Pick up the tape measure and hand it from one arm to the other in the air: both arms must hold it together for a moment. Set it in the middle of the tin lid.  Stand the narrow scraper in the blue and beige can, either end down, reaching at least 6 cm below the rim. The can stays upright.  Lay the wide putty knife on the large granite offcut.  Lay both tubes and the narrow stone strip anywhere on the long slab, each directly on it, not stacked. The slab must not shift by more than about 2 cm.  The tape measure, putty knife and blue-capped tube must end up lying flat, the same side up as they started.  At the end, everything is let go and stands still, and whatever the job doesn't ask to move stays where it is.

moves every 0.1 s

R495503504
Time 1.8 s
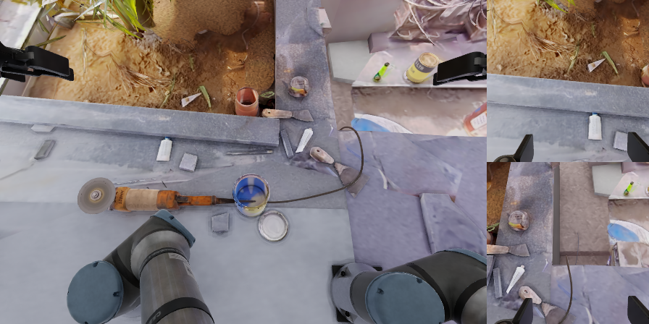C567 R593590325503588547600498497088 L408587328499588547600500501087

R483511515497500502500
R462525531494500504500
R437543548490500506500
R409562560487500507500
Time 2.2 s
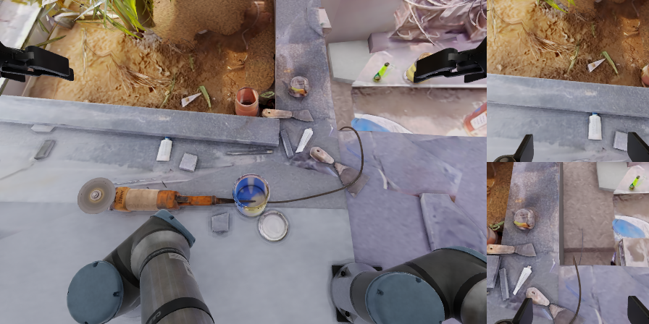C567 R585595331501590544600500497088 L408587328499588547600500501087

R421553550489500506500
R401569551486500506500
R384586547484501506500
R403572535487500504500
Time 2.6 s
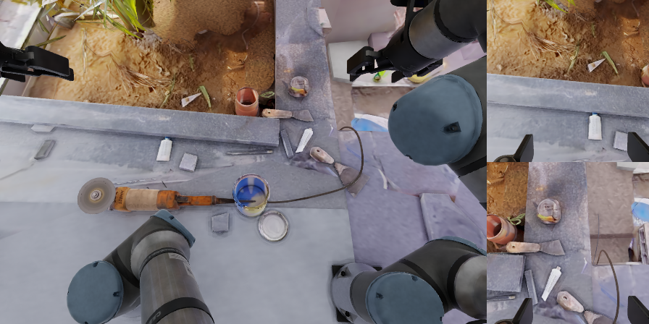C567 R562611344496594533600505497088 L408587328499588547600500501087

R385590529484501504500
R415569518488501502500
R398588511485502501500
R423568505489501500500
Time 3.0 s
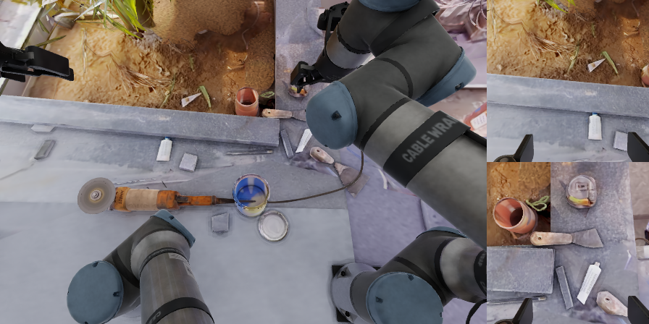C567 R538630349494597522600507495088 L408587328499588547600500501087

R406587497487502499500
R397600487486503498500
R415583487488502498500
R413592478487503497500
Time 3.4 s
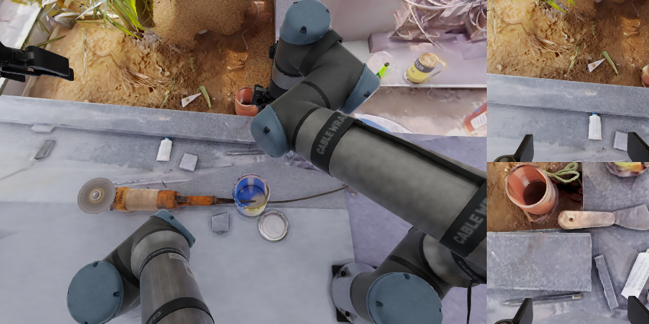C567 R519649348496599512600505493088 L408587328499588547600500501087

R421590472488503496500
R428585469489503496500
R443570472492502497500
R462548480494501498500
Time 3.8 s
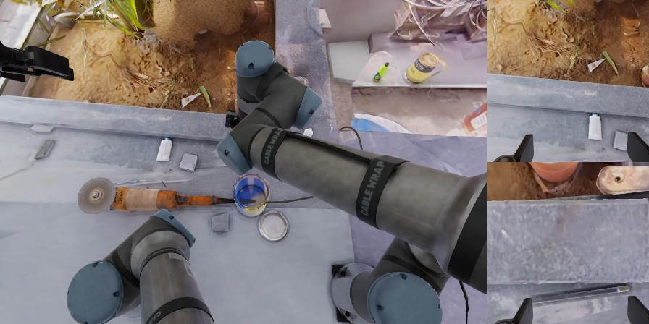C567 R499671341499600502600501490088 L408587328499588547600500501087

R477529487497501499500
R489516493
R494508496
R497504498
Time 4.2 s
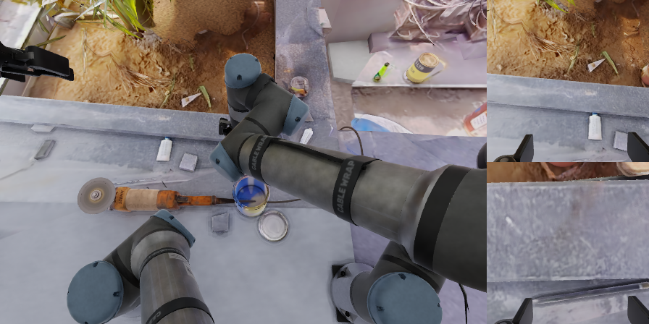C567 R496676339500600500599500490088 L408587328499588547600500501087

R498502499
hold
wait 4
R501503500
R501506500
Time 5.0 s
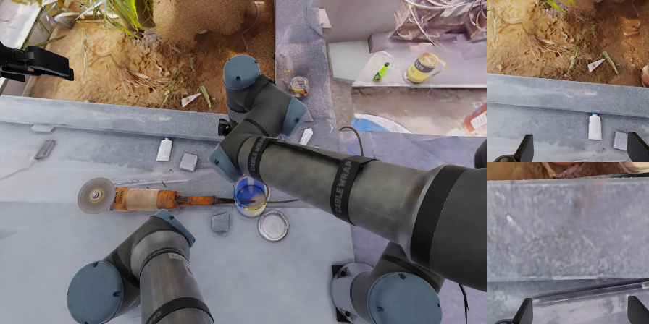C567 R495677339500600500599500490088 L408587328499588547600500501087

R501509500
R501511500
R500512500
R500511500
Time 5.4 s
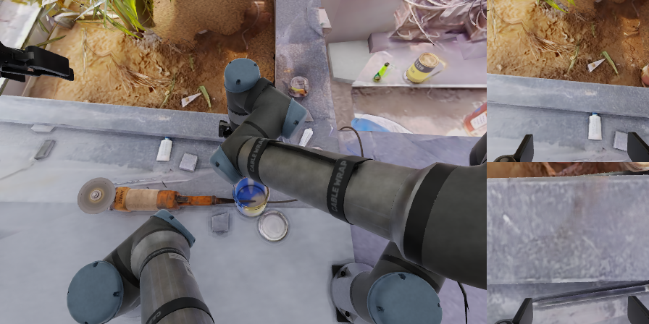C567 R495679339500600500599500490088 L408587328499588547600500501087

R500511500
R500510500
R500509500
R501508500
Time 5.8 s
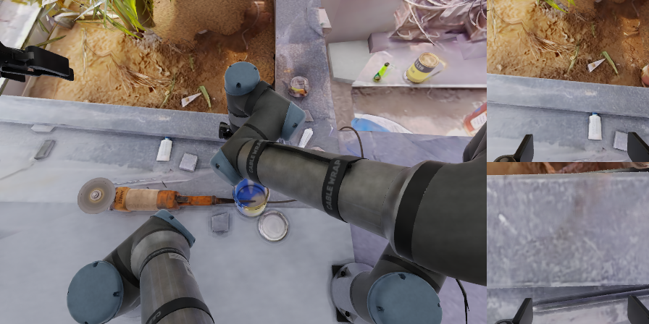C567 R495682339500600500599500490088 L408587328499588547600500501087

R501507500
R501506500
R500505500
R500505501
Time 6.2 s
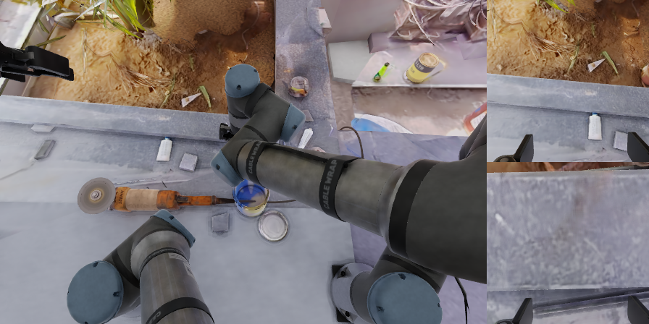C567 R495683339500600500599500490088 L408587328499588547600500501087

R500505501
R500505500
R501505500
R501504500
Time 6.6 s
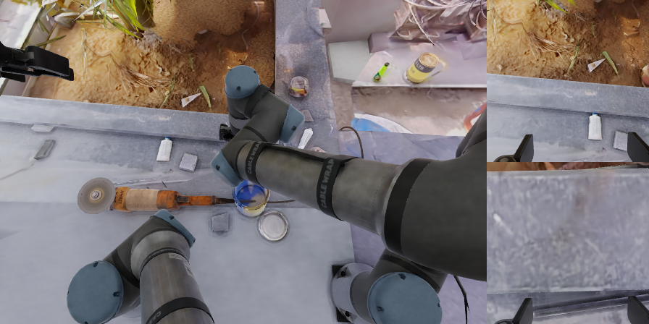C567 R495684339500600500599500490088 L408587328499588547600500501087

R501504500
R501504500
R501504500
R500505500
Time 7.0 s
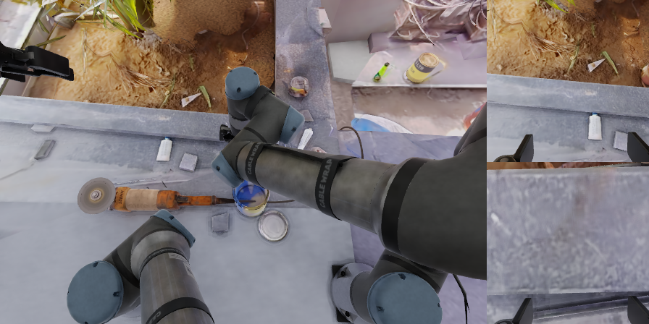C567 R495685339500600500599500490088 L408587328499588547600500501087

R500504500
R500503501
R500502500
hold
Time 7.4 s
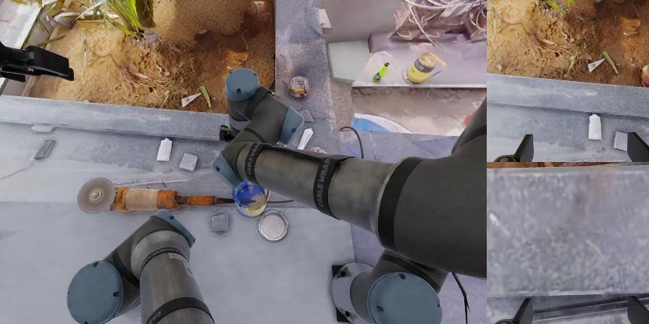C567 R495686339500600500599500490088 L408587328499588547600500501087

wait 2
L499506503499500500500
L496523513496500498500
L493550526491501497500
L495584539486502495500
L501618549481502495500
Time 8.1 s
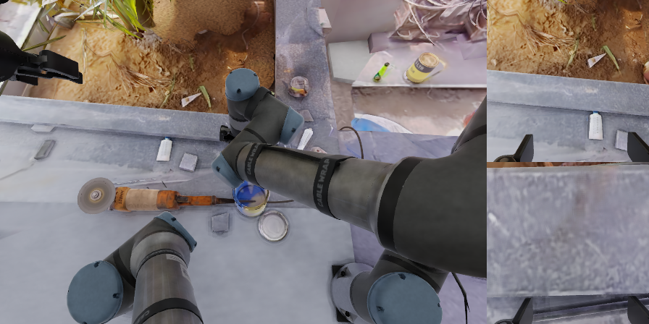C567 R495686339500600500599500490088 L406597333502591542600498500087

L504601540483502496500
L516623539480502497500
L529640532478503499500
L527615523482503500500
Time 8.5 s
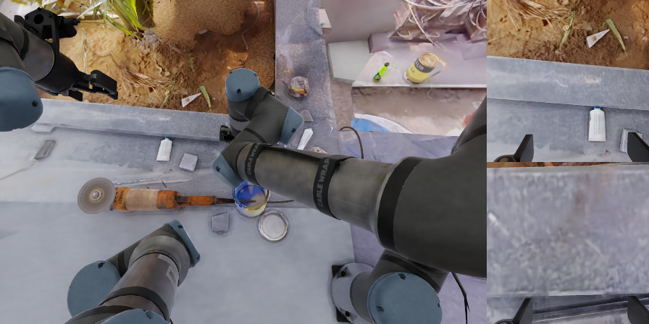C567 R495686339500600500599500490088 L409626343506596526600495499087

L538630515481503502500
L545634504480504504500
L538606499485503504500
L541606491485503505500
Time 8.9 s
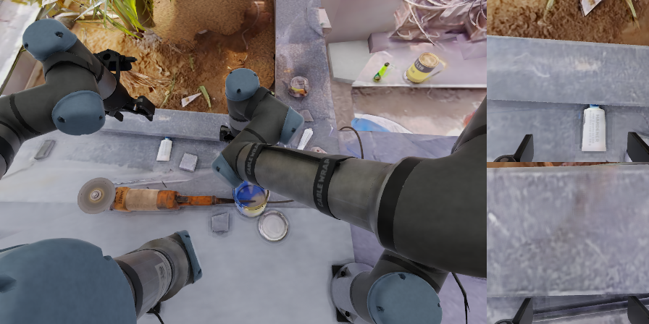C567 R495686339500600500599500490088 L418656346504599511600496497087

L538594485487503505500
L532577484489503504500
L523554487492502503500
L514533491495501502500
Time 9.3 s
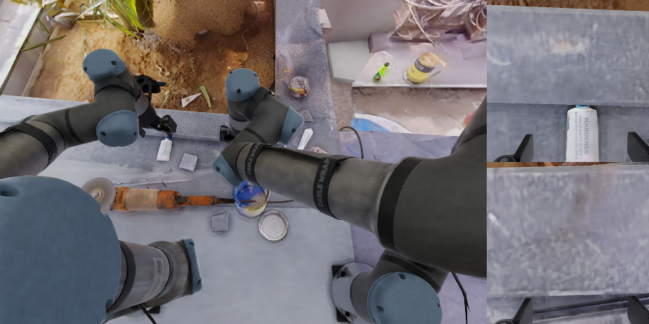C567 R495686339500600500599500490088 L426675343501600502600499495087

L508518495497501501500
L504509497
L502505499
L501502499
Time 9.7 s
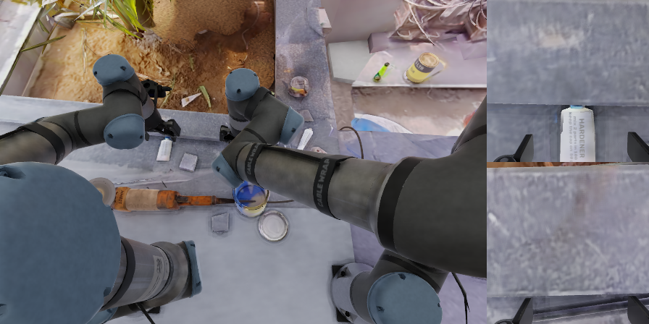C567 R495686339500600500599500490088 L427678342500600500600500494087

hold
hold
hold
hold
L499503500500499500471
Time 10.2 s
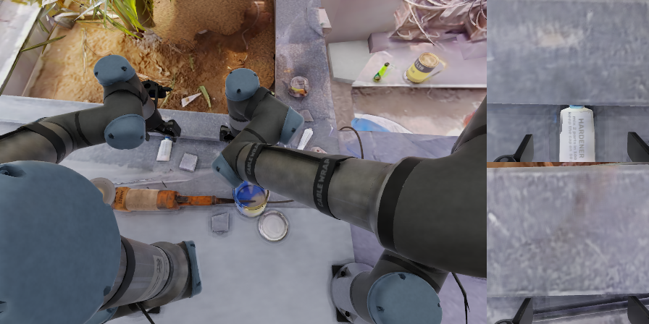C567 R495686339500600500599500490088 L427678342500600500600500494087

L500507500500499500471
L499510500500499500471
L499511500
L499511500500500500482
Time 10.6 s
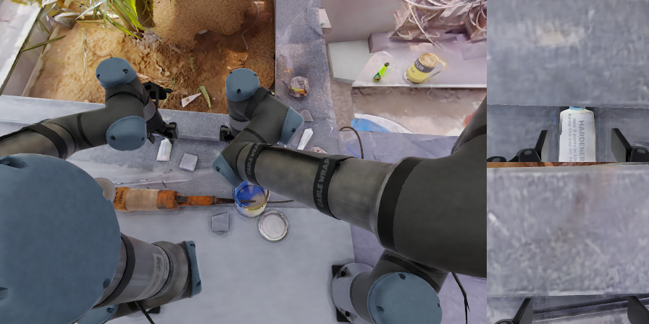C567 R495686339500600500599500490088 L427680342500600500600500495060

L500511501
L500510501
L500509501
L500508500
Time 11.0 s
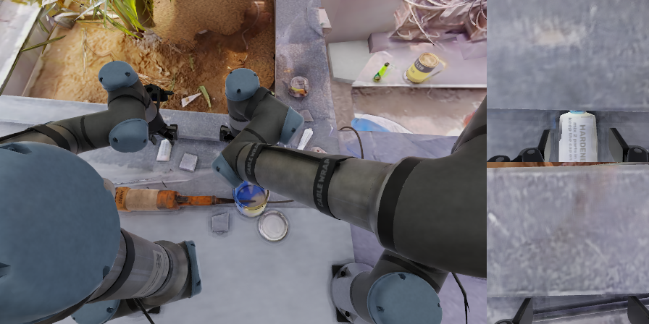C567 R495686339500600500599500490088 L427682342500600500600500495058

L500508500
L500507500
L500506500
L499506500
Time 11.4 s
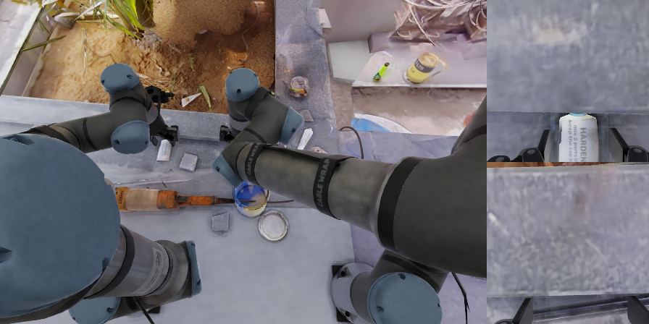C567 R495686339500600500599500490088 L427684342500600500600500495058

L499505500
L499505500
L499504501
L500504501500499500500
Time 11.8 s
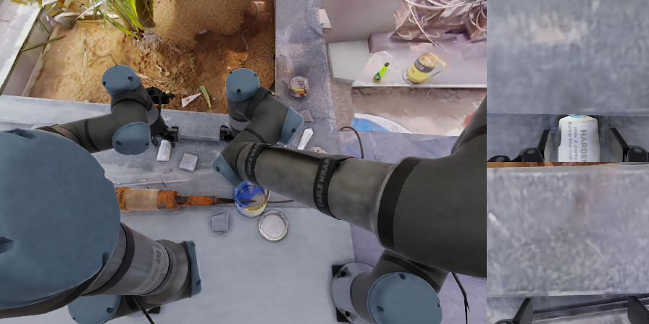C567 R495686339500600500599500490088 L427685342500600500600500495058

L500504501
L500504500
L500504500
L500504500
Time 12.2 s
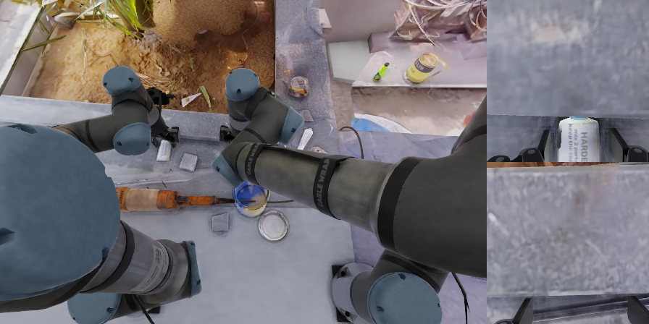C567 R495686339500600500599500490088 L427686342500600500600500495058

L500504500
L500504500
L500503500
L500502500
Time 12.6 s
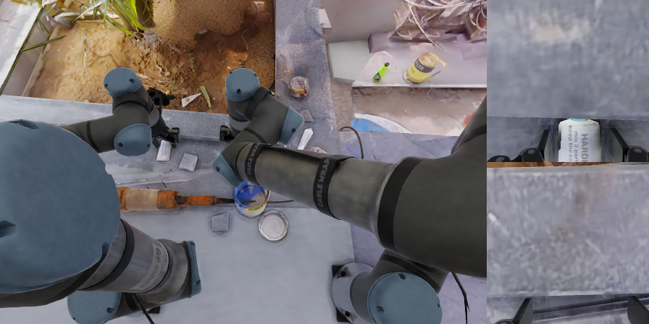C567 R495686339500600500599500490088 L427687342500600500600500495058

hold
hold
hold
hold
L499500500500500500460
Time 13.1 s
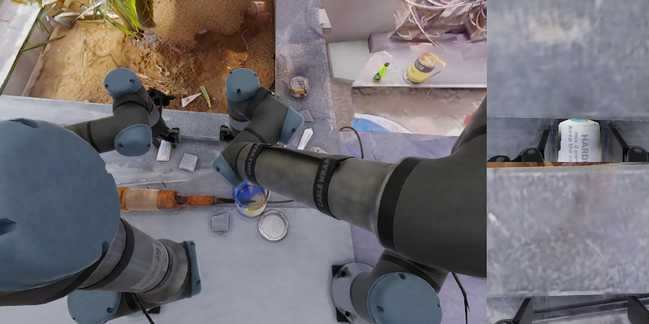C567 R495686339500600500599500490088 L427687342500600500600500495058

L500500500500500500460
L500500500500500500460
hold
L500500500500500500460
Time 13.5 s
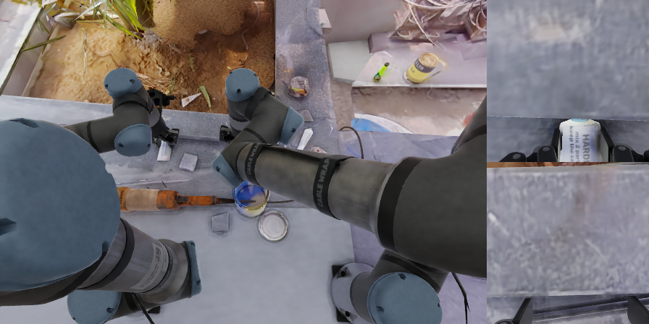C567 R495686339500600500599500490088 L427687342500600500600500495039

L500500500500500500461
L500500500500500500461
L500500500500500500461
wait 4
L500500497
L501500493
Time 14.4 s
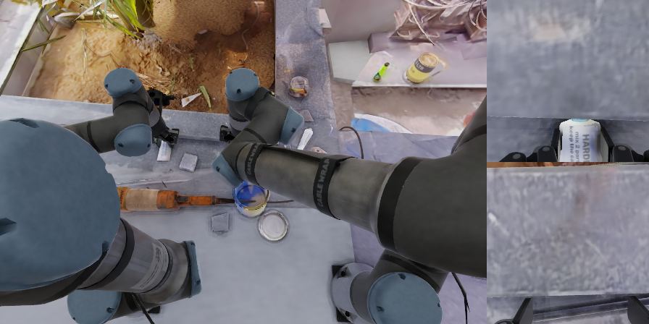C567 R495686339500600500599500490088 L427687342500600500600500495039

L501500490
L501500488
L501500486
L501500486
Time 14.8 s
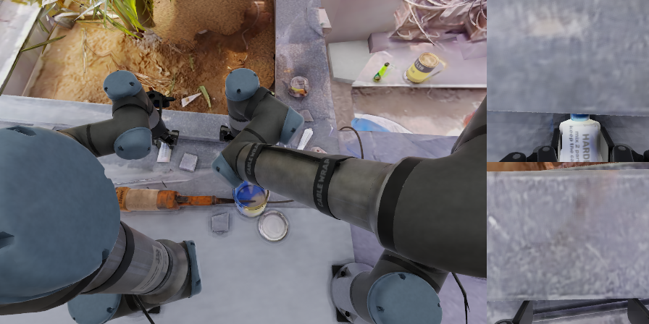C567 R495686339500600500599500490088 L428687340500600500600500495039

L501500487
L501500488
L501500489
L501500490
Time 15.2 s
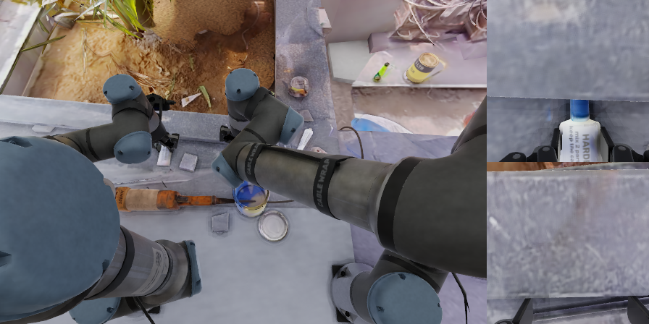C567 R495686339500600500599500490088 L428687337500600500600500495039

L501500492
L500500493
L500499494
L500499495
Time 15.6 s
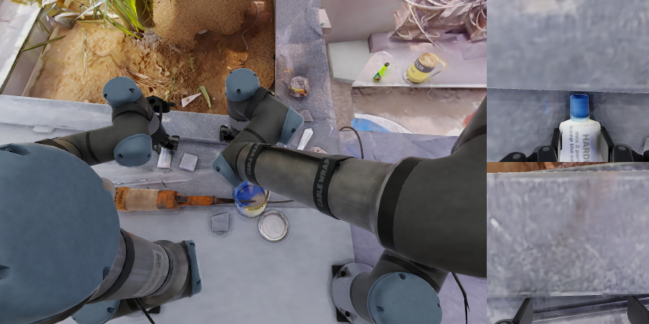C567 R495686339500600500599500490088 L428687335500600500600500495039

L500499495
L500499495
L500499495
L499499496
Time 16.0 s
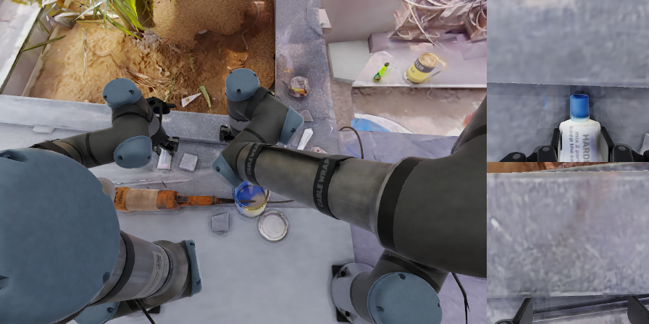C567 R495686339500600500599500490088 L428687334500600500600500495039

L499499496
L499499496
L500499496
L500499496
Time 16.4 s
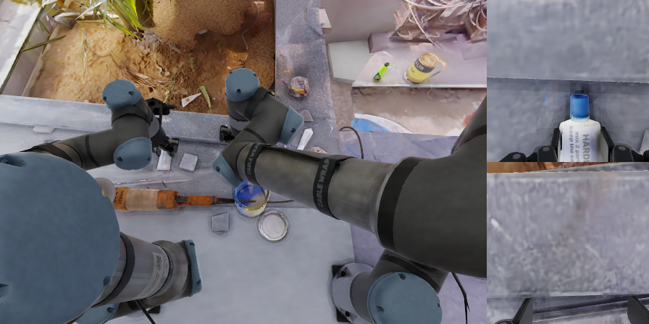C567 R495686339500600500599500490088 L428687333500600499600500495039

L500499496
L500499497
L499499498
hold
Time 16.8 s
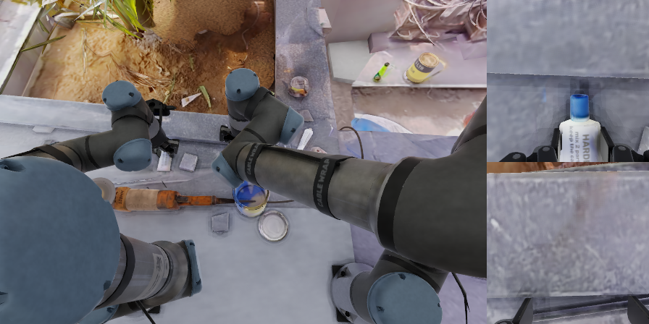C567 R495686339500600500599500490088 L428687332500600500600500495039

hold
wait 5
R500490497 L500487500
R500480494 L501473500
R500472494 L505461507500507500490
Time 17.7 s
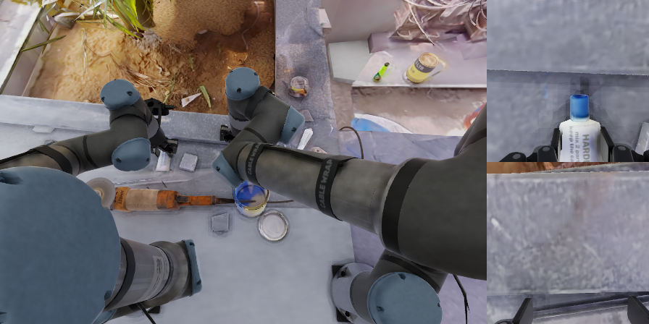C567 R495684338500600500599500489088 L428685332500600499600500495039

R499466495 L508454515499515500490
R499464497 L513451522499522500490
R499464498 L515450526498527500490
R499472499 L513462521499522500490
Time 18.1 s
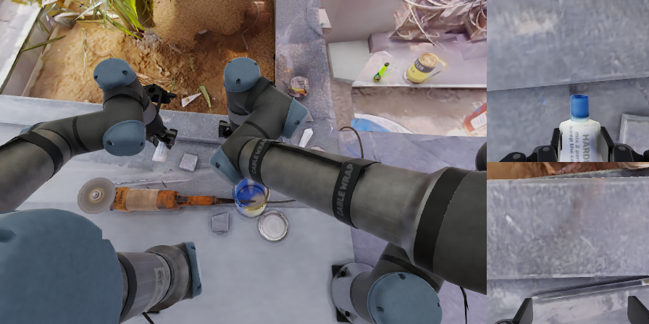C567 R495676337500600500599500489088 L431674336500600498598500480039

R499481499 L509473515499515500490
R499489499 L506484509499509500490
R499494499 L503492505500504500490
R499497500 L502496503
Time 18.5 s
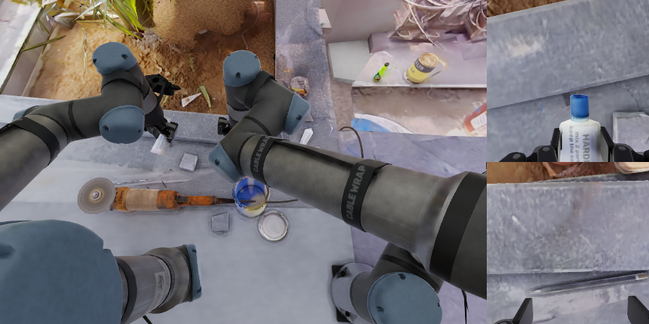C567 R495673337500600500599500490088 L432669339500600497596499471039

L501498502
L501499502
hold
hold
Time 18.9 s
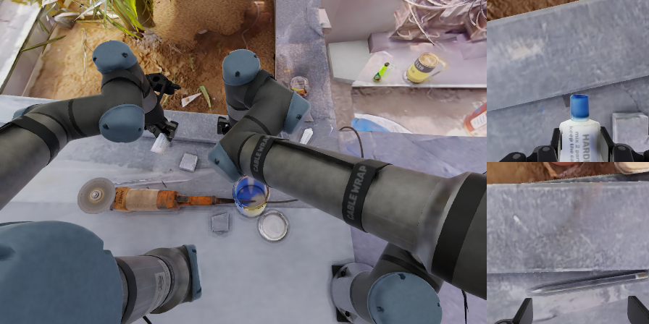C567 R495672337500600500599500490088 L432668339500600498595500470039

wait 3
L501501503500503500490
L505502511500511500490
L511504523500522500490
L519507537501534500490
L526510547502544501490
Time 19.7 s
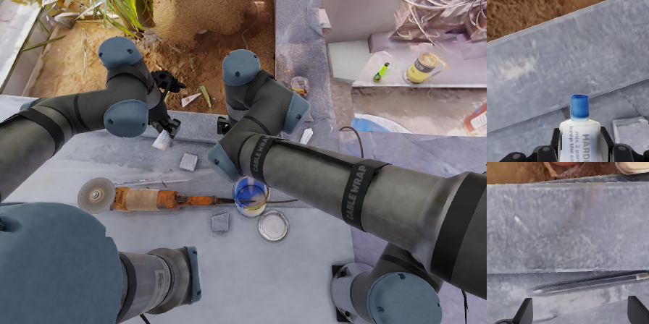C567 R495672337500600500599500490088 L435669344500600498590499456039

L532514554502550501490
L534516554502551501490
L533516549502547501490
L528514538501538501490
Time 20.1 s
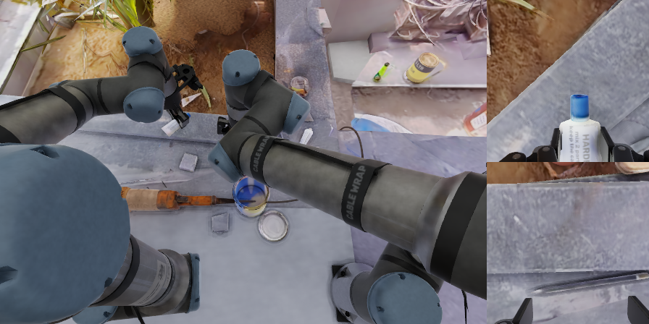C567 R495672337500600500599500490088 L442673357499600500565501424039

L519510526501526501490
L512506515500515501490
L506503508500508501490
L503502504500504500490
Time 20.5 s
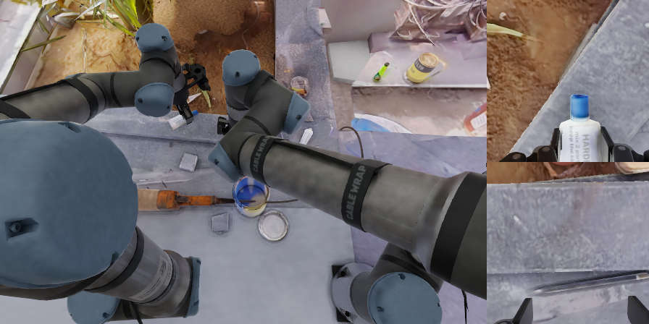C567 R495672337500600500599500490088 L446674362498600501552502414039

L501501502
hold
hold
hold
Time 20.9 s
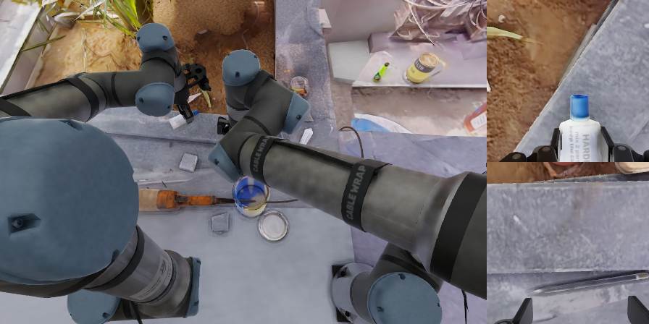C567 R495672337500600500599500490088 L446675362498600501550502414039

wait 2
L499502499
L499504499
L499506499
L500508499
L500508499
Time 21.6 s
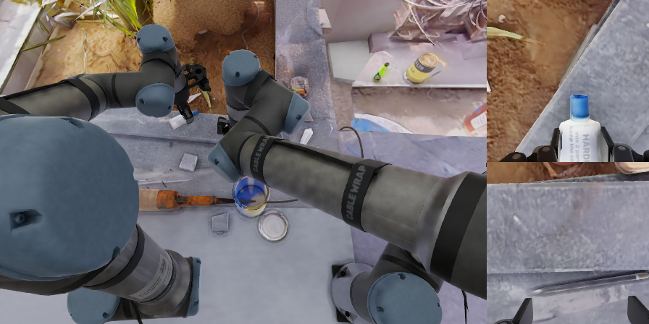C567 R495672337500600500599500490088 L446676362498600501550502414039

L500508499
L500508499
L500507498
L500506498
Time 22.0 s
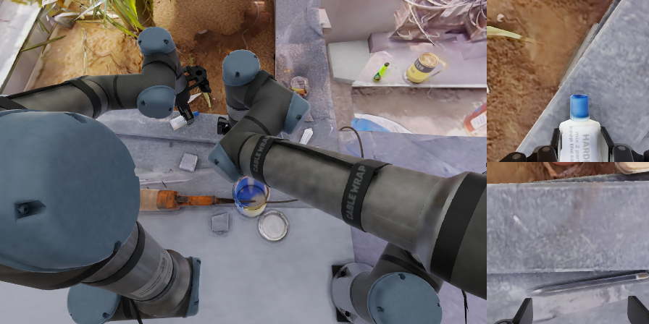C567 R495672337500600500599500490088 L446677362498600501550502414039

L500506498499500501490
L500506499
L500506499
L500505499
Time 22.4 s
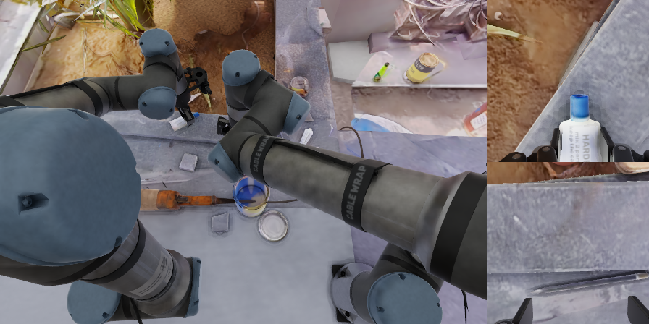C567 R495672337500600500599500490088 L446678362498600501550502414039

L500505499
L500504499
L500505499
L501505499
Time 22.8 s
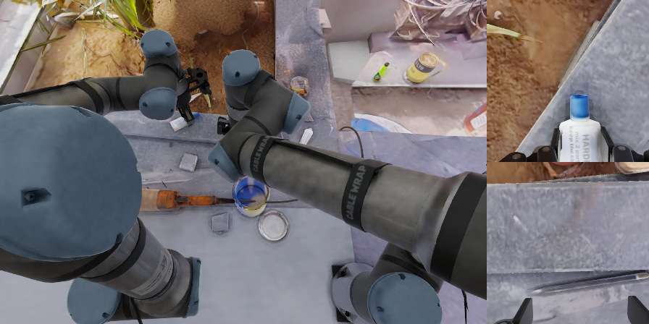C567 R495672337500600500599500490088 L446679362498600501550502414039

L501505498
L501504498
L501503498
L500503498
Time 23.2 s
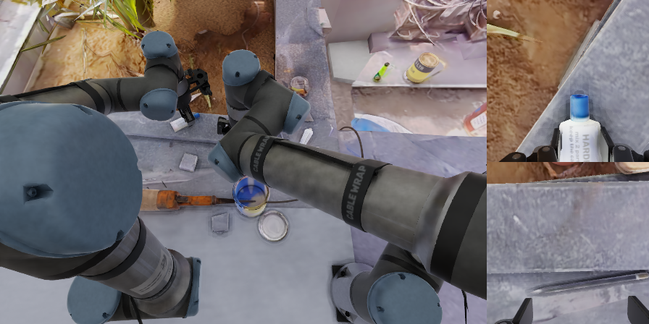C567 R495672337500600500599500490088 L446680362498600501550502414039

L500502499
L500502499
hold
hold
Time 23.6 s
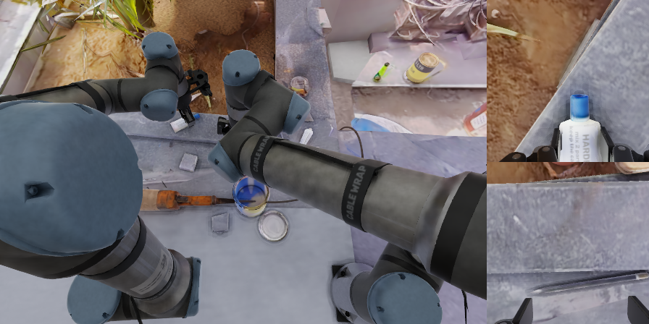C567 R495672337500600500599500490088 L446681362498600501550502414039

hold
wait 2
L500499500499500500516
L500499500499500500516
L500499500499500500516
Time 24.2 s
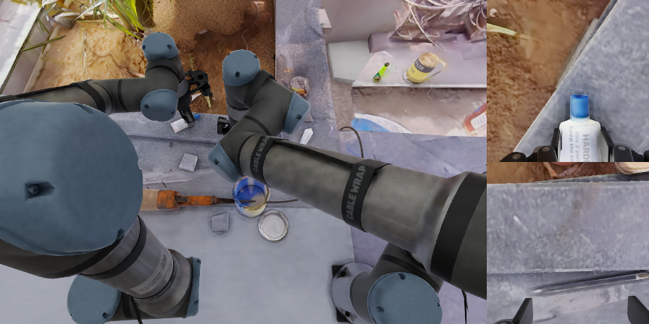C567 R495672337500600500599500490088 L446681362498600500550501414039

L500498501500500500516
L500485501500500500516
L500472501
L501461500
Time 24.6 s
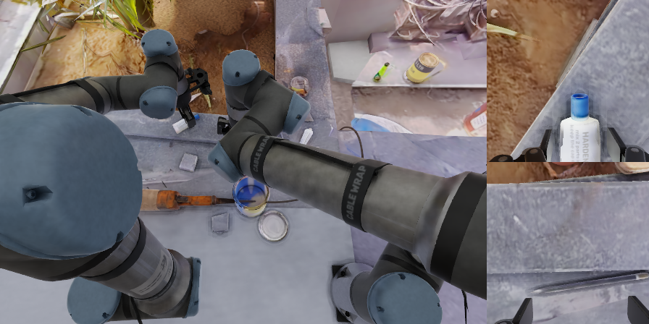C567 R495672337500600500599500490088 L446679362498600499550501414054

L501455500
L501464500
L500475500
L500485500
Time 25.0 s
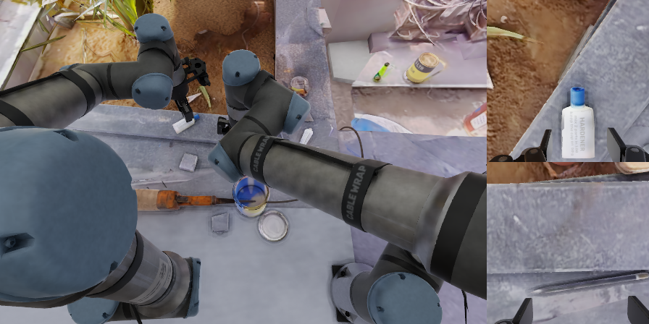C567 R495672337500600500599500490088 L446670362498600499550501414055

L500492500
L500495500
L500497500
hold
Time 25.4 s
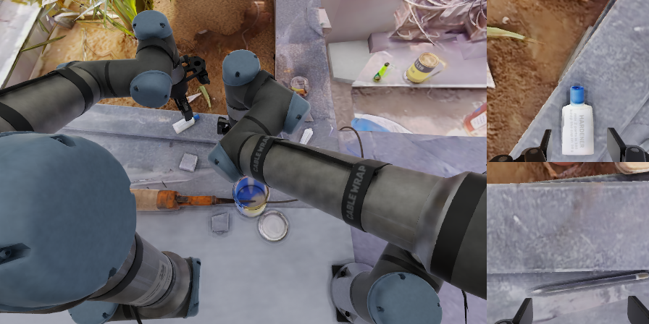C567 R495672337500600500599500490088 L446668362498600499550501414055

hold
hold
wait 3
R512501506500502500500
R543503520500508500500
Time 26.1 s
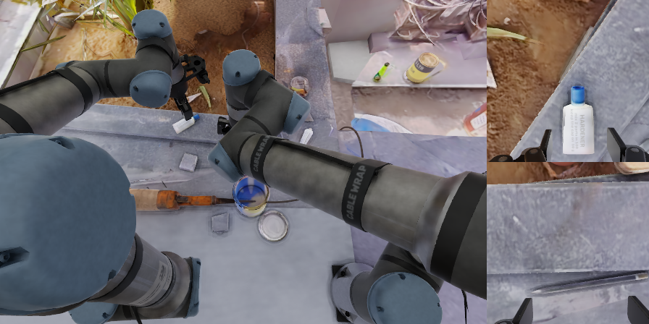C567 R496672338500600500599500489088 L446668362498600500550501414055

R585506535500517500500
R628509545500526500500
R612508537500523500500
R628509533500526500500
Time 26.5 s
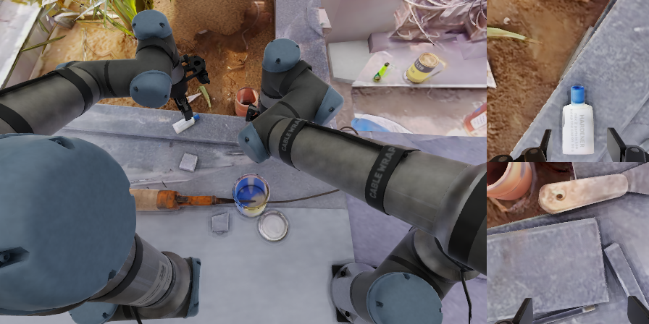C567 R519674347500600500596500473088 L446668362498600500550501414055

R627509523499525500500
R599508515499520500500
R582506509499516500500
R552504504500510500500
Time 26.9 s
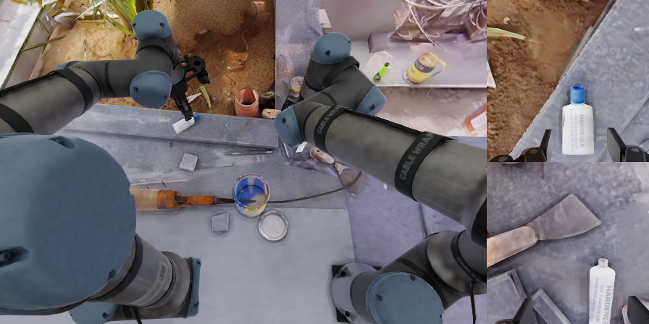C567 R544676352500600500590500456088 L446668362498600500550501414055

R532503501500506500500
R517502500500503500500
R509501500
R504501499
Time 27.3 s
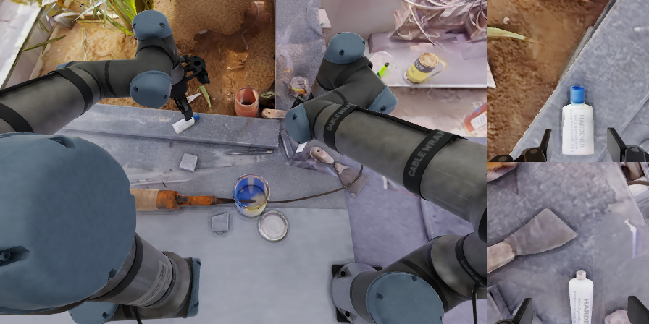C567 R550676353500600500588500453088 L446668362498600500550501414055

R502501499
hold
hold
hold
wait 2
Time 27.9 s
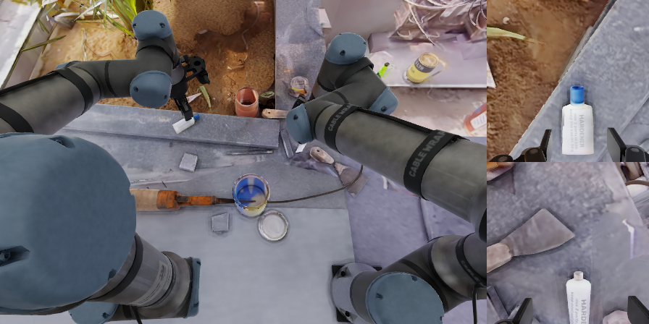C567 R550676353500600500588500453088 L446668362498600500550501414055

R500504500500500500465
R500508500500500500465
R500511500500500500465
R500514500
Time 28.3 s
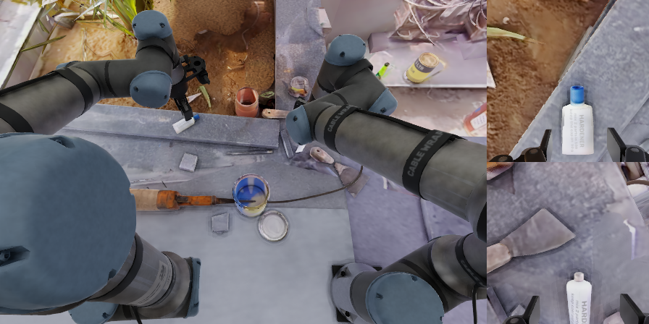C567 R550677353500600500588500453069 L446668362498600500550501414055

R500514499500500499477
R500514499500500499491
R500513499
R500512499
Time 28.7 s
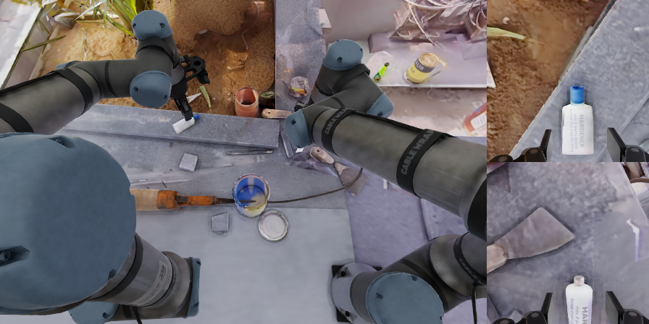C567 R551681352500600500588500453053 L446668362498600500550501414055

R500511500
R500510500
R500509500
R500508500
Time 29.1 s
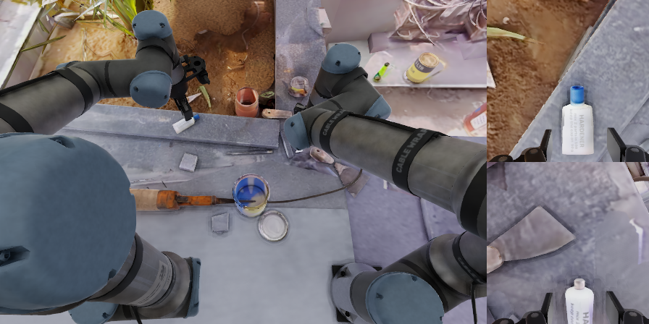C567 R551683352500600500588500453053 L446668362498600500550501414055

R500508499
R500507499
R500507499
R500506500
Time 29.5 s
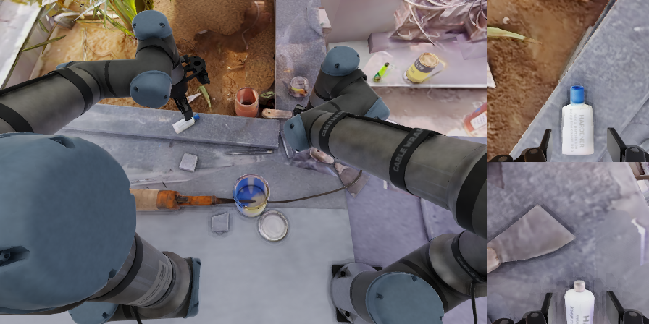C567 R551684352500600500588500453053 L446668362498600500550501414055

R500506500
R500505500
R500505500
R500505500
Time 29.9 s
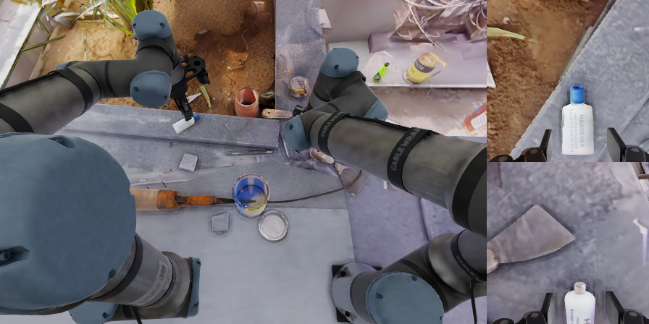C567 R551685352500600500588500453053 L446668362498600500550501414055

R500505499
R500506499
R500506499
R500506500
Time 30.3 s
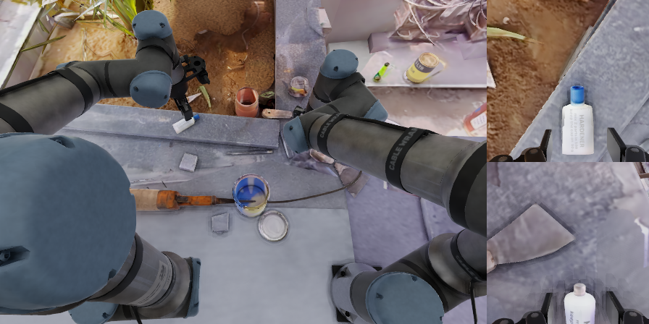C567 R551686352500600500588500453053 L446668362498600500550501414055

R500505500
R500503500
R500502500
hold
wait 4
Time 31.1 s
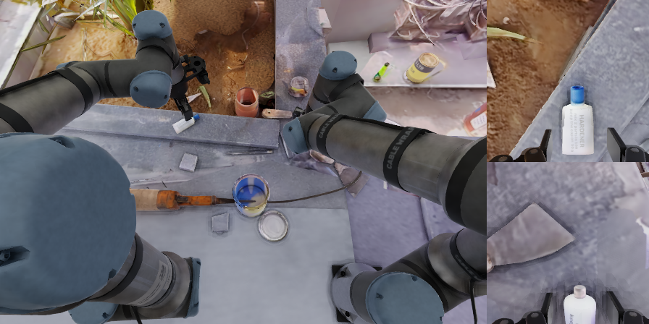C567 R551687352500600500588500453053 L446668362498600500550501414055

hold
R500500500500499501460
R500500500500499501460
R500500500500499501460
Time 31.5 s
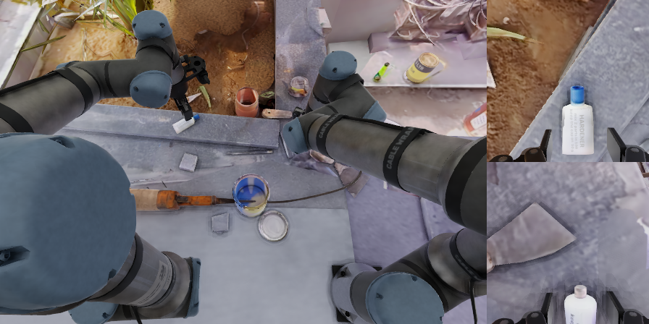C567 R551687352500600500588500453047 L446668362498600500550501414055

hold
R501500500500500500460
R501500500500500500471
R500500500500500500471
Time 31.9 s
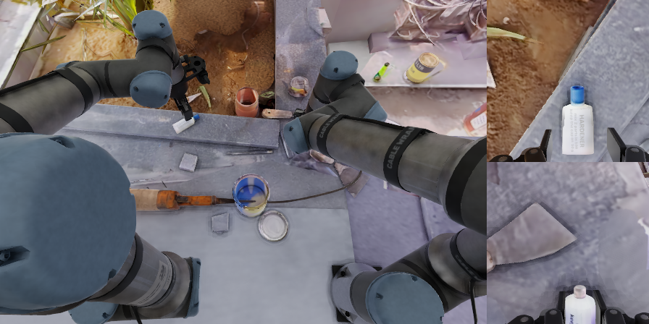C567 R551687352500600500589500454029 L446668362498600500550501414055

R500500500500500500471
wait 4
R500486500
R500472500
R494464501500508500490
R488459503500515500490
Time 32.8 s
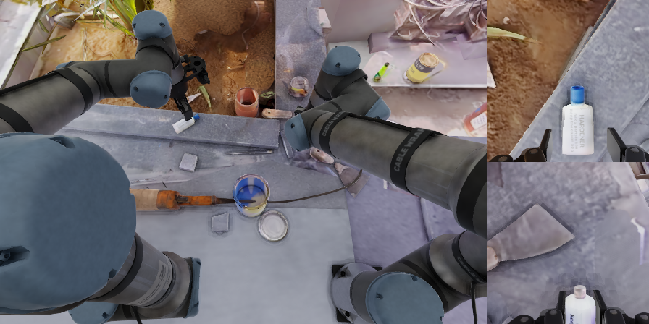C567 R551683352500600500588500452029 L446668362498600500550501414055

R488468503500515500490
R490478502500512500490
R493487501500507500490
R496493501500503500490
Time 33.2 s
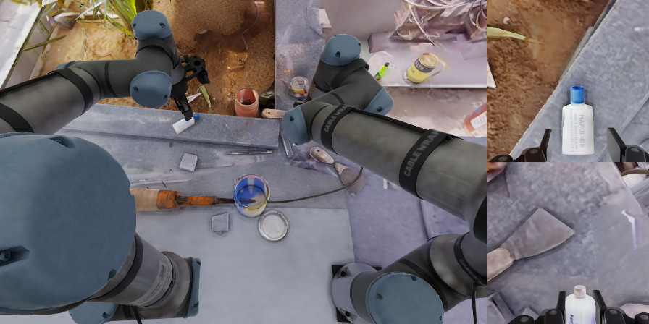C567 R548677352500600499582500443029 L446668362498600500550501414055

R497496501
R498497501
R499498501
hold
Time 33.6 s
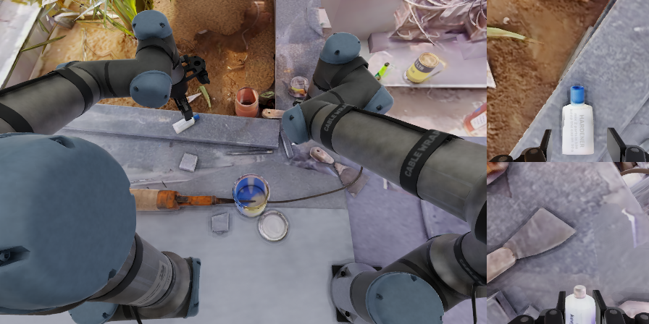C567 R548676353500600499582500442029 L446668362498600500550501414055

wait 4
R496500501500502500490
R486500504500505501490
R471499508500511501490
R454500512500517501490
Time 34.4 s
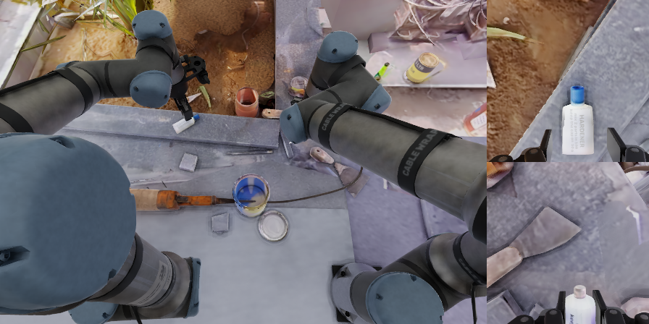C567 R545676354499600500580500439029 L446668362498600500550501414055

R439500515500522501490
R428500515500526501490
R422501514500528501490
R422501511499527501490
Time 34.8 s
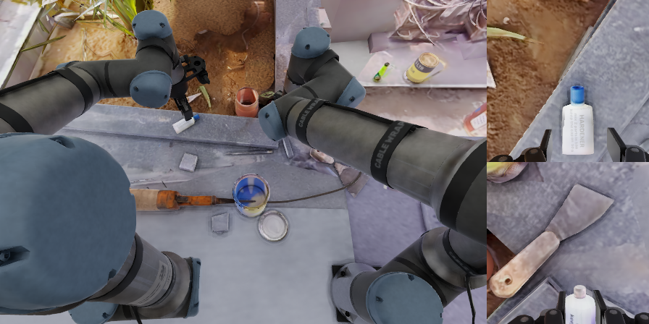C567 R529675357498600500566501425029 L446668362498600500550501414055

R430501507499524501490
R445502504499519500490
R463502502499512500490
R478502501500507500490
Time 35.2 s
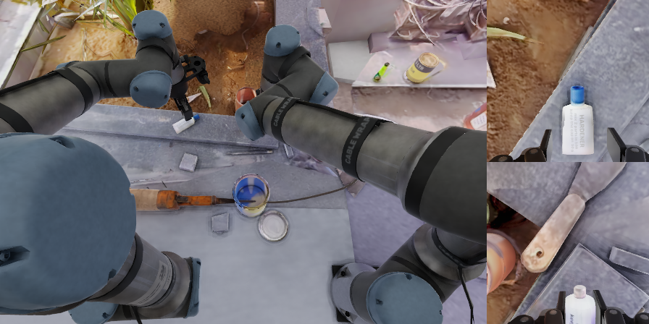C567 R515675359498600500553501415029 L446668362498600500550501414055

R489501500500504500490
R495501500
R498501500
hold
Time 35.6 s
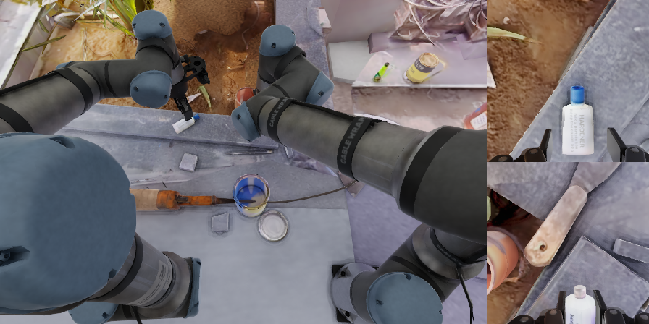C567 R513676359498600500551501414029 L446668362498600500550501414055

hold
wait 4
R500502500
R500504500
R500506500
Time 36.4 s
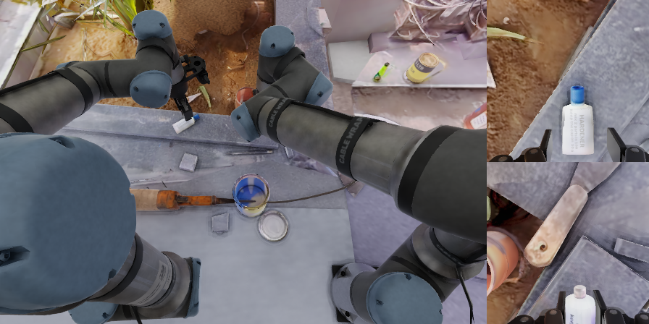C567 R513676359498600500550501414029 L446668362498600500550501414055

R501507499
R501508499
R501508499
R501507499
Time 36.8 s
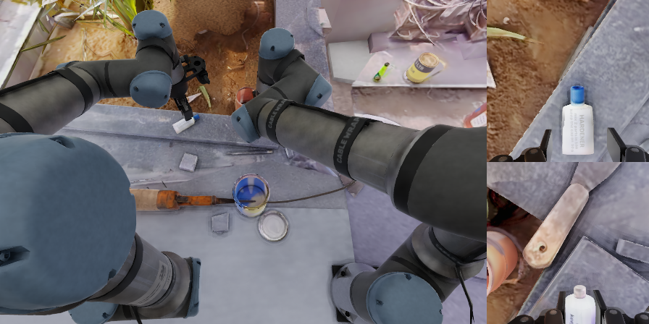C567 R513678359498600500550501414029 L446668362498600500550501414055

R501506499
R501506499
R501505499
R501505499
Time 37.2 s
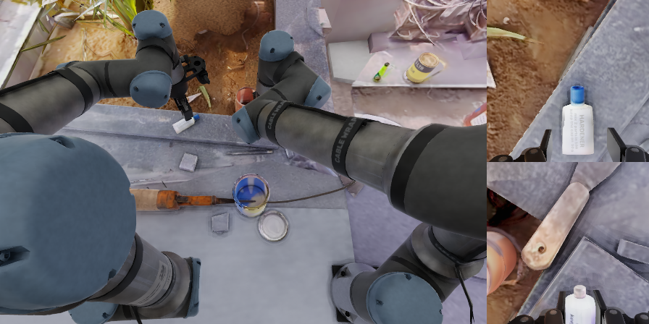C567 R513679359498600500550501414029 L446668362498600500550501414055

R501505499
R501505499
R501505499
R501505499
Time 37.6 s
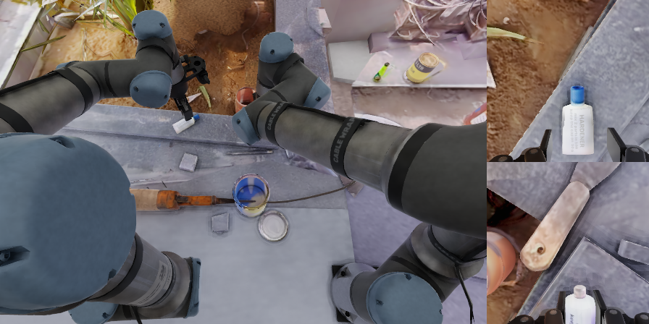C567 R513680359498600500550501414029 L446668362498600500550501414055

R501505499
R501505499
R501505499
R501504499
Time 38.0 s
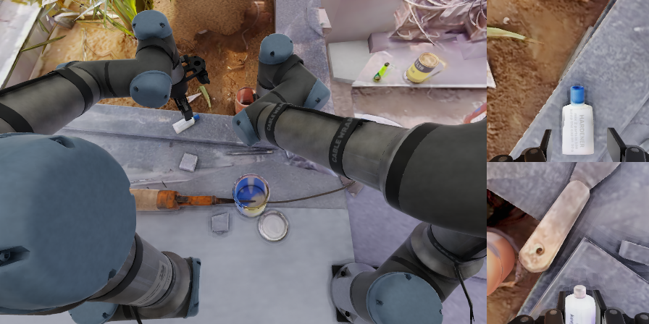C567 R513681359498600500550501414029 L446668362498600500550501414055

R501503499
R501502499
R501501499
hold
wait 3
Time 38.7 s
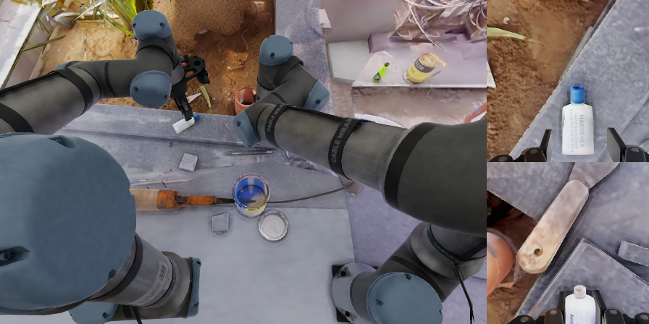C567 R513682358498600500550501414029 L446668362498600500550501414055

R500500500500500500532
R500499500500500500532
R500499500500500500532
R500499500500500500532
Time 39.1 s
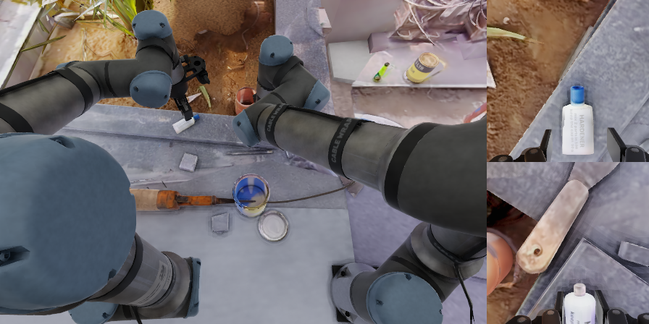C567 R513682358498600500550501414040 L446668362498600500550501414055

R501485500500500500528
R501472501500500500513
R500461501
R500455501
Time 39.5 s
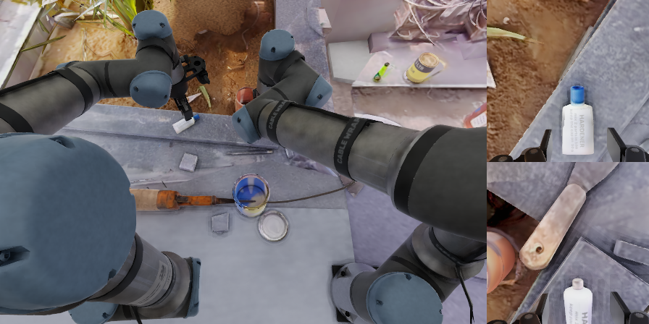C567 R513677358498600500551501414060 L446668362498600500550501414055

R500464501
R500475501
R500485501
R500492501
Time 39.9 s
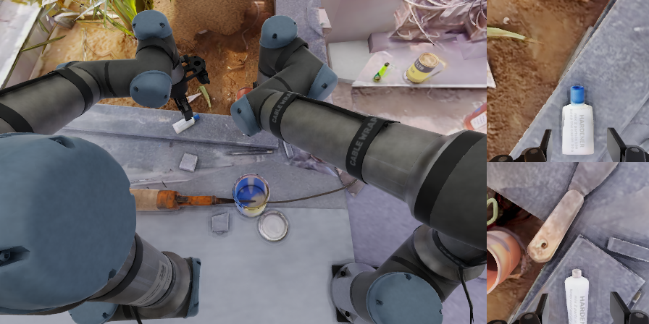C567 R513670358498600500550501414060 L446668362498600500550501414055

R500496501
hold
hold
R500503500
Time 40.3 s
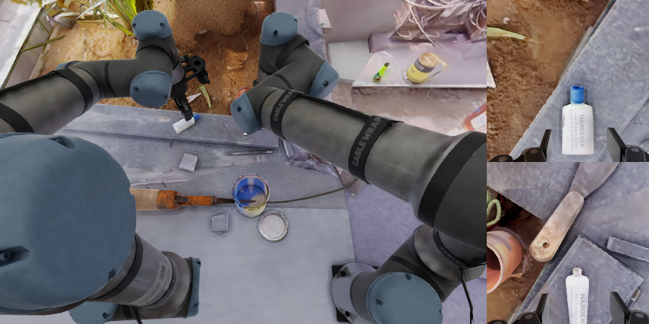C567 R513668359498600500550501414060 L446668362498600500550501414055

R500503500
R500503500
R500503499
R500503499
R500502499
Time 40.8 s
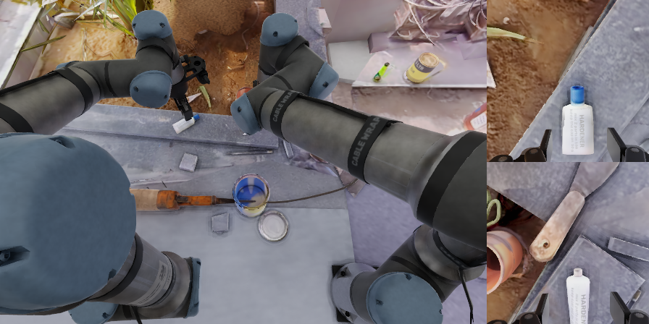C567 R513669359498600500550501414060 L446668362498600500550501414055

hold
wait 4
R501499499500501500500
R506500497500505500500
R514501494500511500500
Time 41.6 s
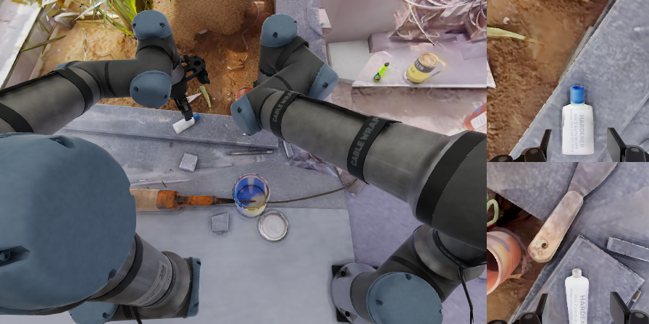C567 R514669358498600500549501413060 L446668362498600500550501414055

R523502490500518500500
R533503487500525500500
R542505483500532500500
R549506478500538499500
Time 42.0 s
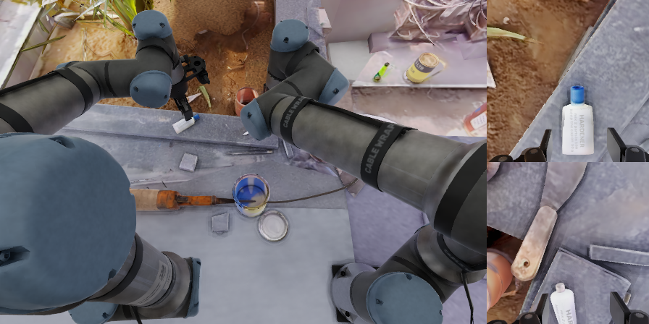C567 R520670355498600500532500405060 L446668362498600500550501414055

R554508474499543499500
R558509470499546499500
R560510467500549499500
R560511465500550500500
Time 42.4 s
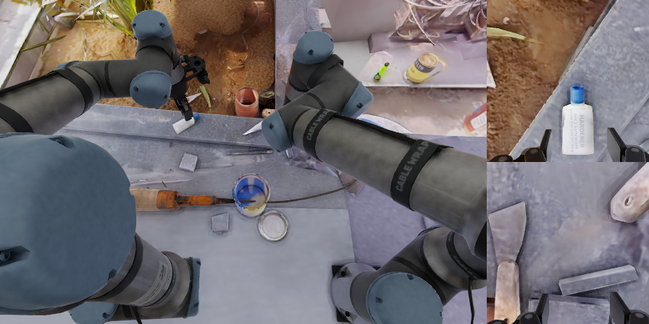C567 R534673348499600500496499400060 L446668362498600500550501414055

R559512464500550500500
R556512464500548500500
R552512464500545499500
R547511466500541499500
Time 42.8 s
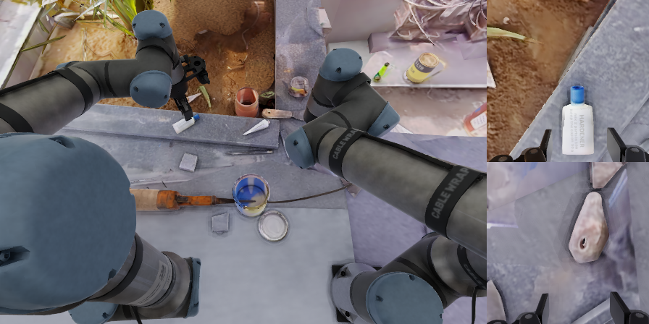C567 R547676340500600500457499410060 L446668362498600500550501414055

R540510470500536499500
R533508475500529500500
R524506482500522500500
R515504488501514500500
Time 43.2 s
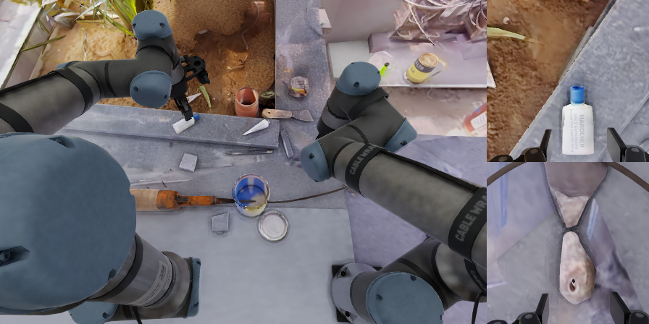C567 R555678333500600499435500424060 L446668362498600500550501414055

R509502493501508500500
R505501497501504500500
R503500499
hold
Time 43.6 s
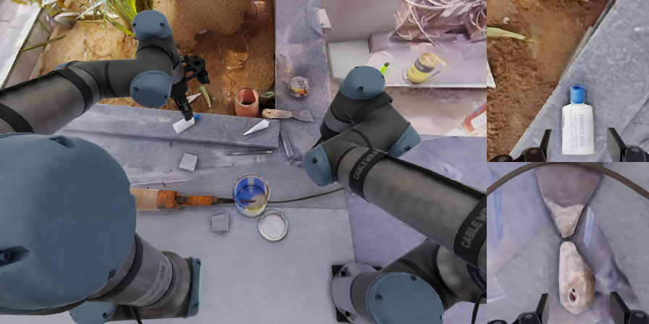C567 R557678332500600500432500427060 L446668362498600500550501414055

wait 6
R500504500
R500507500
R500510500
R500512500
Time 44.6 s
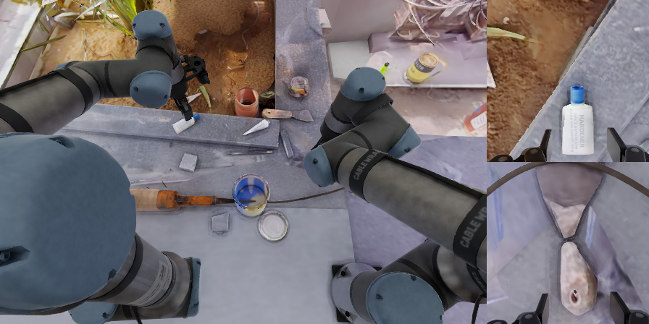C567 R557679332500600501431500427060 L446668362498600500550501414055

R500513500
R500512499499501500500
R500511499
R500510499
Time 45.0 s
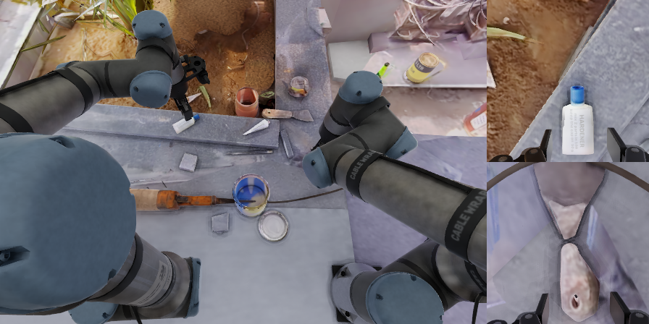C567 R557682332500600500431500427060 L446668362498600500550501414055

R500510499
R500509499
R500508499
R500507499
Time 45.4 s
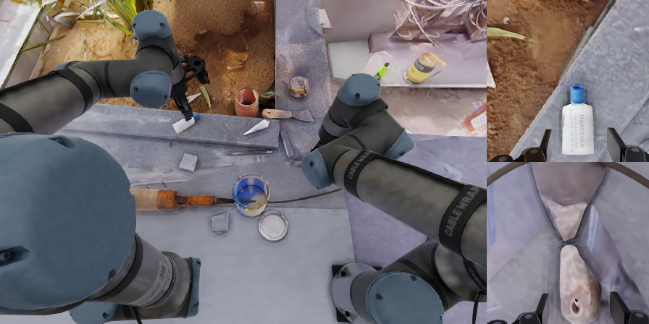C567 R557684332500600500431500428060 L446668362498600500550501414055

R500506500
R500506500
R500506500
R500506499
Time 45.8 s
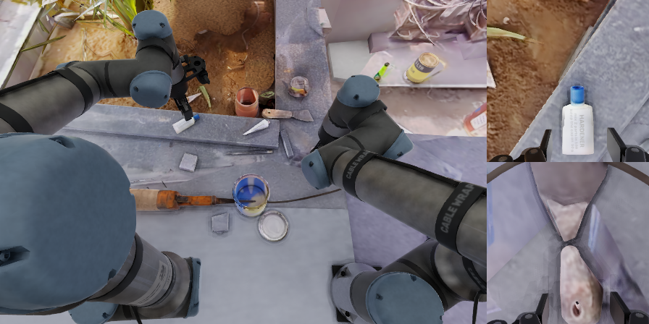C567 R558685332500600500431500428060 L446668362498600500550501414055

R500505499
R500505499
R499505499
R499505499
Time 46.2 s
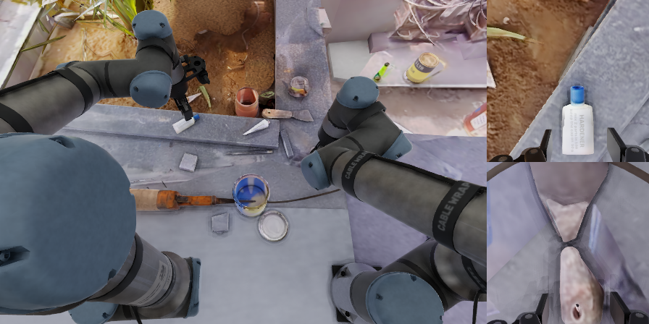C567 R558686332500600500431500428060 L446668362498600500550501414055

R499505499
R499505499
R499505499
R499504499
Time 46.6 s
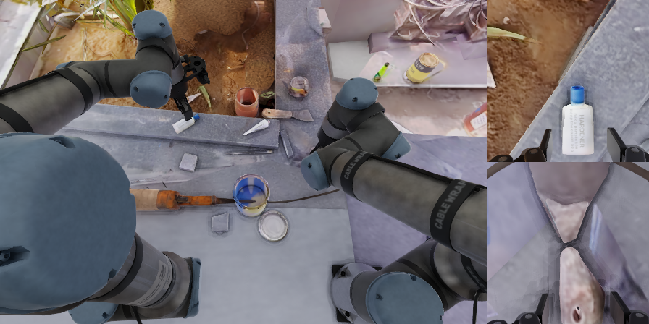C567 R558687332500600500431500428060 L446668362498600500550501414055

R499503499
R499502499
hold
hold
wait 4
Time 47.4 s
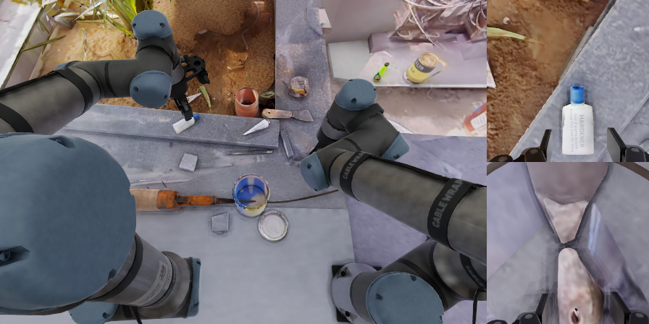C567 R557688332500600500431500428060 L446668362498600500550501414055

R501500500500501500460
R501500501500501500460
R501500500500501500460
hold
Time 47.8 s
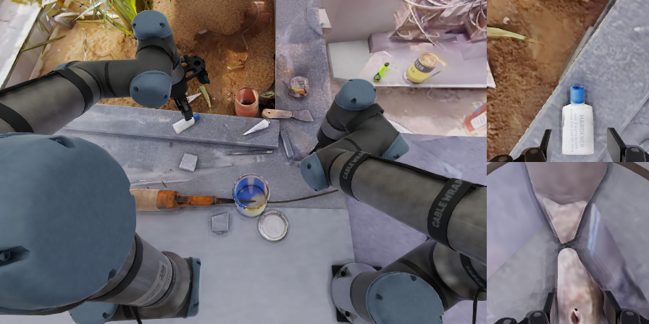C567 R557688332500600500430500428045 L446668362498600500550501414055

R501500501500500500460
R501500500500500500460
R500500500500500500460
R500500500500500500460
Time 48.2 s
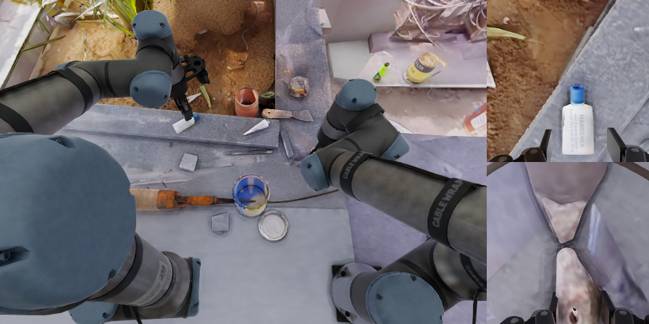C567 R557688332500600500430500428041 L446668362498600500550501414055

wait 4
R496500505
R491500509
R487500513
R484500515
R486500513
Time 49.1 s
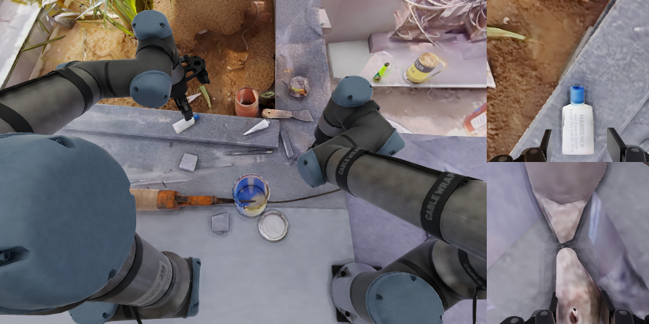C567 R555688334500600500430500429041 L446668362498600500550501414055

R485499514
R485499514
R483499515
R483499516
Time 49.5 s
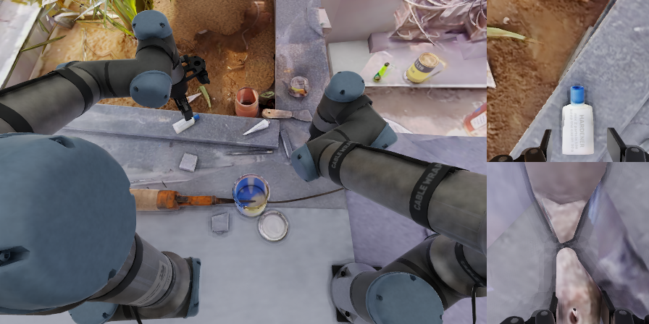C567 R552688338500600500430500429041 L446668362498600500550501414055

R485499514
R489486510
R493472506
R501464500500507500490
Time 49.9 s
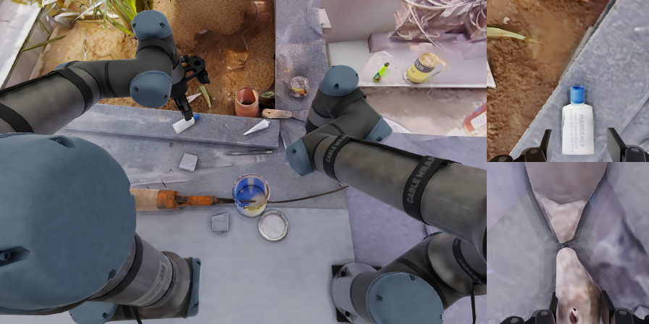C567 R549685340500600499430500429041 L446668362498600500550501414055

R508460496501515500490
R508468495501514500490
R508478496501512500490
R505487498501507500490
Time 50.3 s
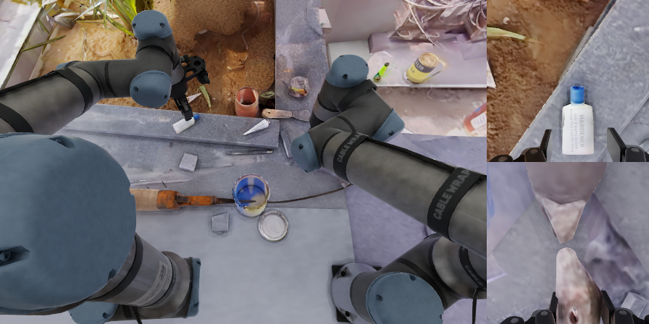C567 R550678339500600500423500436041 L446668362498600500550501414055

R503493500500504500490
R501496501
R501497501
R500498501
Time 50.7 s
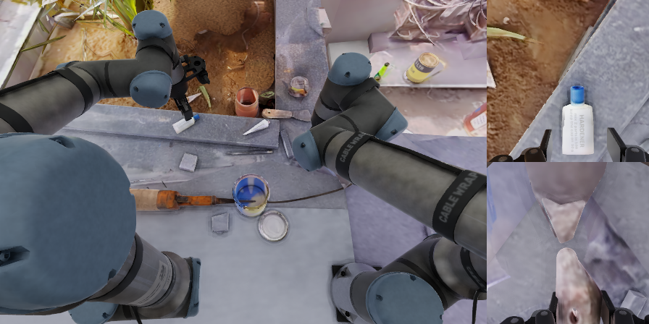C567 R551676339500600500421500438041 L446668362498600500550501414055

hold
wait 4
R506501500
R522500499500502500490
R548499496500505500490
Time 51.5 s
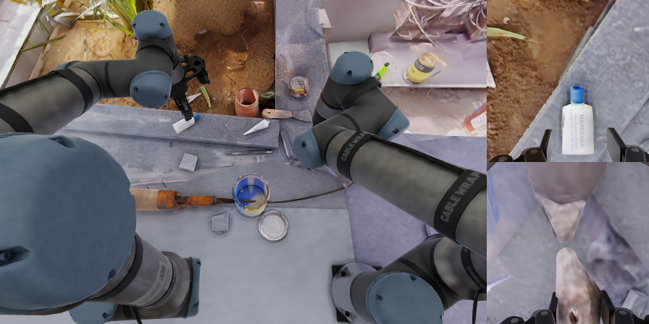C567 R553676339500600500421500439041 L446668362498600500550501414055

R577499490500508500490
R605498481500512500490
R628499468500515500490
R604499471500512500490
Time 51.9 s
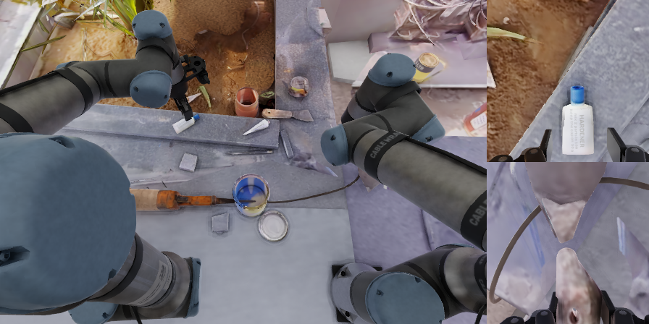C567 R575675336500600500416500446041 L446668362498600500550501414055

R613500458500514500490
R617500443500516500490
R594501451500513500490
R599501436500514500490
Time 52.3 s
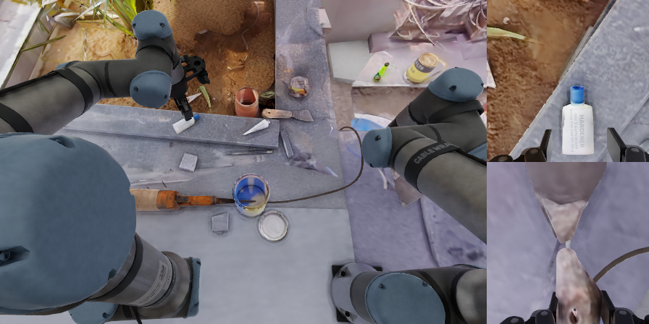C567 R601675326500600500410500456041 L446668362498600500550501414055

R598502424500515500490
R598503411499516500490
R575502427499513500490
R567503424499513500490
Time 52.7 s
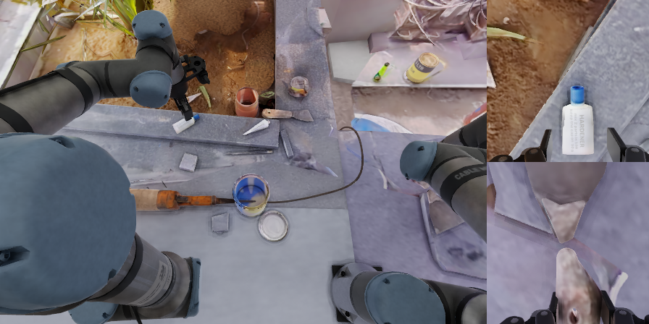C567 R624676308500600500406500467041 L446668362498600500550501414055

R555503427500512500490
R547503431500511500490
R535503443500509500490
R523503460500506500490
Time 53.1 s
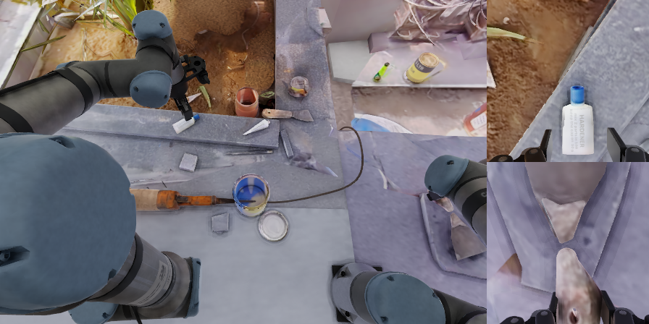C567 R636676293500600500403500476041 L446668362498600500550501414055

R513502476500504500490
R506502487
R503501493
R501501497
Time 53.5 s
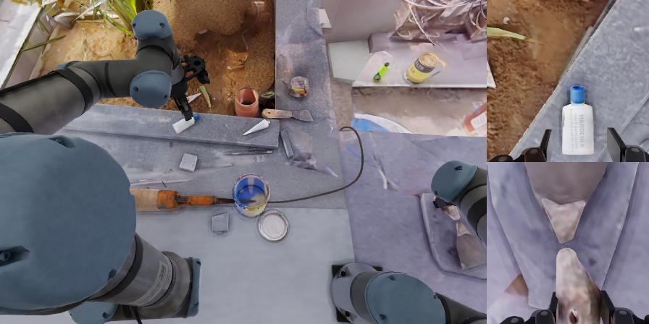C567 R638676289500600500402500478041 L446668362498600500550501414055

R500501498
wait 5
R500502500
R500504500
R500506500
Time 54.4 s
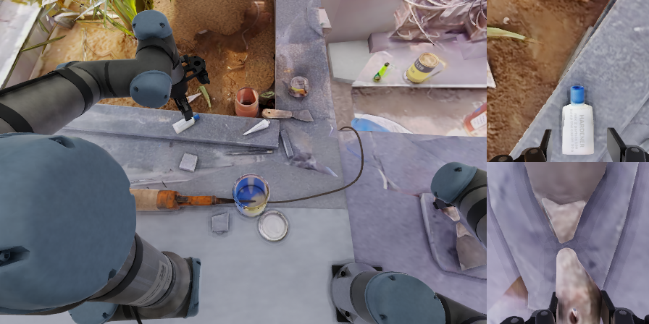C567 R638677288500600500402500478041 L446668362498600500550501414055

R500507500
R500507500
R500507500
R500506500
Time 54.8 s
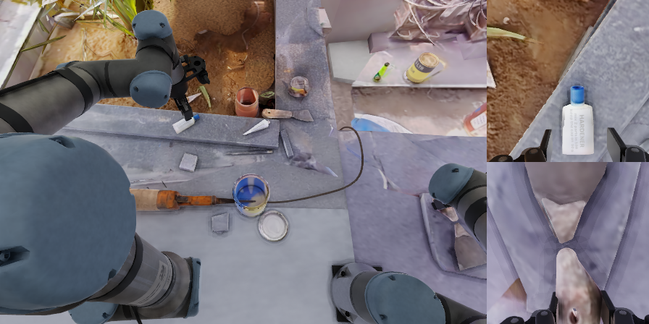C567 R638678288500600500402500478041 L446668362498600500550501414055

R500506500
R500506500
R500505500
R500505500
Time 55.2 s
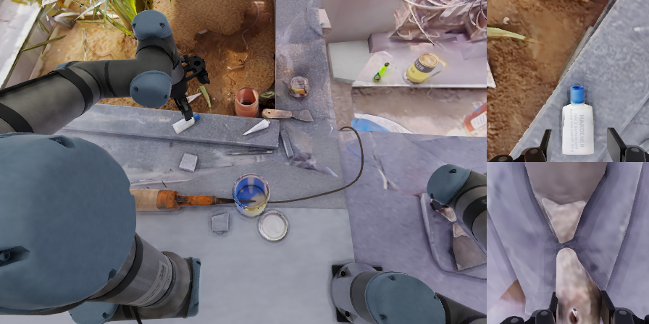C567 R638680288500600500402500478041 L446668362498600500550501414055

R500505500
R500505500
R500505500
R500505500
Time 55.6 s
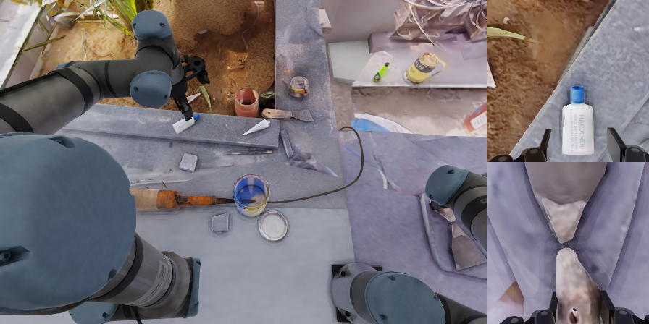C567 R638681288500600500402500478041 L446668362498600500550501414055

R500504500
R500504500
R500504500
R500503500
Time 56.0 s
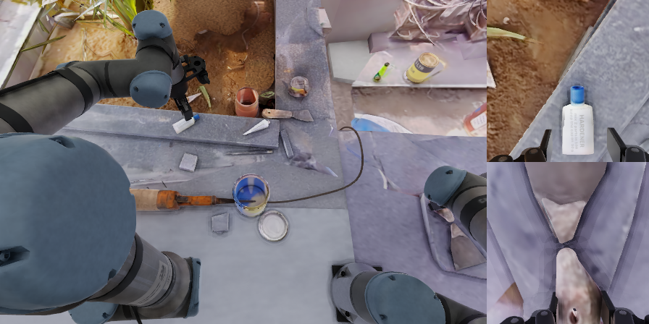C567 R638682288500600500402500478041 L446668362498600500550501414055

R500503500
hold
hold
hold
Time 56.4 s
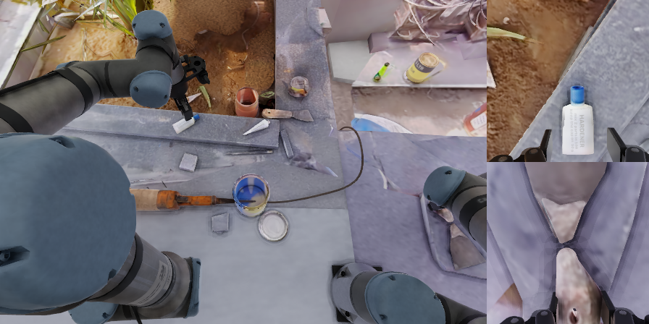C567 R638682288500600500402500478041 L446668362498600500550501414055

hold
hold
R500500500499500500540
R500499500500500500540
R500499500500500500540
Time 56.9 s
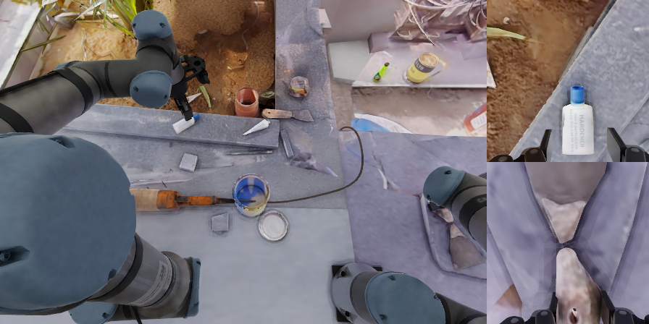C567 R638682288500600500402500478042 L446668362498600500550501414055

R500499500500500500540
R500485501500500500540
R500471501500500500529
R500461501500500500514
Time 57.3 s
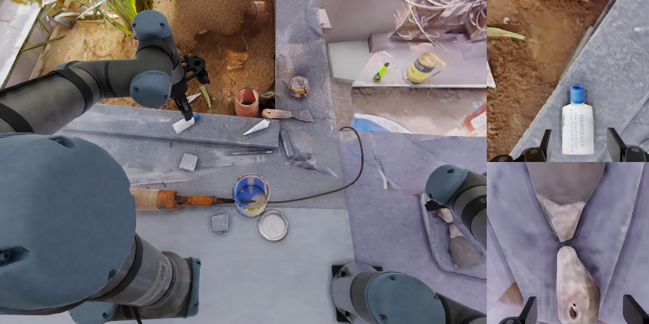C567 R638680288500600500402500478082 L446668362498600500550501414055

R500456500500500500507
R500465500500500500505
R500476500
R500486500
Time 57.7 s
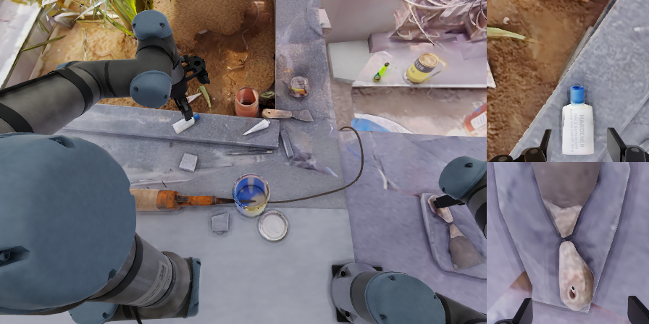C567 R638671288500600500402500478088 L446668362498600500550501414055

R500493500
R500497500
hold
hold
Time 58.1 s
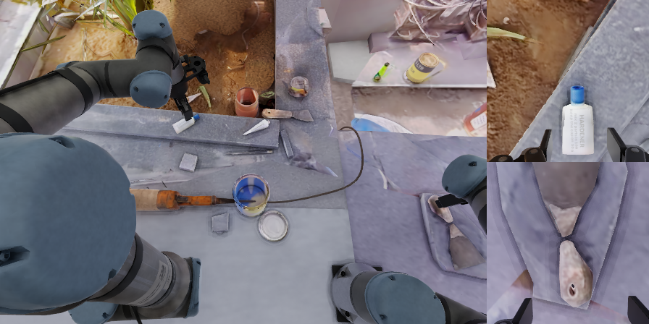C567 R638669288500600500402500478088 L446668362498600500550501414055

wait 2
L503500500500501500500
L512500501500507500500
L526501501500515499500
L543501501500526499500
L560503499500537499500
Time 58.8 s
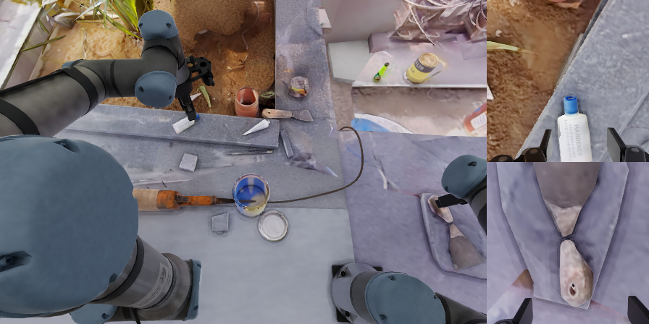C567 R638670288500600500402500478088 L450668362498600500544501410055

L577503496499547499500
L591504492499555500500
L603504486499562500500
L612505479499567500500
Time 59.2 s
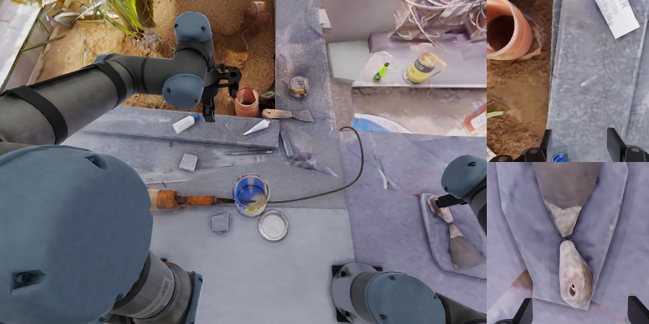C567 R638670288500600500402500478088 L472669361498600500499500400055

L617506471499570499500
L619506464499572499500
L618507457499571499500
L613507452499569499500
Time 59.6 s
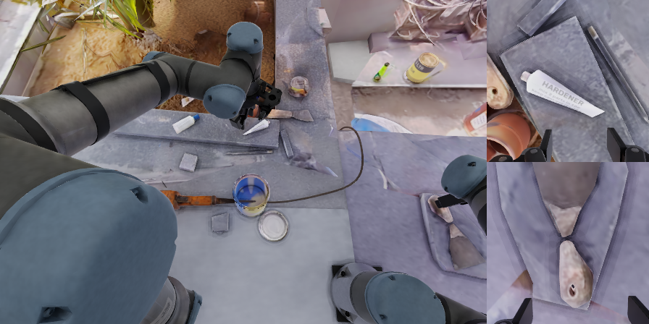C567 R638670288500600500402500478088 L500670353499600500443500418055

L606507449499565499500
L595507449500560500500
L582506452500552500500
L566505458500543500500
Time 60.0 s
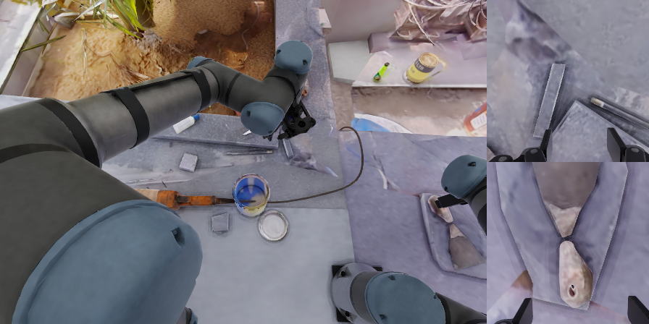C567 R638670288500600500402500478088 L523672342500600500410500456055

L548504468500531500500
L531503479500520500500
L518502488500512500500
L510501494500506500500
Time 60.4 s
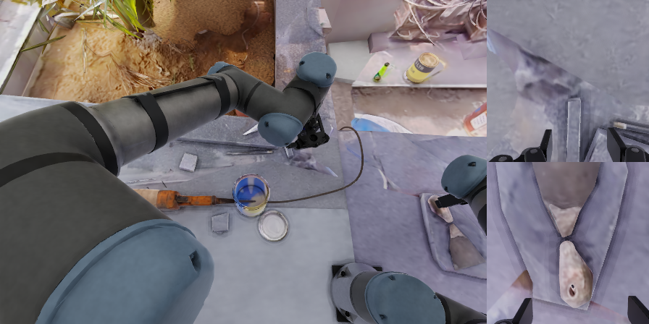C567 R638670288500600500402500478088 L532672336500600500403500474055

L505501497500503500500
L503501499
hold
hold
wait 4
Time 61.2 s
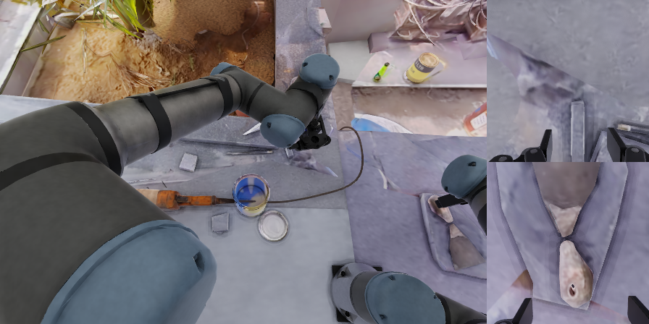C567 R638670288500600500402500478088 L533673335500600500403500477055

L499504500500500500485
L499508501500500500485
L499511501500500500485
L498515500
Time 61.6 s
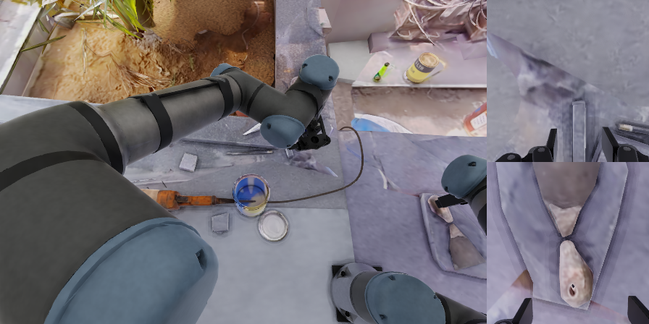C567 R638670288500600500402500478088 L533674336500600500403500477042

L498516500499500500495
L498517501
L498517501
L498517501
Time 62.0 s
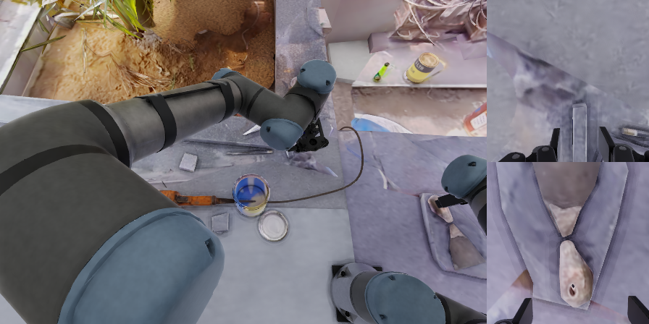C567 R638670288500600500402500478088 L533677336500600500403500477040

L498514501
L498513500
L498512500
L498512500
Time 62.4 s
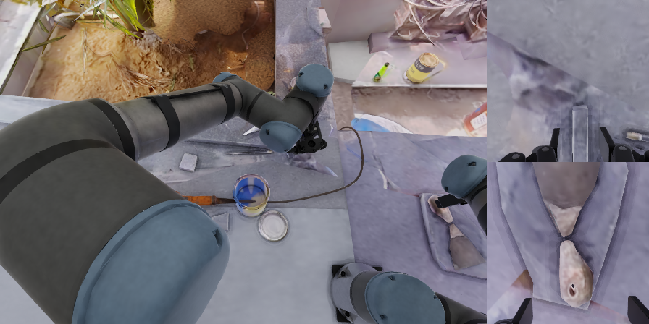C567 R638670288500600500402500478088 L533680336500600500403500477040

L498511500
L498510499
L498510499
L498509499
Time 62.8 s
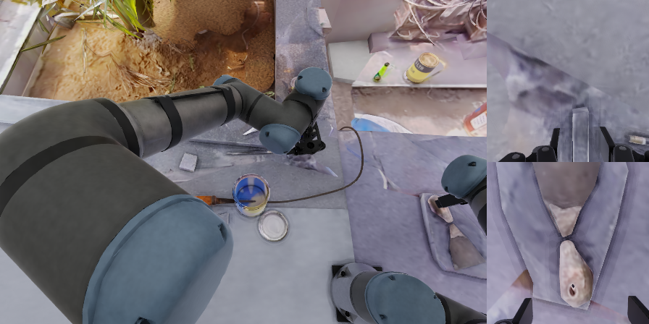C567 R638670288500600500402500478088 L533683336500600500403500477040

L498508499
L498507499
L498507500
L499506500
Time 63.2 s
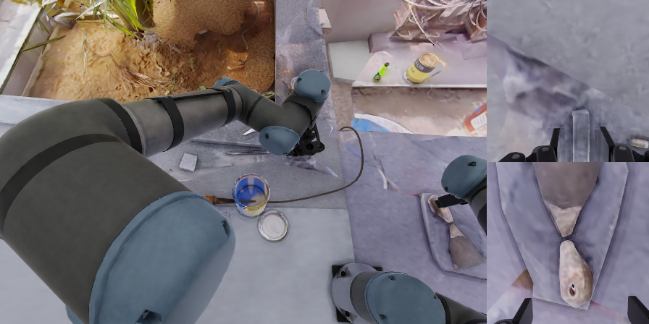C567 R638670288500600500402500478088 L533684336500600500403500477040

L499506500
L499506499
L498506499
L498505499
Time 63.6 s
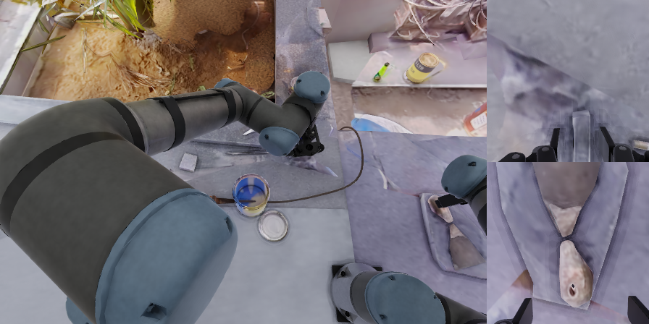C567 R638670288500600500402500478088 L533685336500600500403500477040

L498505499
L499505499
L499505499
L499505500
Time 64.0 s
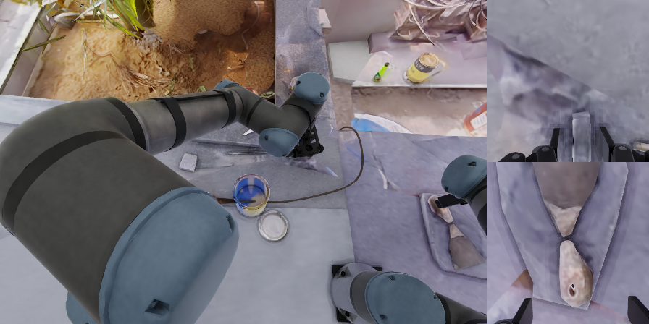C567 R638670288500600500402500478088 L533686336500600500403500477040

L499505499
L499504499
L498503499
L498503499
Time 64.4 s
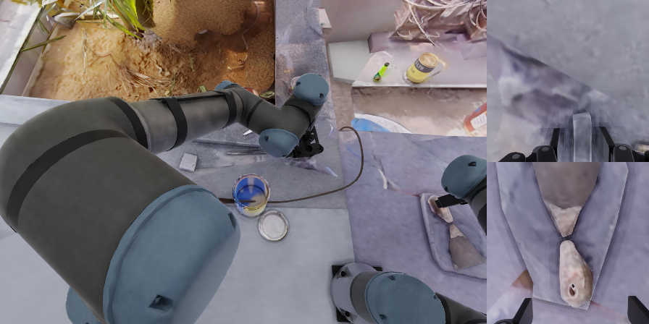C567 R638670288500600500402500478088 L533687336500600500403500477040

L498502499
L499502499
L499501500
hold
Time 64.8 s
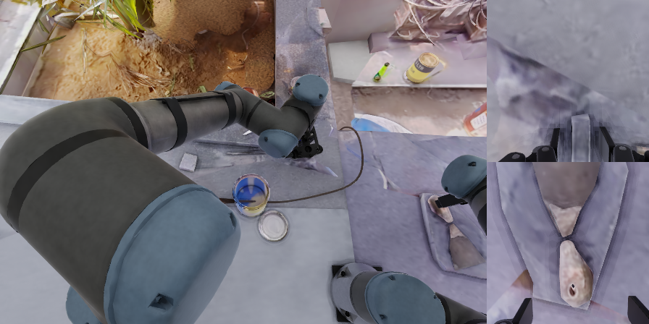C567 R638670288500600500402500478088 L533688336500600500403500477040

hold
hold
L500500500500501500460
L500500500500501500460
L500500500500501500460
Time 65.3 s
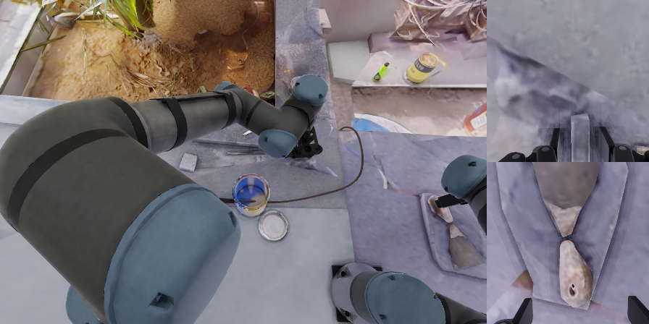C567 R638670288500600500402500478088 L533688336500600500403500477035

hold
L500500500500500500470
L500500500500500500483
L500499500500500500483
L500499500500500500483
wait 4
L500485500
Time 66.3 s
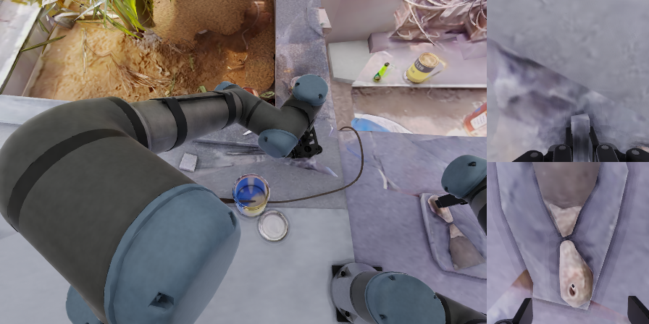C567 R638670288500600500402500478088 L532688336500600499402500478017

L500471500
L501454501
L501441501
L501433501
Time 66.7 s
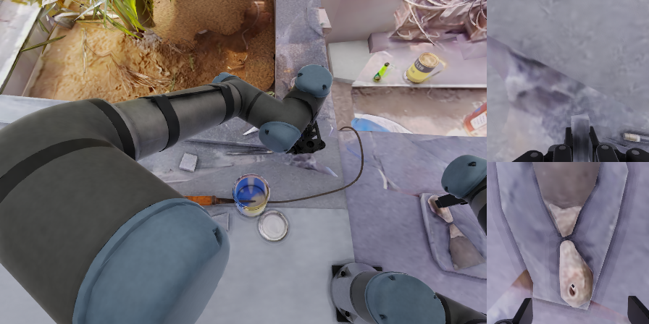C567 R638670288500600500402500478088 L532679336500600499402499478017

L501428501
L501443501
L501460501
L500476500
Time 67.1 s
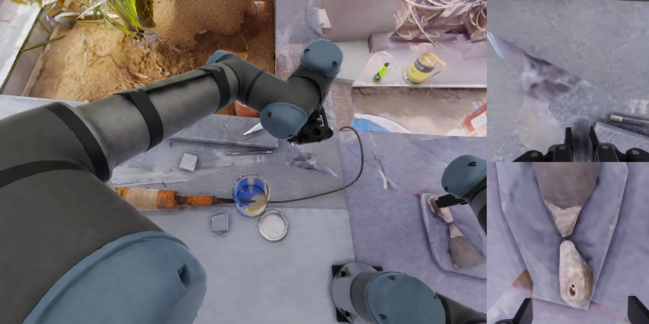C567 R638670288500600500402500478088 L533665336500600499402499478017

L500487500
L500493500
L501497501
hold
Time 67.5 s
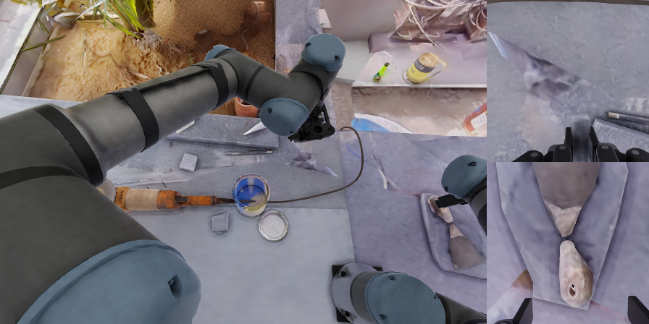C567 R638670288500600500402500478088 L533662336500600499402500478017

hold
L500502500
L500502500
L500502500
L500502499
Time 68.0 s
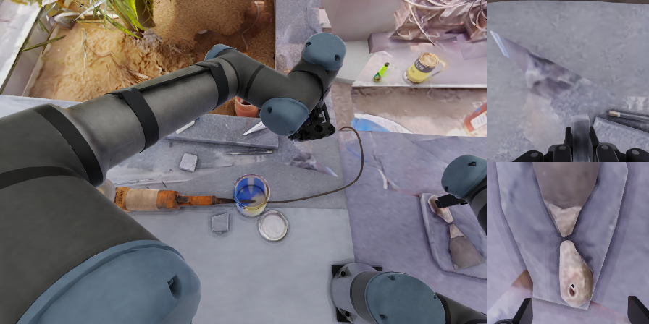C567 R638670288500600500402500478088 L533662336500600500402500478017

L500503499
L499503499
L499502499
hold
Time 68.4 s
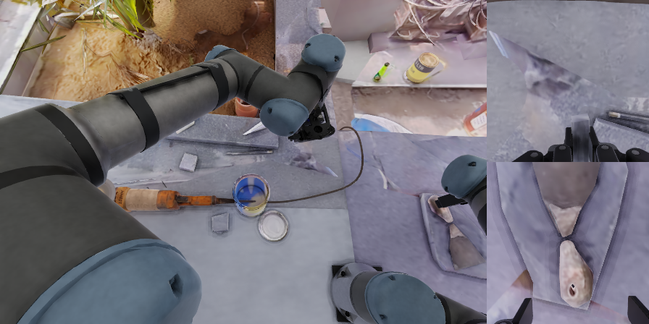C567 R638670288500600500402500478088 L533663336500600500403500478017

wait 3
L495500505500498500490
L478502518501493500490
L452504537501485500490
L420507556501475500490
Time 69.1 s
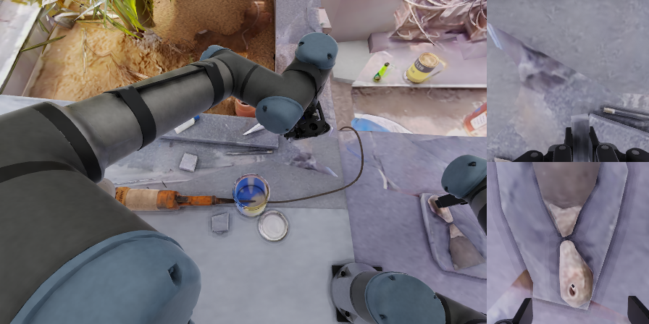C567 R638670288500600500402500478088 L528664339500600499404499473017

L386508572501466500490
L402507559501471500490
L378509562501465500490
L407506544501474500490
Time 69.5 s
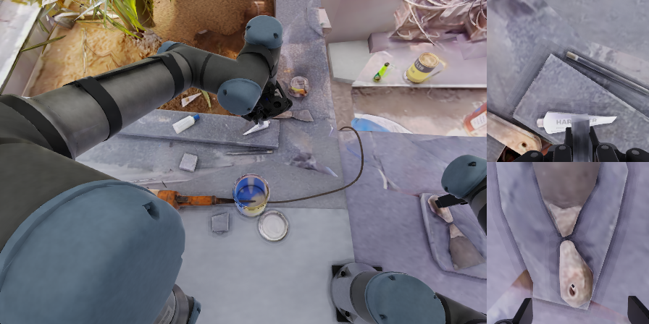C567 R638670288500600500402500478088 L503666355500600500414499449017

L380508546501467500490
L353510543501461501490
L377508534501467501490
L355510527501461501490
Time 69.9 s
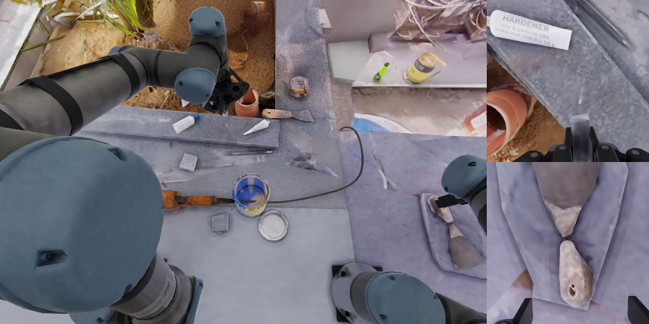C567 R638670288500600500402500478088 L473669365499600500432499427017

L392507517501471501490
L374509510501466501490
L362510501501462501490
L388508498501469500490
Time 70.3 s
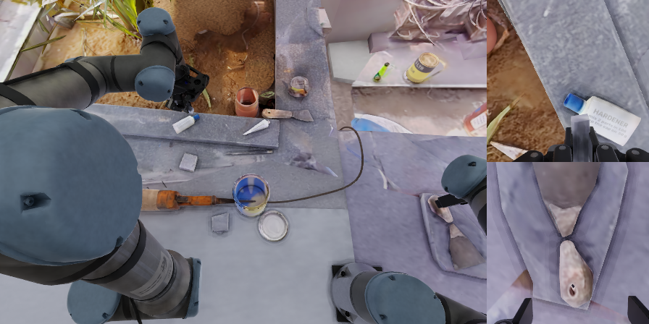C567 R638670288500600500402500478088 L443671368498600500455499411017

L382508490501467500490
L389508484501469500490
L398507481501471501490
L417506482501476501490
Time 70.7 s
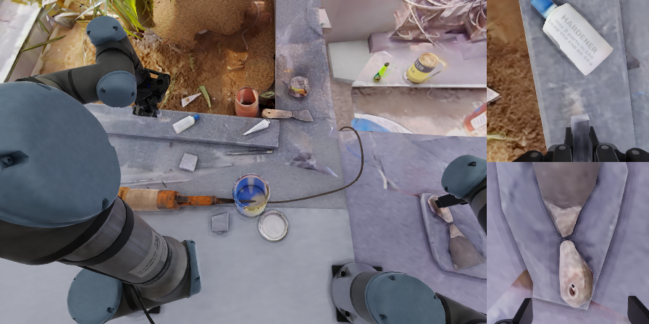C567 R638670288500600500402500478088 L416673364498600500479499402017

L444503486501484501490
L466501491501490500490
L482500496500495500490
L491499498
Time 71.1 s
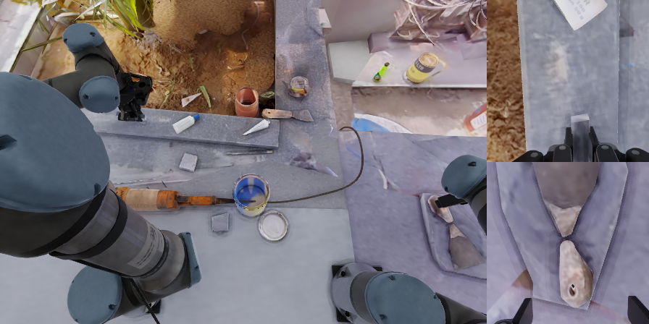C567 R638670288500600500402500478088 L406674362498600500489500401017

L496498500
L498498500
L499498501
L499498502
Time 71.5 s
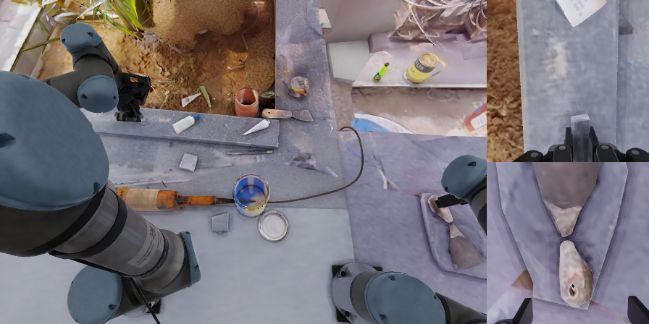C567 R638670288500600500402500478088 L405674361498600499490499400017

L500498502
hold
hold
hold
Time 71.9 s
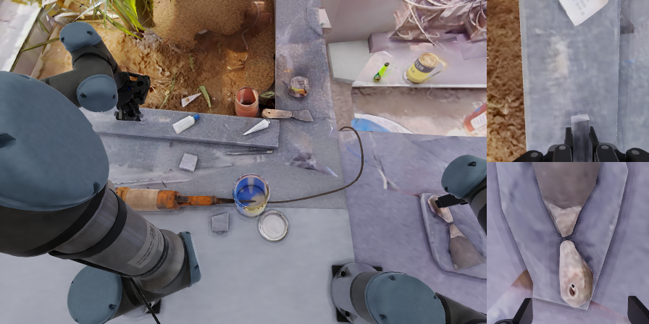C567 R638670288500600500402500478088 L405674362498600500490500400017

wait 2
L501503499
L500505499
L500507499
L500509499
L500510499
L500510499
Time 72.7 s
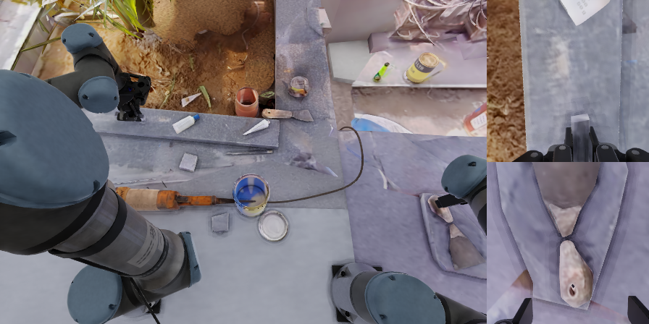C567 R638670288500600500402500478088 L405675362498600500490500400017

L500509499
L500508498
L500508498
L500507498
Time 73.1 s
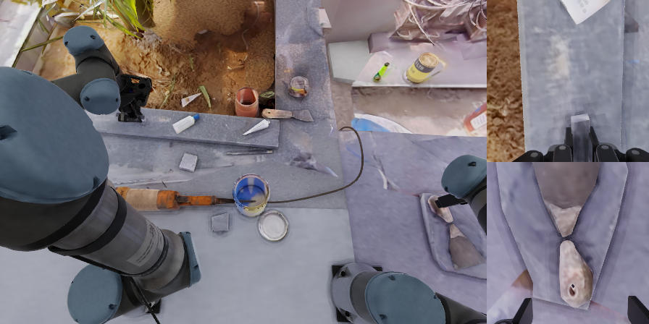C567 R638670288500600500402500478088 L405676362498600500490500400017

L500507499
L500507499
L500507499
L500507499
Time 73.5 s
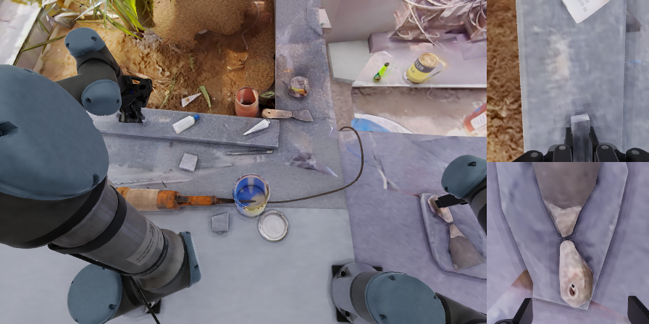C567 R638670288500600500402500478088 L405677362498600500490500400017

L500507498
L500507498
L500507498
L500507499
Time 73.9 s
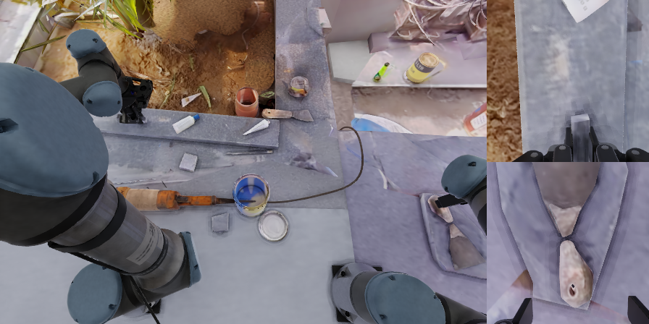C567 R638670288500600500402500478088 L405678362498600500490500400017

L500506499
L500504499
L500504499
L500503498
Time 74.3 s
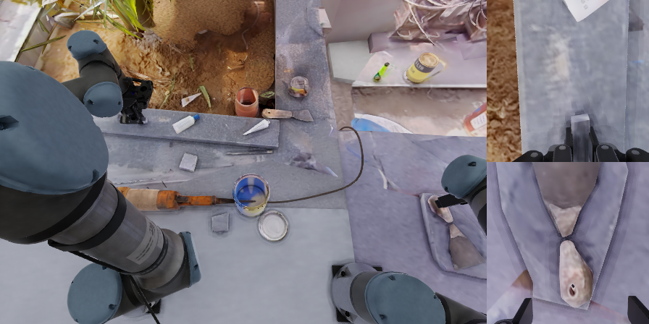C567 R638670288500600500402500478088 L405679362498600500490500400017

L500503498
L500502499
hold
hold
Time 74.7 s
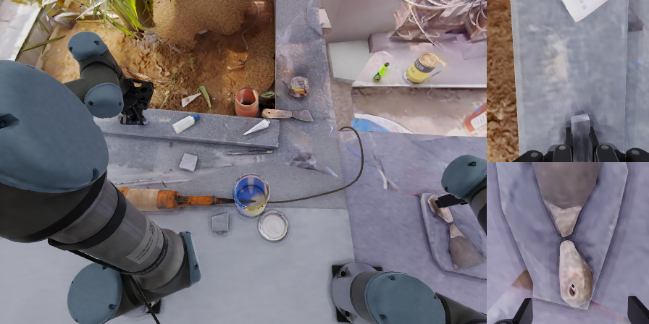C567 R638670288500600500402500478088 L405680362498600500490499401016

hold
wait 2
L500499500501500500540
L500499500501500500540
L500498500501500500540
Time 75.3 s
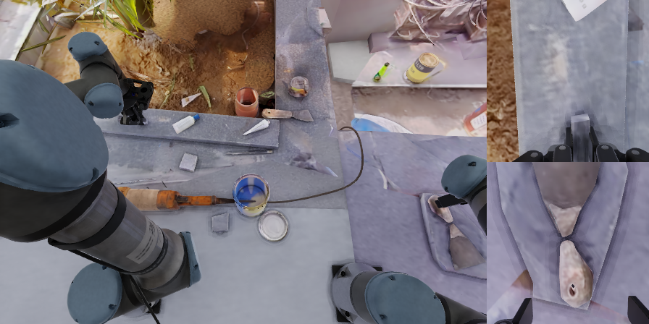C567 R638670288500600500402500478088 L405680362498600500490500401019

L500498500500500500540
L500484500500500500540
L500472500500500500540
L500462500500500500536
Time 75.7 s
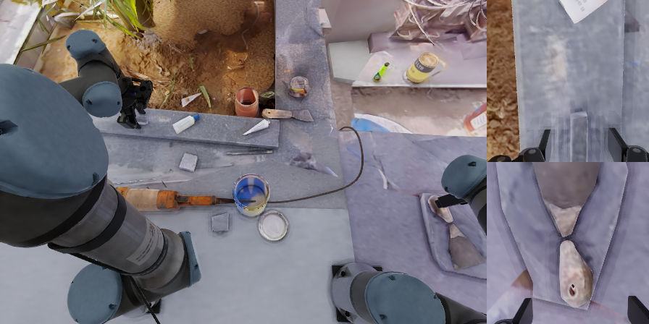C567 R638670288500600500402500478088 L405677361498600500490500401058

L500456501500500500530
L500451501500500500527
L501447501500500500515
L501443501
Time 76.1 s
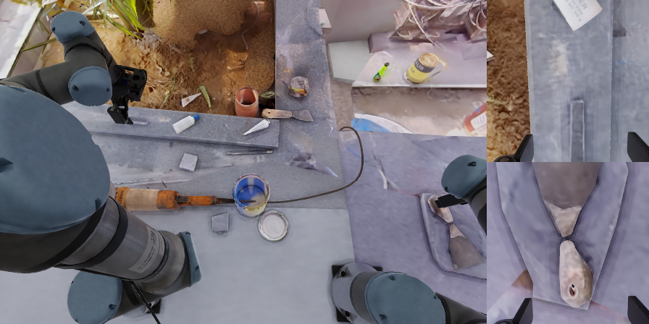C567 R638670288500600500402500478088 L405666362498600500490500401087

L501439500
L501437500
L501436500
L501451500
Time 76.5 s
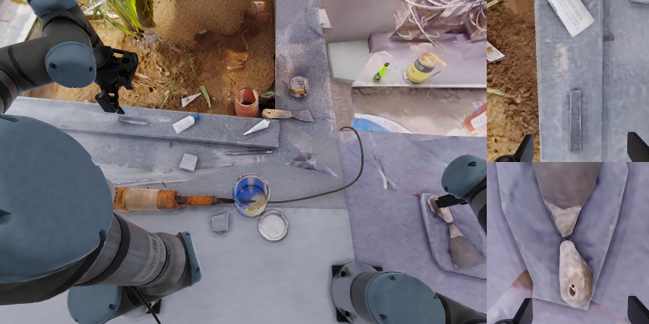C567 R638670288500600500402500478088 L405651362498600500490500400086

L501466500
L501480500
L500490500
L500496501
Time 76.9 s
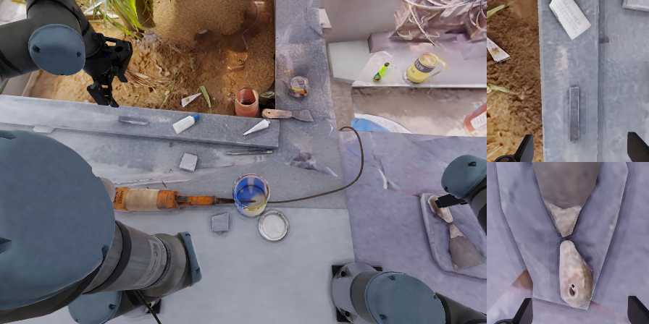C567 R638670288500600500402500478088 L405644361498600500490500400086

hold
L500502501
L500504500
L500504500
L500504500
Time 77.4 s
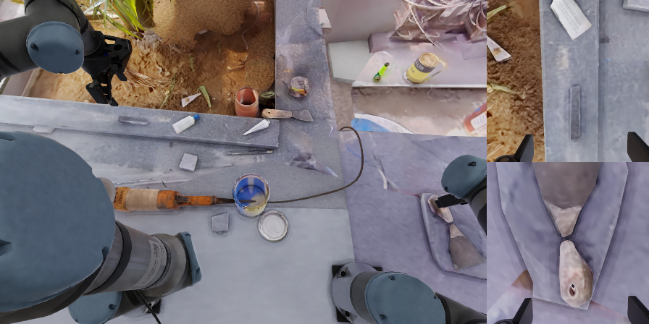C567 R638670288500600500402500478088 L405644362498600500490500401086

L500504500
L500503499
hold
hold
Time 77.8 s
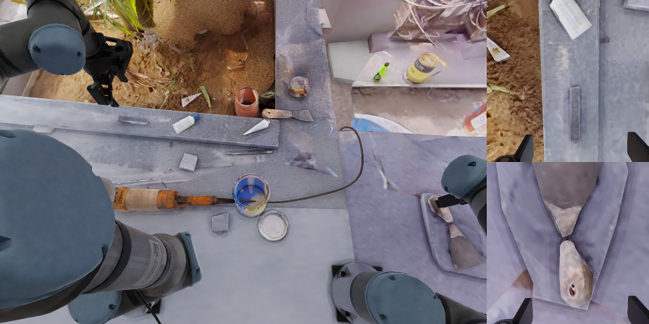C567 R638670288500600500402500478088 L405645362498600500490500401086

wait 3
R500499502
R500496509
R501492519499500501500
R500487533498501502500
R499482547496501503500
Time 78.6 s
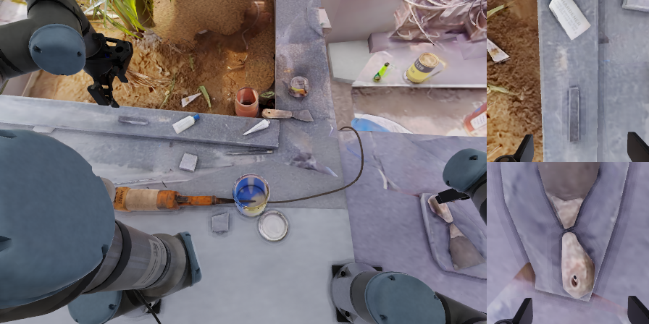C567 R638668292499600499402499479088 L405645361498600500490500401086

R497478562495502503500
R494475576494502504500
R490473588493503504500
R485472599492503504500
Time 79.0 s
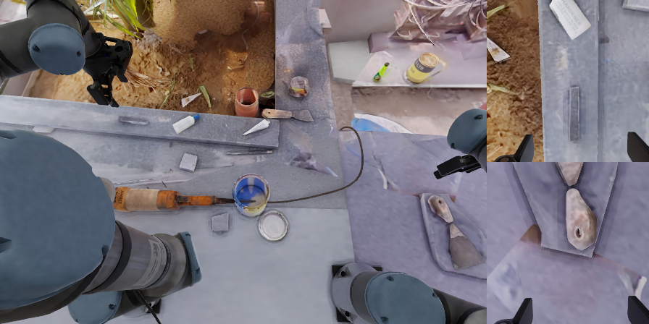C567 R638663306496600495402496480088 L405645362498600500490500401086

R478473609491504504500
R471475616490504504500
R462478622489505504500
R468485594491504503500
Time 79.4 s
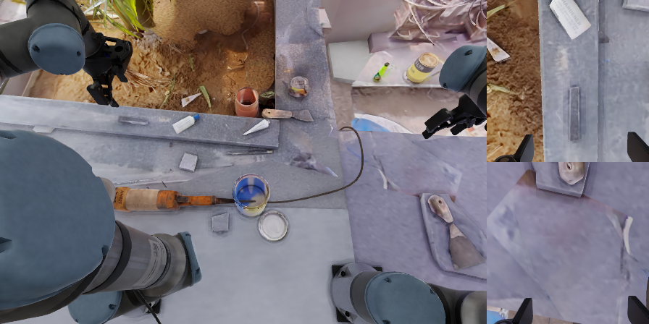C567 R632657332493599488402491484088 L405645362498600500490500401086

R460488596490504502500
R452492597489504502500
R440495605488504501500
R428499610487504500500
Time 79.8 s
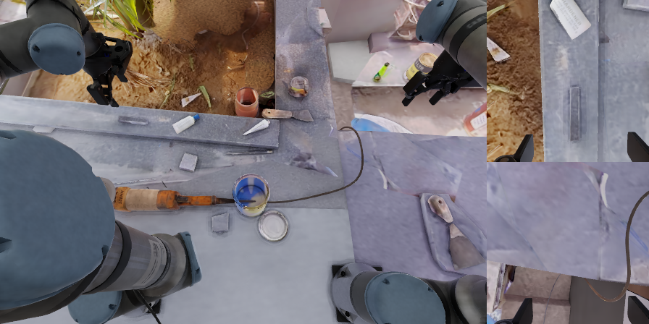C567 R621654359490597478401488489088 L405645362498600500490500401086

R441501584490503500500
R434505582489503499500
R427510578489504498500
R416514578487504497500
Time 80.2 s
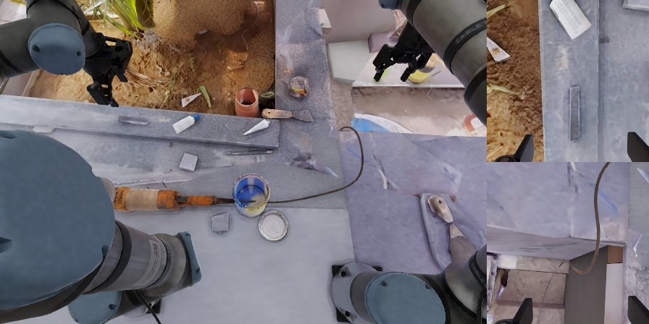C567 R605655380490595470401487493088 L405645362498600500490500401086

R407519576487504496500
R401523569486504495500
R400526560487504495500
R401528550487504494500
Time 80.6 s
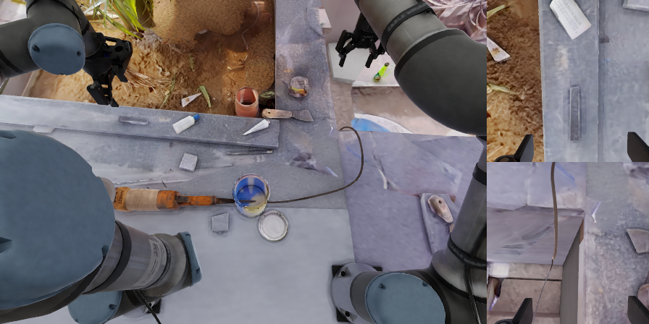C567 R582659398492591460400491497088 L405645362498600500490500401086

R405530539488504494500
R412530530489503494500
R420529521491503494500
R429526514492502494500
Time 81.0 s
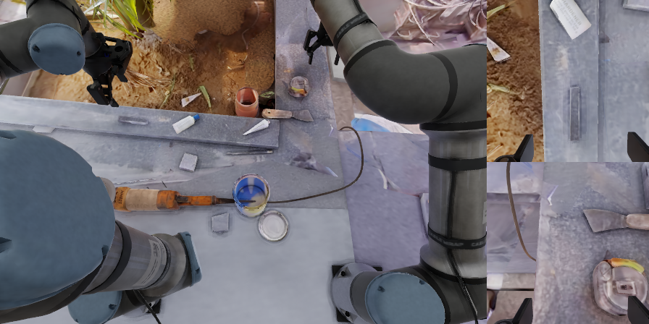C567 R561666406496588452400495501088 L405645362498600500490500401086

R440523509493502495500
R452519505494501496500
R465514503496501497500
R478509501497500498500
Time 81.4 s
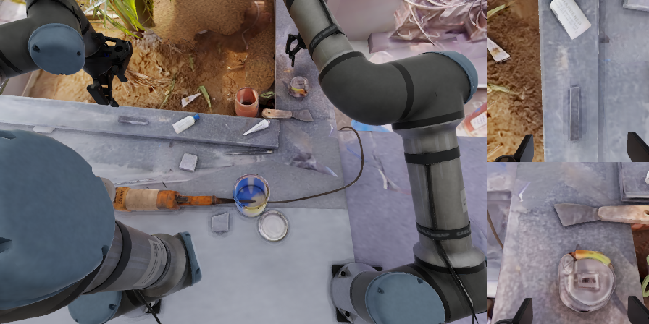C567 R548671408498585448400499502088 L405645362498600500490500401086

R487505500
R493503500
R496502500
R498501500
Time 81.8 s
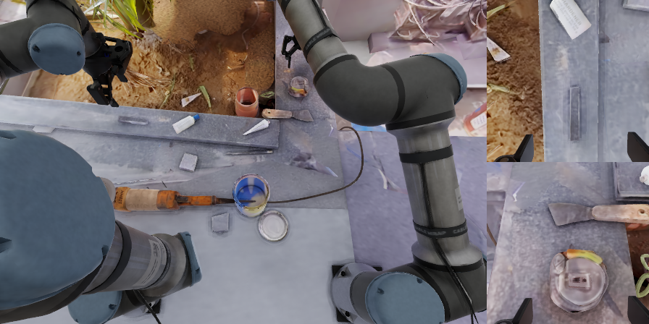C567 R546672408499585447400500502088 L405645362498600500490500401086

hold
hold
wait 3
R501503498501502500500
R501507496501504500500
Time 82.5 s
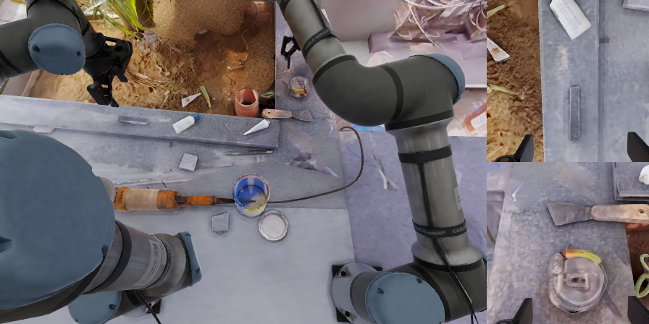C567 R546673407499584446400500502088 L405645362498600500490500401086

R501510494501506500500
R501509494501506500500
R502510494500505500500
R501511495500503500500
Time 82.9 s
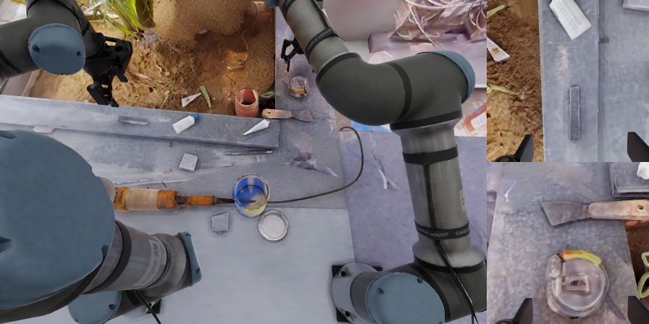C567 R546675406497585447400500506088 L405645362498600500490500401086

R501512495
R501513496
R501513496
R501513496
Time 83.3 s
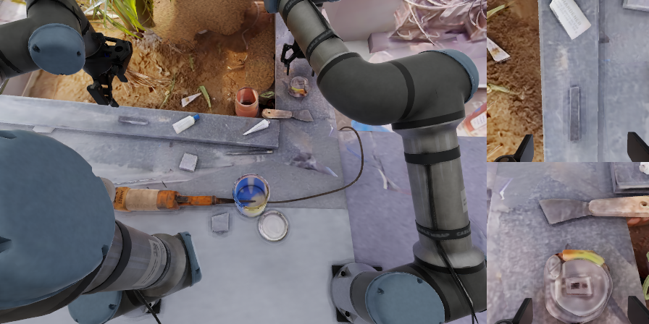C567 R546679405496584447400500508088 L405645362498600500490500401086

R501512496
R500509497
R500508497
R500507498
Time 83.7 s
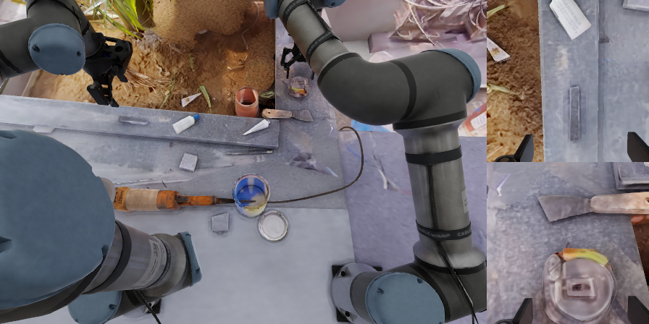C567 R546682404496584447400500508088 L405645362498600500490500401086

R500507498
R500506498
R500506498
R500505498
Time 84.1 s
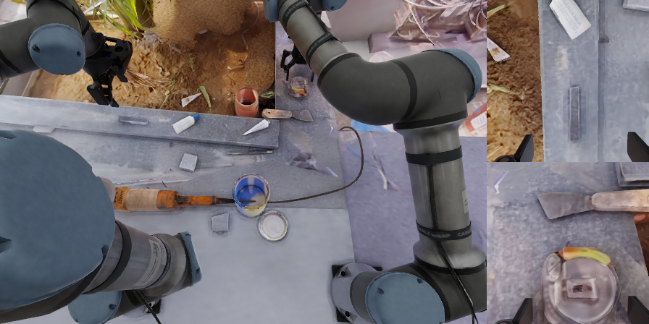C567 R546684403496584447400500508088 L405645362498600500490500401086

R500505498
R500504499
R499503499
R499503499
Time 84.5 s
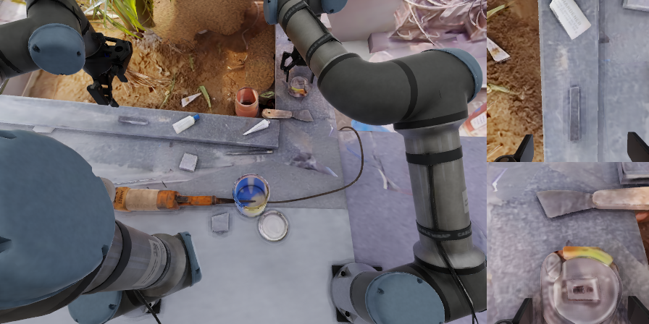C567 R546685403496584447400500508088 L405645362498600500490500401086

R499502499
R500502499
R500502499
R500502499
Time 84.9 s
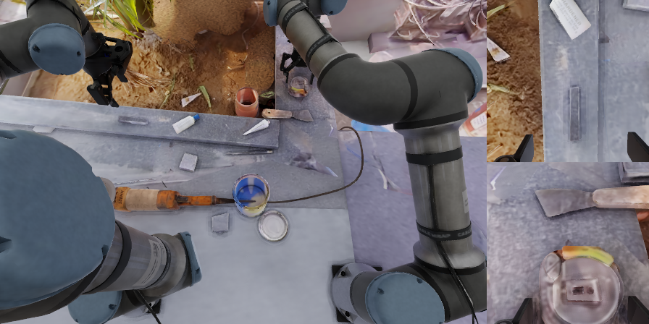C567 R546686403496584447400500508088 L405645362498600500490500401086

R500502499
R500502499
R500502499
R500502499
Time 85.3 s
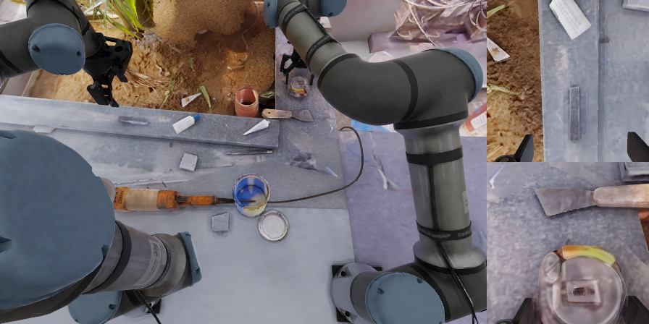C567 R546687402496584447400500508088 L405645362498600500490500401086

R500502499
hold
hold
hold
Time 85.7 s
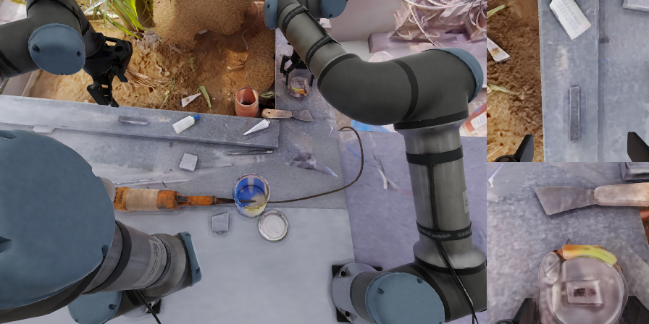C567 R546688402496584447400500508088 L405645362498600500490500401086

hold
hold
hold
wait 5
R500500500500500500460
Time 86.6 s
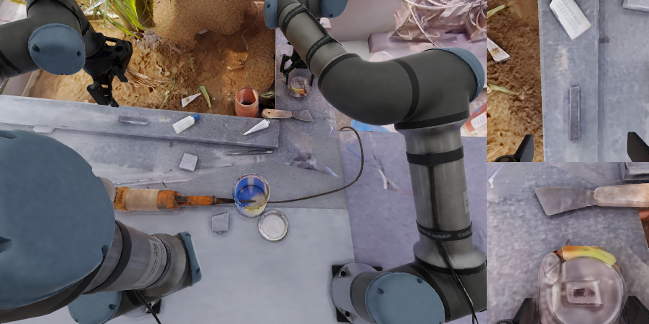C567 R546688402496585447400500508088 L405645362498600500490500401086

R500500500500500500460
R500500500500500500460
hold
R500500500500500500460
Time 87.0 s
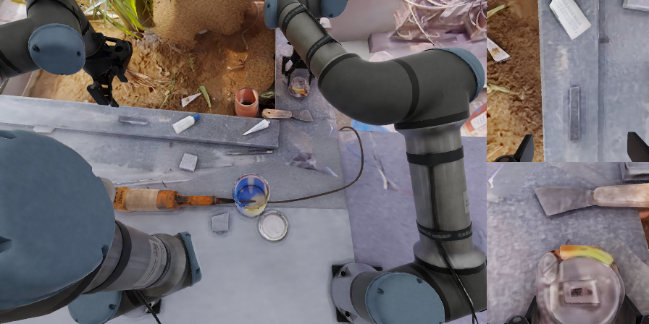C567 R546688402496585447400500508074 L405645362498600500490500401086

R500501500500500500460
R500501500500500500460
R500501500500500500460
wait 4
R500486500
R500472500
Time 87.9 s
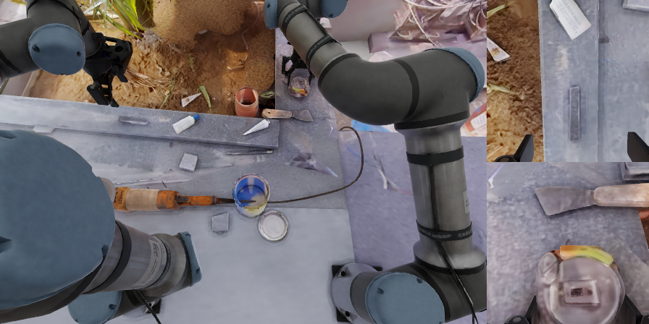C567 R546687402496585447400500508074 L405645362498600500490500401086

R497464495500508500490
R495458490500515500490
R495468490500515500490
R497478491500512500490
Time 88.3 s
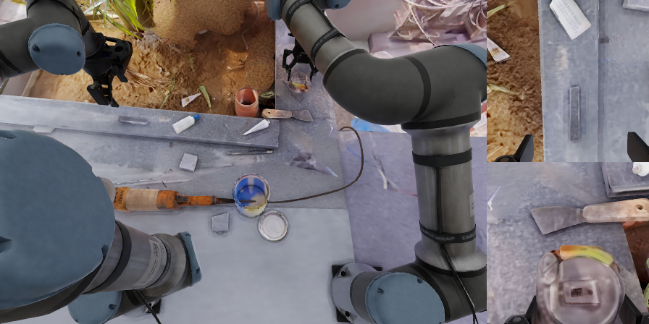C567 R545679400492585447401500516074 L405645362498600500490500401086

R499487495500508500490
R500493497500504500490
R501496499
R501498500
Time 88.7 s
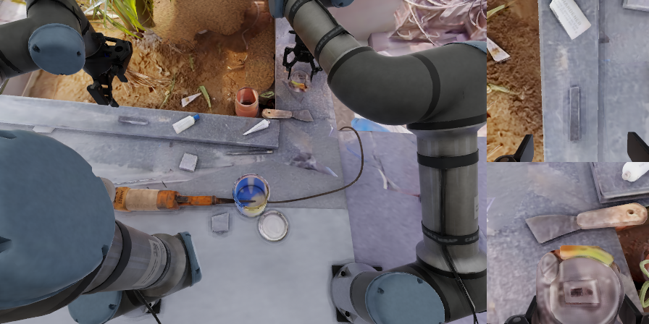C567 R544677399489585448402500521074 L405645362498600500490500401086

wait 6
R497498498
R492492492501502500490
R483482483502506500490
R471470471502509499490
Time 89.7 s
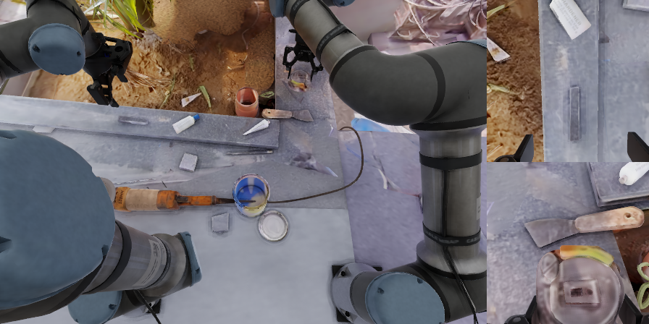C567 R543675398488585449403500523074 L405645362498600500490500401086

R462460457503513499490
R455452443503516499490
R451447428503519499490
R450446415502521499490
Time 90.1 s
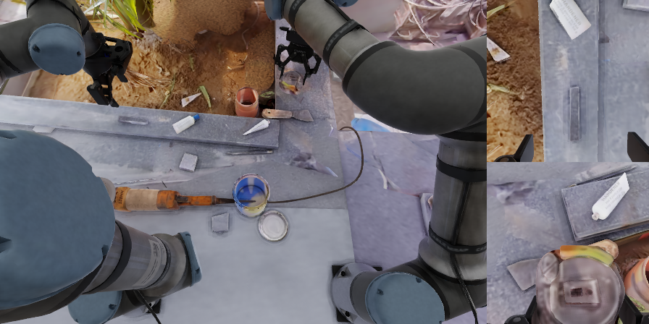C567 R533664386483586453406501535074 L405645362498600500490500401086

R453448403501522500490
R457452394500522501490
R464459389499522501490
R471467388498521502490
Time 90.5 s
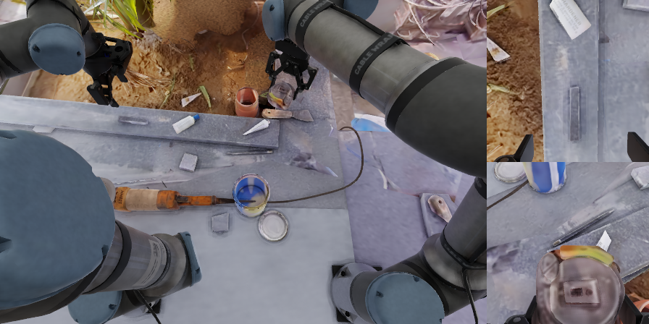C567 R523651362474587457414500551074 L405645362498600500490500401086

R478475393498519502490
R484482403497517502490
R490488419497514502490
R494493439498510501490
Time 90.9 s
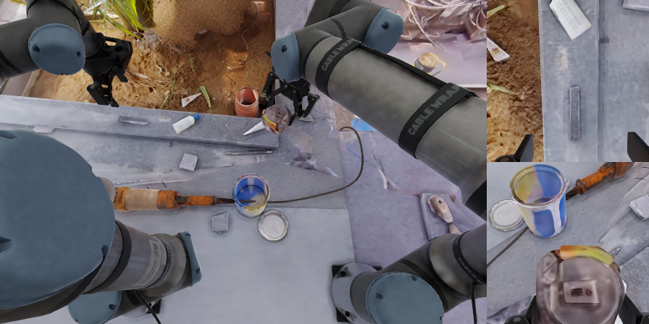C567 R519646339467585460423500563074 L405645362498600500490500401086

R496497460498506501490
R498499476499503500490
R498500487
R499501493
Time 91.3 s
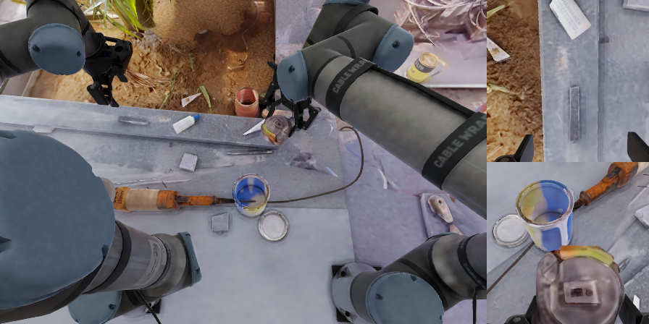C567 R518645332465585460425500566074 L405645362498600500490500401086

R499501497
R499501498
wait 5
L503500501500501500500
L512499502502506500500
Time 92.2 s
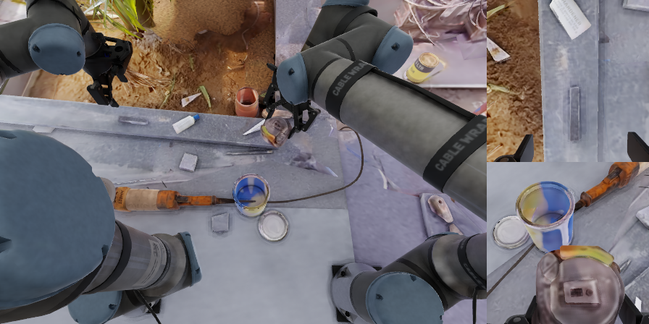C567 R518645331465585460425501566074 L405645362498600500490500401086

L526498503503513501500
L543497504506523501500
L561495504508532501500
L579493502510542501500
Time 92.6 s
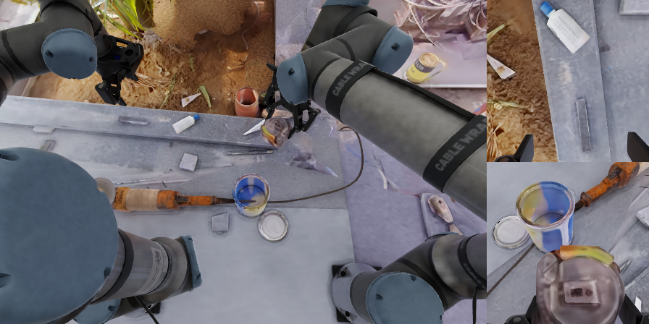C567 R518645331465585460425501566074 L412644363498600503478503403086

L594492499512550502500
L607490493514557503500
L617489486516562503500
L625487477518566504500
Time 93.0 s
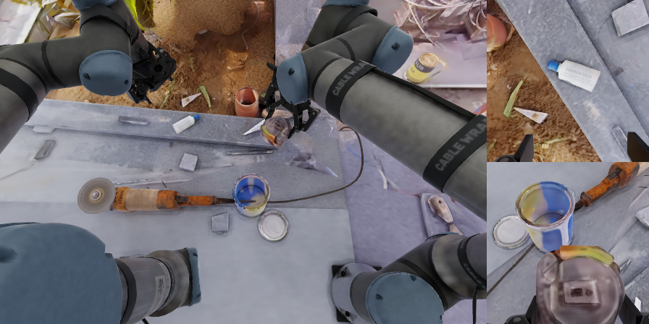C567 R518645331465585460425500566074 L435642363500599514440511421086

L629486468519569505500
L599489471515554504500
L599488464516555504500
L598487457517556505500
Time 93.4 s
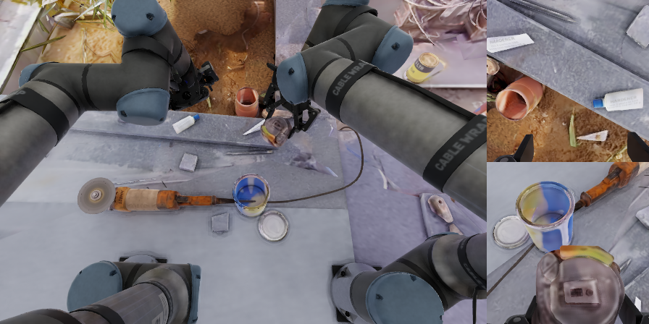C567 R518645331465585460425500566074 L465639356508596528406517469086

L603486447519560505500
L605485439521562506500
L600485434522561506500
L591486432521557505500
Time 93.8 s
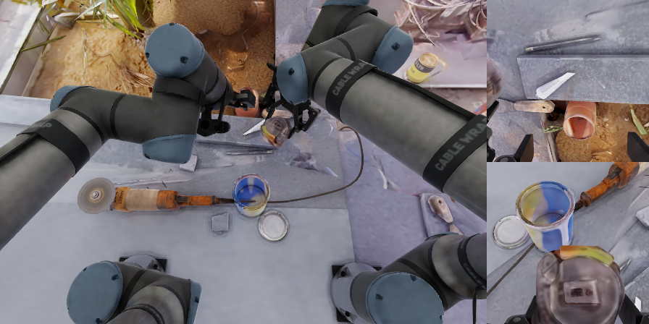C567 R518645331465585460425501566074 L490636343520591536403513521086

L579487434520552505500
L566488439518545504500
L552490449515536503500
L537493461511526502500
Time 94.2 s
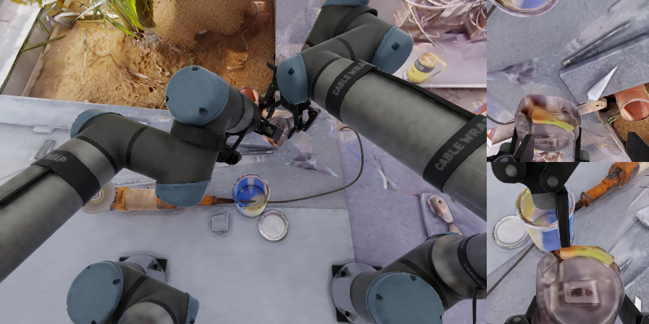C567 R518645331465585460425501566074 L506633330531587539416505555086

L523496474507517501500
L513498485504510501500
L507499492502505500500
L503499496
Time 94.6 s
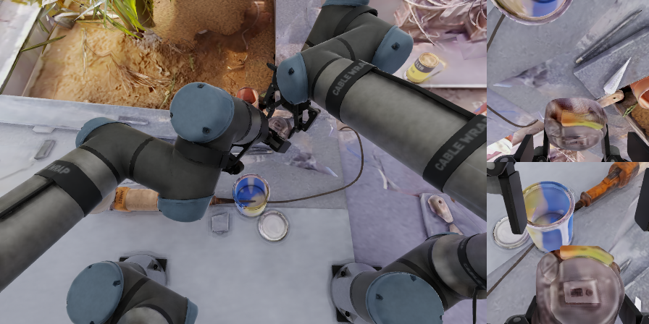C567 R518645331465585460425501566074 L511632324535585540425500566086

L502499497
L501500498
hold
hold
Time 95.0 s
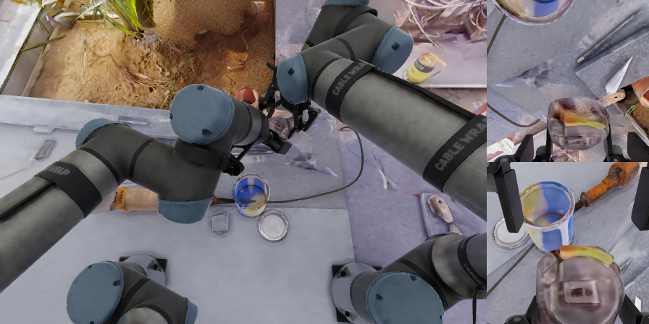C567 R518645331465585460425501566074 L511632323536585540425500566086

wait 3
L501503502
L503506504
L504510505
L505513507
L505514507
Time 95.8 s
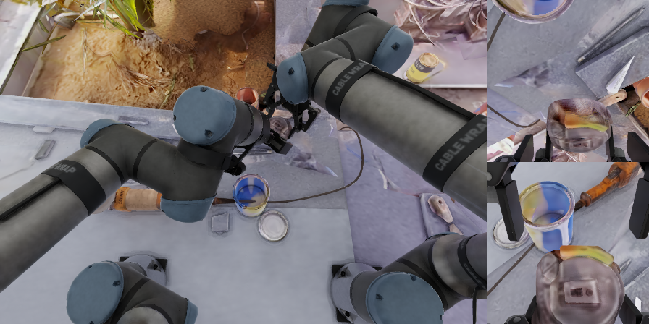C567 R518645331465585460425501566074 L512633324536584540425501566086

L505514507
L505513506
L504510505
L504509505
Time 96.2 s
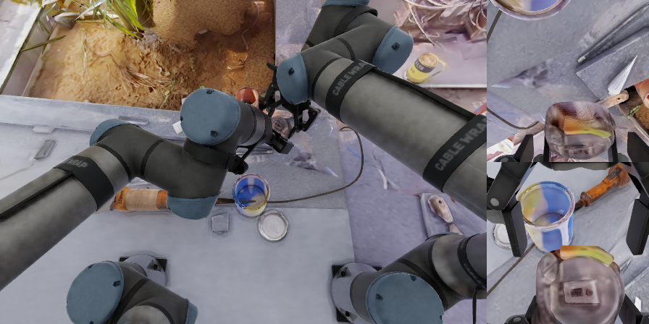C567 R518645331465585460425501566074 L514636326536584540425501566086

L504509504
L503509504
L503509504
L503508504
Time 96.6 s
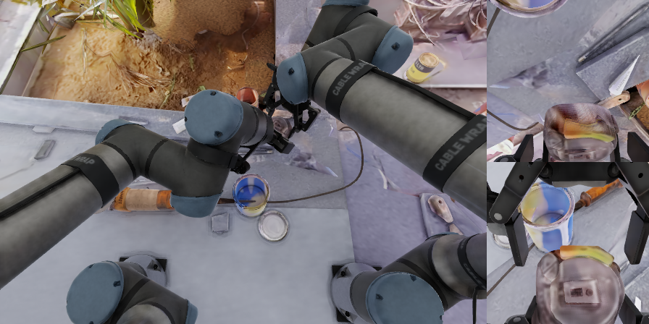C567 R518645331465585460425501566074 L514638327536584540425501566086

L503508504
L503507503
L502507503
L502506503
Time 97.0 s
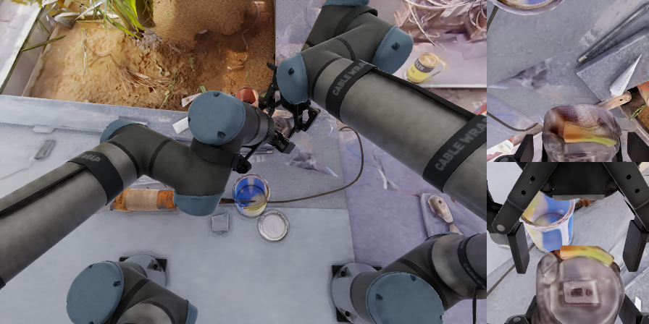C567 R518645331465585460425501566074 L515640327536584540425501566086

L501506503
L501505502
L501505502
L501505502
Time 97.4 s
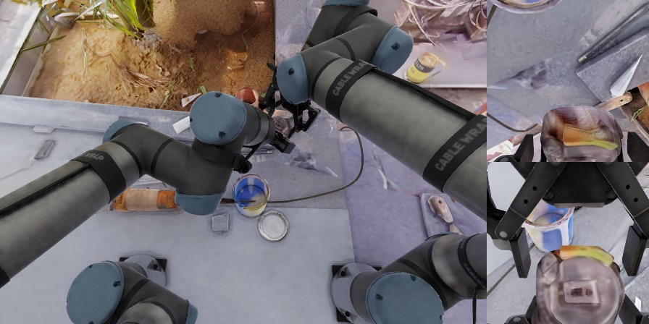C567 R518645331465585460425501566074 L515641328536584540425501566086

L502505502
L502505502
L502505502
L501504502
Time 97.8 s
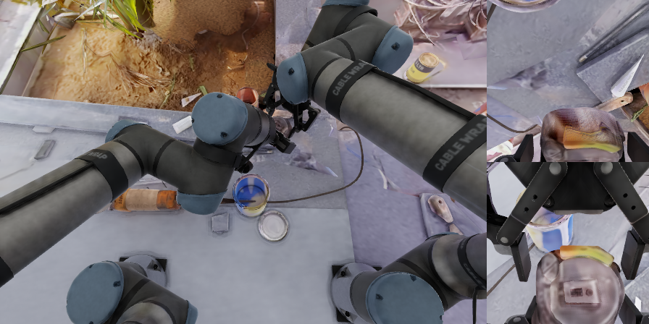C567 R518645331465585460425501566074 L516642328536584540425501566086

L501504502
L501504502
L501504502
L501503502
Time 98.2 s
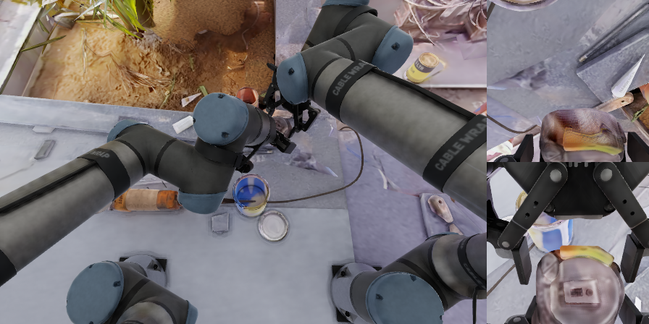C567 R518645331465585460425501566074 L516642329536584540425501566086

L500503501
L500502501
hold
hold
L500501500500500501460
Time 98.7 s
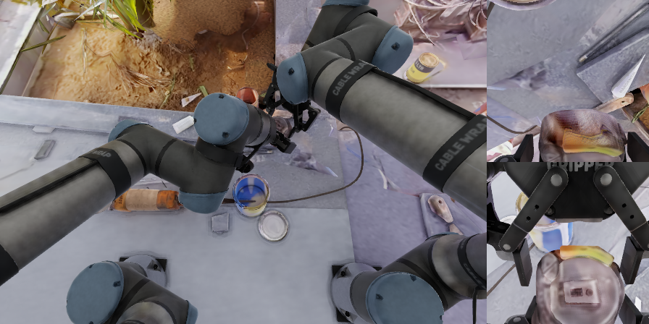C567 R518645331465585460425501566074 L516643329536585540425501566086

L500501500500500501460
L500500500500500500460
hold
L500499500500500500460
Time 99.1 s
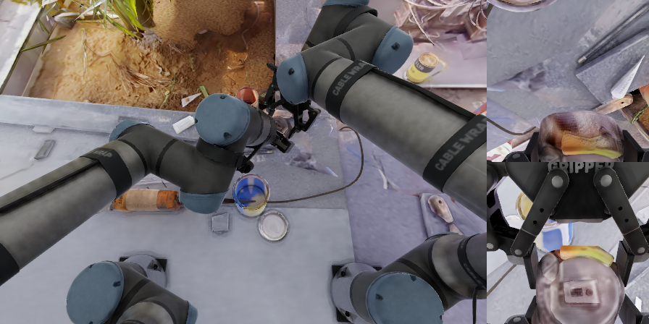C567 R518645331465585460425501566074 L516643329535585540425500566075

L501499500500500500460
L501499500500500500460
L501499500500500500460
hold
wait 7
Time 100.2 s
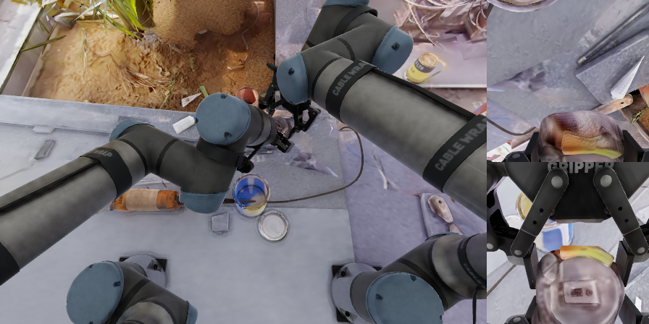C567 R518645331465585460425501566074 L516643329535585540425500566075

R500499500500500501514
R500499500500500501514
R500499500500500501514
R500499500500500500514
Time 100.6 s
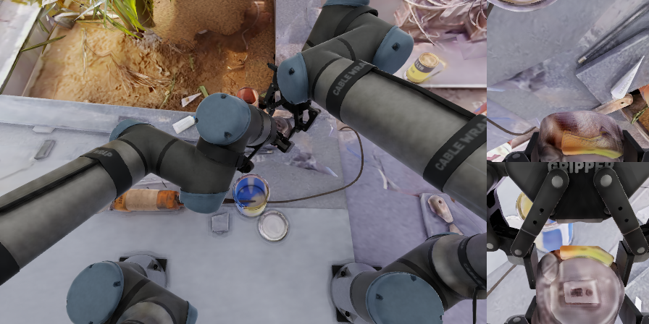C567 R518645331465585460425500566081 L516643329535585540425500566075

R503491504500500500514
R507483508
R512473513
R515465517
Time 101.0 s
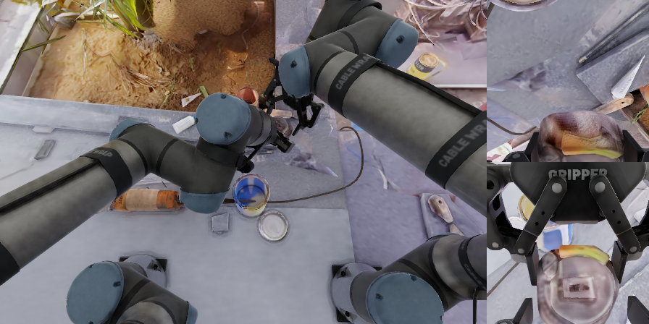C567 R519642332465585460425500566087 L516643329535585540425500566075

R524455526
R531447534
R537442540
R541438545
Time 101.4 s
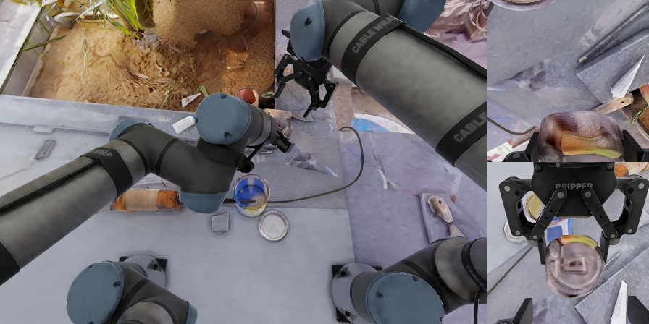C567 R526630340465585460425500566087 L516643329535585540425500566075

R533452535
R524467524
R514482514
R508491507
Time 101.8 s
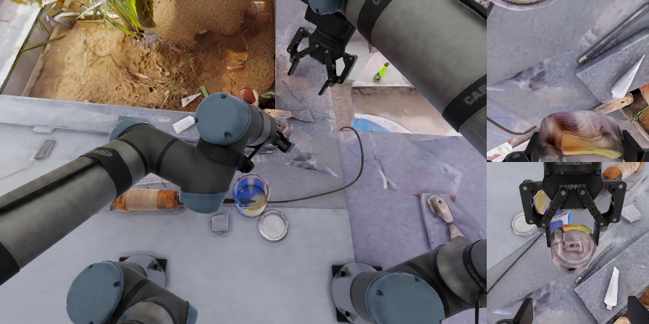C567 R532620347465585460425500566087 L517643329535585540425500566075

R504496504
R502499502
hold
hold
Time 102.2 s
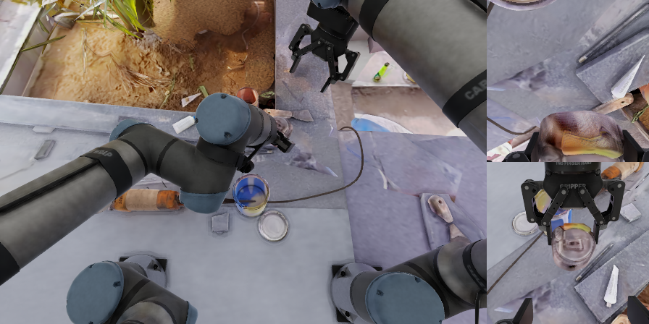C567 R533620347465585460425500566087 L517643329535585540425500566075

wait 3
L500501497
L503502489498497500490
L506504477497495501490
L509507461495491502490
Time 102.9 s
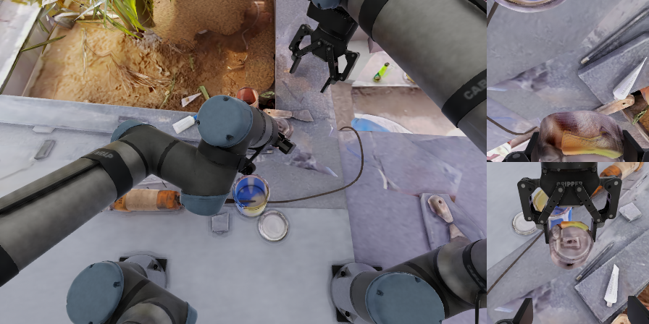C567 R533620347465585460425501566087 L517643328535585540424500565075

L511509446494488503490
L511510433494485503490
L509510423495482504490
L506509416496480503490
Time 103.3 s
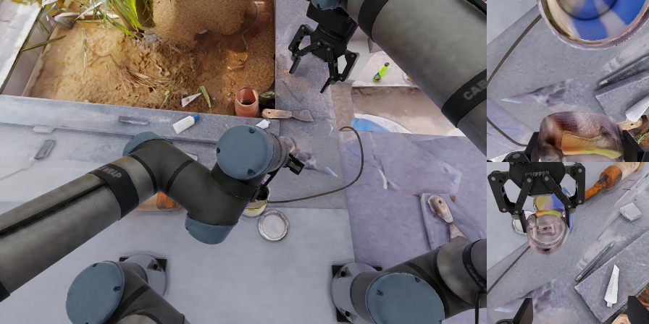C567 R533620347465585460425501566087 L520645312528588539417501556075

L502507413498479503490
L497504414500478502490
L492502418503479501490
L489499424504480500490
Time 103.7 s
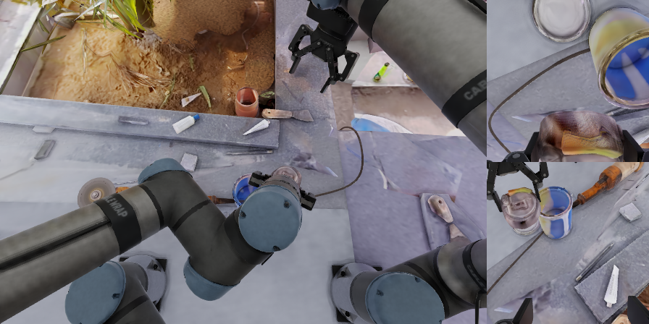C567 R533620347465585460425500566087 L521646292519589542408500540075

L487498432506482499490
L486496442506485499490
L487496454506488498490
L489497467505491498490
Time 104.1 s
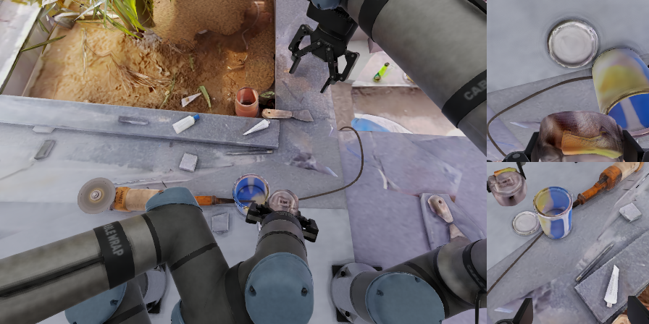C567 R533620347465585460425500566087 L518646278514587548404499528075

L492498479503494499490
L495499488502497499490
L497500493
L498501496
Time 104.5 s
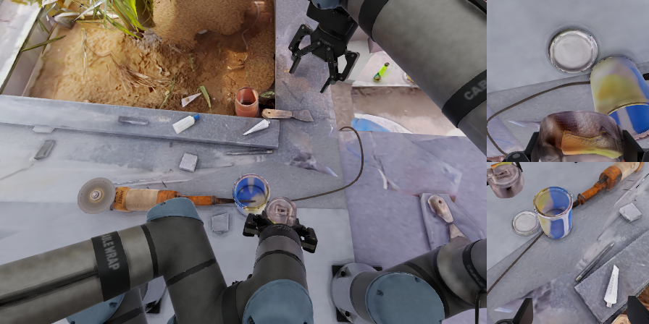C567 R533620347465585460425500566087 L517645274512585551403500524075

L499501498
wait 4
L500504500
L500508500
L500512501
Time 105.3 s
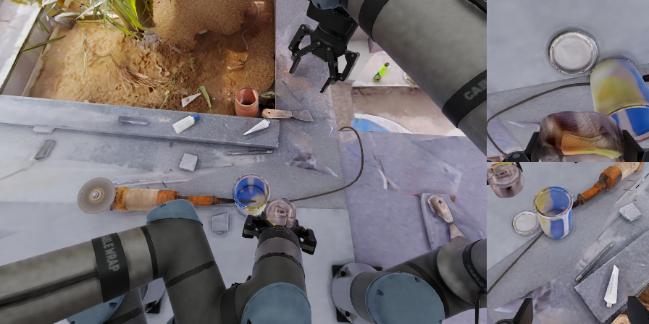C567 R533620347465585460425500566087 L516646273513585551403500524075

L500515501
L500516501
L500517501
L500517501
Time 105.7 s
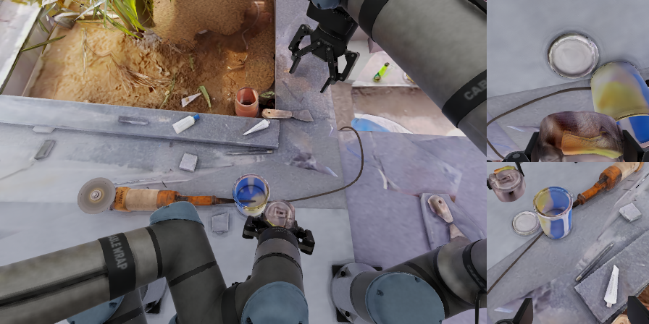C567 R533620347465585460425500566087 L516649273513585551403500524075

L500517501
L500517501
L500516501
L500516501
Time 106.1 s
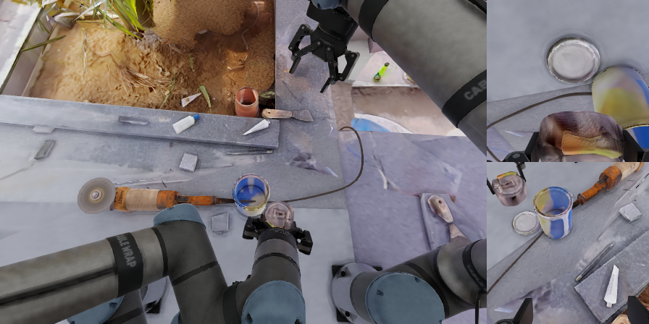C567 R533620347465585460425500566087 L516653273513585551403500524075

L500517501
L500517501
L500517501
L500517500
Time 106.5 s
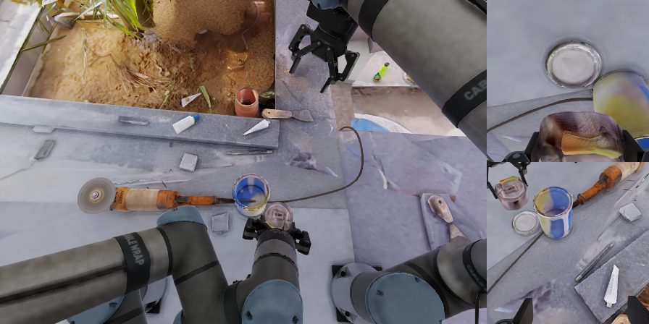C567 R533620347465585460425500566087 L516657273513585551403500524075

L499518500
L499518500
L500518501
L500518501
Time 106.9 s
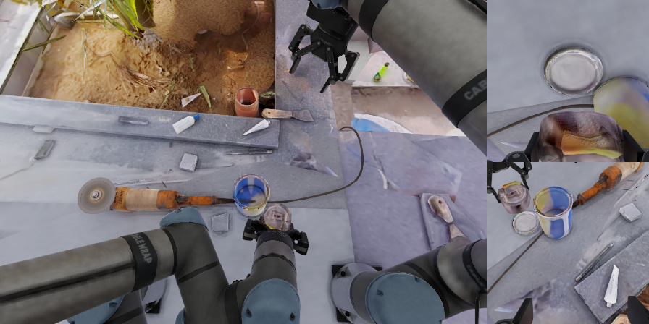C567 R533620347465585460425500566087 L516661273513585551403500524075

L500516501
L500516501
L500516501
L500517501
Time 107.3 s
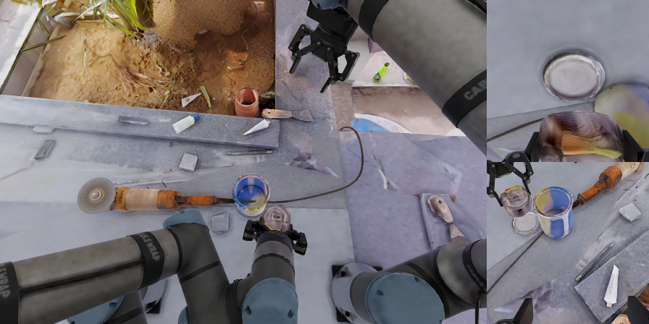C567 R533620347465585460425500566087 L516664273513585551403500524075

L500517501
L500517501
L500517501
L500518501
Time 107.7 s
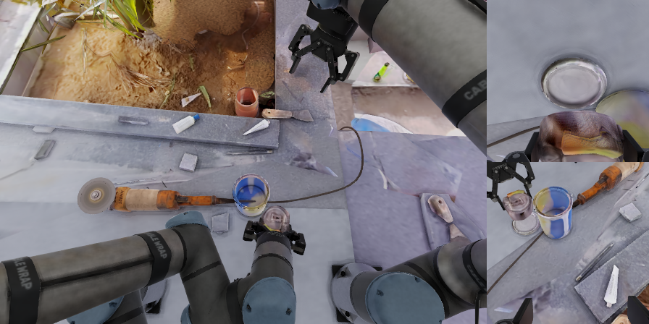C567 R533620347465585460425500566087 L516668273513585551403500524075

L500518501
L500518501
L500516500
L500516500
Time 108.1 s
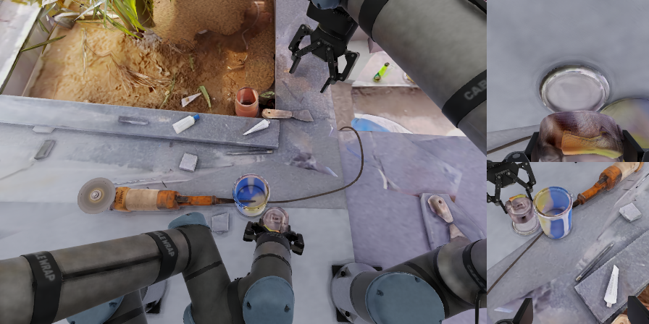C567 R533620347465585460425500566087 L516672274513585551403500524075

L499516500
L500515501
L500515501
L500514501
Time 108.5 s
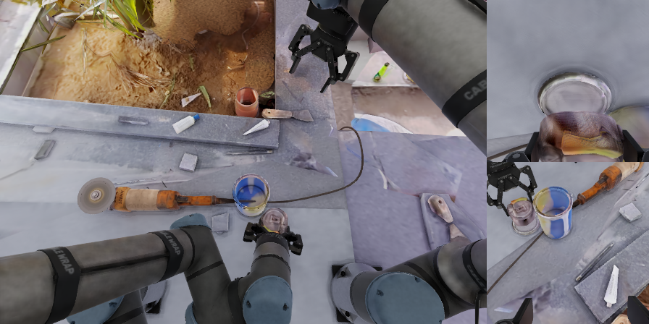C567 R533620347465585460425500566087 L516676274513585551403500524075

L500513501
L500511501
L500510501
L500509500
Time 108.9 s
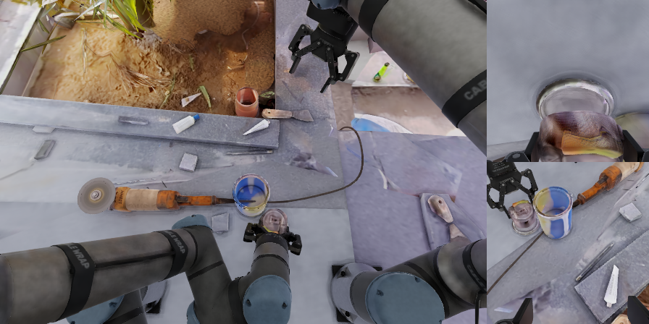C567 R533620347465585460425500566087 L516678274513585551403500524075

L499509500
L499508500
L500508500
L500507501
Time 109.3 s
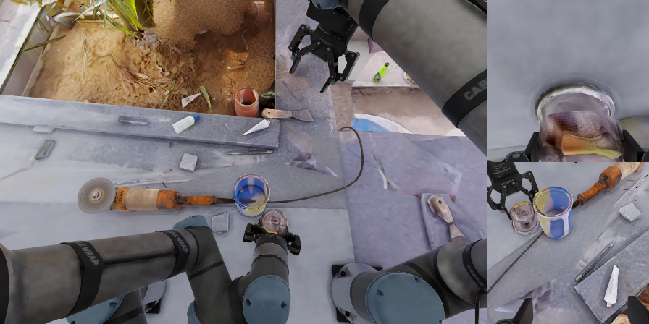C567 R533620347465585460425500566087 L516680274513585551403500524075

L500506501
L500506501
L500505501
L500505501
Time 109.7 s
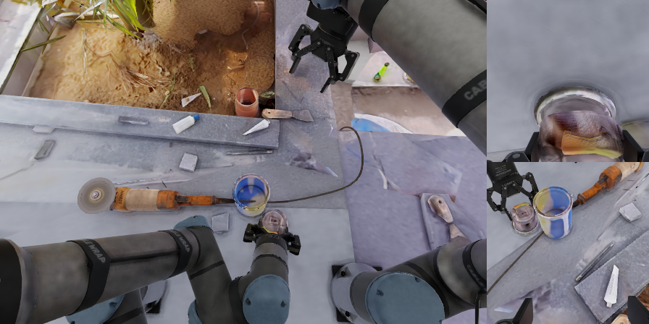C567 R533620347465585460425500566087 L516681274513585551403500524075

L500505500
L500505500
L500505500
L500506500
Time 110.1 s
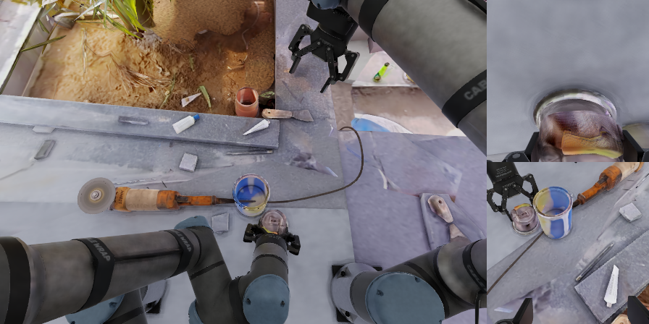C567 R533620347465585460425500566087 L516682274513585551403500524075

L500506500
L500505500
L500504500
L500503500
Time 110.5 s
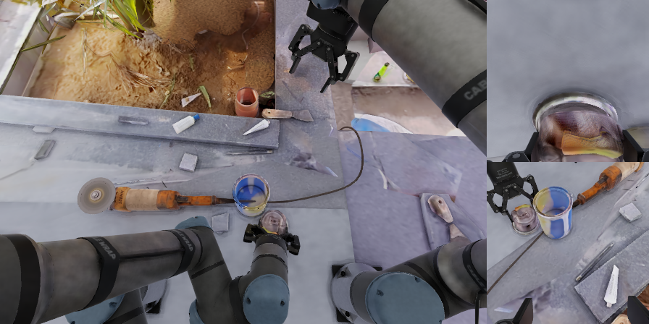C567 R533620347465585460425500566087 L516683274513585551403500524075

L500502500
hold
hold
hold
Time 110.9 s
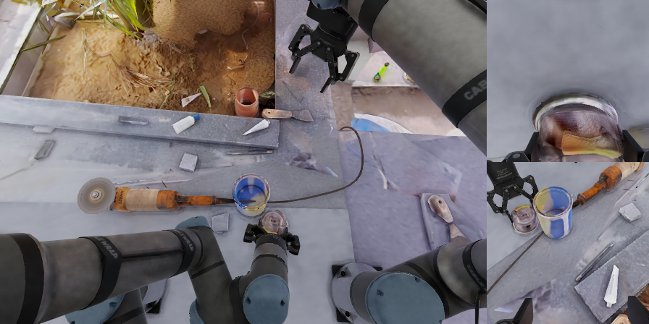C567 R533620347465585460425500566087 L516683274513585551403500524075

L499501500500500501514
L499500500500500501512
L499500500500500501512
L500500500500500501512
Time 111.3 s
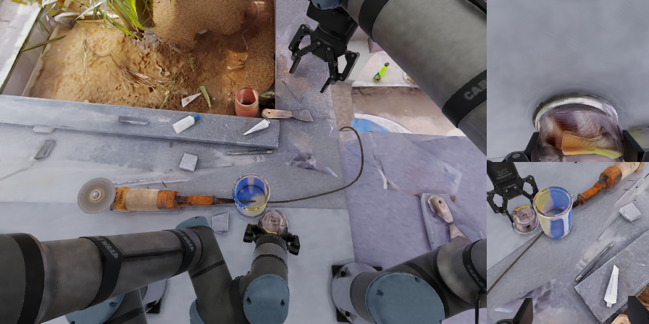C567 R533620347465585460425500566087 L516684274512585551403500524081

L499486496500500500512
L499472493
L498456489
L497445486
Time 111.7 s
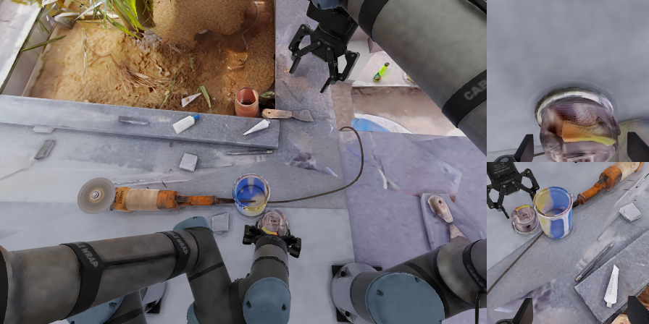C567 R533620347465585460425500566087 L516679272512585551403499524086

L497454488
L498466491
L499480495
L500489497
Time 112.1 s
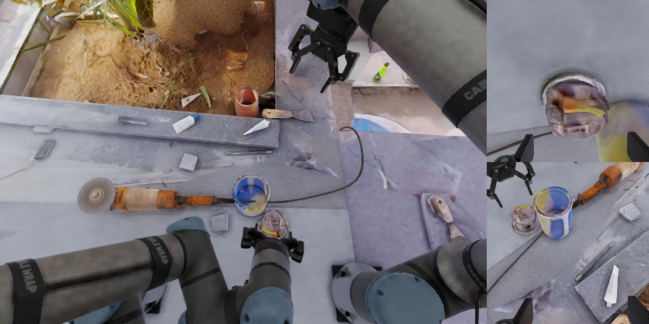C567 R533620347465585460425500566087 L515670270512585551403500524086

L500494499
L500496500
L500498500
hold
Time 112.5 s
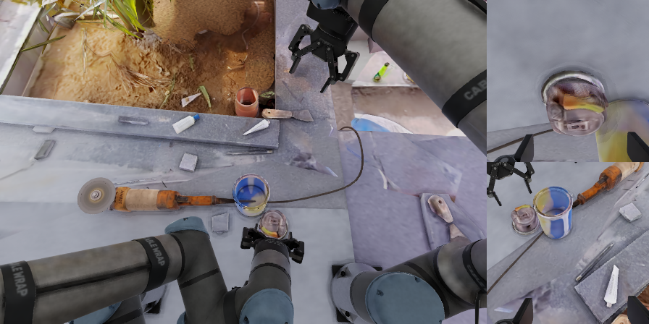C567 R533620347465585460425500566087 L515669270512585551403500524086

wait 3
R500501500
R501506501502496500500
R501512502503491499500
R501521505505484499500
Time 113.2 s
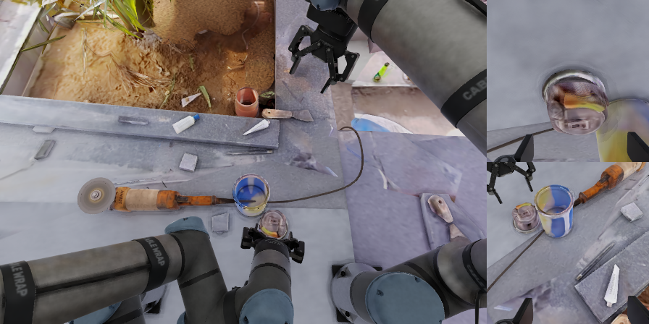C567 R533621347466585460423500564087 L515668270513585552403500524086

R501530506507477498500
R501538509509470497500
R502545511510463497500
R503551513510457496500
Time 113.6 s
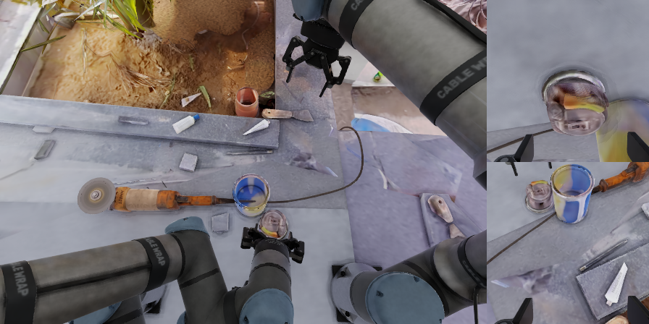C567 R533629349477588459411498545087 L515669270513585552403500524086

R503555515510451496500
R503558517509447496500
R503560519507443495500
R503560521505440495500
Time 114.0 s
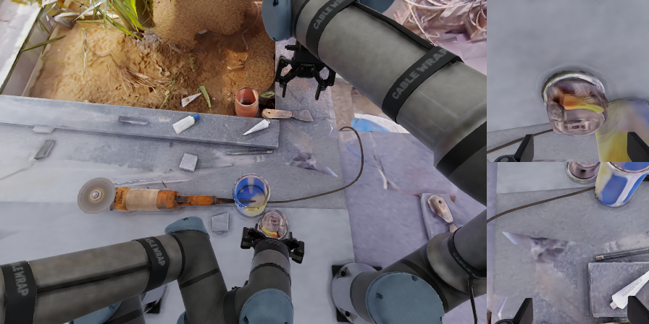C567 R534643353497592461400499504087 L515669270512585552403500524086

R503559522503437494500
R502558524501436493500
R500555525499435493500
R499552526497436492500
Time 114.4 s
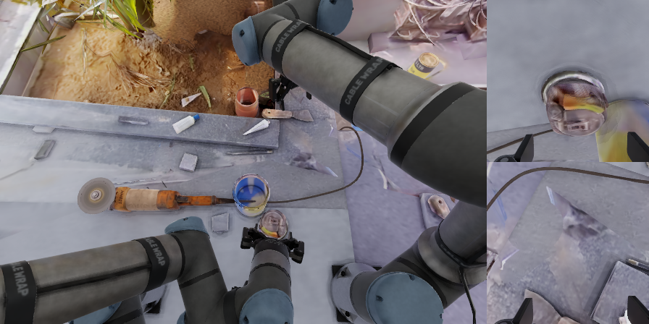C567 R535657358521592468412504453087 L515669270512585551403500524086

R497548527495438491500
R495544526493440490500
R494540526492443490500
R492535524491447490500
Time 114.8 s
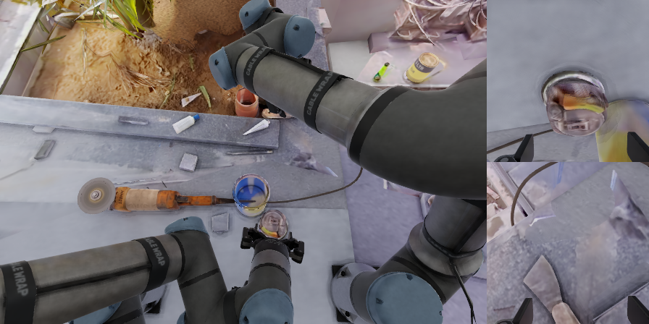C567 R534668365542588480446506416087 L515669270512585551403500524086

R492531522491452490500
R491526520491458490500
R492521517492465491500
R492516514493472492500
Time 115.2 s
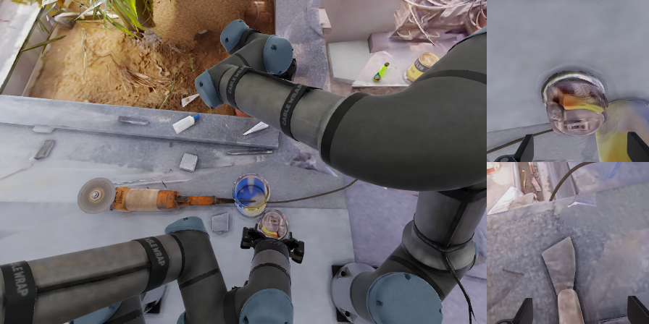C567 R533675369554583491479503402087 L515669270512585551403500524086

R494511510495480494500
R495507507497487496500
R497504504498492498500
R498502502499496499500
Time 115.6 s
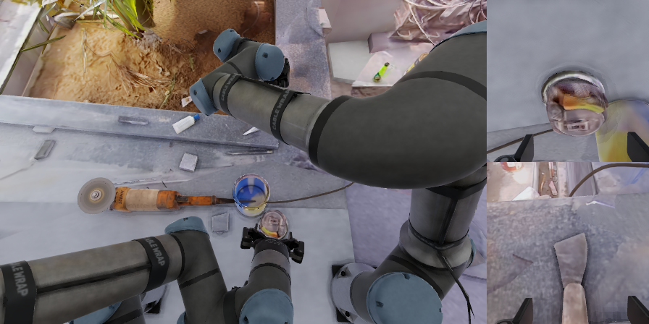C567 R532677371558581495492500400087 L515669270512585551403500524086

R498501501
hold
hold
hold
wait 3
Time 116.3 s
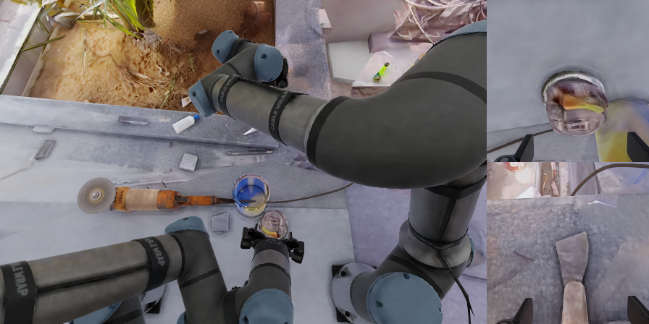C567 R531677371559581496494499400087 L515669270512585551403500524086

R503503501501501500460
R506505502501501500460
R507507502500502500460
R509510501
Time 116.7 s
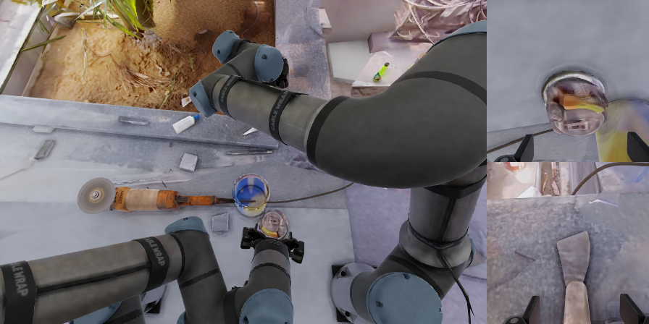C567 R532678372559581496493500400069 L515669270512585551403500524086

R508511501500501500470
R507511500500501500485
R506511499
R506510499
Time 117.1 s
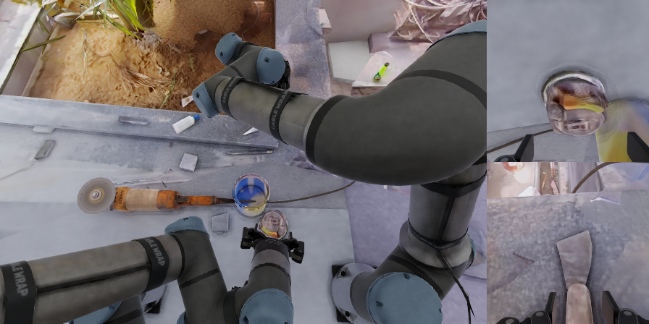C567 R533680372558581496492500400047 L515669270512585551403500524086

R505510499
R505509499
R505508499
R504508499
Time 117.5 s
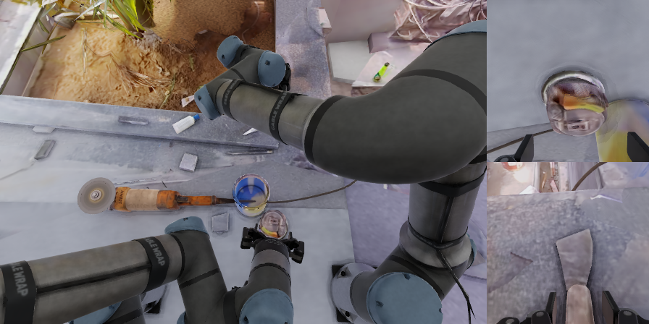C567 R534682372558581496492500400046 L515669270512585551403500524086

R504507499
R504506499
R504506499
R504505499
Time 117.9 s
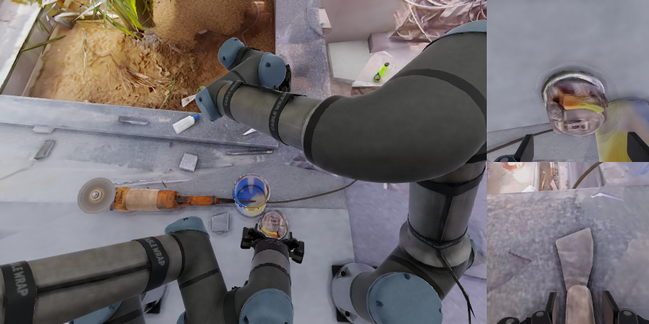C567 R534684372558581496492500400046 L515669270512585551403500524086

R504505499
R504505499
R503505499
R503505499
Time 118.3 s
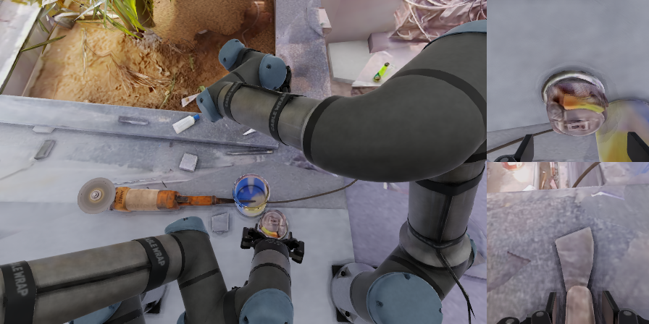C567 R534684372558581496492500400046 L515669270512585552403500524086

R503505499
R504505499
R504505499
R504505499
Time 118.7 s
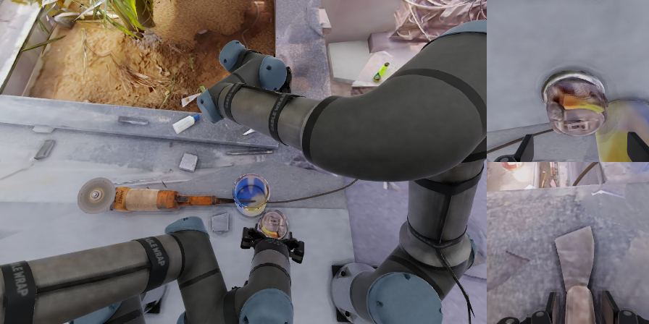C567 R535686372558581496492500400046 L515669270512585552403500524086

R503504499
R503503500
R502502500
R502501500
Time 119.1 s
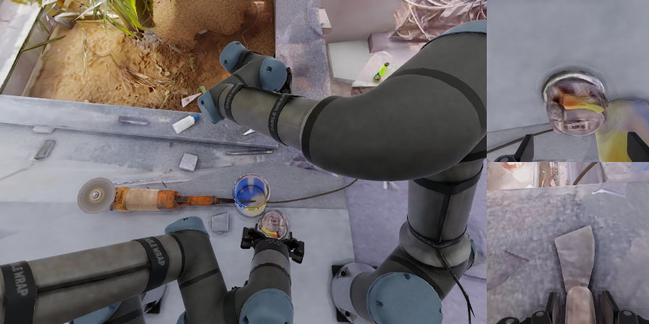C567 R535686372558581496492500400046 L515669270512585552403500524086

R502501499
hold
hold
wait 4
R499499501500500500460
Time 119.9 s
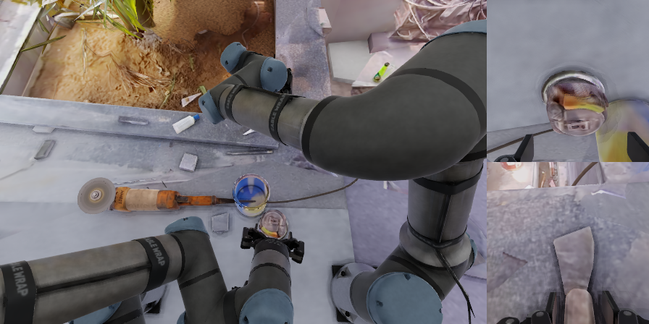C567 R535687372559581495492500400046 L515669270512585552403500524086

R499499501500500500460
R499499501500500500460
hold
R500499500500500500465
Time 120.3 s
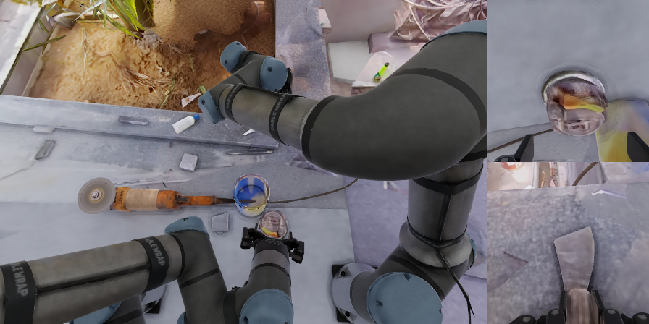C567 R535686372559581495492500400026 L515669270512585552403500524086

R500500500500500500475
R500500500500500500475
R500500500500500500475
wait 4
R500486500
R500472500
R500449500
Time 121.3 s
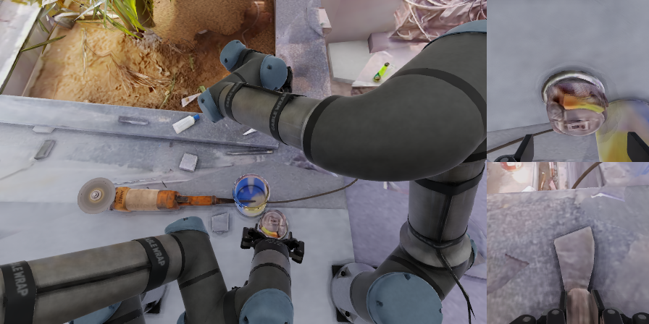C567 R535684372559581495492500400026 L515669270512585552403500524086

R500430500
R500440500
R500455500
R500473500
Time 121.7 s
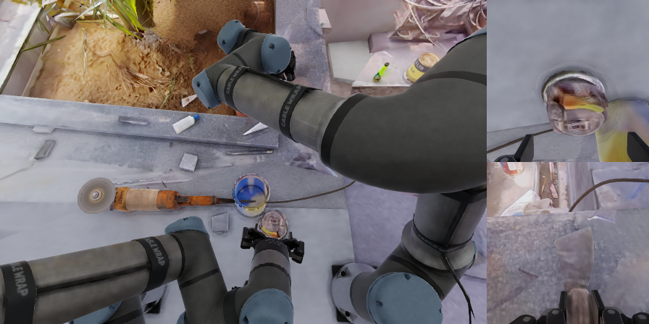C567 R535670372559581495492500400026 L515669270512585552403500524086

R500486500
R500494500
hold
R500503500
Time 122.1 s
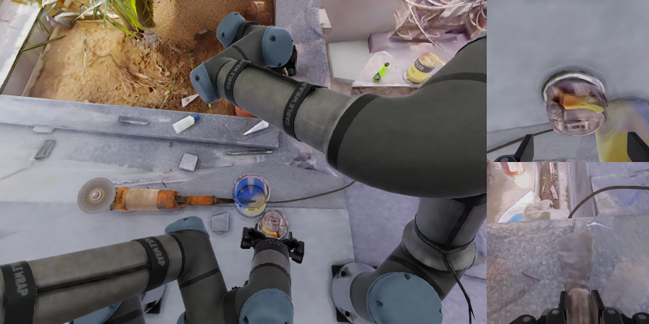C567 R535666372559581495492500400026 L515669270512585552403500524086

R500505500
R500505500
R500505500
R501505499
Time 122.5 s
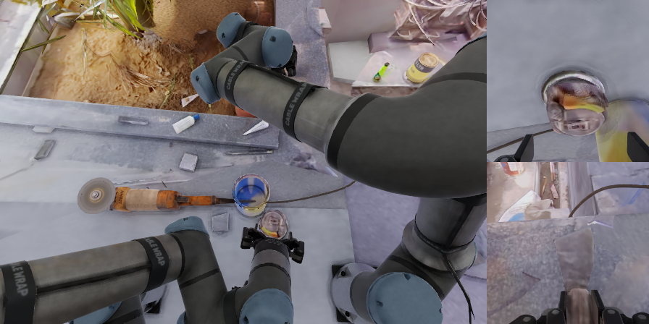C567 R535667372558581496492500400026 L515669270512585552403500524086

R501504499
R500502500
hold
hold
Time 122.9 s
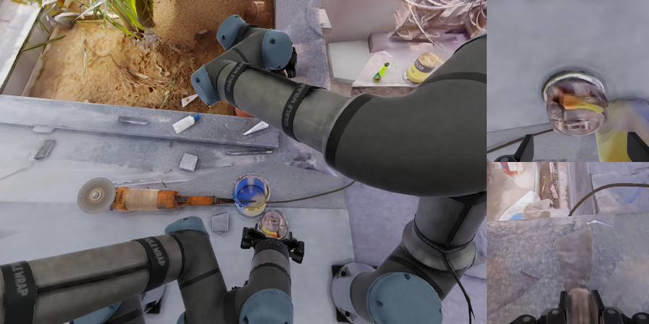C567 R535668372559581495492500400026 L515669270512585552403500524086

hold
R500498500
R500498500
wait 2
R497497499501500501490
R490492494504501504490
R480485486509502509490
R467476474514504515490
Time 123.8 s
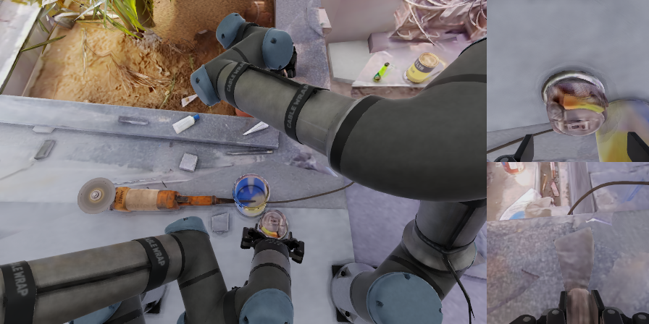C567 R533666371556583497491503400026 L515669270512585552403500524086

R455467463519506522490
R445459450523507529490
R439452438525508536490
R435447427526509542490
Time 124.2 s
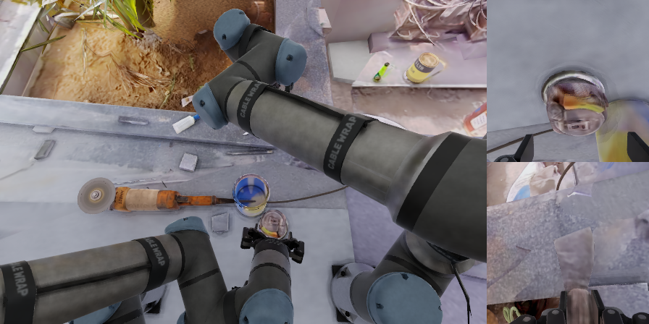C567 R523658362541591509485516402026 L515669270512585552403500524086

R436443416524509548490
R439442407521508552490
R446443400517507556490
R454445396513505557490
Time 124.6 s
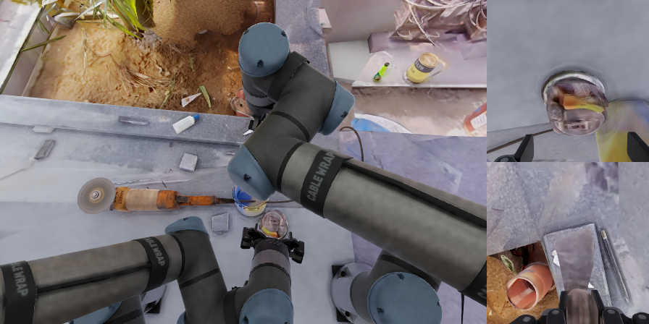C567 R508644342504596526469526408026 L515669270512585552403500524086

R464449394509503557490
R474454396505500555490
R483460401501498552490
R491467410498496547490
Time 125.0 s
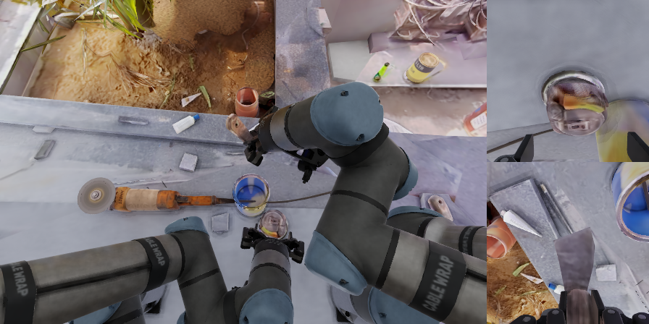C567 R499630315457584534457513411026 L515669270512585552403500524086

R497474422497495541490
R501481436496495533490
R502487453497496524490
R502493469498497515490
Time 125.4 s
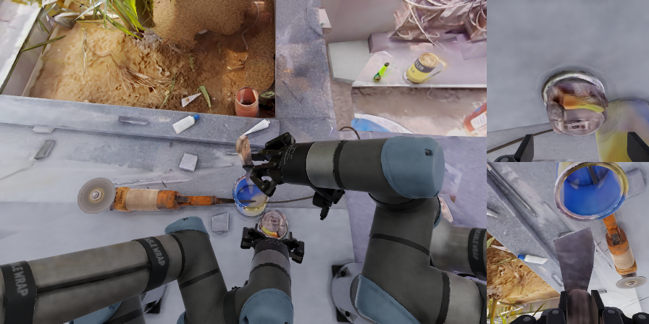C567 R499625299433568530458498409026 L515669270512585552403500524086

R502497482498498509490
R501499490499499505490
R500500495
R500501497
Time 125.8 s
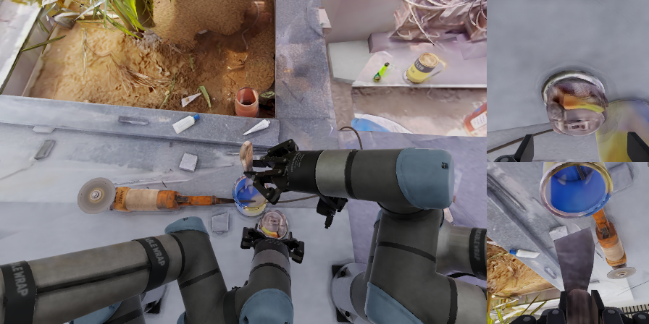C567 R499624295429564528459495409026 L515669270512585552403500524086

R500501498
hold
hold
hold
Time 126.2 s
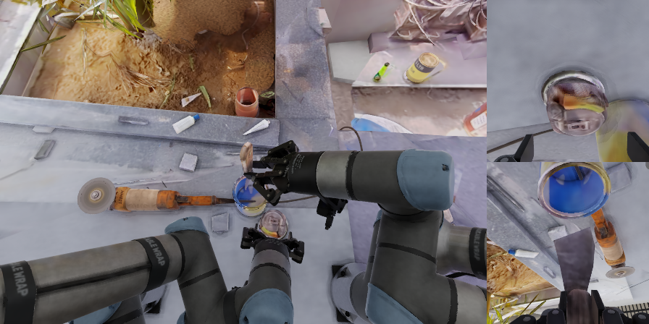C567 R499624295428564528460495409026 L515669270512585552403500524086

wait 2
R500504500
R500508500
R500512500
R500515499
R500516499
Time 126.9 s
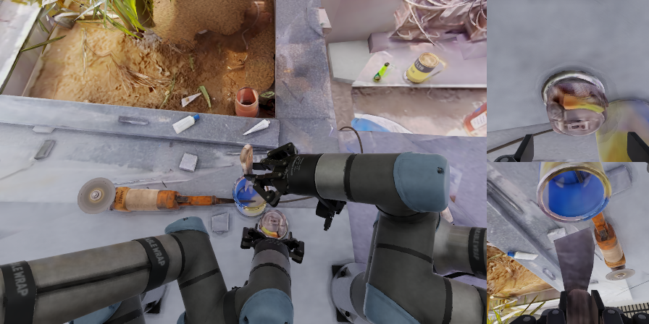C567 R499626295428564528460494409026 L515669270512585552403500524086

R500517499
R500514499
R500514500
R499514501500500499490
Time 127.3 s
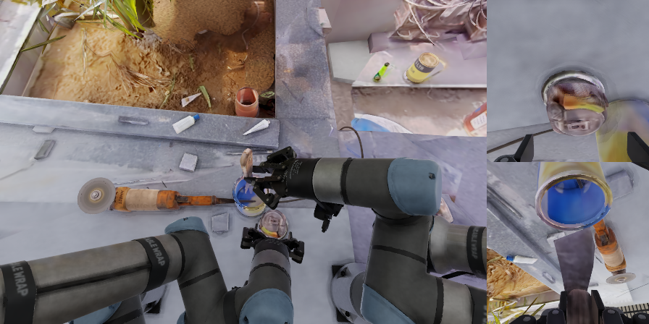C567 R499630294428564528460495409026 L515669270512585552403500524086

R499515501499500498490
R498516502
R498516502
R498517503499500498490
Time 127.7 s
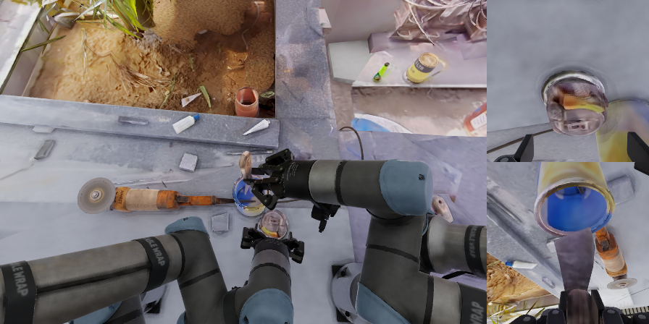C567 R499634295429565527460494409026 L515669270512585552403500524086

R498517503
R499517503499500498490
R499516502
R499516502499500498490
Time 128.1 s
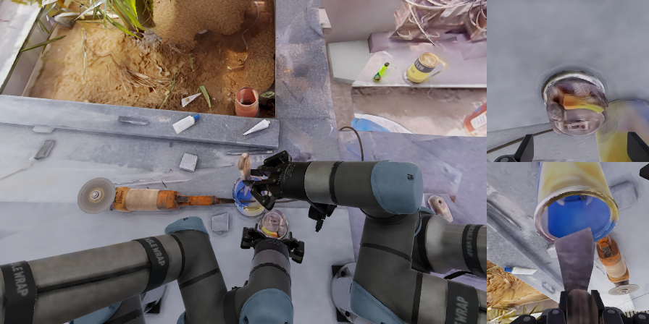C567 R498638295430566527460494409026 L515669270512585552403500524086

R498516502
R498517503499500497490
R498517503
R498517503
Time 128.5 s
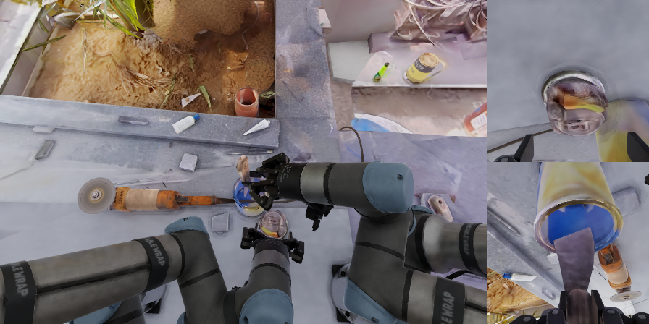C567 R498641295431568526460494409026 L515669270512585552403500524086

R498517503
R499517503500501498490
R499514502
R499513502
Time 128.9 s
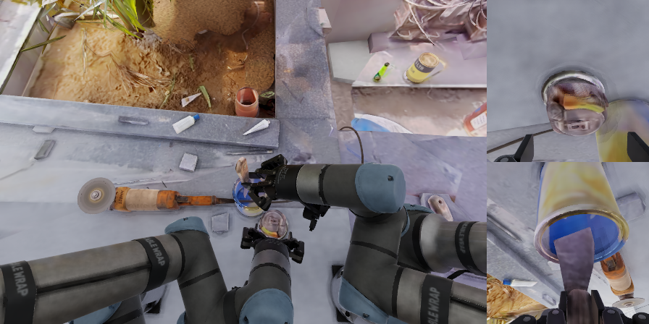C567 R497645296432569526459495409026 L515669270512585552403500524086

R499512502499500498490
R499511502
R499511502
R499510502
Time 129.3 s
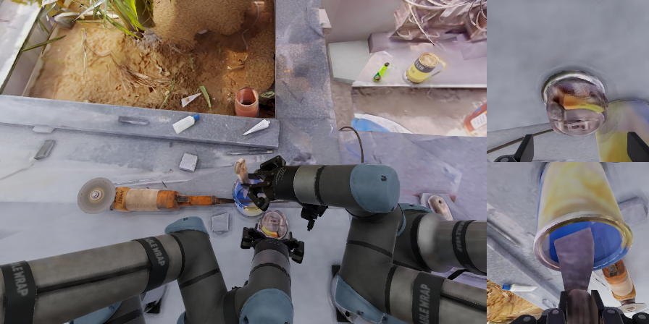C567 R497648296433570526459495409026 L515669270512585552403500524086

R499510502
R499509501
R499508501500500499490
R500507501
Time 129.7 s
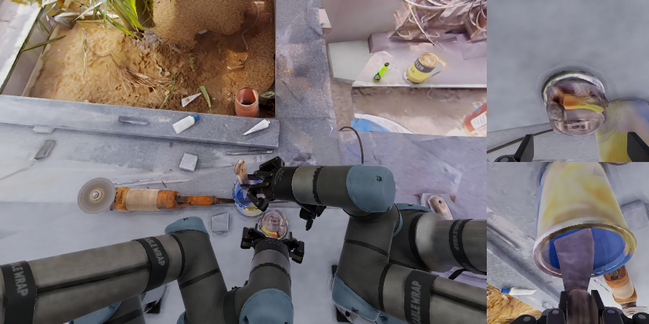C567 R496650296433570525460494409026 L515669270512585552403500524086

R500506501
R500506501
R500506501500500499490
R500505502
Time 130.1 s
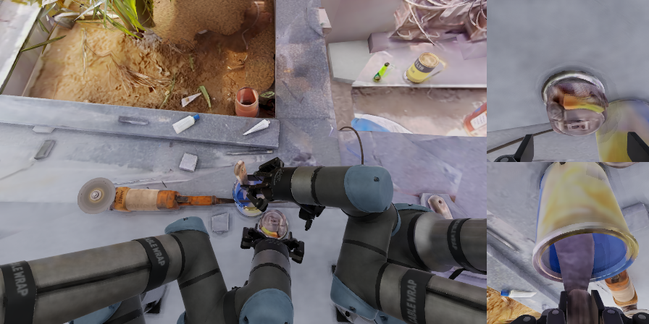C567 R496651296434570525460495409026 L515669270512585552403500524086

R499505502
R499504502
R500504501
R500504501500501499490
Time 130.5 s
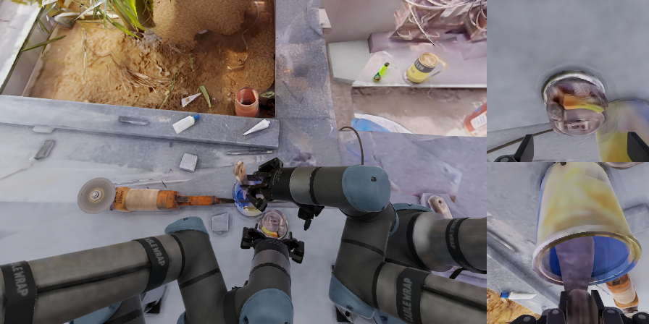C567 R496652297434571525460495409026 L515669270512585552403500524086

R500504501
R500505501
R500505501
R500505501
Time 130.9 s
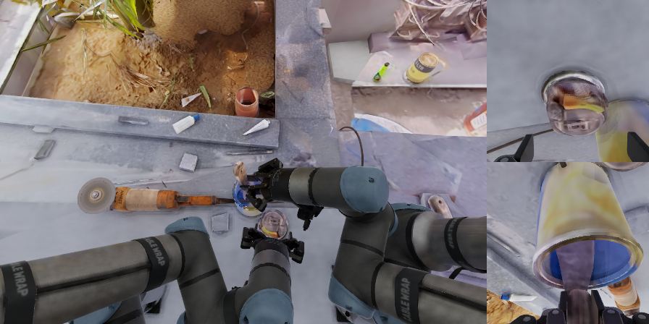C567 R496654297435571526459495409026 L515669270512585552403500524086

R500503501
R500502501
hold
hold
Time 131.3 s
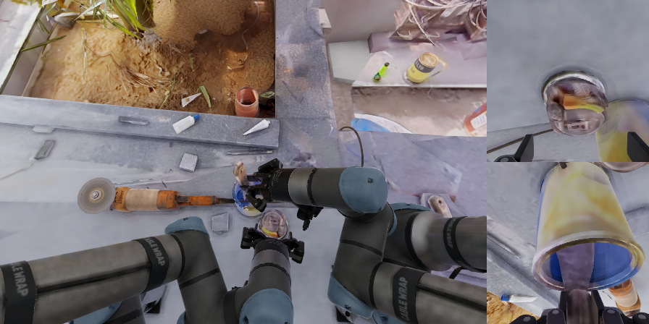C567 R496654297435571526459495409026 L515669270512585552403500524086

hold
hold
R500500500499500500540
R500500500499500500540
R500499500499500500540
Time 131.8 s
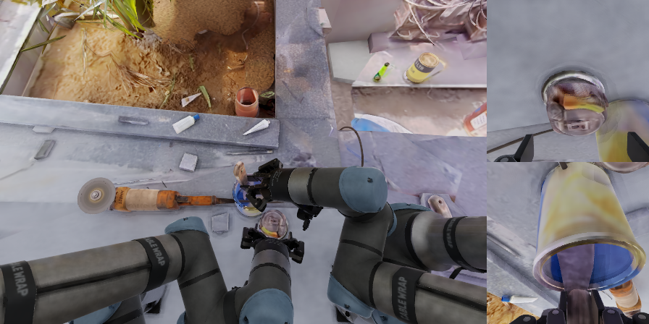C567 R496654297435571526459495409028 L515669270512585552403500524086

R499499500500500500540
R506485497500500500540
R513472494500500500540
R518462492500500500527
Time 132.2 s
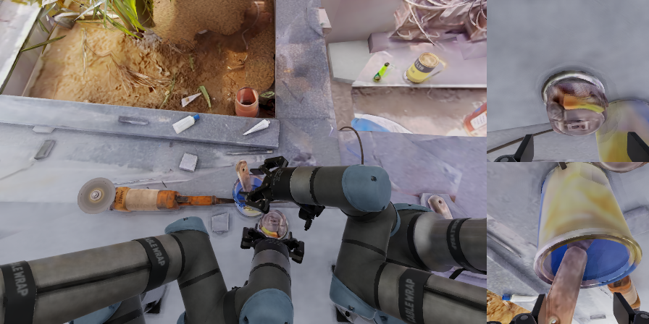C567 R497653297435572525459495409066 L515669270512585552403500524086

R521456491500500500522
R517451493500500500519
R513448495500500500507
R508451497
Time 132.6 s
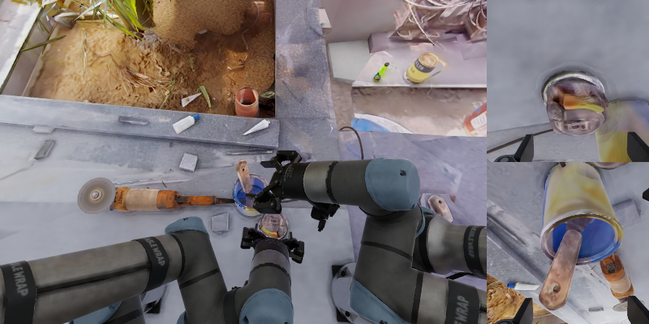C567 R501640295435572525459494409087 L515669270512585552403500524086

R505454498
R503467499
R501478500
R501488500
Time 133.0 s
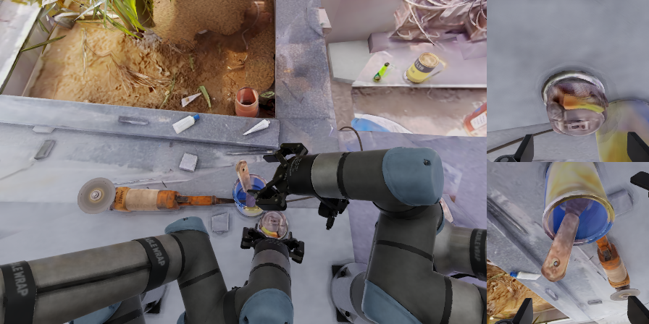C567 R502632295435572525459494409087 L515669270512585552403500524086

R500494500
R500497500
hold
hold
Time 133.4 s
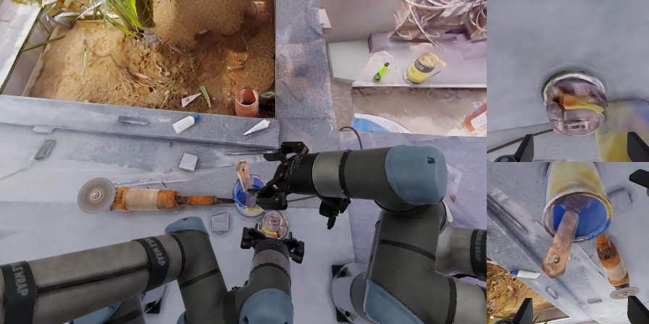C567 R502631295435572525459494409087 L515669270512585552403500524086

hold
hold
hold
hold
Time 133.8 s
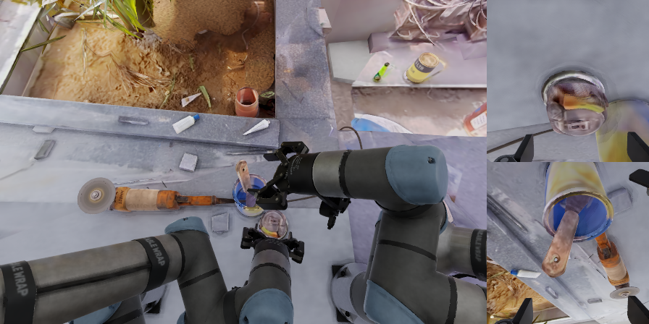C567 R502630295435572525459494409087 L515669270512585552403500524086

hold
hold
hold
hold
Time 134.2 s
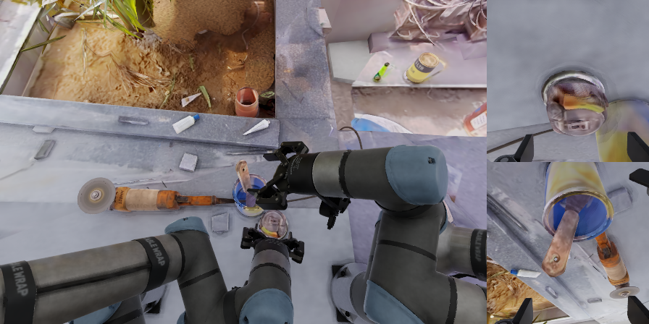C567 R502630295435571525459495409087 L515669270512585552403500524086

hold
hold
hold
hold
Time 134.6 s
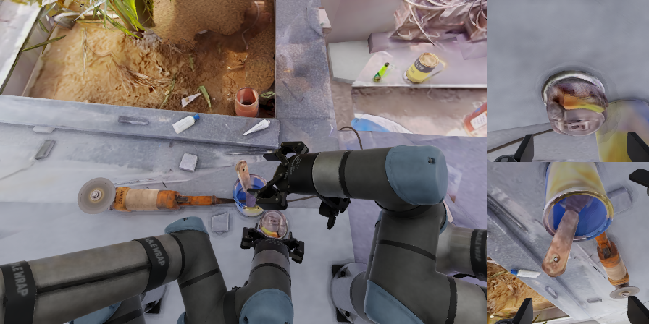C567 R502630295435571525459495409087 L515669270512585552403500524086

done
